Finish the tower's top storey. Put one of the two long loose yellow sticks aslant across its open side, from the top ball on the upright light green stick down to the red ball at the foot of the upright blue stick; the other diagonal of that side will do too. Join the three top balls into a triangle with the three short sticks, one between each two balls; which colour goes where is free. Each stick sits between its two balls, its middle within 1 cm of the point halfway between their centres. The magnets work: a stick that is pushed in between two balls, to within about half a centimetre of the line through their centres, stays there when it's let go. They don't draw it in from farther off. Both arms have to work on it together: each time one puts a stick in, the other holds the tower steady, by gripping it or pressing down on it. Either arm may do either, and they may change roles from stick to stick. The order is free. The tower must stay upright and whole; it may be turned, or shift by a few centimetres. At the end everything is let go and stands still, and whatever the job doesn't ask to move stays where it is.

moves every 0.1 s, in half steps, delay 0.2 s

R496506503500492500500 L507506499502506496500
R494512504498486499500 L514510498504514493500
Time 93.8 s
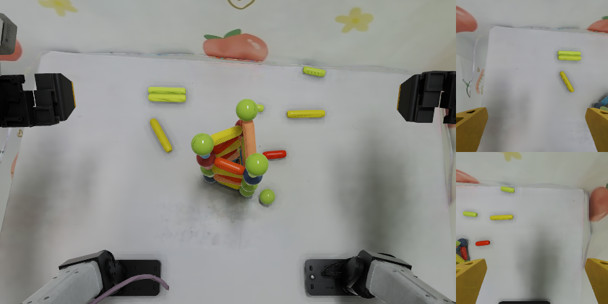C576 R576614299499589545600501499094 L428615300502588547600497501094

R488524510498472499500 L529516496507526486500
R481530515499460502500 L538512495514536480500
R474536521499452502500 L546510492520544477500
R473538522501448503500 L552508490526550475500
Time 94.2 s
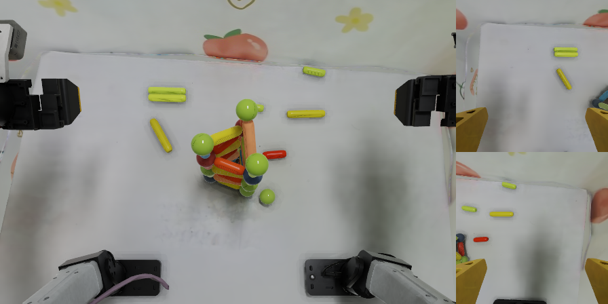C576 R575618300496590542600500510094 L430620300510588545599492494094

R471540523502446505460 L556508490529552474460
R470540525504444506460 L559506489531554473460
R465544530503444508467 L559506489533554474475
R464546531505444509485 L557506488536552473493
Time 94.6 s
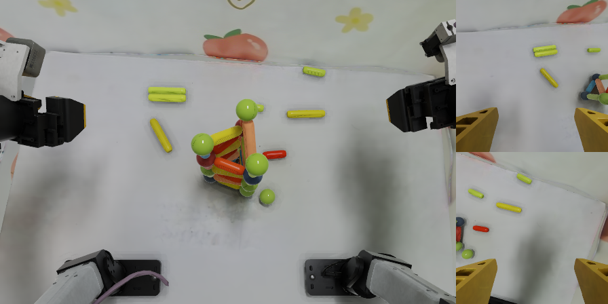C576 R572625303485591538594501535055 L436625299531582548594480472054

R462550532505444509493 L556510486537552474500
R457552532505444509500 L555510483539552475500
R457554532504444511500 L555512483541552476500
R453556532504444511500 L554512482544550475500
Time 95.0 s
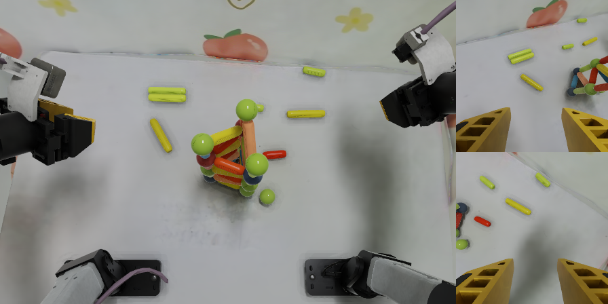C576 R568634308473591532582504557041 L443631296553571547582472449048

R454558531505444512500 L553514479546548476500
R452560530507444512500 L552514477548548475500
R455562527507444512500 L551516474548546475500
R455564527507444512500 L549520473549544473500
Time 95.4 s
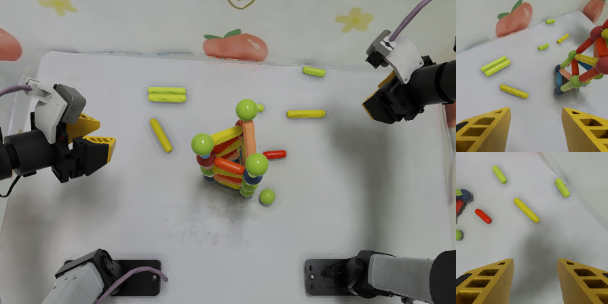C576 R563645313462590523564507577041 L451638292571557541564472428048

R457566523509444513500 L550522471550540471500
R458566522509444513500 L552520468552538472500
R460566518511444514500 L556518463554536473500
R464564518513448515500 L557514466553534475500
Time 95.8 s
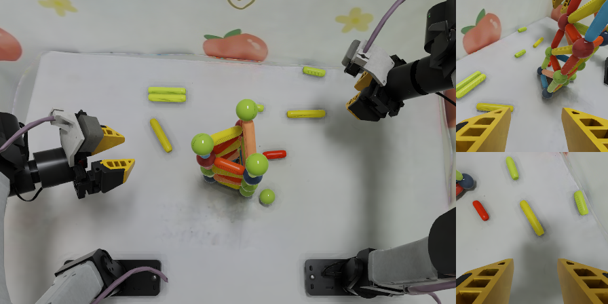C576 R559657317454588512541509591041 L458646285586541532544477413048

R471544513512460512500 L546504476546526480500
R473538509512464512500 L538498486539518484500
R474536507512468512500 L536498491533512487500
R474538507510470512500 L535498493523508489500
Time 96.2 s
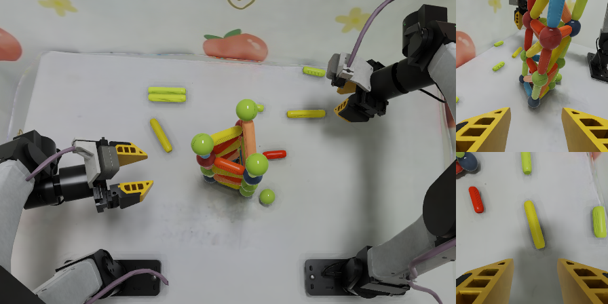C576 R556666319449586504520507598041 L466650279593527523527489404048

R476534504506474510500 L530494493514506489500
R478526505506480510500 L521484495505502489500
R479520505506484510500 L512482499501500489500
R480518504505488509500 L506482501500498491500
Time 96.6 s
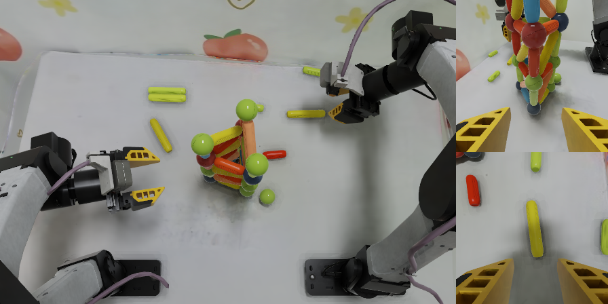C576 R554672319447585500507504600041 L470653278595524520521499402048

R479518501503488508500 L505484503502498492500
R479520501503490508500 L505484503502498492500
R481520502503490508500 L505484503504498493500
R482514500500492509500 L504486502504498493500
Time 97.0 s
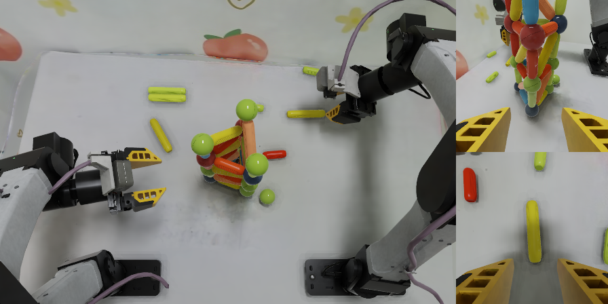C576 R553675320446584499501501600041 L470652278595523520522498402048

R483508498500496509500 L504490502
R484504501501498507500 L502496501
R486502502501498507500
R487500500499498506500
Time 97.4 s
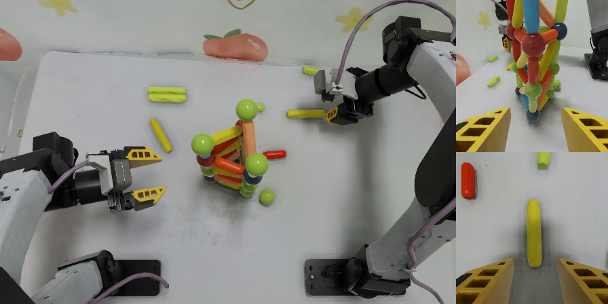C576 R553677320445584498499501600041 L471651278596520521522498403048

R487500500499498506500
R488500501
R493500501
R496500503
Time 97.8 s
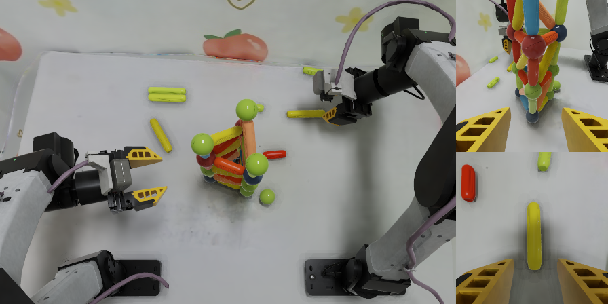C576 R552677320444583498498501600041 L471650278596520522522498403048

R499498502
hold
hold
R501498503
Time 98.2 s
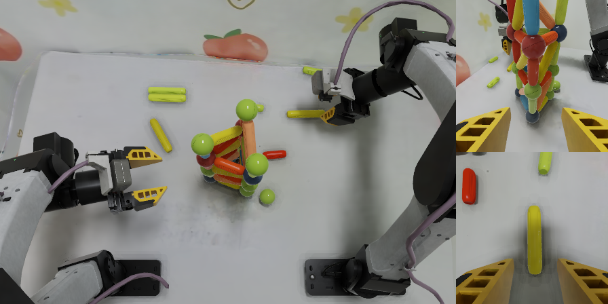C576 R551677320443582497498502600041 L471651278596520522522498403048

R487516503 L523502507499504502490
R475534501 L547502514499508502490
R470544492 L566496511479508496495
R474544480491502500500 L564502505454504493500
R483534485493504501500 L552512503441498493500
R487526489493506501500 L539520506447492498500
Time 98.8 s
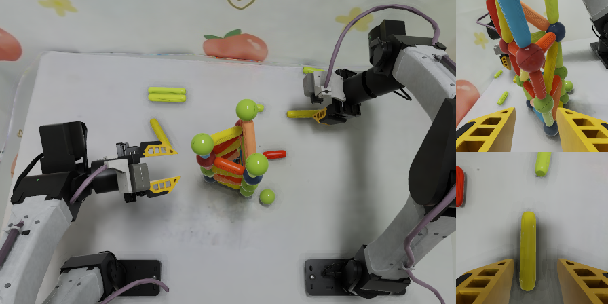C576 R547682321443582499495498600041 L481649282597518516512521403038

R487524489493506501500 L532522507457490501500
R488524488493506501500 L527524509465490503500
R491518487493504501500 L517520511471490504500
R497512487493504501500 L512522512476490504500
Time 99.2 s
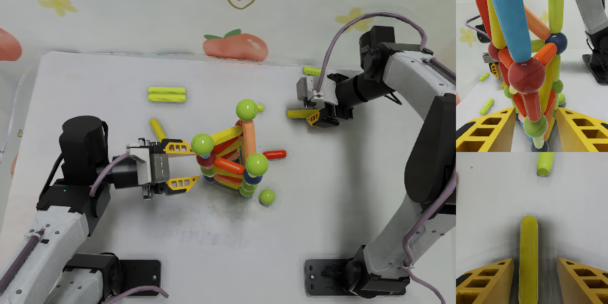C576 R545685321443582499495497600041 L487650282598518512511508401038

R500508491494504499500 L512520512484490505500
R500508491494504499500 L513520513487490505500
R500508491494504499500 L513518513488492505500
R500508491494504499500 L513520513487492505500
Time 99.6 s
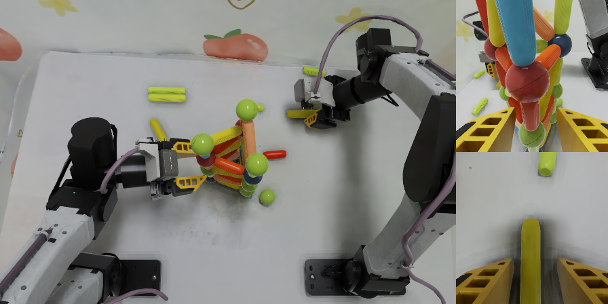C576 R544686321443582499495498600041 L490651282598518512511503401038

R502508492496504500500 L511518514490492506500
R501506494 L507516512491490505500
L502514514493490505500
L498514513491492505500
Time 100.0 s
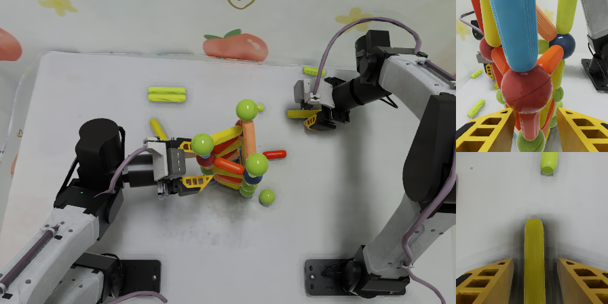C576 R544687319443582498497500600041 L492652282598519511512501401038

L498514513493492505500
L499512511494494504500
L499512511496494504500
L498510508496494503500
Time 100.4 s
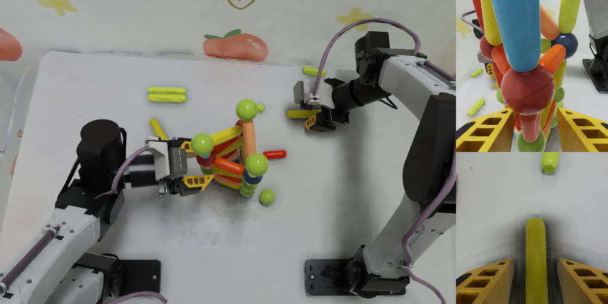C576 R544687319443582498498501600041 L492652283597520512513499401038

L499504506
L500502504
hold
hold
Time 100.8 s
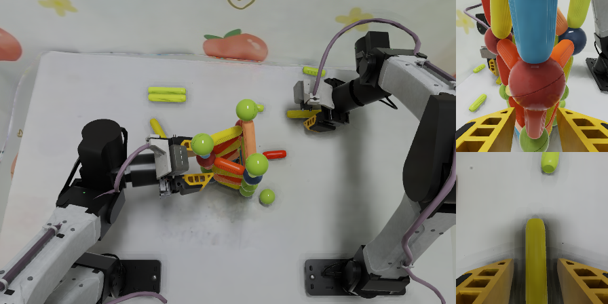C576 R544687319443582498498501600041 L492653284597521515515497401038

hold
hold
hold
R502498501500500500460 L499500497500502500470
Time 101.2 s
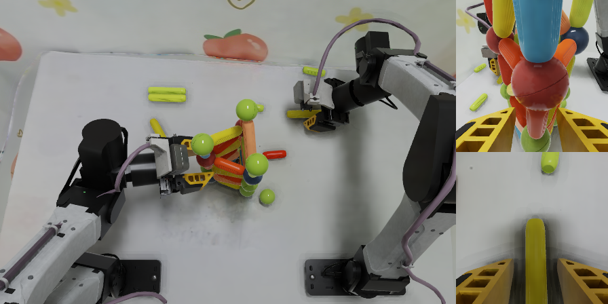C576 R544687319443582498498501600041 L492653284597521515516498401038

R502498501500500500460 L499502497500502500470
R502498501500500500484 L501500498500502500487
R500498500500498500484 L501500498498500499492
R500498500500498500484 L500500500498500499492
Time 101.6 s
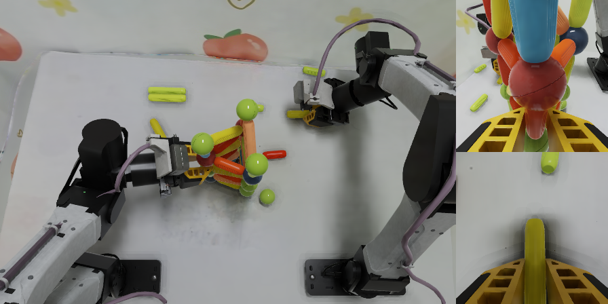C576 R544687319443582498498501600017 L492653284597521515515498401017

L498502499498500499492
R509476504 L500500500
R515452505 L501500498
R507424517512496495490 L501500498
R502402537527494491490 L499500497
R497390538533492487490 L499500497
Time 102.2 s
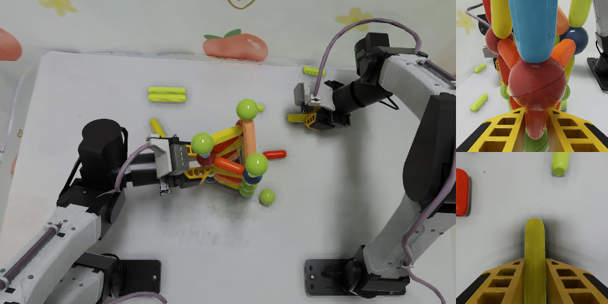C576 R544685317443582493496505600017 L492653284597521515515499401017

R487384536536488486490 L501500498
R475390528534486486490 L501500498
R471392523535486484490
R482418518529490487490
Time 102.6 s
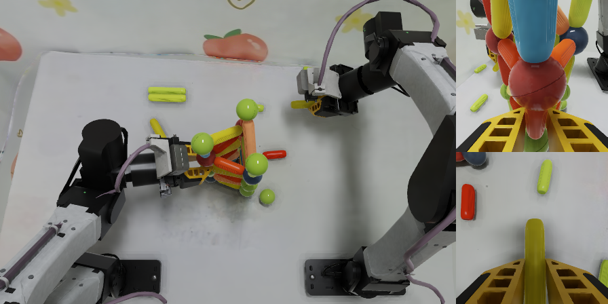C576 R543671321447585502492492599017 L492653284597521515516499401017

R482416513528492489490
R479410507528492489490
R470394507531490486490
R477408511529494490490
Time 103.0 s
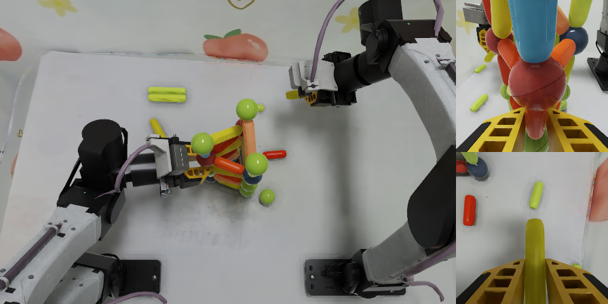C576 R539661322451587508485483597017 L492653284597521515516498401017

R479408505529496492490
R478410496527496491490
R470396494531494491490
R477408497528496494490
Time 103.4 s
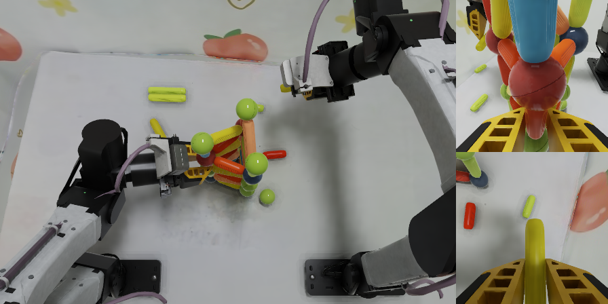C576 R534651321454587515478473594017 L492653284597521515516498401017

R481408493528498494490
R480410486526498493490
R472398480528496494490
R479412488526498497490
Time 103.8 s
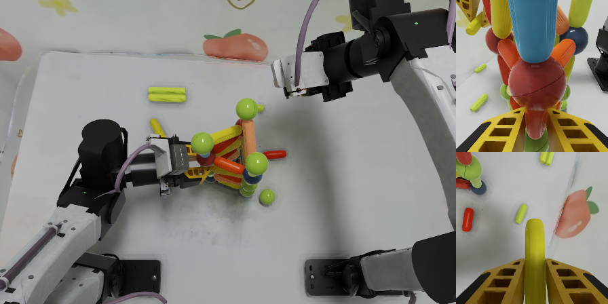C576 R529641319456587521473464589017 L492653284597521515516498401017

R482410482528500498490
R481412475526500497490
R476398468530498497490
R485412477525500499490
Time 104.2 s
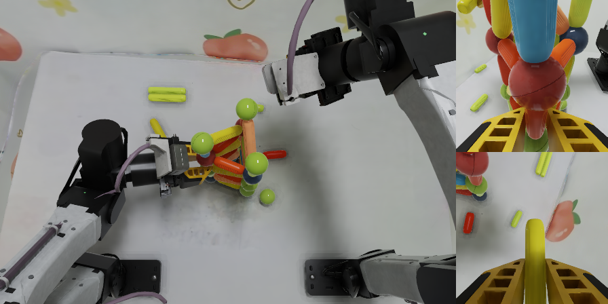C576 R525631315456585528468456584017 L492653284597521515516498401017

R489414472524502501490
R488416465524502501490
R482406455527498500490
R489416468524500501490
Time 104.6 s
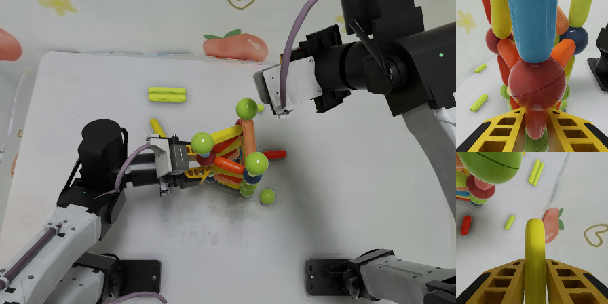C576 R521622310455582535465448578017 L492653284597521515516498401017

R493416465525502503490
R494420457523502503490
R490412444525500503490
R497420461522502504490
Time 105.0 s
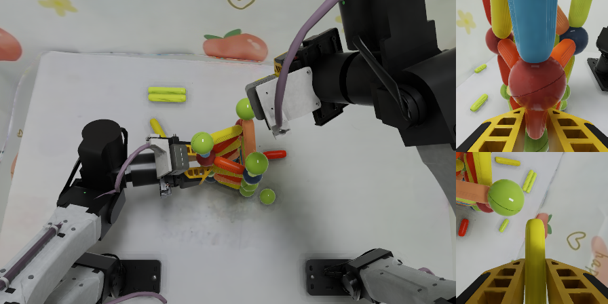C576 R517612304454579540462441571017 L492653284597521515516498401017

R502422456521504506490
R502426452521504506490
R500420437522502509490
R507426454521504508490
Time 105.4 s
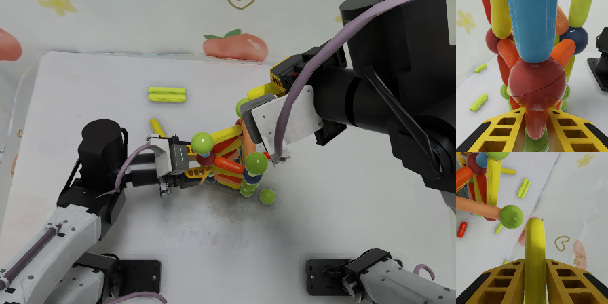C576 R515604296451575545460435565017 L492653284597521515516498401017

R511428452520506510490
R510434445518504509490
R510430431517504511490
R515436452515506510490
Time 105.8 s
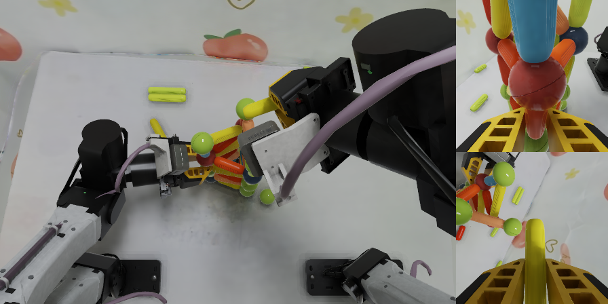C576 R513596287448570549460429558017 L492653284597521515516498401017

R517444448513510511490
R514458440509510509490
R512460426506510510490
R504484446504522502490
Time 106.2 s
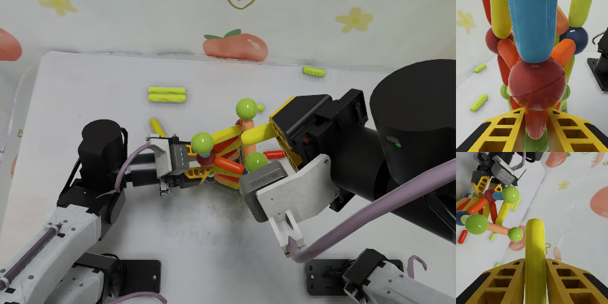C576 R512591276444567549459426553017 L492653284597521515516498401017

R494512472501532494490
R486534497500538487490
R482548513503542481490
R476562522507542477490
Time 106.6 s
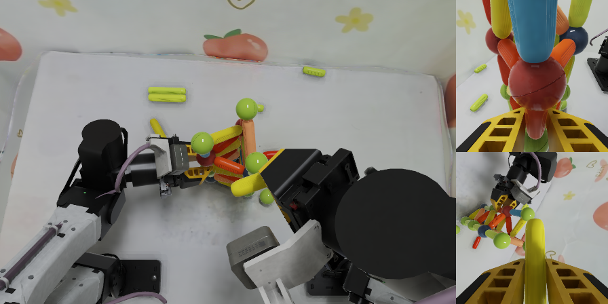C576 R508592265447570549457429555017 L492653284597521515516498401017

R480560523509538478490
R484558523515538478490
R484558523519536476490
R487550522520532478490
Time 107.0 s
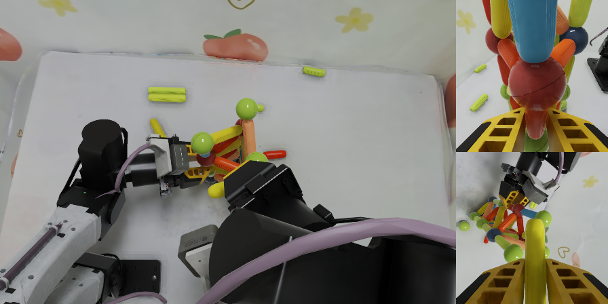C576 R502605266466576555454436561017 L492653284597521515516498401017

R485552526525530477490
R488552525529528478490
R491542522528524480490
R495538524529522483490
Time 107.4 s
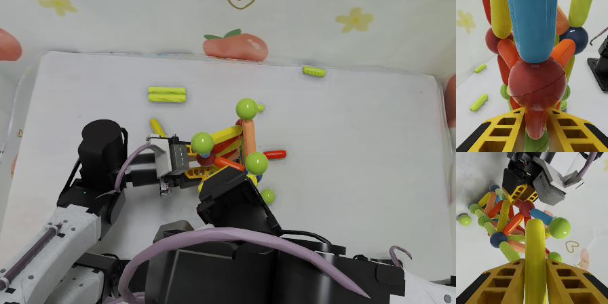C576 R498616267485576563451439562017 L492653284597521515516498401017

R497528525531518486490
R497526523529516487490
R494520521528512489490
R496508518522510495490
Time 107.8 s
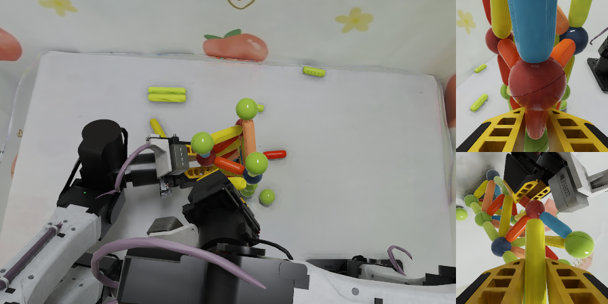C576 R496625269499571570448440560017 L492653284597521515516498401017

R498504517521508497490
R498500517521506499490
R498504517520506496490
R498504517520504496490
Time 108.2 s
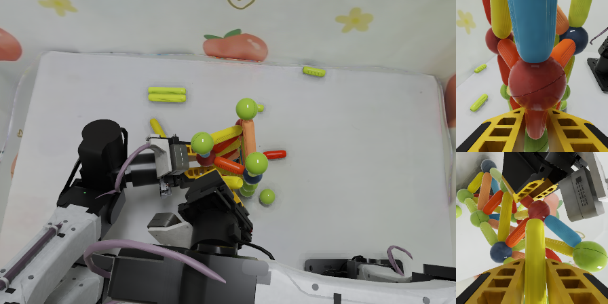C576 R496628271504567574447438558017 L492653284597521515516498401017

R498504517520504496490
R500504518518504495490
R499500515517504497490
R498494513513502500490
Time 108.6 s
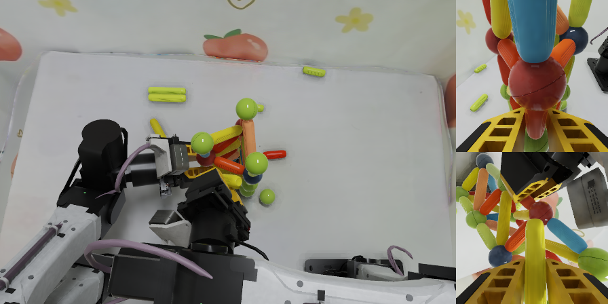C576 R496631272507564577446438557017 L492653284597521515516498401017

R499490511513502502490
R499488511513502502490
R499490511513502502490
R499490511513502502490
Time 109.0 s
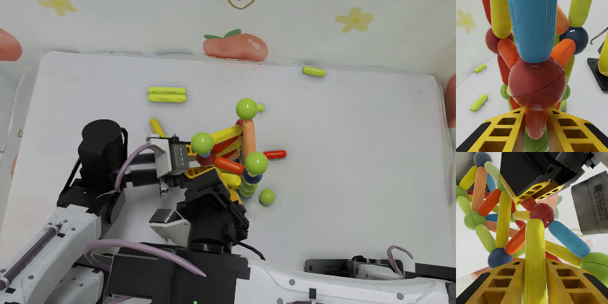C576 R496631273508563578446438556017 L492653284597521515516498401017

R501490507509502500490
R500494504506502501490
R499496502
hold
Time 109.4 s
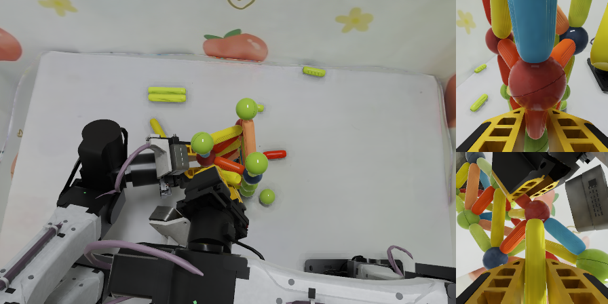C576 R496630274508559580446435554017 L492653284597521515516498401017

hold
hold
hold
hold
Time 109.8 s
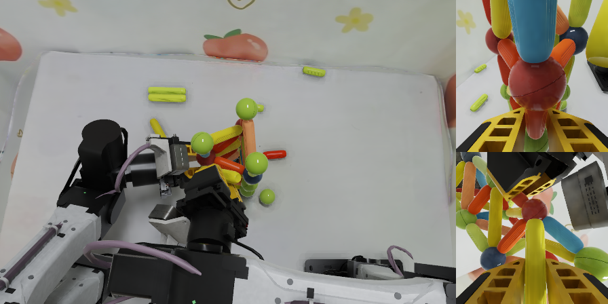C576 R496630274509558581447434553017 L492653284597521515516498401017

R505504503
R509506504
R514510507
R518506509497500501490
R519498512
R519492516
R515490514
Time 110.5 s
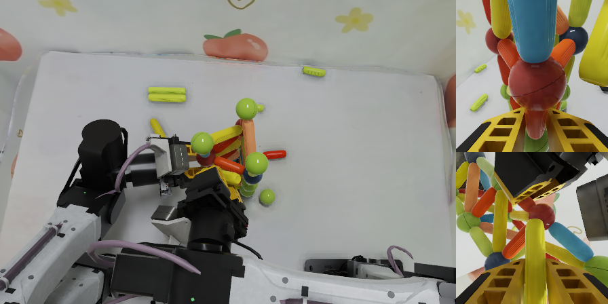C576 R496633274509558581446435553017 L492653284597521515516498401017

R513490509
R512492504
R512492504
R512492504
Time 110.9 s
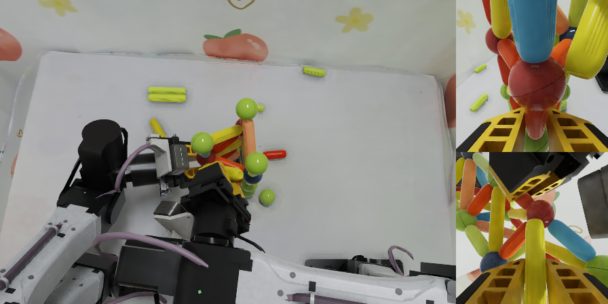C576 R497633276509558581446435553017 L492653284597521515516498401017

R512492504
R508492502
R504498500
hold
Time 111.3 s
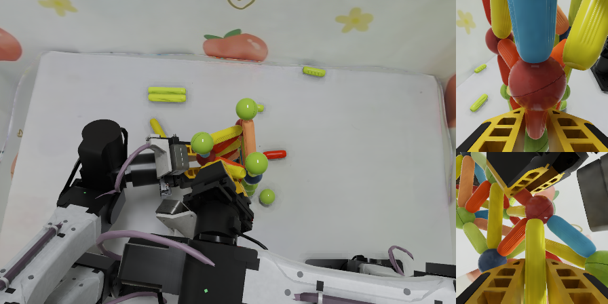C576 R498631276508558581447434553017 L492653284597521515516498401017

R500504500
hold
hold
hold
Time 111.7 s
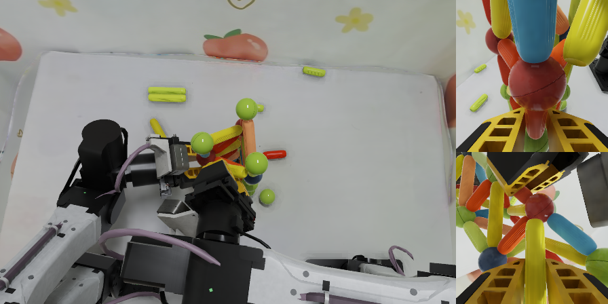C576 R498632276508559580446435554017 L492653284597521515516498401017

hold
R502500505
R504500511
R505500509
R506498510500500500490
R505498512
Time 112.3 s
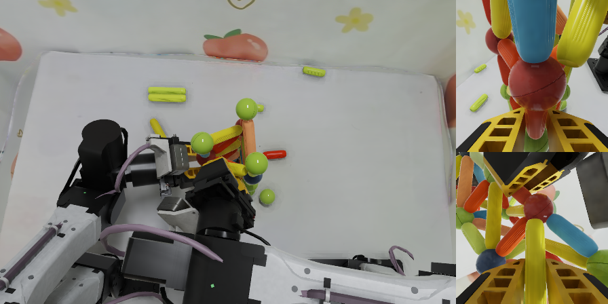C576 R499632278508559580447434554017 L492653284597521515516498401017

R506498510
R507500512501502498490
R512500517
R510500516
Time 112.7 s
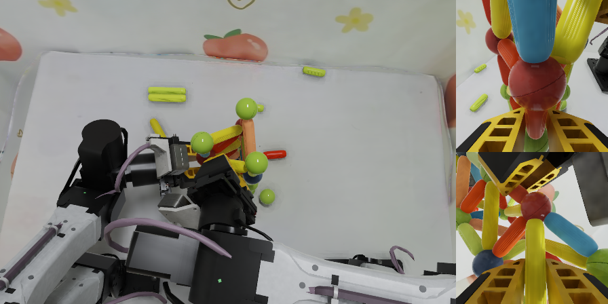C576 R499632278507560580448434554017 L492653284597521515516498401017

R511500514
R508502511
R507500508
R507500508
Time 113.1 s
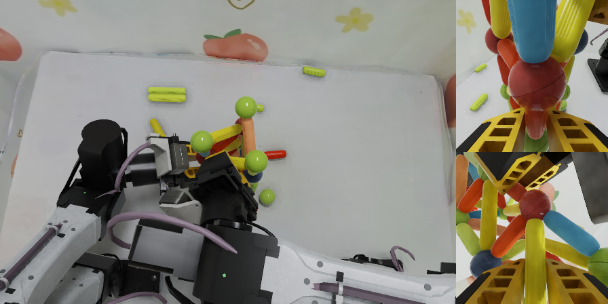C576 R499632279507560580449434554017 L492653284597521515516497401017

R507500508
R505500507
R506500505
R504500504
R503500504
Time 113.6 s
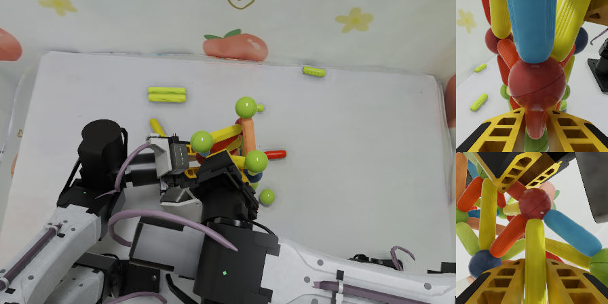C576 R500632280507560579449434555017 L492653284597521515516497401017

R503500504
hold
hold
hold
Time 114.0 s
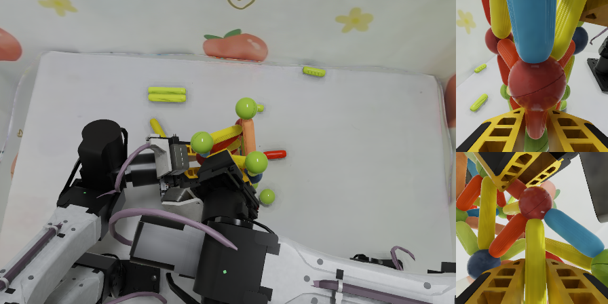C576 R500632280508560580448434555017 L492653284597521515516498401017

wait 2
R499498502503500499514
R499498502502500501510
R499498502502500501508
R494500495
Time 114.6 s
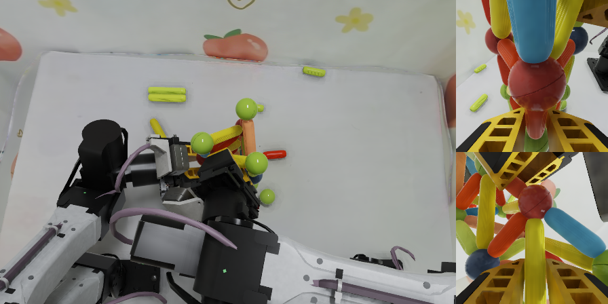C576 R501632281509558581448434554027 L492653284597521515515498401017

R494500495
R494500495
R482496478
R470492461
R461472452499502515500
R454454453500508531500
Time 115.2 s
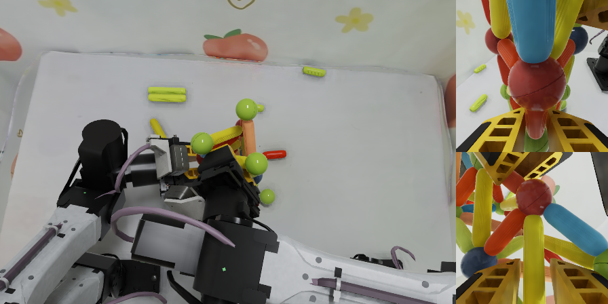C576 R501632279511558581445435553027 L492653284597521515515498401017

R470436470501514547500
R485430486503520557500
R503430495500522558500
R513422497501522561500
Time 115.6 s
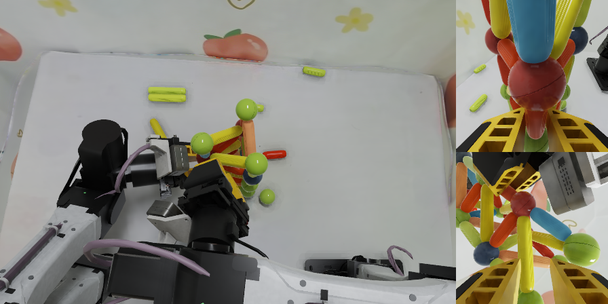C576 R496624275506557582457427554027 L492653284597521515515498401017

R521416502500522563500
R527418504500522563500
R532424507498524562513
R536430509498524559513
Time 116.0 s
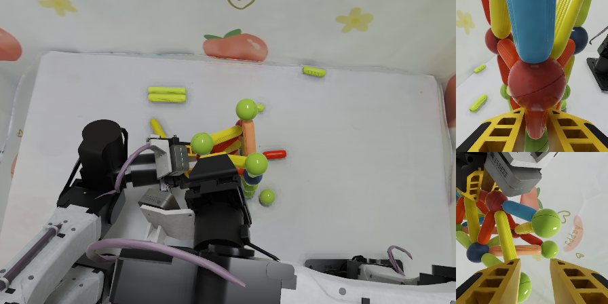C576 R498614275499556583483418555027 L492653284597521515515498401017

R538432508498526559507
R538436508495526560500
R540440509495526560500
R541444507495526560500
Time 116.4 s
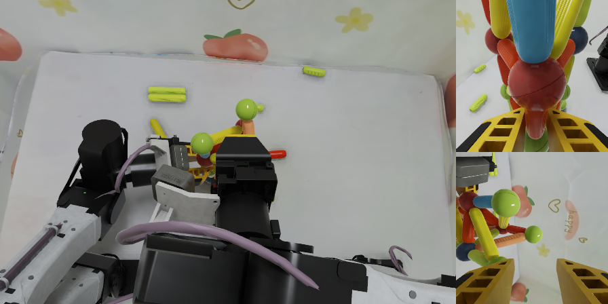C576 R503605278496554584511417554039 L492653284597521515515498401017

R542448505494524562500
R540452504492524561500
R539456506491526563500
R536460504491526563500
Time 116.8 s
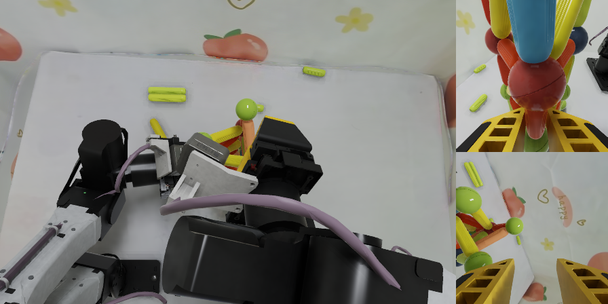C576 R511598280495552585538422550039 L492653284597521515515498401017

R534466503491526563500
R534468503491524563500
R531470504491526563500
R531474504489526562500
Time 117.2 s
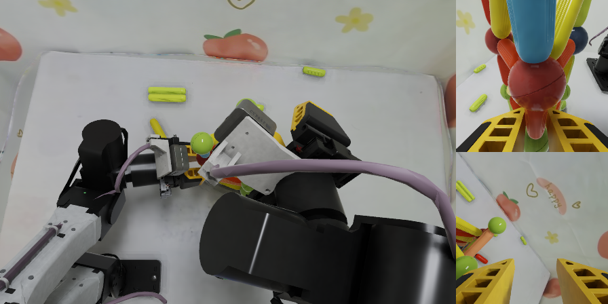C576 R518593283496551586563435542039 L492653284597521515515498401017

R528480503489526562500
R523484503489526562500
R521488504489526562500
R518494504488526561500
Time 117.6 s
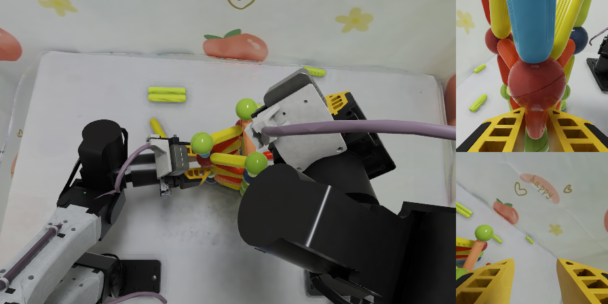C576 R524591286498552585583453531039 L492653284597521515515498401017

R515502505488526561500
R511508505486526560500
R508520506483526556500
R503532508480526555500
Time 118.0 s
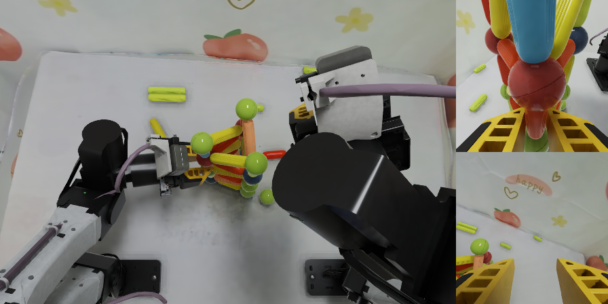C576 R529590288499554584596477516039 L492653284597521515515498401017

R497542510479528552500
R493546510479528552500
R489552513477528551500
R488558516475528550500
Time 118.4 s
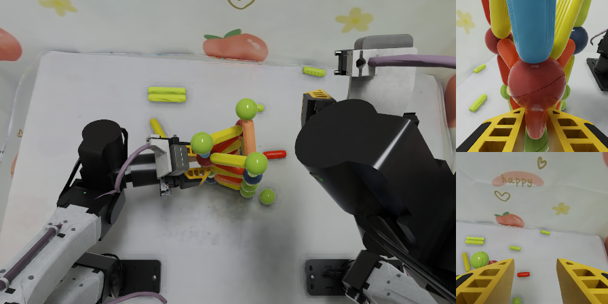C576 R532594292502559581600499498039 L492653284597521515515498401017

R483566516472528548500
R480574517470528548500
R476580517468528547500
R476580517468530547500
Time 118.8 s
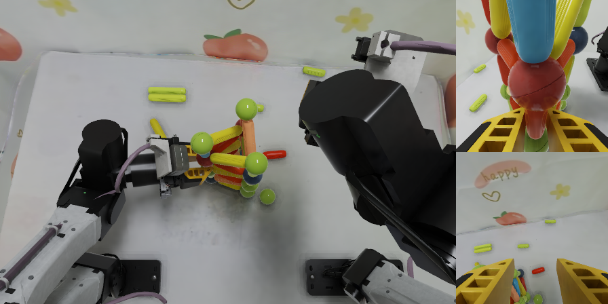C576 R534603296504567574596517479039 L492653284597521515515498401017

R475584514466530546500
R476586513464530545500
R475590510465530543500
R474590507463530542500
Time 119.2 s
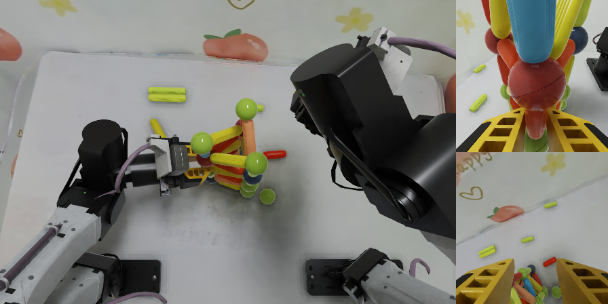C576 R534615300505578563586529458039 L492653284597521515515498401017

R474592503462530541500
R475592501462532541500
R473592496463532539500
R474592494463532539500
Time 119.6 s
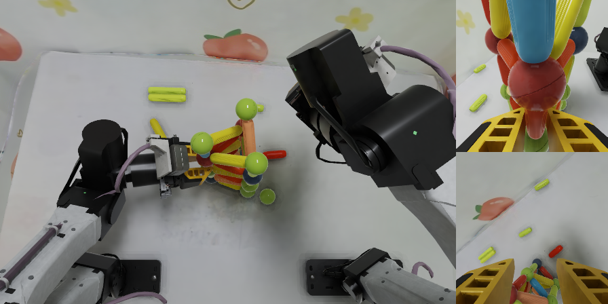C576 R534629303503587549572532439039 L492653284597521515515498401017

R474590489461534539500
R473590487459534538500
R471590481459534538500
R470588479460534536500
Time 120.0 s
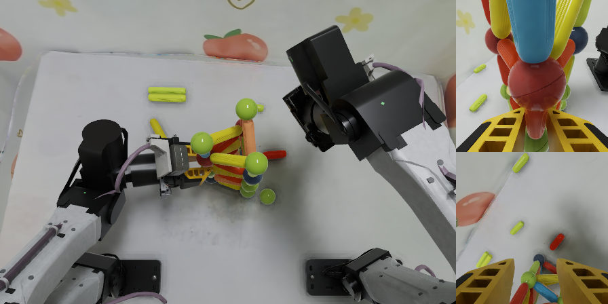C576 R534643303499594533555529421039 L492653284597521515515498401017

R471586472458534535500
R469582471458534535500
R472556475468526529500
R472548475471522526500
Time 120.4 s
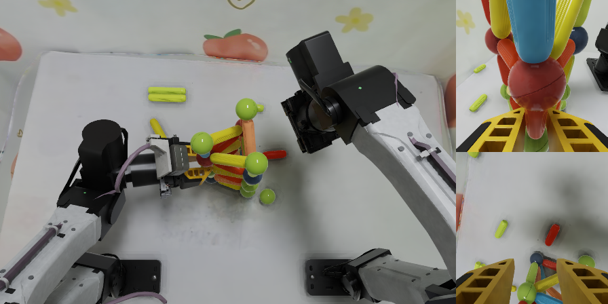C576 R533657301492598516536518409039 L492653284597521515515498401017

R471542477474520525500
R474546476473520522500
R474540476474516521500
R475532479479514519500
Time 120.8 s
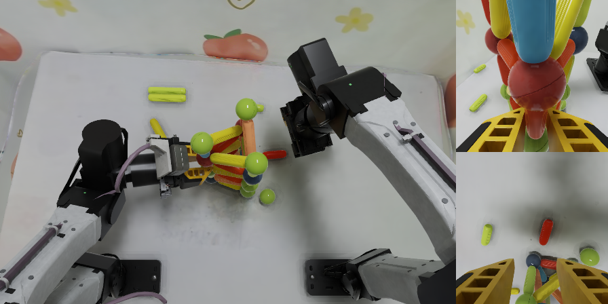C576 R532664299487599507525510404039 L492653284597521515515498401017

R478524482482512518500
R478522482483510516500
R479522483486510515500
R479522483486508515500
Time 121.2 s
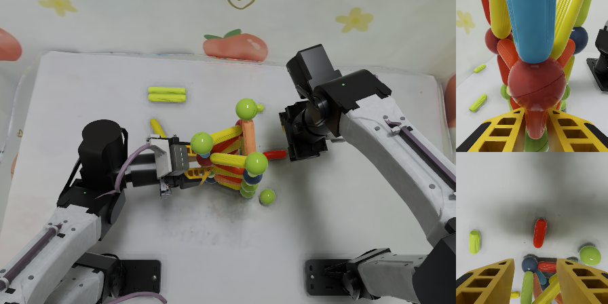C576 R531669297484599501520505402039 L492653284597521515515498401017

R479522483484508514500
R480518486487506513500
R480512486488506514500
R482506487489504513500
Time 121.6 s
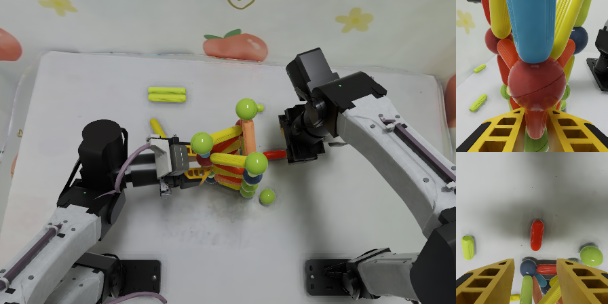C576 R530671297482598499517502401039 L492653284597521515515498401017

R483504489492504512500
R485504490492502512500
R485504490492502512500
R487504491493502510500
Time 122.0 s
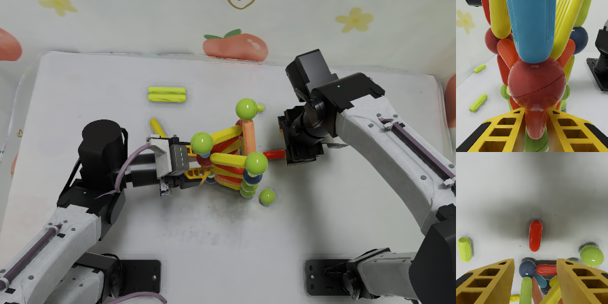C576 R530672296481598498516501401039 L492653284597521515515498401017

R489502495495502506500
R493500496
hold
hold
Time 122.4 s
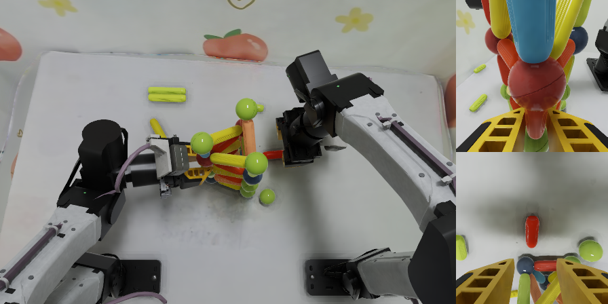C576 R528672295477597495515498401039 L492653284597521515515498401017

hold
hold
R498518504501502498500
R494536504501504498500
R494550499499506497500
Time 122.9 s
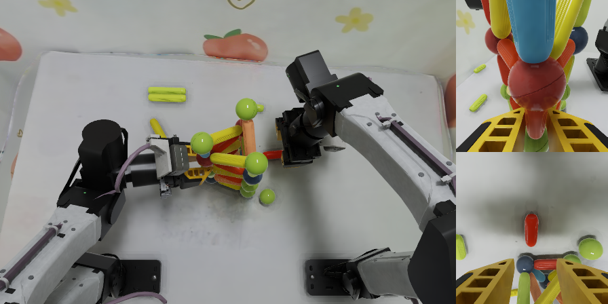C576 R528673296476597496514499401039 L492653284597521515515498401017

R496550494497506496500
R496542496497506496500
R496530496
R496526496
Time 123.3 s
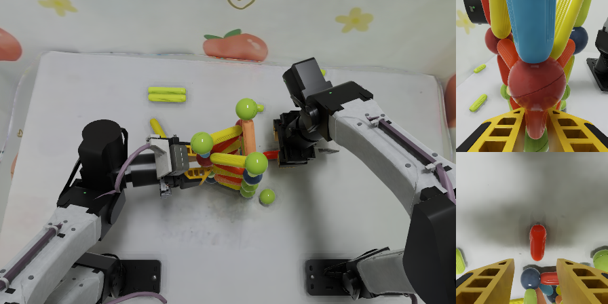C576 R527680296476597497510499400039 L492653284597521515515498401017

R496522496
R494522495
R496516494
R496514494
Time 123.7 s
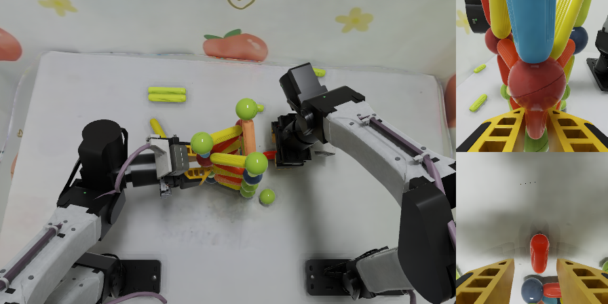C576 R527684297476597497509499400039 L492653284597521515515498401017

R496516496
R494520495
R495516493
R496510494
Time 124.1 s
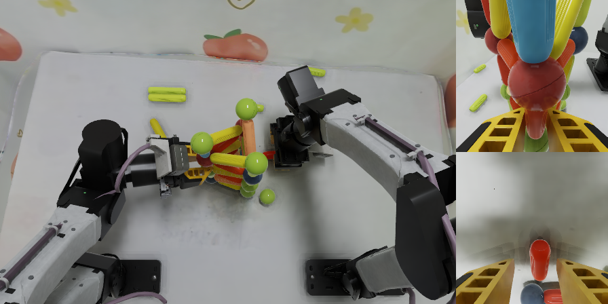C576 R526686296476597497508499400039 L492653284597521515515498401017

R497504496
R497502496
R497504496
R499502497
hold
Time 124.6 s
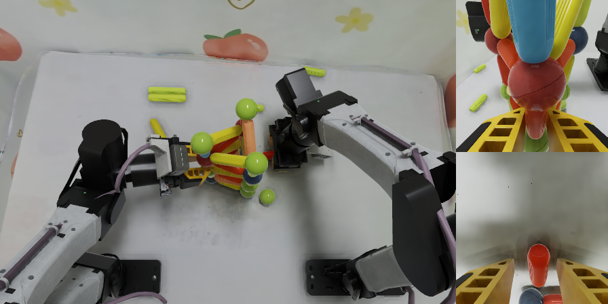C576 R526687296476597496509498400039 L492653284597521515515498401017

hold
hold
hold
hold
hold
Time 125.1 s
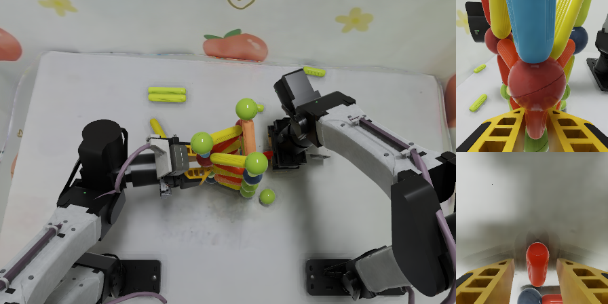C576 R525687296476597496509498400039 L492653284597521515515498401017

hold
hold
R500502500500502500460
R500500500500502500461
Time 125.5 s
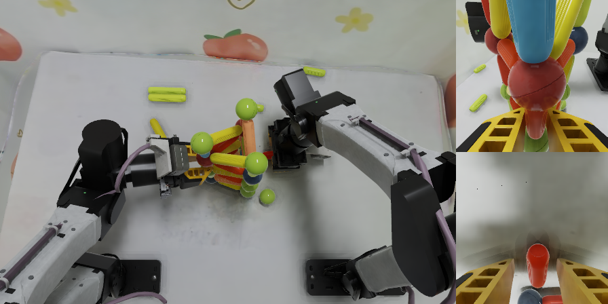C576 R526687296477597497509499400039 L492653284597521515515498401017

R500500500500500500484
R497500501502500501484
R499500502502500501484
R502476501
R504452500
R513412511512492499490
R516372530525484499490
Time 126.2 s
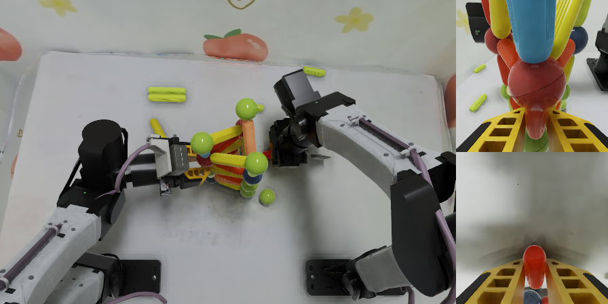C576 R527687294478597493509495401017 L492653284597521515515498401017

R513346551542474501490
R515344550550468498490
R519348538552466494490
R519348529551464492490
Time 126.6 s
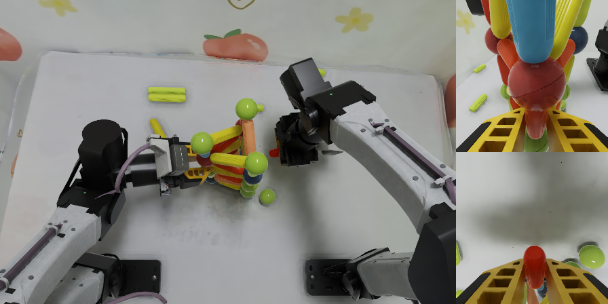C576 R529670295480598501519505402017 L492653284597521515515498401017

R513342520553464493490
R507338512554466495490
R496336500552466499490
R488336492551468501490
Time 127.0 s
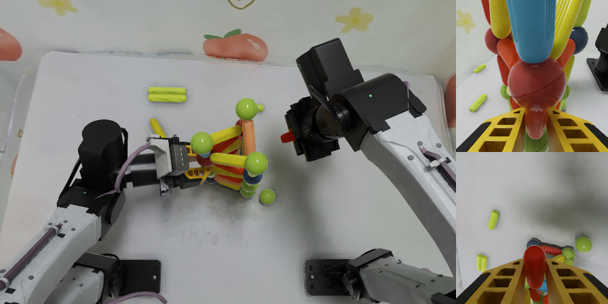C576 R531649297482597519534524409017 L492653284597521515515498401017

R473342482547468508490
R463348475543470512490
R440364468532470520490
R419378464522470527490
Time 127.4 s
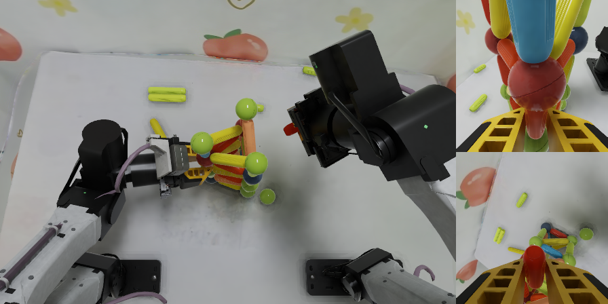C576 R527627293475590535547543423017 L492653284597521515515498401017

R415416469507474526490
R419448473495480524490
R432476480488484519490
R443478481489488517490
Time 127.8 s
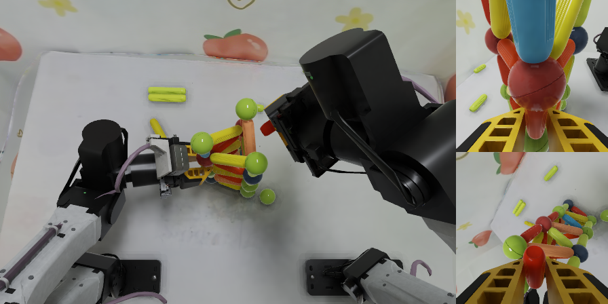C576 R514614289461584537553554434017 L492653284597521515515498401017

R457470483494490517490
R465472489496492516490
R470476492497494514490
R471480495498494513490
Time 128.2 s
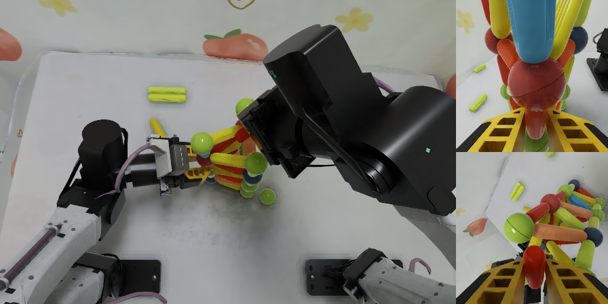C576 R507616288457585530555551433017 L492653284597521515515498401017

R472480497498494513490
R474480498498496513490
R474480498498496513490
R475480497498494513490
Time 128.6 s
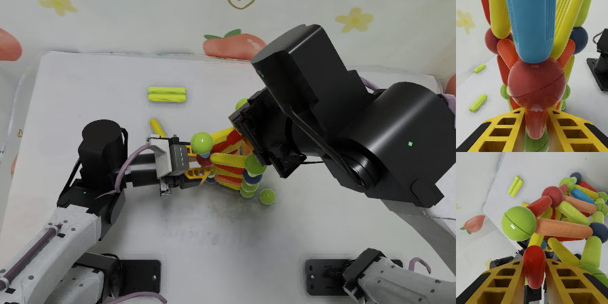C576 R504617287456586526555549433017 L492653284597521515515498401017

R479478496501494512490
R483476498502496510490
R487474498502496510490
R490474497502498510490
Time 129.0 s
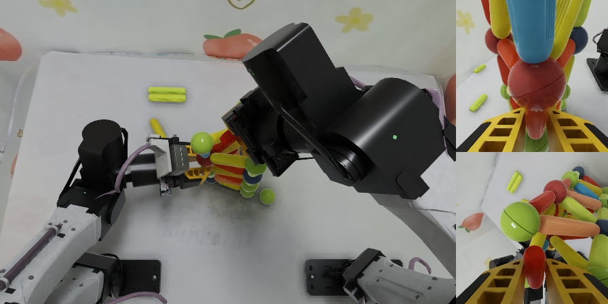C576 R502618287454586525555549432017 L492653284597521515515498401017

R490472497504498511490
R492470498504498511490
R494472499505498509490
R496478498504498506490
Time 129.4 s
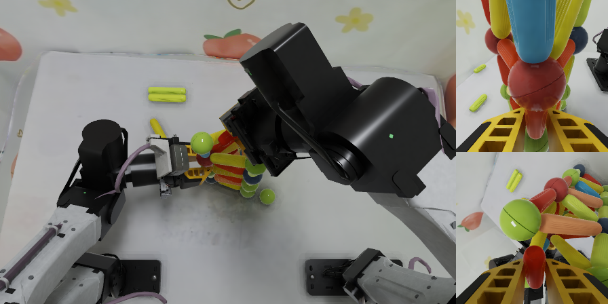C576 R501618287453585524555549432017 L492653284597521515515498401017

R499488497
R501492498
R501494498
R503496499
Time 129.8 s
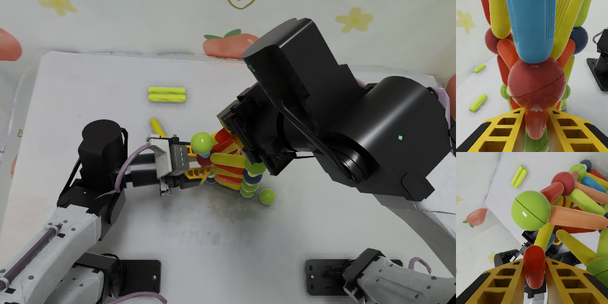C576 R500615287451584524554551433017 L492653284597521515515498401017

R503496499
hold
hold
hold
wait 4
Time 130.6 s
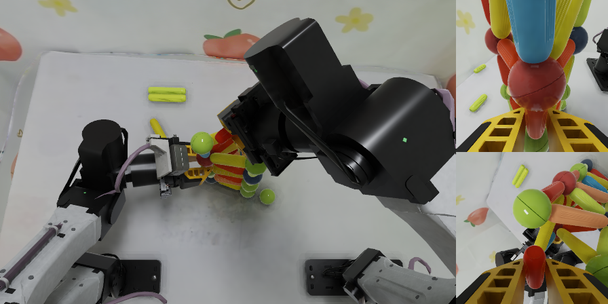C576 R500615287451583525554552433017 L492653284597521515515498401017

R496512509499500502490
R490522515498498504490
R489528513
R495542506495498497490
R497544505494498495490
R499544506494500495490
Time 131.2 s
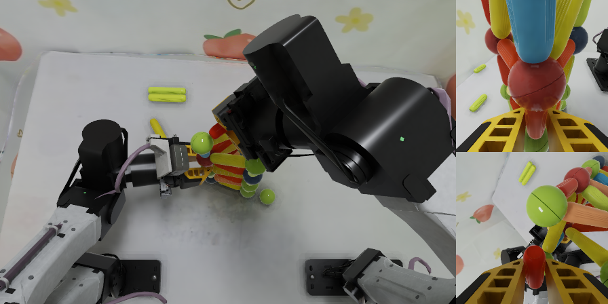C576 R498614289447581526552556435017 L492653284597521515515498401017

R498542508494500495490
R498546508492500494490
R499542506492500494490
R499544506492500494490
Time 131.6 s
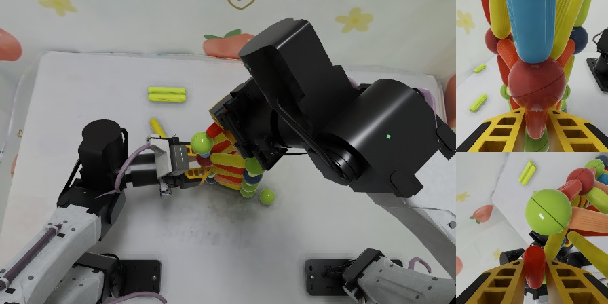C576 R497616290446580526552556436017 L492653284597521515515498401017

R498548508492500494490
R501548507492500494490
R502544505490500493490
R504540502491500491490
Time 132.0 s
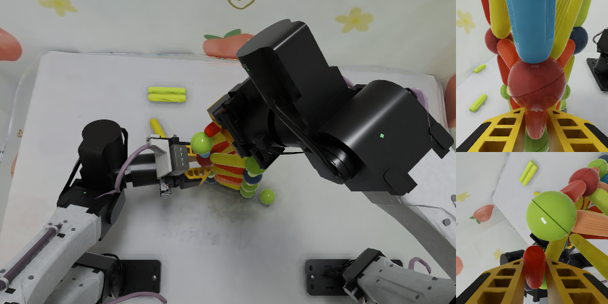C576 R496617291446580527552557436017 L492653284597521515515498401017

R504534500491500491490
R505530498491500491490
R505530498492500494490
R505530498492500494490
R505530498493500492490
R505530498493500492490
R505530498492500494490
R505530498492500494490
R504528497492498494490
R499520497494498495490
R499518497494498495490
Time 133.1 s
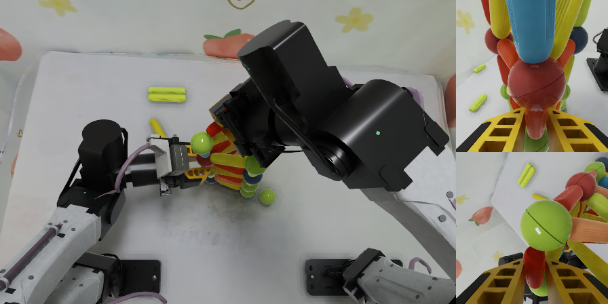C576 R497619291447581526552556435017 L492653284597521515515498401017

R499518497495500497490
R498514499
R499516497495500497490
R499516497495500497490
R498504499
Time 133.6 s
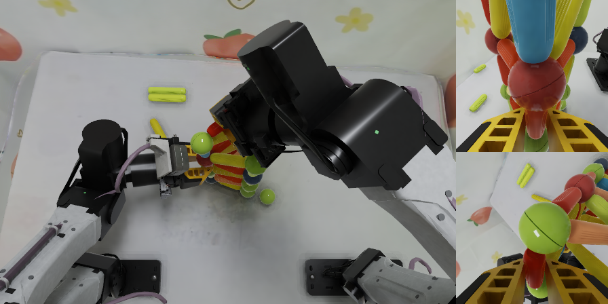C576 R497621291448582525553554434017 L492653284597521515515498401017

R498496499
R498492499
R500490500
R500490500
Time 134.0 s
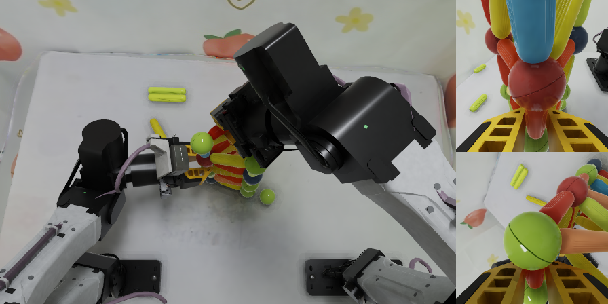C576 R498622291449583523554552433017 L492653284597521515515498401017

R500490500
R500490500
R500490500502500501514
R500490500502500501510
R500490500502500501508
R500488504
R500488504
R500488504
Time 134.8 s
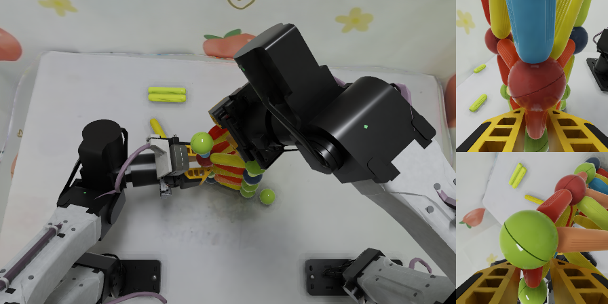C576 R498623290449583522554551433027 L492653284597521515515498401017

R506472496
R513456487
R536450495510504498500
R555450505517506493500
R571472524522506487540
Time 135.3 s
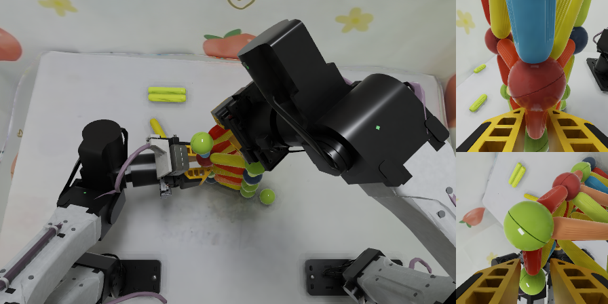C576 R499618288450584522554550433027 L492653284597521515515498401017

R578492545530506479540
R580516551529506472525
R576544553526504466506
R574554557525502463500
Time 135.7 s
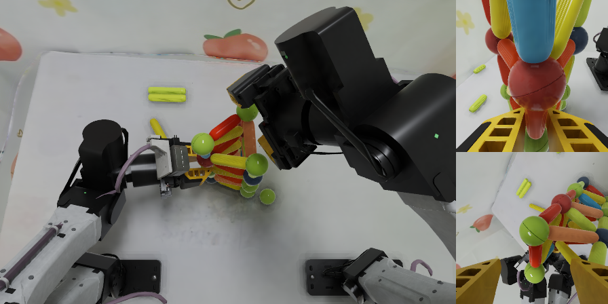C576 R510614292455583533554554436069 L493653284597521514515499401017

R574554554523502462500
R570556553523500462500
R567558553523498462500
R567562553521498461500
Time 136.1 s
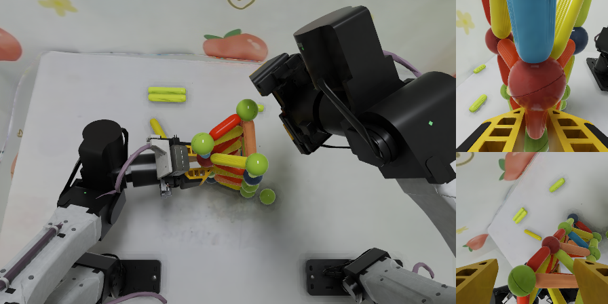C576 R519622301468585543560553440072 L493653284597521515515498401017

R564566552518496460500
R560570550518496460500
R558574549516494459500
R556582545515494456500
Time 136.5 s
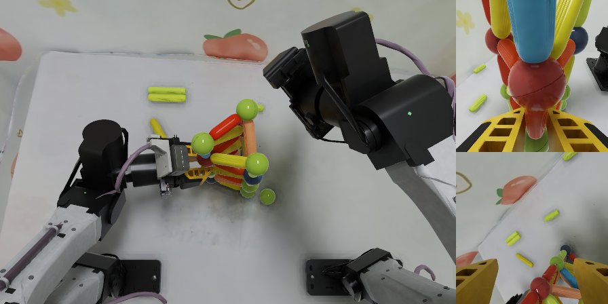C576 R526630311479583552568551447072 L493653284597521515515498401017

R553588546513494455500
R551594545509494455500
R551600541507492454500
R548600537510492453500
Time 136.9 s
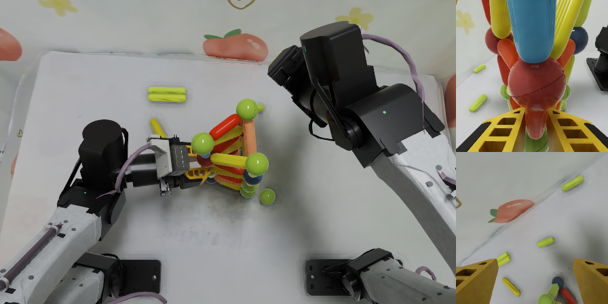C576 R531640319490579561577545454072 L493653284597521515515498401017

R545596531509490455500
R547598528508490453500
R548600524508490453500
R544592515506492456500
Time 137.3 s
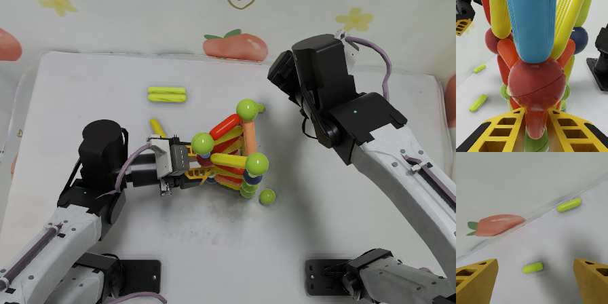C576 R534652327498573568585537463072 L493653284597521515515498401017

R547594510507492454500
R547590510510492453500
R546582503503494457500
R547578494502494456500
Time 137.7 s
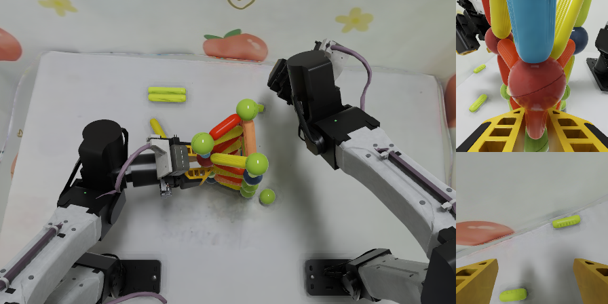C576 R537663332505564577592527471072 L493653284597521515515498401017

R545562495503496462500
R544558493503496463500
R541556489501498467500
R535546488498500472500
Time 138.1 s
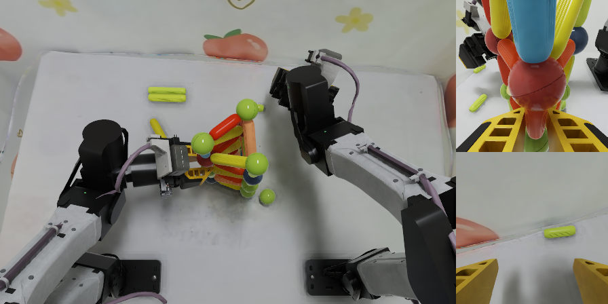C576 R540670334511558581596515476072 L493653284597521515515498401017

R533542487496500476500
R531536491497502479500
R533536492496502480500
R531538491496502480500
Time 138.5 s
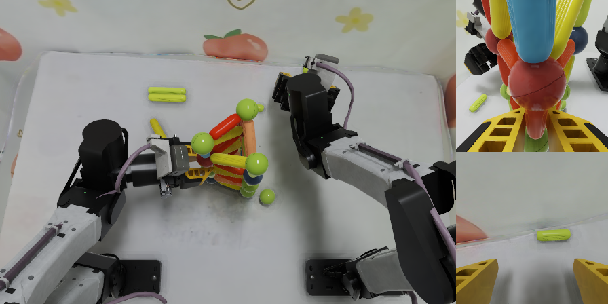C576 R542673335513554583597508479072 L493653284597521515515498401017

R531538491498502481500
R530536488497504483500
R528534485494504486500
R524528483495504488500
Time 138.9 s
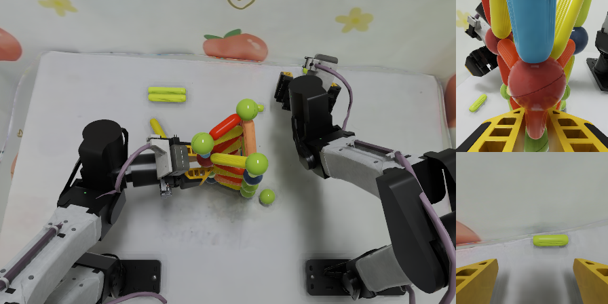C576 R544676337515552584598504480072 L493653284597521515515498401017

R521524484495504491500
R521524484494504490500
R521524484493504492500
R518520487495504493500
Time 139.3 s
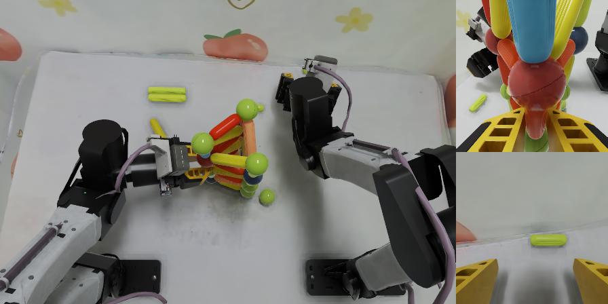C576 R545677336516552584598502480072 L493653284597521515515498401017

R511512492
R504504496
R502500501
hold
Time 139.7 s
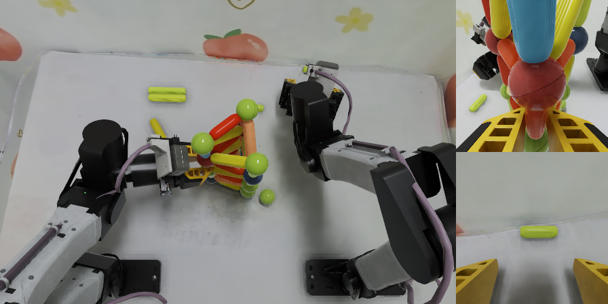C576 R547679335519553582598498479072 L493653284597521515515498401017

hold
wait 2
R505508516
R511518532
R513524546
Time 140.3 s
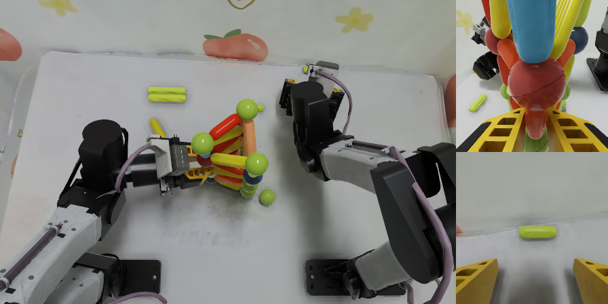C576 R547679335520553583598498478072 L493653284597521515515498401017

R504512555503494504500
R496498558506492505500
R489492548506492505500
R486494542504492504500
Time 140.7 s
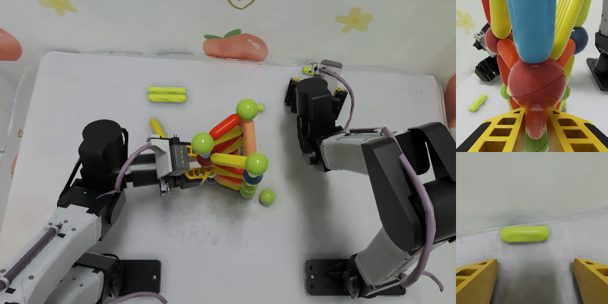C576 R552686340522554581597496476072 L493653284597521515515498401017

R486492538504492504500
R488494537504494504500
R488494530504494504500
R488498528503494504500
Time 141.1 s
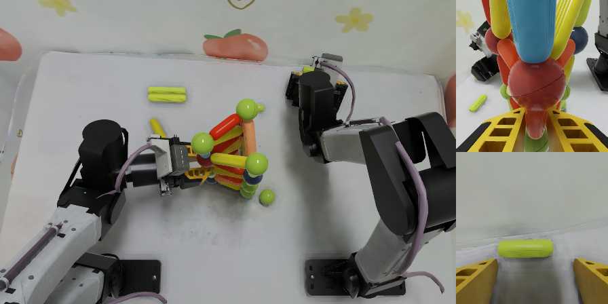C576 R552686343522554581597497477072 L493653284597521515515498401017

R488500528502494505500
R489502530500494504500
R489504526501494503500
R488504519501494503500
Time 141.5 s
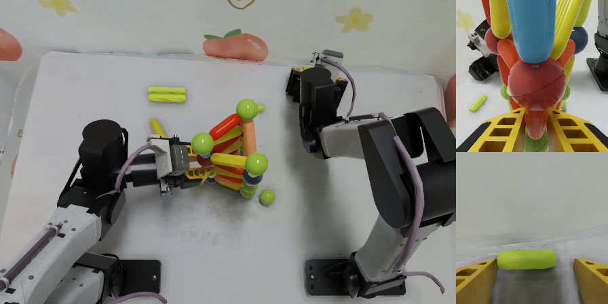C576 R553686346521553582597498476072 L493653284597521515515498401017

R487504513499494502500
R488504512499494502500
R488504512498494504500
R488504512496494503500
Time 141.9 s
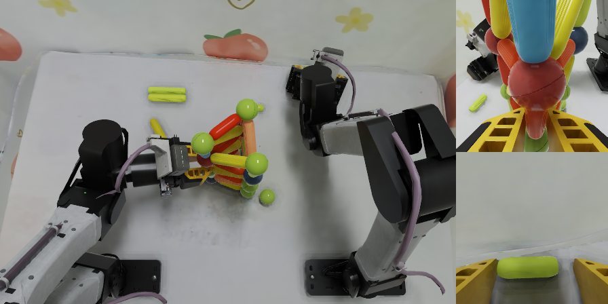C576 R553686347521552583597498476072 L493653284597521515515498401017

R489504508497494501500
R492502503
R495502502
R496502500
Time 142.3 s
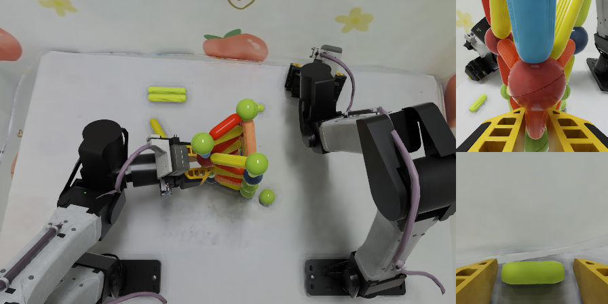C576 R552686349520552583597499478072 L493653284597521515515498401017

hold
hold
hold
R498502499500500500472
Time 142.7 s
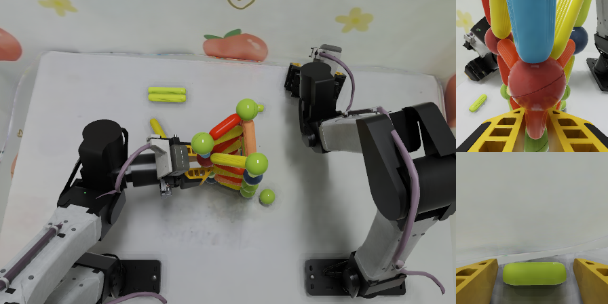C576 R552686349519552583598499478072 L493653284597521515515498401017

R500502500500500500472
R502502496500500500486
R504502497500502500493
R502502496500502500493
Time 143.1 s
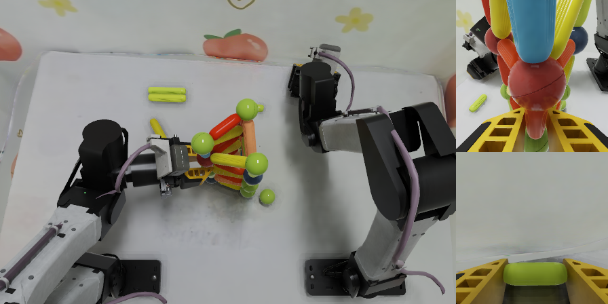C576 R551687349518553583598499480051 L493653284597521515515498401017

R502502496500502500493
R500484482497502501490
R495466469
R488470452485510508504
R482480442477518515500
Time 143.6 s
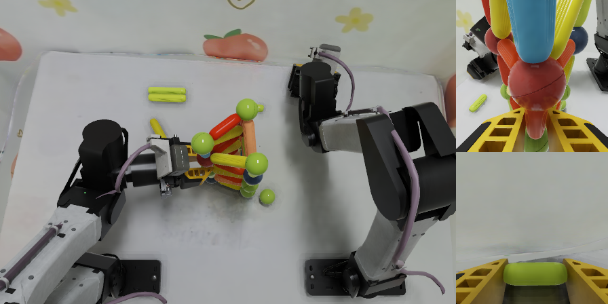C576 R551686347518555581598498480051 L493653284597521515515498401017

R477480439476526522490
R477478444477530524490
R483474445481532520504
R486470451488530516500
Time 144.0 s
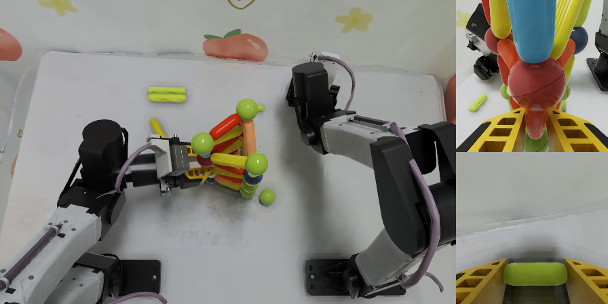C576 R549687336522572566596497471051 L493653284597521515515498401017

R490466462494526513490
R491464473499522511490
R492470485503518508504
R493474492507514508500
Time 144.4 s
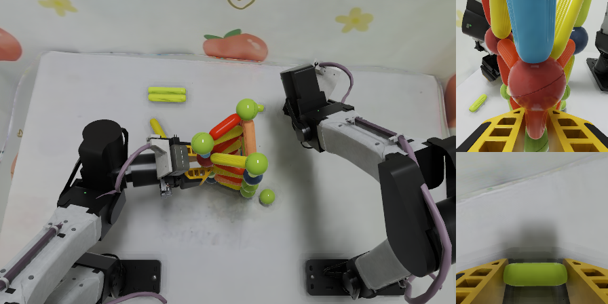C576 R548687326526581552592496460051 L493653284597521515515498401017

R495478497508512506490
R494482495506508505490
R496482496505506503504
R495486497505504503500
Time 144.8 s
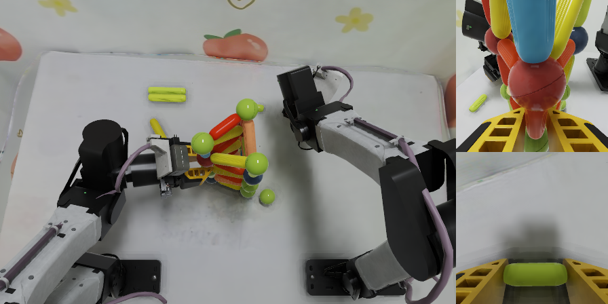C576 R548687325527582550589498455051 L493653284597521515515498401017

R495492497505502503490
R495496497
R496498496502502501504
R496498494
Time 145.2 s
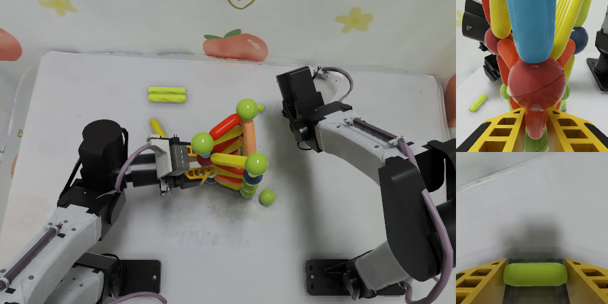C576 R548687325527582550589498454051 L493653284597521515515498401017

R496498496502502501490
R496498496
R496498496503502499504
R496498496
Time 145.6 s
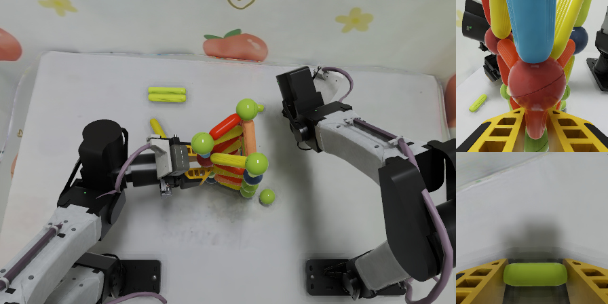C576 R548687324527582550589498454051 L493653284597521515515498401017

R500498496503502499490
R504498497
R505498498503502499504
R505498498
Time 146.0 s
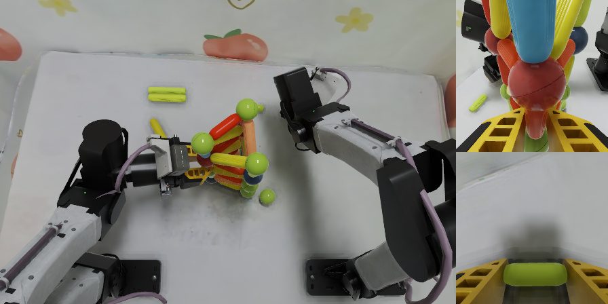C576 R547687324527582550589499454051 L493653284597521515515498401017

R505498498501500498490
R505498498
R505498498500500500504
R504498497500500500514
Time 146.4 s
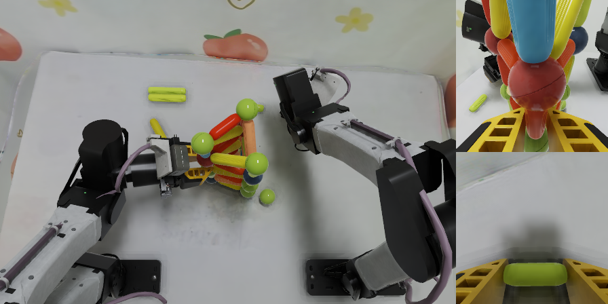C576 R547687324528582550589499454051 L493653284597521515515498401017

R501498498500498500514
R498498499499498502509
R495498502
R495498502
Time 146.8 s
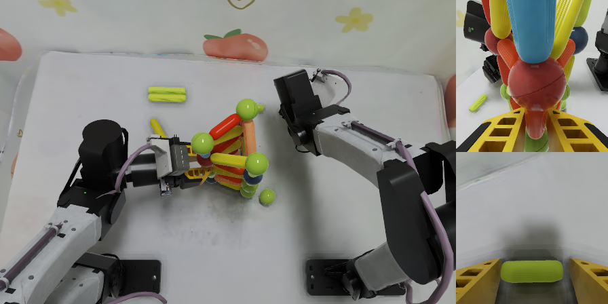C576 R548687324529581551588498453063 L493653284597521515515498401017

R495498502
R492478498
R489456495
R496438500498490504500
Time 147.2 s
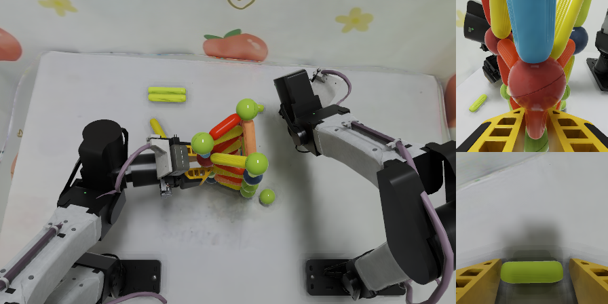C576 R548687323528582550588498453063 L493653284597521515515498401017

R500424513500482504500
R502428528500470504477
R506438537497460505477
R505452536494452504488
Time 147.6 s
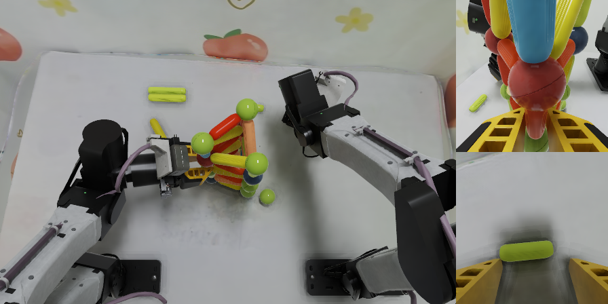C576 R549682318525586544592494461052 L493653284597521515515498401017

R498458530492446503500
R492458530496444504500
R491456531497442505500
R490456533500442504500
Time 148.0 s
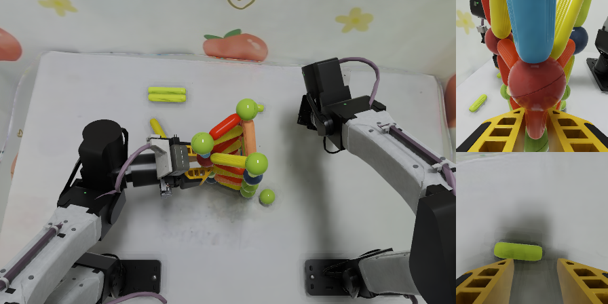C576 R552680318514591539598492483041 L493653284597521515515498401017

R488458532500440504500
R487458531502440505500
R489460530504440506500
R488464530505440507500
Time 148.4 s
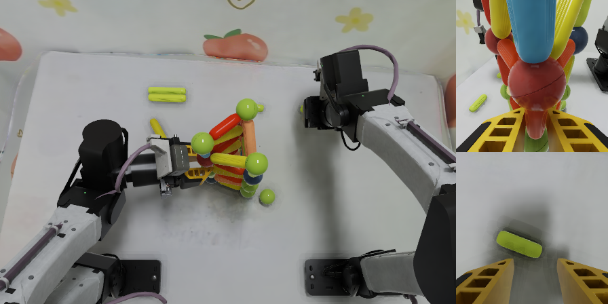C576 R552679318502594534599494511041 L493653284597521515515498401017

R488468528505440507500
R487470527505440507500
R488472528507440508500
R489478526507440508500
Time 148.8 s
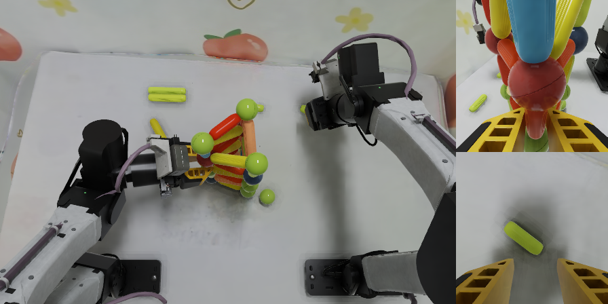C576 R552677318490595530592498538041 L493653284597521515515498401017

R490482524506438510500
R491480522510438512500
R490480524513440513500
R491478522515440514500
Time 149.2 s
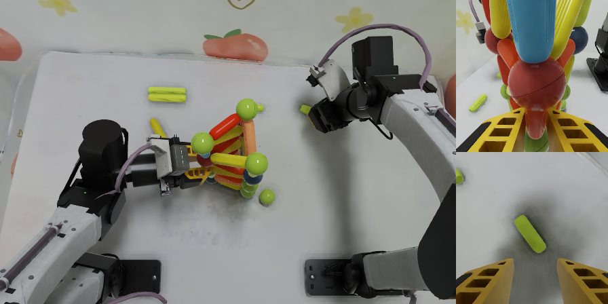C576 R552676317478595524578502563041 L493653284597521515515498401017

R492478521517440515500
R494480521519448516500
R493482523519456516500
R492482525516470512500
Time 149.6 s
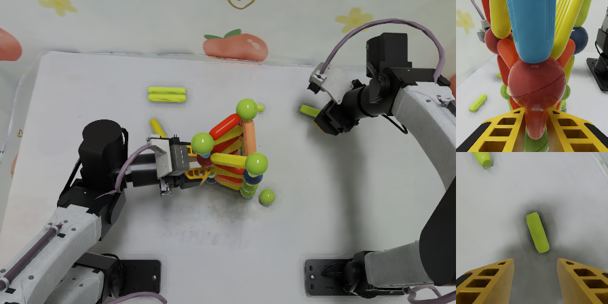C576 R552676316466592519558504582041 L493653284597521515515498401017

R494482526512482508500
R494484526510490507500
R498484526509496504500
R499486524506498505500
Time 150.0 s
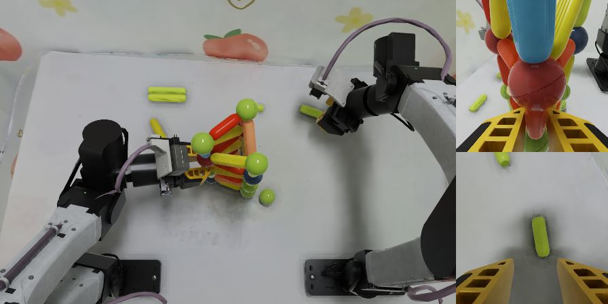C576 R552675317461590519547502588041 L493653284597521515515498401017

R500488522
R499490520
R498494513
R499496506
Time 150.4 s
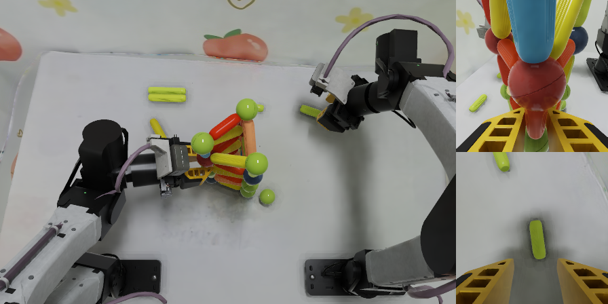C576 R551674319459589520546502589041 L493653284597521515515498401017

R500498504
hold
hold
hold
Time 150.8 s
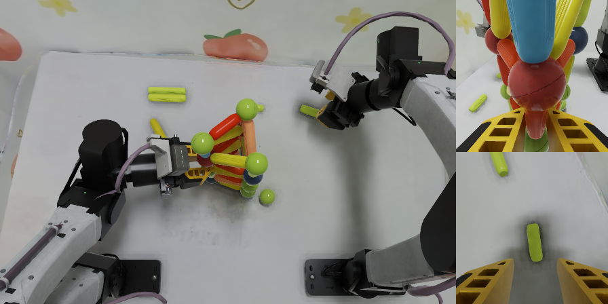C576 R551674319458589520546501589041 L493653284597521515515498401017

hold
R497516501499496497500
R494534504499490497500
R491546505501486498500
R489548504501484498500
R487542498501484498500
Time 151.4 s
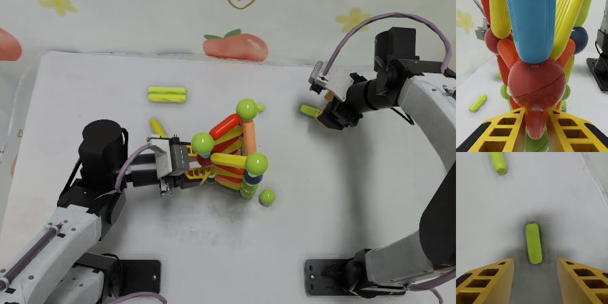C576 R551678320458589519544502590041 L493653284597521515515498401017

R488532492500486500500
R487528494500490500500
R484526492500492500500
R485528490498494499500
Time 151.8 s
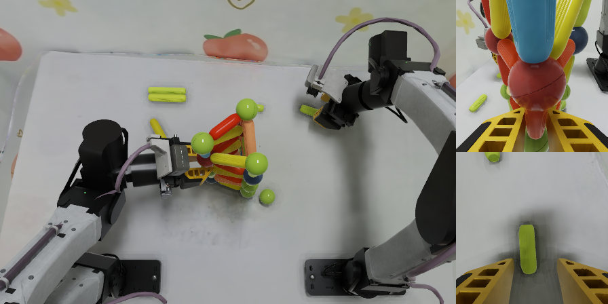C576 R551682322458589518539500592041 L493653284597521515515498401017

R485524486496494500500
R484526483496494500500
R483528485
R480528486
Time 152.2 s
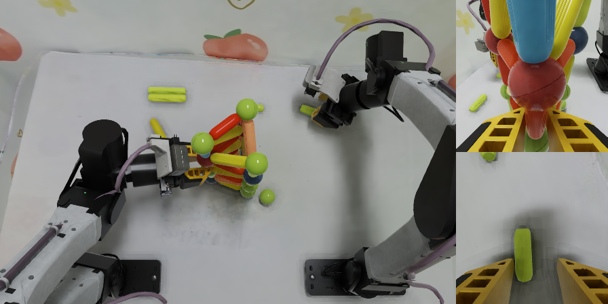C576 R551684323457589518538500592041 L493653284597521515515498401017

R483526480496496500500
R487524478494498499500
R489520477493498501500
R489520477493498501500
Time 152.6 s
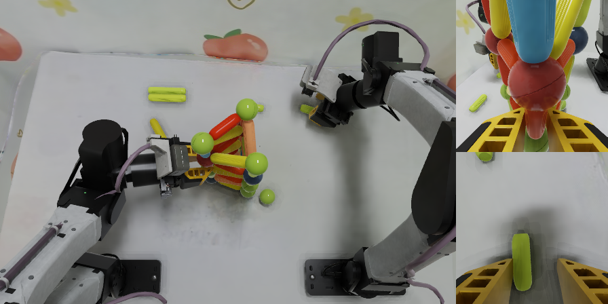C576 R550685324457588519537499593041 L493653284597521515515498401017

R489518477494498499500
R489518477494498499500
R491514482
R495508491
R499504497
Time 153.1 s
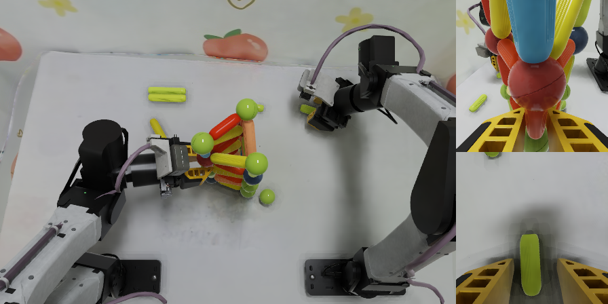C576 R548687321457589516536501593041 L493653284597521515515498401017

hold
hold
R501502498500500500460
R501502498500500500460
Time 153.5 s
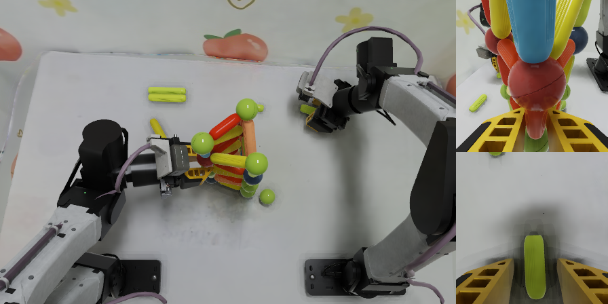C576 R548687321457589516536501593040 L493653284597521515515498401017

R502502496498500499484
R502502496498500499484
R501502498498500499484
R506478496
R512456495
R502416501506502501490
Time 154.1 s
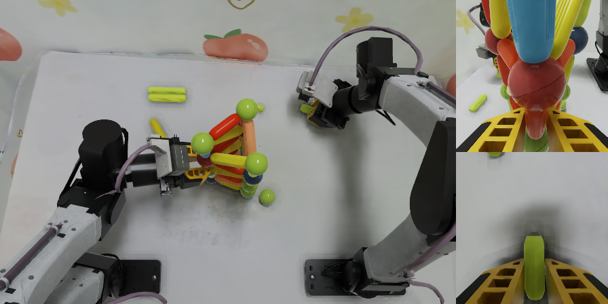C576 R548687321457589516536501593017 L493653284597521515515498401017

R492378521521502499490
R476344539536504500490
R461332543539506502490
R451336527537508503490
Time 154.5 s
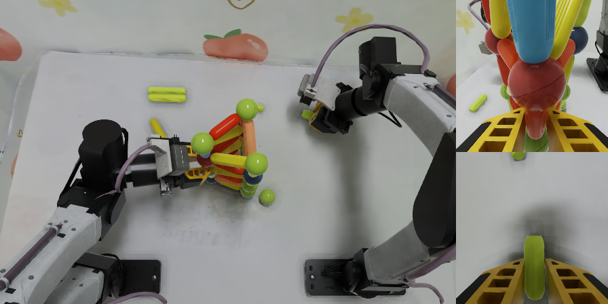C576 R547678318457589514537503593017 L493653284597521515515498401017

R450342515532510503490
R452344503531512504490
R452344498530512506490
R453344486530514508490
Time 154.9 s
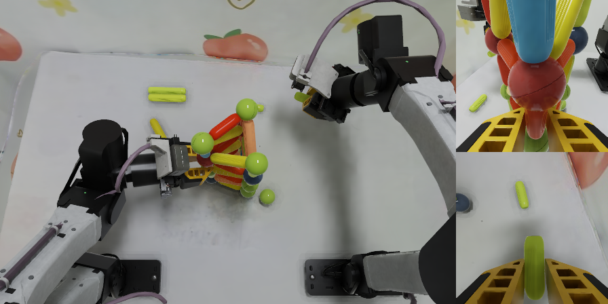C576 R537658317456586526538492592017 L493653284597521515515498401017

R453344479530516508490
R455346469527516509490
R456348463526518511490
R459354453523520512490
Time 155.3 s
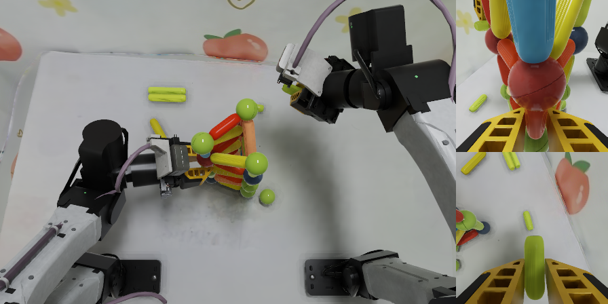C576 R528639312455582535541484590017 L493653284597521515515498401017

R460358445521520512490
R460366436517520511490
R458374432516520508490
R459400435511518501490
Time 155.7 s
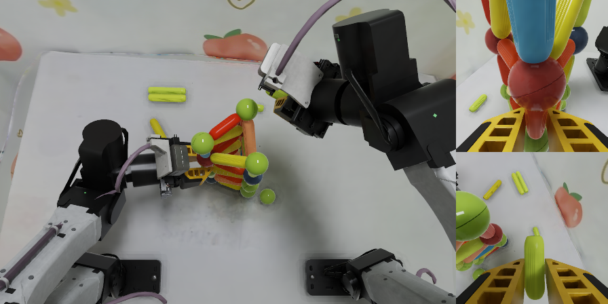C576 R518622301453578541544480587017 L493653284597521515515498401017

R461422443509514495490
R466440452506512492490
R466460465505508489490
R470472476506506487490
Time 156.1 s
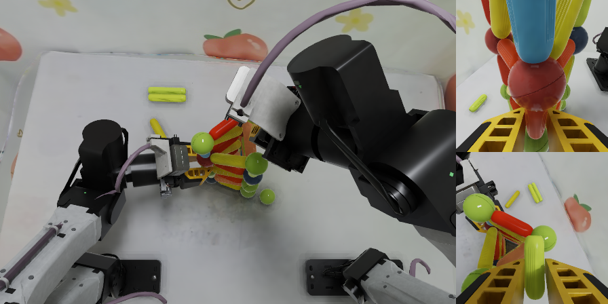C576 R508613287456581540542480588017 L493653284597521515515498401017

R476476481508504488490
R480474486510502494490
R487470491511502496490
R491474496510502498490
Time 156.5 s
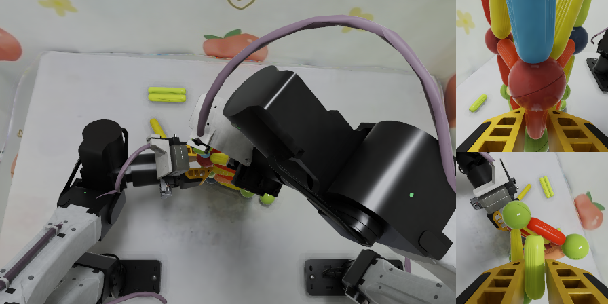C576 R502614281463586536537478590017 L493653284597521515515498401017

R492476498509502500490
R496478500509502500490
R496478500509500500490
R496480500509500500490
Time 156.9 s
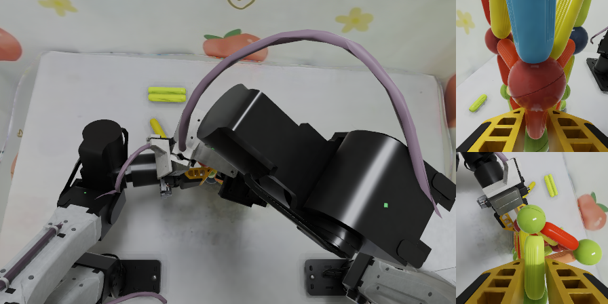C576 R499615278466587536535476591017 L493653284597521515515498401017

R496480500509500500490
R497480501508500502490
R500478504508502502490
R503476508507504504490
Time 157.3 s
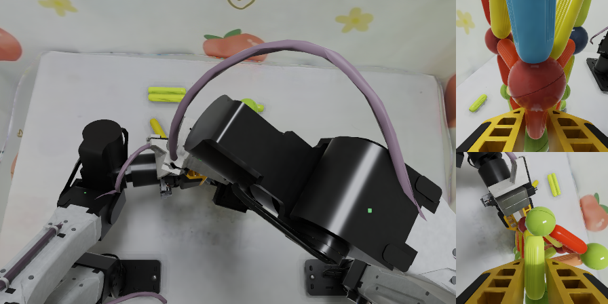C576 R498617277467588535532475591017 L493653284597521515515498401017

R503476508507504504490
R503474508507504504490
R504474506507502504490
R503476508506502505490
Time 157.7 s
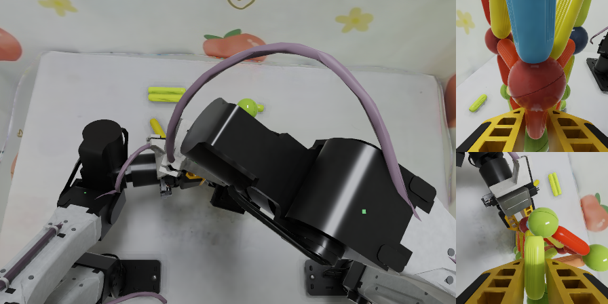C576 R498617277468588536532475591017 L493653284597521515515498401017

R502484505504502504490
R503488504
R504490502
R502492501
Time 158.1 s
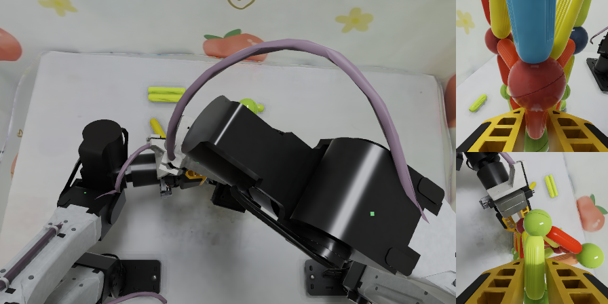C576 R498615278467587538533473590017 L493653284597521515515498401017

R503496499
R503496499
R503496499
R503496499
R501496498
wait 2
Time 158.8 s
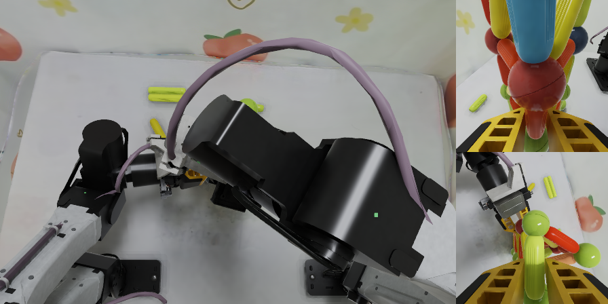C576 R498614278467586538533473590017 L493653284597521515515498401017

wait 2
R503512504
R507524508
R506532505
R507542504496496494490
R503542504495496491490
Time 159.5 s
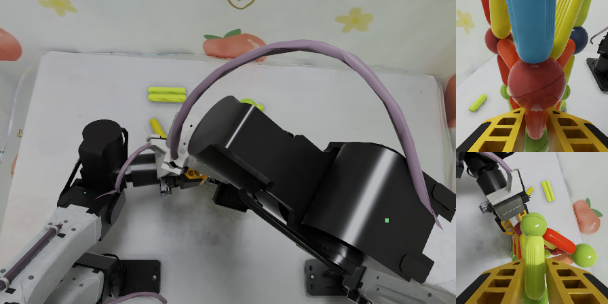C576 R499613278464584540535472589017 L493653284597521515515498401017

R503542504496496494490
R503540504496496494490
R504540502496496494490
R504540502496494494490
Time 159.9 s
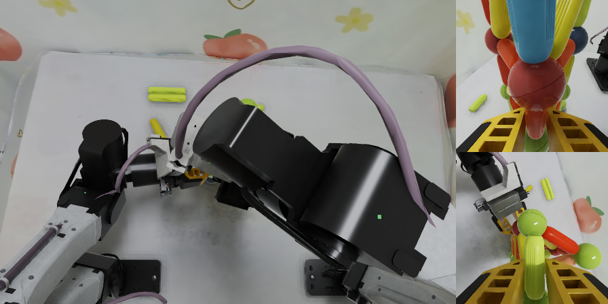C576 R499617279465584541535472589017 L493653284597521515515498401017

R504540502496494496490
R504536500494496495490
R504534497495496493490
R502528496494496490490
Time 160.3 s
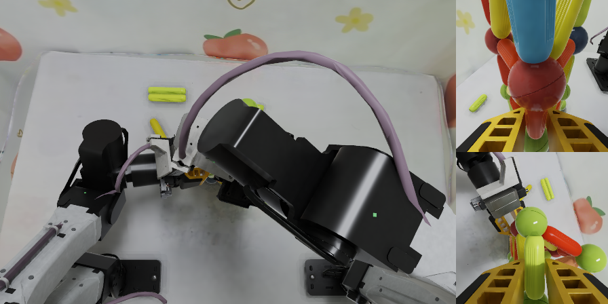C576 R499618280464584541535472589017 L493653284597521515515498401017

R503524495494496490490
R502524496495496491490
R502522496495496493490
R502522496495496493490
R502522496495496493490
R502522496495496493490
R502522496495496493490
R502522496495496493490
R502522496495498493490
R501522498495500493490
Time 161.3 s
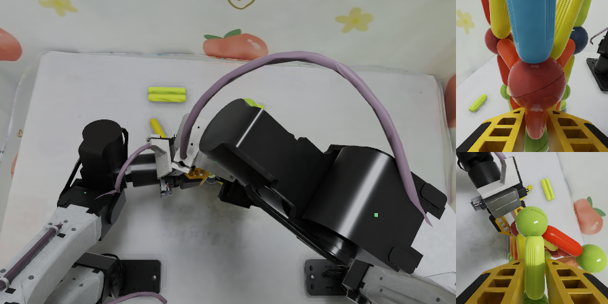C576 R499618279463584541534471590017 L493653284597521515515498401017

R503520499495500493490
R503518499496500494490
R500516500496500494490
R500514500
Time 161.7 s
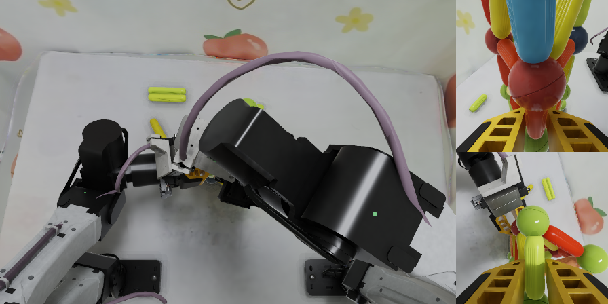C576 R499619279464584540533472590017 L493653284597521515515498401017

R499510502
R497510501
R498514504
R498518504
R501522503
R501524503
R498514504
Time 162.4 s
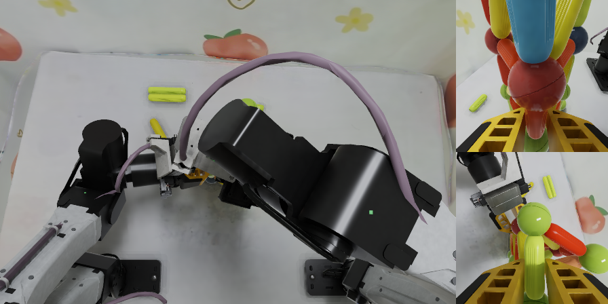C576 R500621279466586539533472590017 L492653284597521515515498401017

R498506504
R498498504
R499496502
R499492502
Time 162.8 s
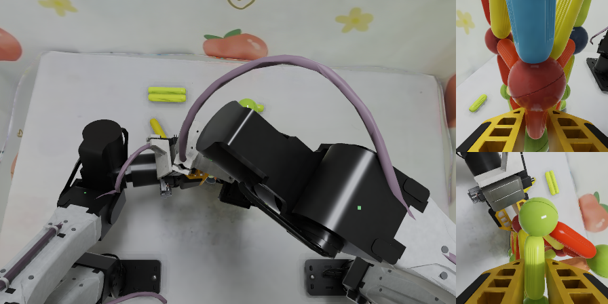C576 R500623279467586538532472591017 L493653284597521515515498401017

R497490501
R496488503
R494488504
R494488504
R494488504
R495488502
R496488503
R497488501
R497488501
R497488501
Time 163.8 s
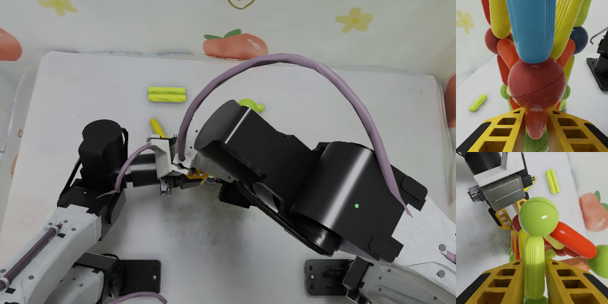C576 R500623279468587537532473591017 L493653284597521515515498401017

R497490501
R497488501
R497490501
R497490501
R497490501
R497490501
R497490501
R498492499
R498494499
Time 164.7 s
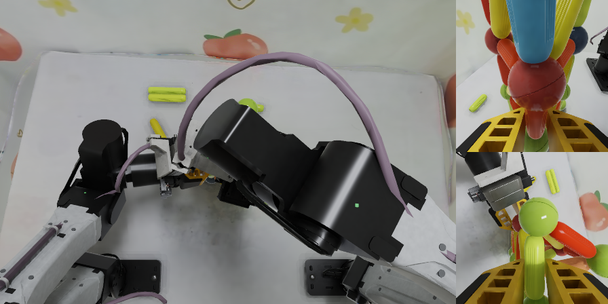C576 R500622279467587537532473591017 L493653284597521515515498401017

R498494499
R500494500
R499496502
R500496500
R500496500
R500496500
R500496500
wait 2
R500496500501500503514
R500496500501500503510
R500498500501500503508
R504508497
R501516498496500494500
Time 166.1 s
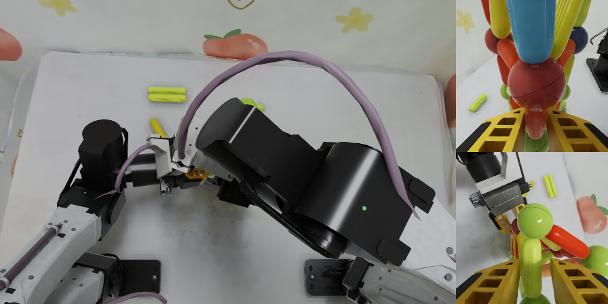C576 R499620279464585539533472590027 L493653284597521515515498401017

R501516498496500494500
R500496496498500495500
R496476489
R510446503497502501500
R522426513499504506500
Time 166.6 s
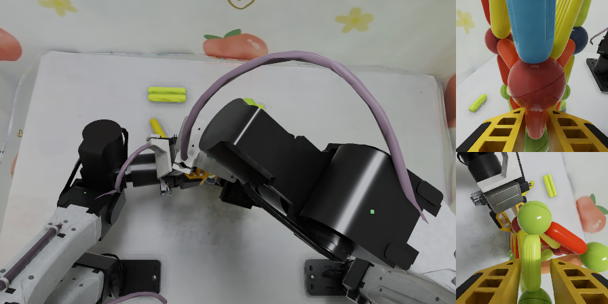C576 R500618279466586538533473590027 L493653284597521515515498401017

R540442531500504509513
R554466545500504509513
R562486546497500505507
R542488523498494504500
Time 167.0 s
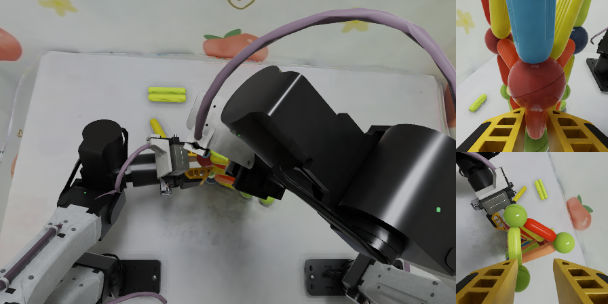C576 R506608284464584541540474588039 L493653284597521515515498401017

R540496522498492504500
R546504529497494505500
R558512545496498504500
R535514524496492503500
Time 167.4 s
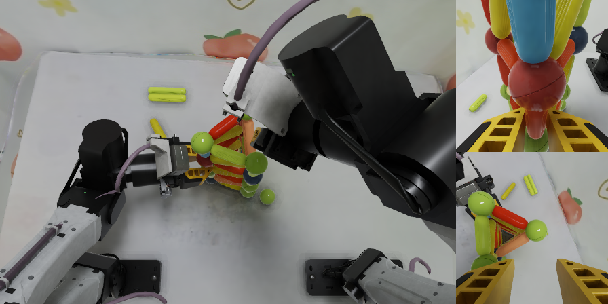C576 R515607291464583542544476587039 L492653284597521515515498401017

R523534525493490501500
R521554535487490498500
R530568548484492496500
R516558535486492497500
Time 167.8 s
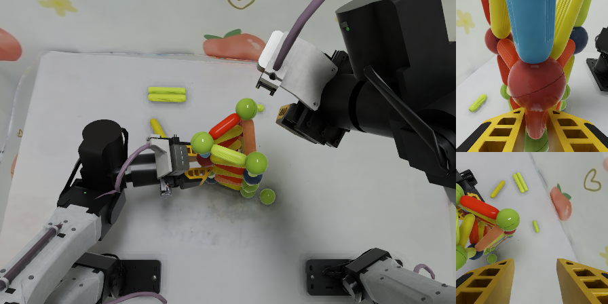C576 R522608298463583542546477586039 L492653284597521515515498401017

R508568533484488496500
R505576534483488498500
R509590545479490496500
R505576529480490495500
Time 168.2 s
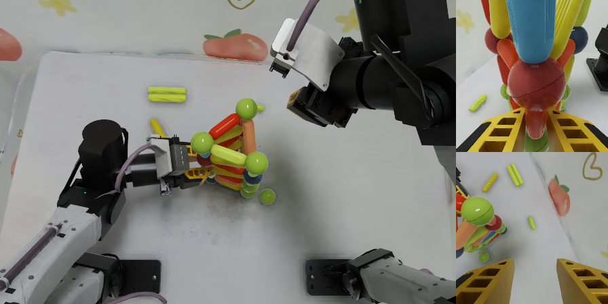C576 R526615305463585538545481587039 L492653284597521515515498401017

R498578526482488496500
R496580527483486498500
R497598532481486497500
R499584520481488497500
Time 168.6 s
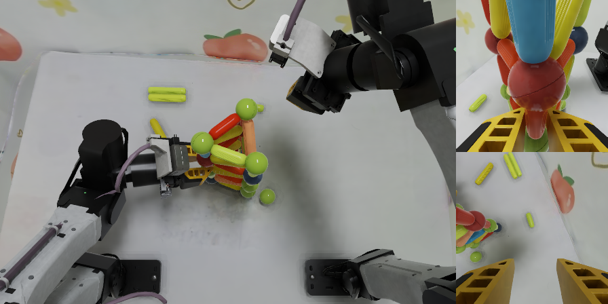C576 R527624312463587532542485590039 L493653284597521515515498401017

R496584516482486496500
R492586516484486496500
R489602522482484496500
R493588510482486496500
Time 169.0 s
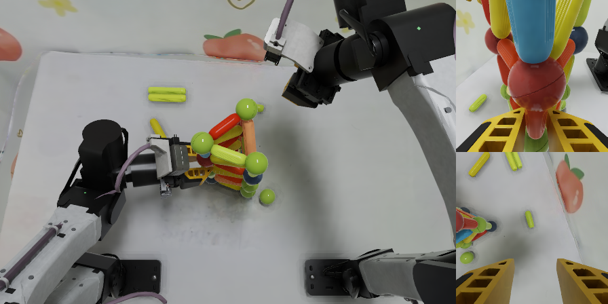C576 R526634317464590526538489592039 L493653284597521515515498401017

R492588507484486496500
R488588507486484497500
R485604508484482496500
R488590496482484496500
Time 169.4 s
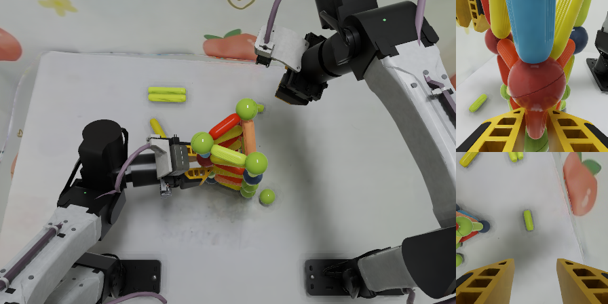C576 R524645321464591520532492594039 L493653284597521515515498401017

R486588493484482496500
R481582493487482498500
R479588492487482498500
R481586484486482497500
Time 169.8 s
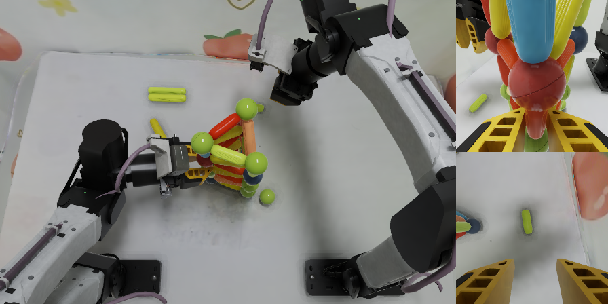C576 R523655324465593515527494596039 L493653284597521515515498401017

R482570482486484497500
R485558481487486498500
R484554483489488499500
R484552483491490500500
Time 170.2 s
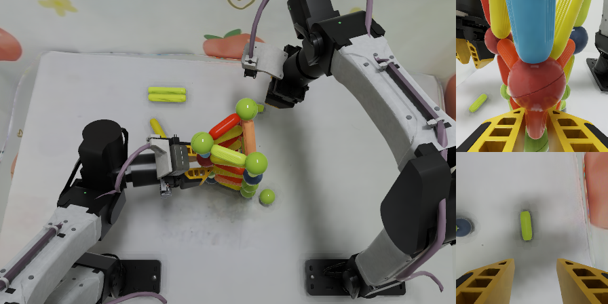C576 R521664325466594511522497598039 L493653284597521515515498401017

R486552479489490499500
R487552476487490498500
R489550477489490499500
R488550479489490499500
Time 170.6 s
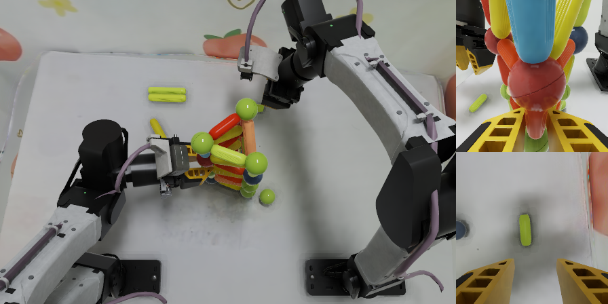C576 R520667325466593510520496598039 L492653284597521515515498401017

R491548478489492499500
R491544478487492498500
R494538477487494500500
R495534478489494499500
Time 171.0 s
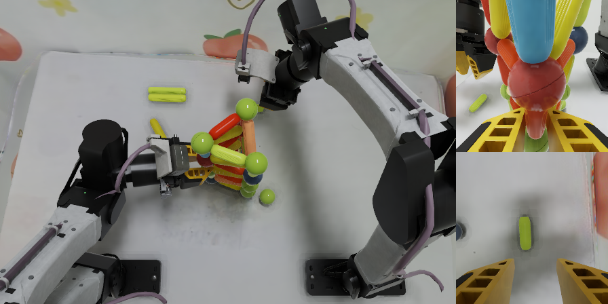C576 R519669326466593510518496598039 L492653284597521515515498401017

R495530478489494499500
R495530478489494499500
R495530478491494500500
R497528479491494500500
R495518487493496501500
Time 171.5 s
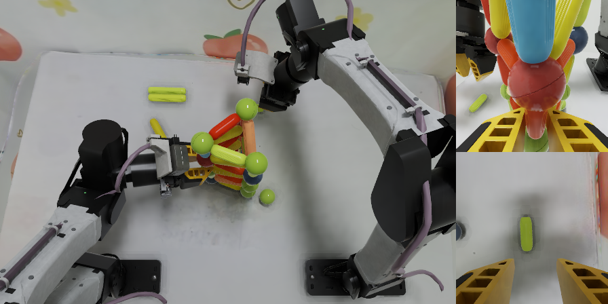C576 R519671324466594507517498599039 L492653284597521515515498401017

R497506496
hold
hold
hold
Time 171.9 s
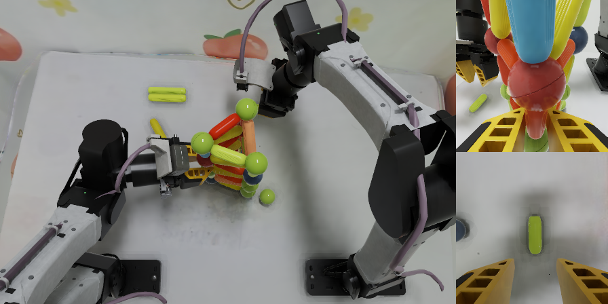C576 R518673323466594504515501599039 L492653284597521515515498401017

hold
R495514502
R489532504
R485548504
R486554497
R490546497
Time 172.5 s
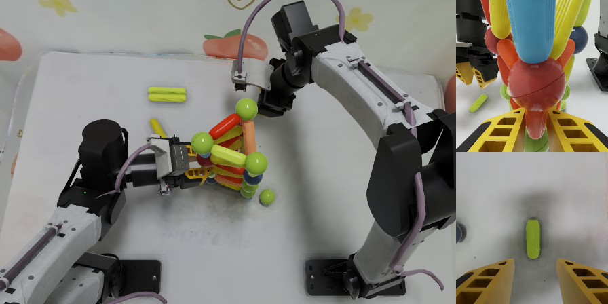C576 R516676324465594505514500599039 L492653284597521515515498401017

R494532499
R495526502
R496524500
R496524500
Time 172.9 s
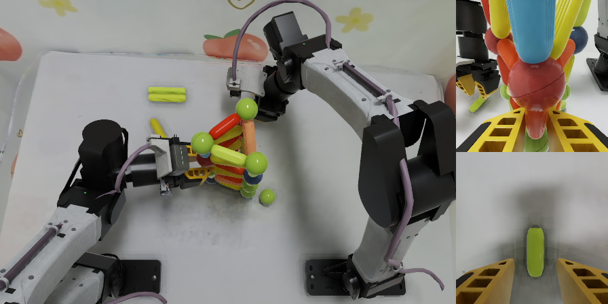C576 R515682324465594504513501599039 L492653284597521515515498401017

R496520498
R497520501
R497520501
R498522499
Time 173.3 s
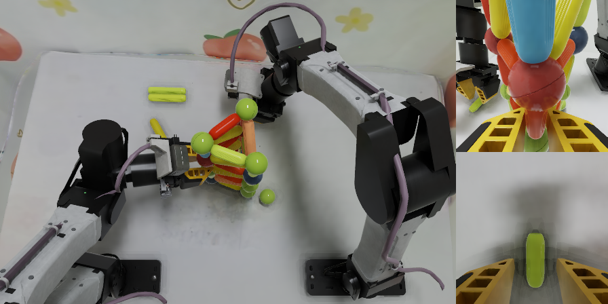C576 R514685324465594504513501599039 L492653284597521515515498401017

R498520499
R501514498
R502510501
R502508501
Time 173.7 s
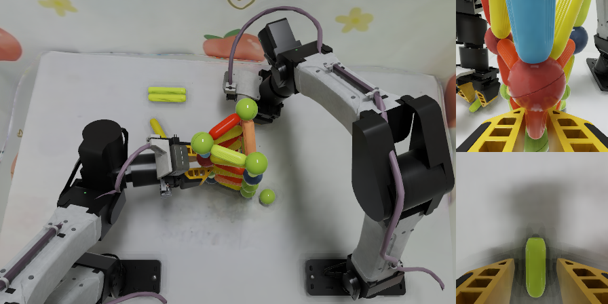C576 R513687324465594503513501599039 L492653284597521515515498401017

R502508501
R502506501
R503506499
R503504499
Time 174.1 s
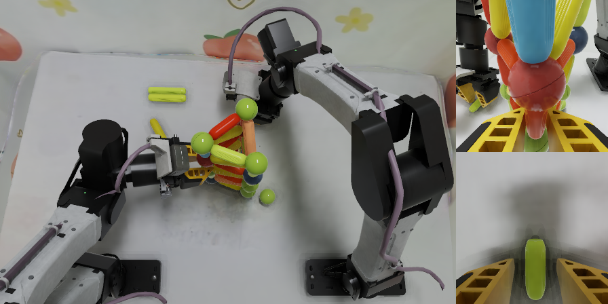C576 R513687324465594504514501599040 L492653284597521515515498401017

R502504501
hold
hold
hold
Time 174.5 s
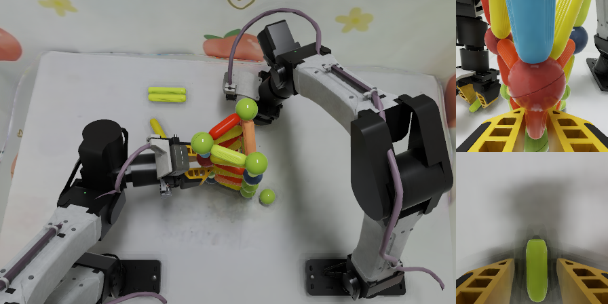C576 R513687323465594504515502599040 L492653284597521515515498401017

hold
R504500502501498498460
R504500502501498498460
R503500499501498498484
R501500498501498498484
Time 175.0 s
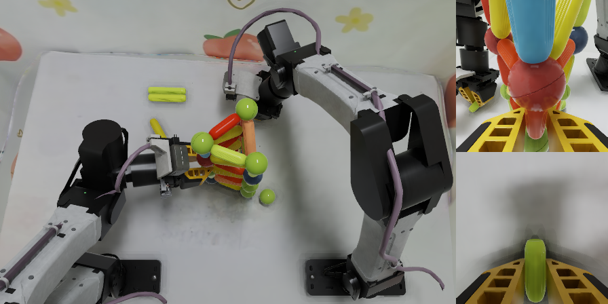C576 R513688324465594504515501599017 L492653284597521515515498401017

R501500498501498498484
R505476498
R510452498
R521414499500512504490
R527378509504524511490
R524350519509538518490
R523336525513550522490
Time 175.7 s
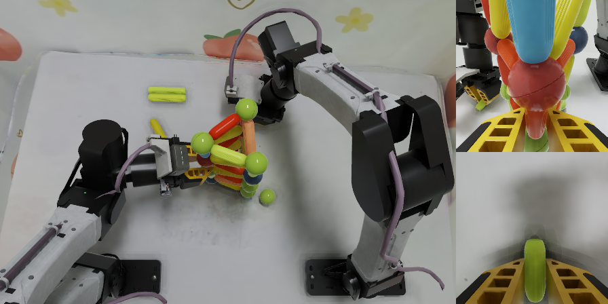C576 R516684319469595497517509598017 L492653284597521515515498401017

R518340513510554525490
R513346500505556527490
R509350491502558528490
R507350486504558529490
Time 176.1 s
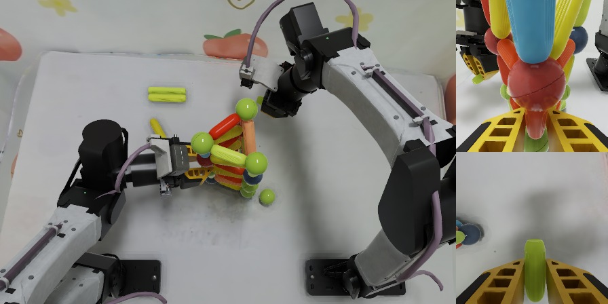C576 R521666318465594506539509592017 L492653284597521515515498401017

R503348477503558530490
R502346470503558530490
R495350462500558531490
R491352455498558530490
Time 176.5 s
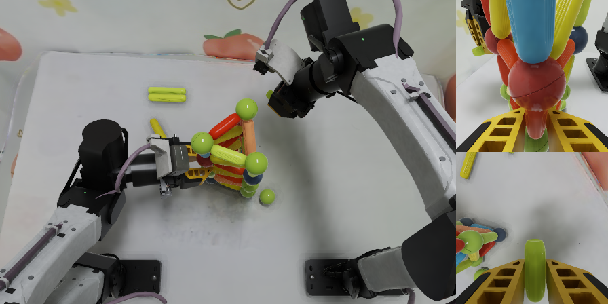C576 R523650312462591513562515577017 L492653284597521515515498401017

R485358445497558530490
R477362437497558530490
R471370432493558528490
R471376432491558527490
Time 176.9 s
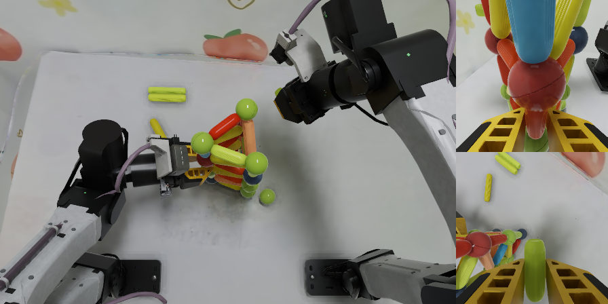C576 R522633304458589520578524557017 L492653284597521515515498401017

R466392434488560523490
R462404437488560521490
R470428456490550515490
R485448477496540513490
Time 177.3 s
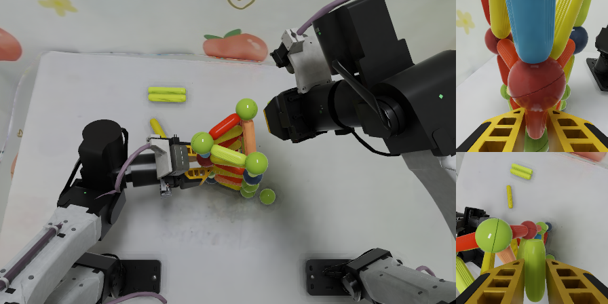C576 R515620291457588522587534535017 L492653284597521515515498401017

R494462490500530509490
R494466490503522508490
R491466491505518509490
R491468491505516509490
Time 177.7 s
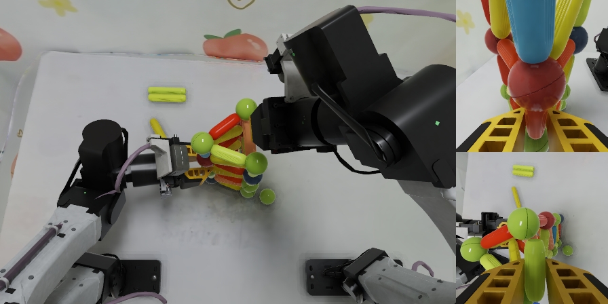C576 R512618288459588523591537520017 L492653284597521515515498401017

R496466496505514509490
R501466498507510508490
R502466501509508509490
R502466501509504509490
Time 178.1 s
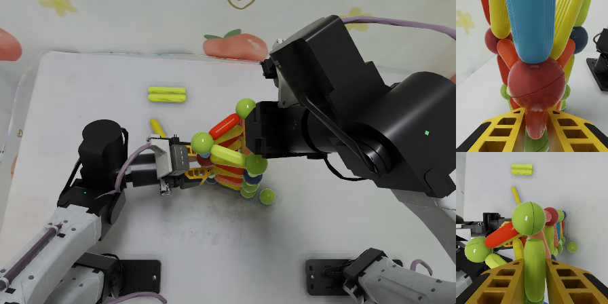C576 R510618287460589524592537515017 L492653284597521515515498401017

R502466501509504509490
R502466501509504509490
R502468501507502508490
R503474499508502506490
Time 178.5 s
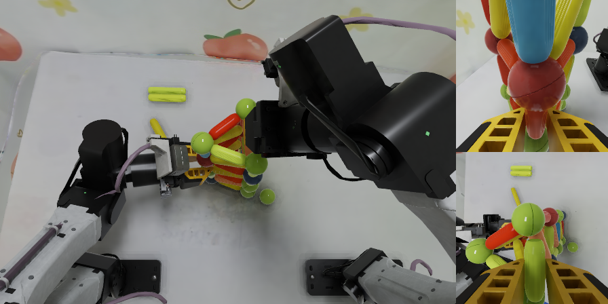C576 R510617287460588525592538514017 L492653284597521515515498401017

R503484499504502504490
R503494499
hold
hold
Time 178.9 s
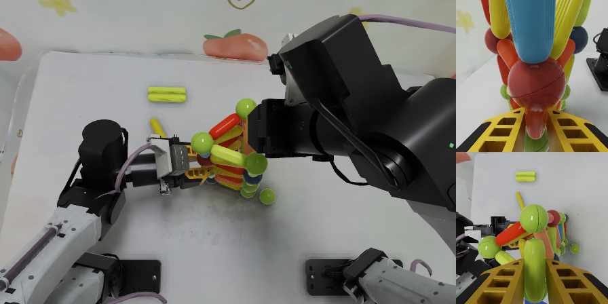C576 R511614287458586528591540514017 L492653284597521515515498401017

hold
R492514503
R487528503
R490536497
R496544489493500492490
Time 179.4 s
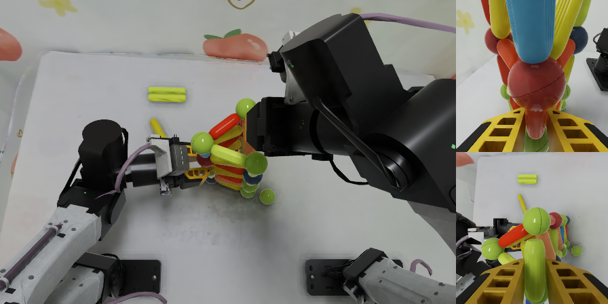C576 R509613288456584531590542515017 L492653284597521515515498401017

R498538490495500493490
R497536492496500496490
R497536492496500496490
R496538489496498496490
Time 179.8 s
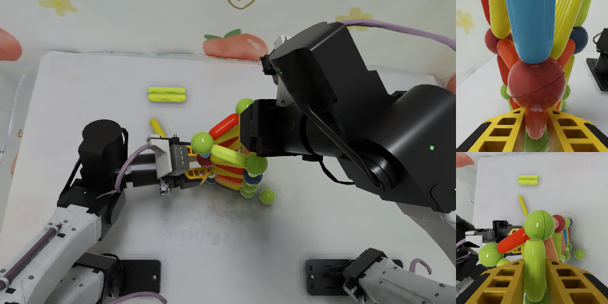C576 R508616288456585530590541515017 L492653284597521515515498401017

R499532488494498495490
R499536488495498493490
R498538490495500493490
R498538490493500492490
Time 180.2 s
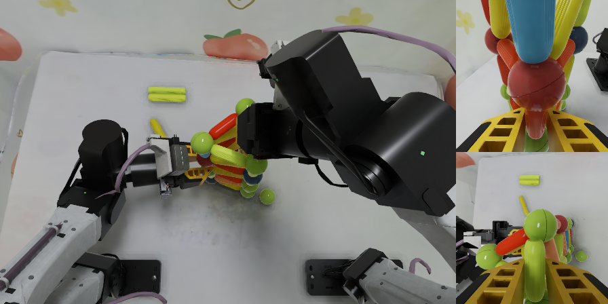C576 R507617288456584531590542515017 L492653284597521515515498401017

R502536492493500492490
R504534496493500492490
R507530495493500492490
R509524495493500492490
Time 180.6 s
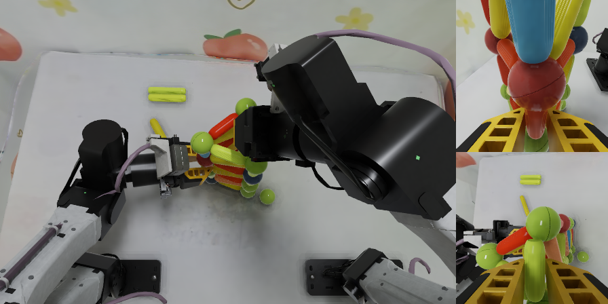C576 R506618287455584531589542515017 L492653284597521515515498401017

R509524495493500492490
R507524495493500492490
R507524495493498492490
R507524495493500492490
R505524494493498492490
R505524494493498492490
R505522494493498492490
R504522496495500493490
R504520497494500495490
R503518499496500496490
R503518499496500496490
R501516498
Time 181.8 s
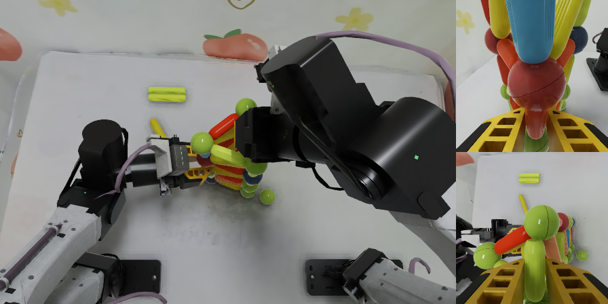C576 R507619287456584530590541515017 L492653284597521515515498401017

R501514498
R502512501
R502512501
R502514501
R502518501
R504522500
R504520500
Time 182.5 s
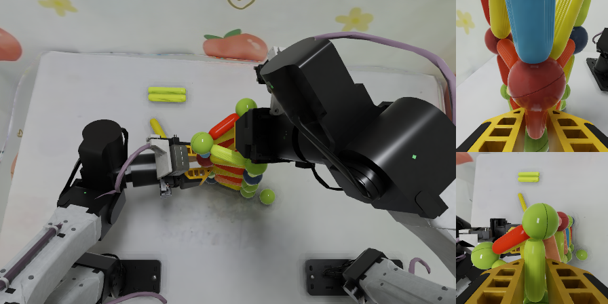C576 R507620287457585529590541515017 L492653284597521515515498401017

R504512502
R504506502
R502498501
R499492502
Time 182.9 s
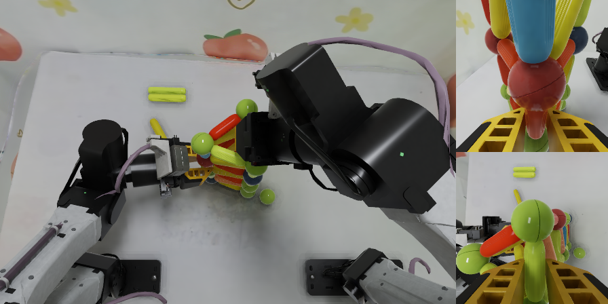C576 R507623286458587527591539515017 L493653283597521514515498401017

R499486502
R497482501
R496480503
R496480504
R497480505
R497480505
R496480504
R496480504
R496480504504500504490
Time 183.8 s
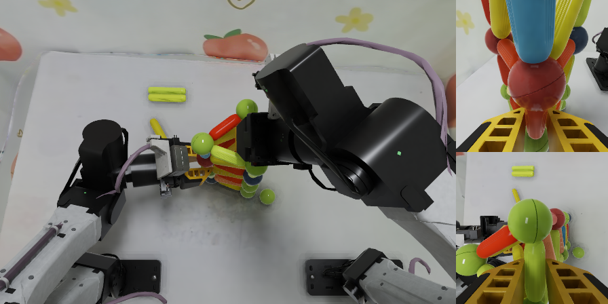C576 R507623286459587527591539514017 L493653283597521514515498401017

R496482503504500504490
R497482501504500504490
R497484501504500504490
R499484502504500504490
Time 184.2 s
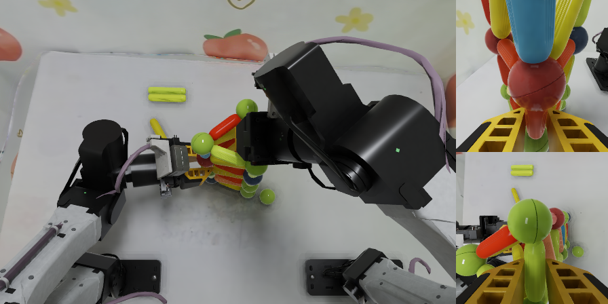C576 R507623286460588526591538514017 L493653283597521514515498401017

R499484502
R497486501
R498488499
R498490499
R498490499
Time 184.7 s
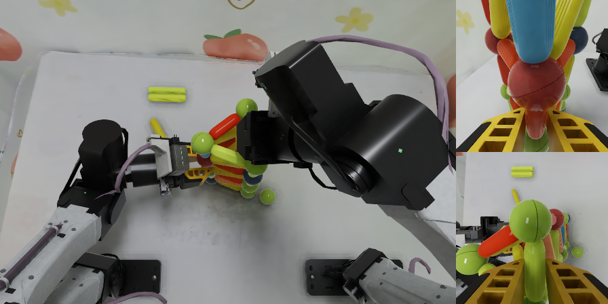C576 R507623287460587527591538514017 L493653283597521514515498401017

R498492499
R498492499
R500492500
R500492500
R500492500
R500494500
R500496500
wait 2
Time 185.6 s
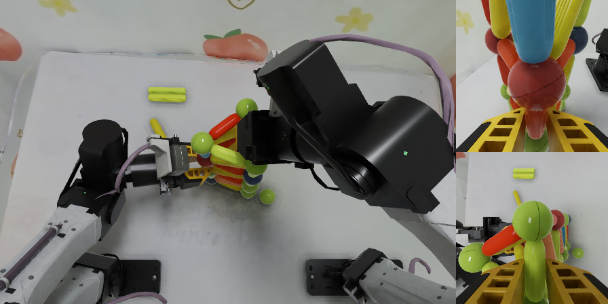C576 R508621287459586528591539515017 L493653283597521514515497401017

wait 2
R498504499498500499514
R498502499498500499510
R498502499498500499508
R499510502
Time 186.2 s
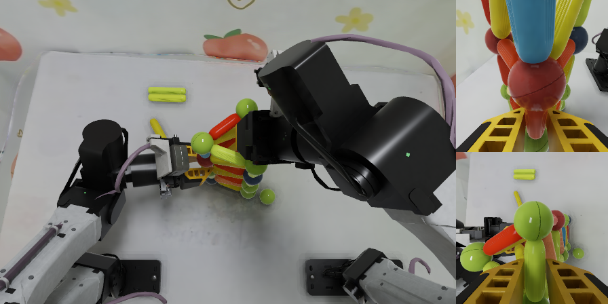C576 R508620287458586529591540515028 L493653283597521514515497401017

R499514502
R499514502
R505500503
R512484504
R521458506
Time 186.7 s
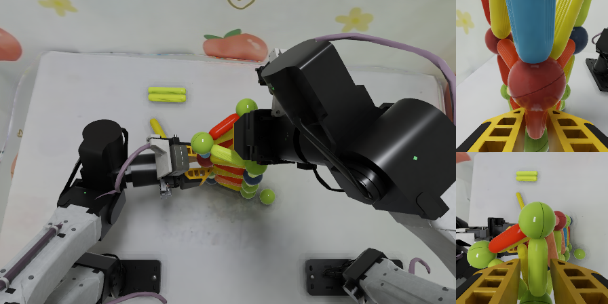C576 R508620286457586529590540515027 L493653283597521514515497401017

R527440509
R516458508
R512468508
R513474504
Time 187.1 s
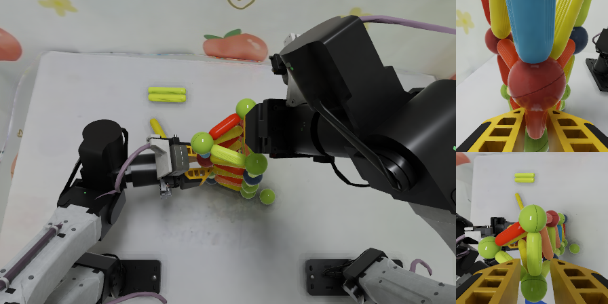C576 R512611287458586530591540513027 L493653283597521514515497401017

R511482505
R504492504 L499500502502500501521
R502504501 L499500502502500501521
R502508501 L499498502502502501513
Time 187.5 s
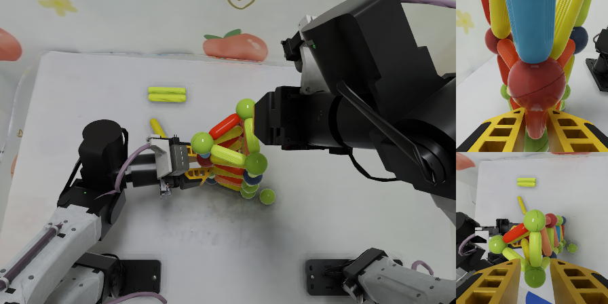C576 R513606288457585530590540514027 L492654283597521514515497401024

R501508503
R501508503 L502494501505502498500
R499506502 L502490501507502499500
L487490498
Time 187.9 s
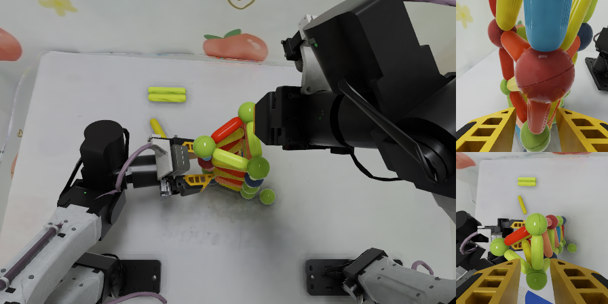C576 R513607288458586529591540514027 L492654283597522514516496401037

L475490497
L472480497508502497500
L477472497516506495500
L480474495514506494500
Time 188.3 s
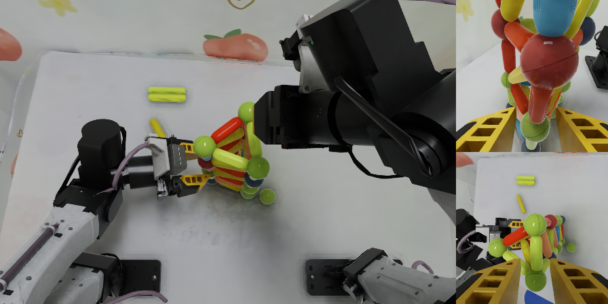C576 R513607288458586528591539514027 L489656283596524515517491402037

L483476494513506495500
L484476492513506495500
L485476495513506495500
L484476496513506495500
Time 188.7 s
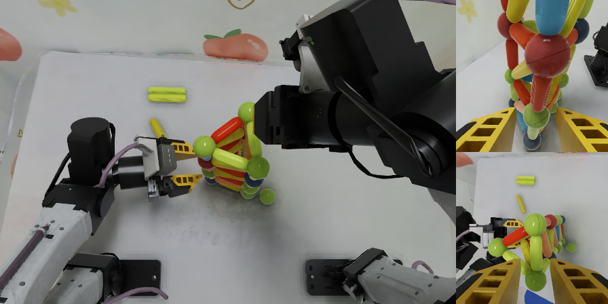C576 R513607288458586528591539514027 L486655282596524515517492402037

L488478496513504495500
L494480499516504495500
L499482497512504495500
L499484497507504495500
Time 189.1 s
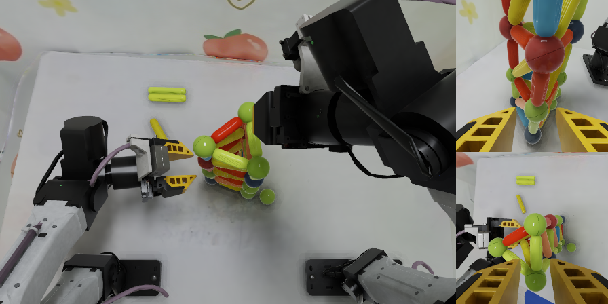C576 R513607288458586528591539514027 L484654282596524514516494402037

L499484497507504495500
L499484497507502495500
L499488497
L501492498
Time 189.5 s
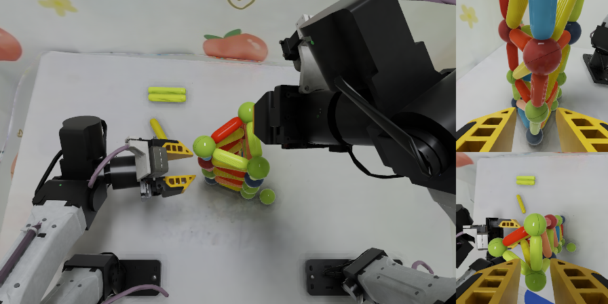C576 R513607288458586528591539514027 L484653282596522514515497401037

hold
hold
hold
L499504497
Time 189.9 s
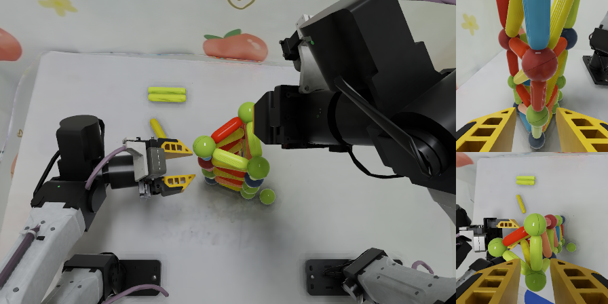C576 R513607288458586528591539514027 L484651282597520514514499401037

L499504497
L499504497
L499504497
L499504497
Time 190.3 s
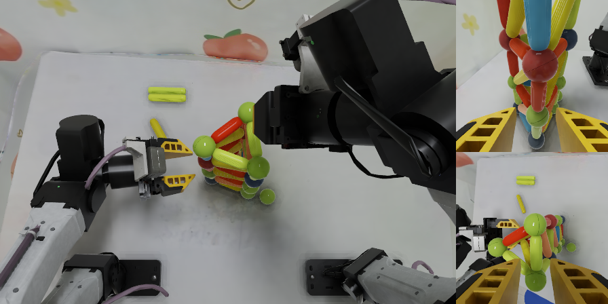C576 R513607288458587528591539514027 L484651282597520514515499401037

L499504497
L499506497
L501506498
L501504498
L501504498
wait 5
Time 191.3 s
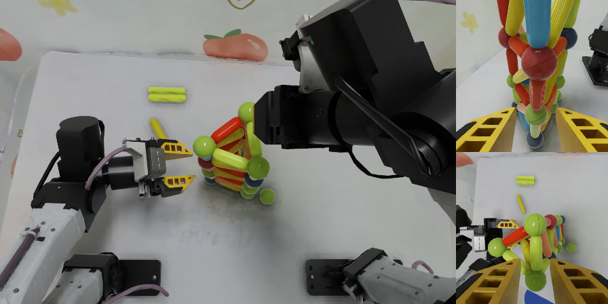C576 R513607288458587528591539514027 L484651282597521514515498401037

hold
hold
hold
hold
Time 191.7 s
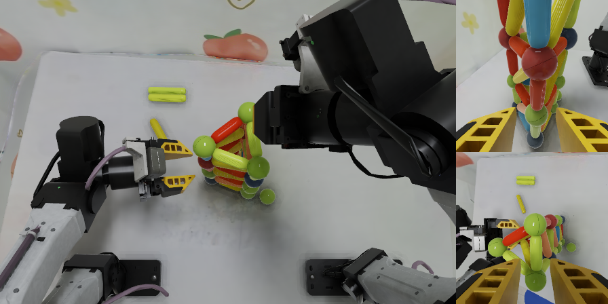C576 R513607288458587528591539514027 L484651282597520514515498401037

hold
hold
hold
hold
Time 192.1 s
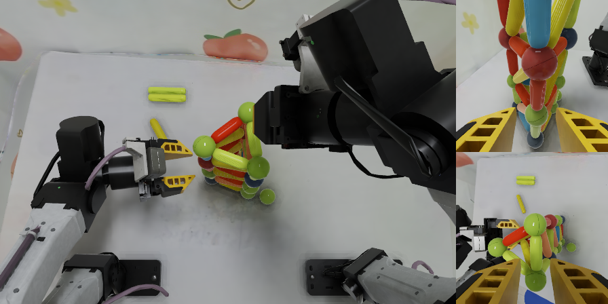C576 R513607288458587528591539514027 L484651282597520514515498401037

hold
hold
hold
hold
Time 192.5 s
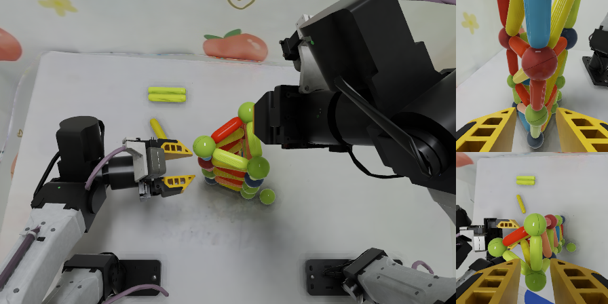C576 R513607288458587528591539514027 L484651282597520514515498401037

done
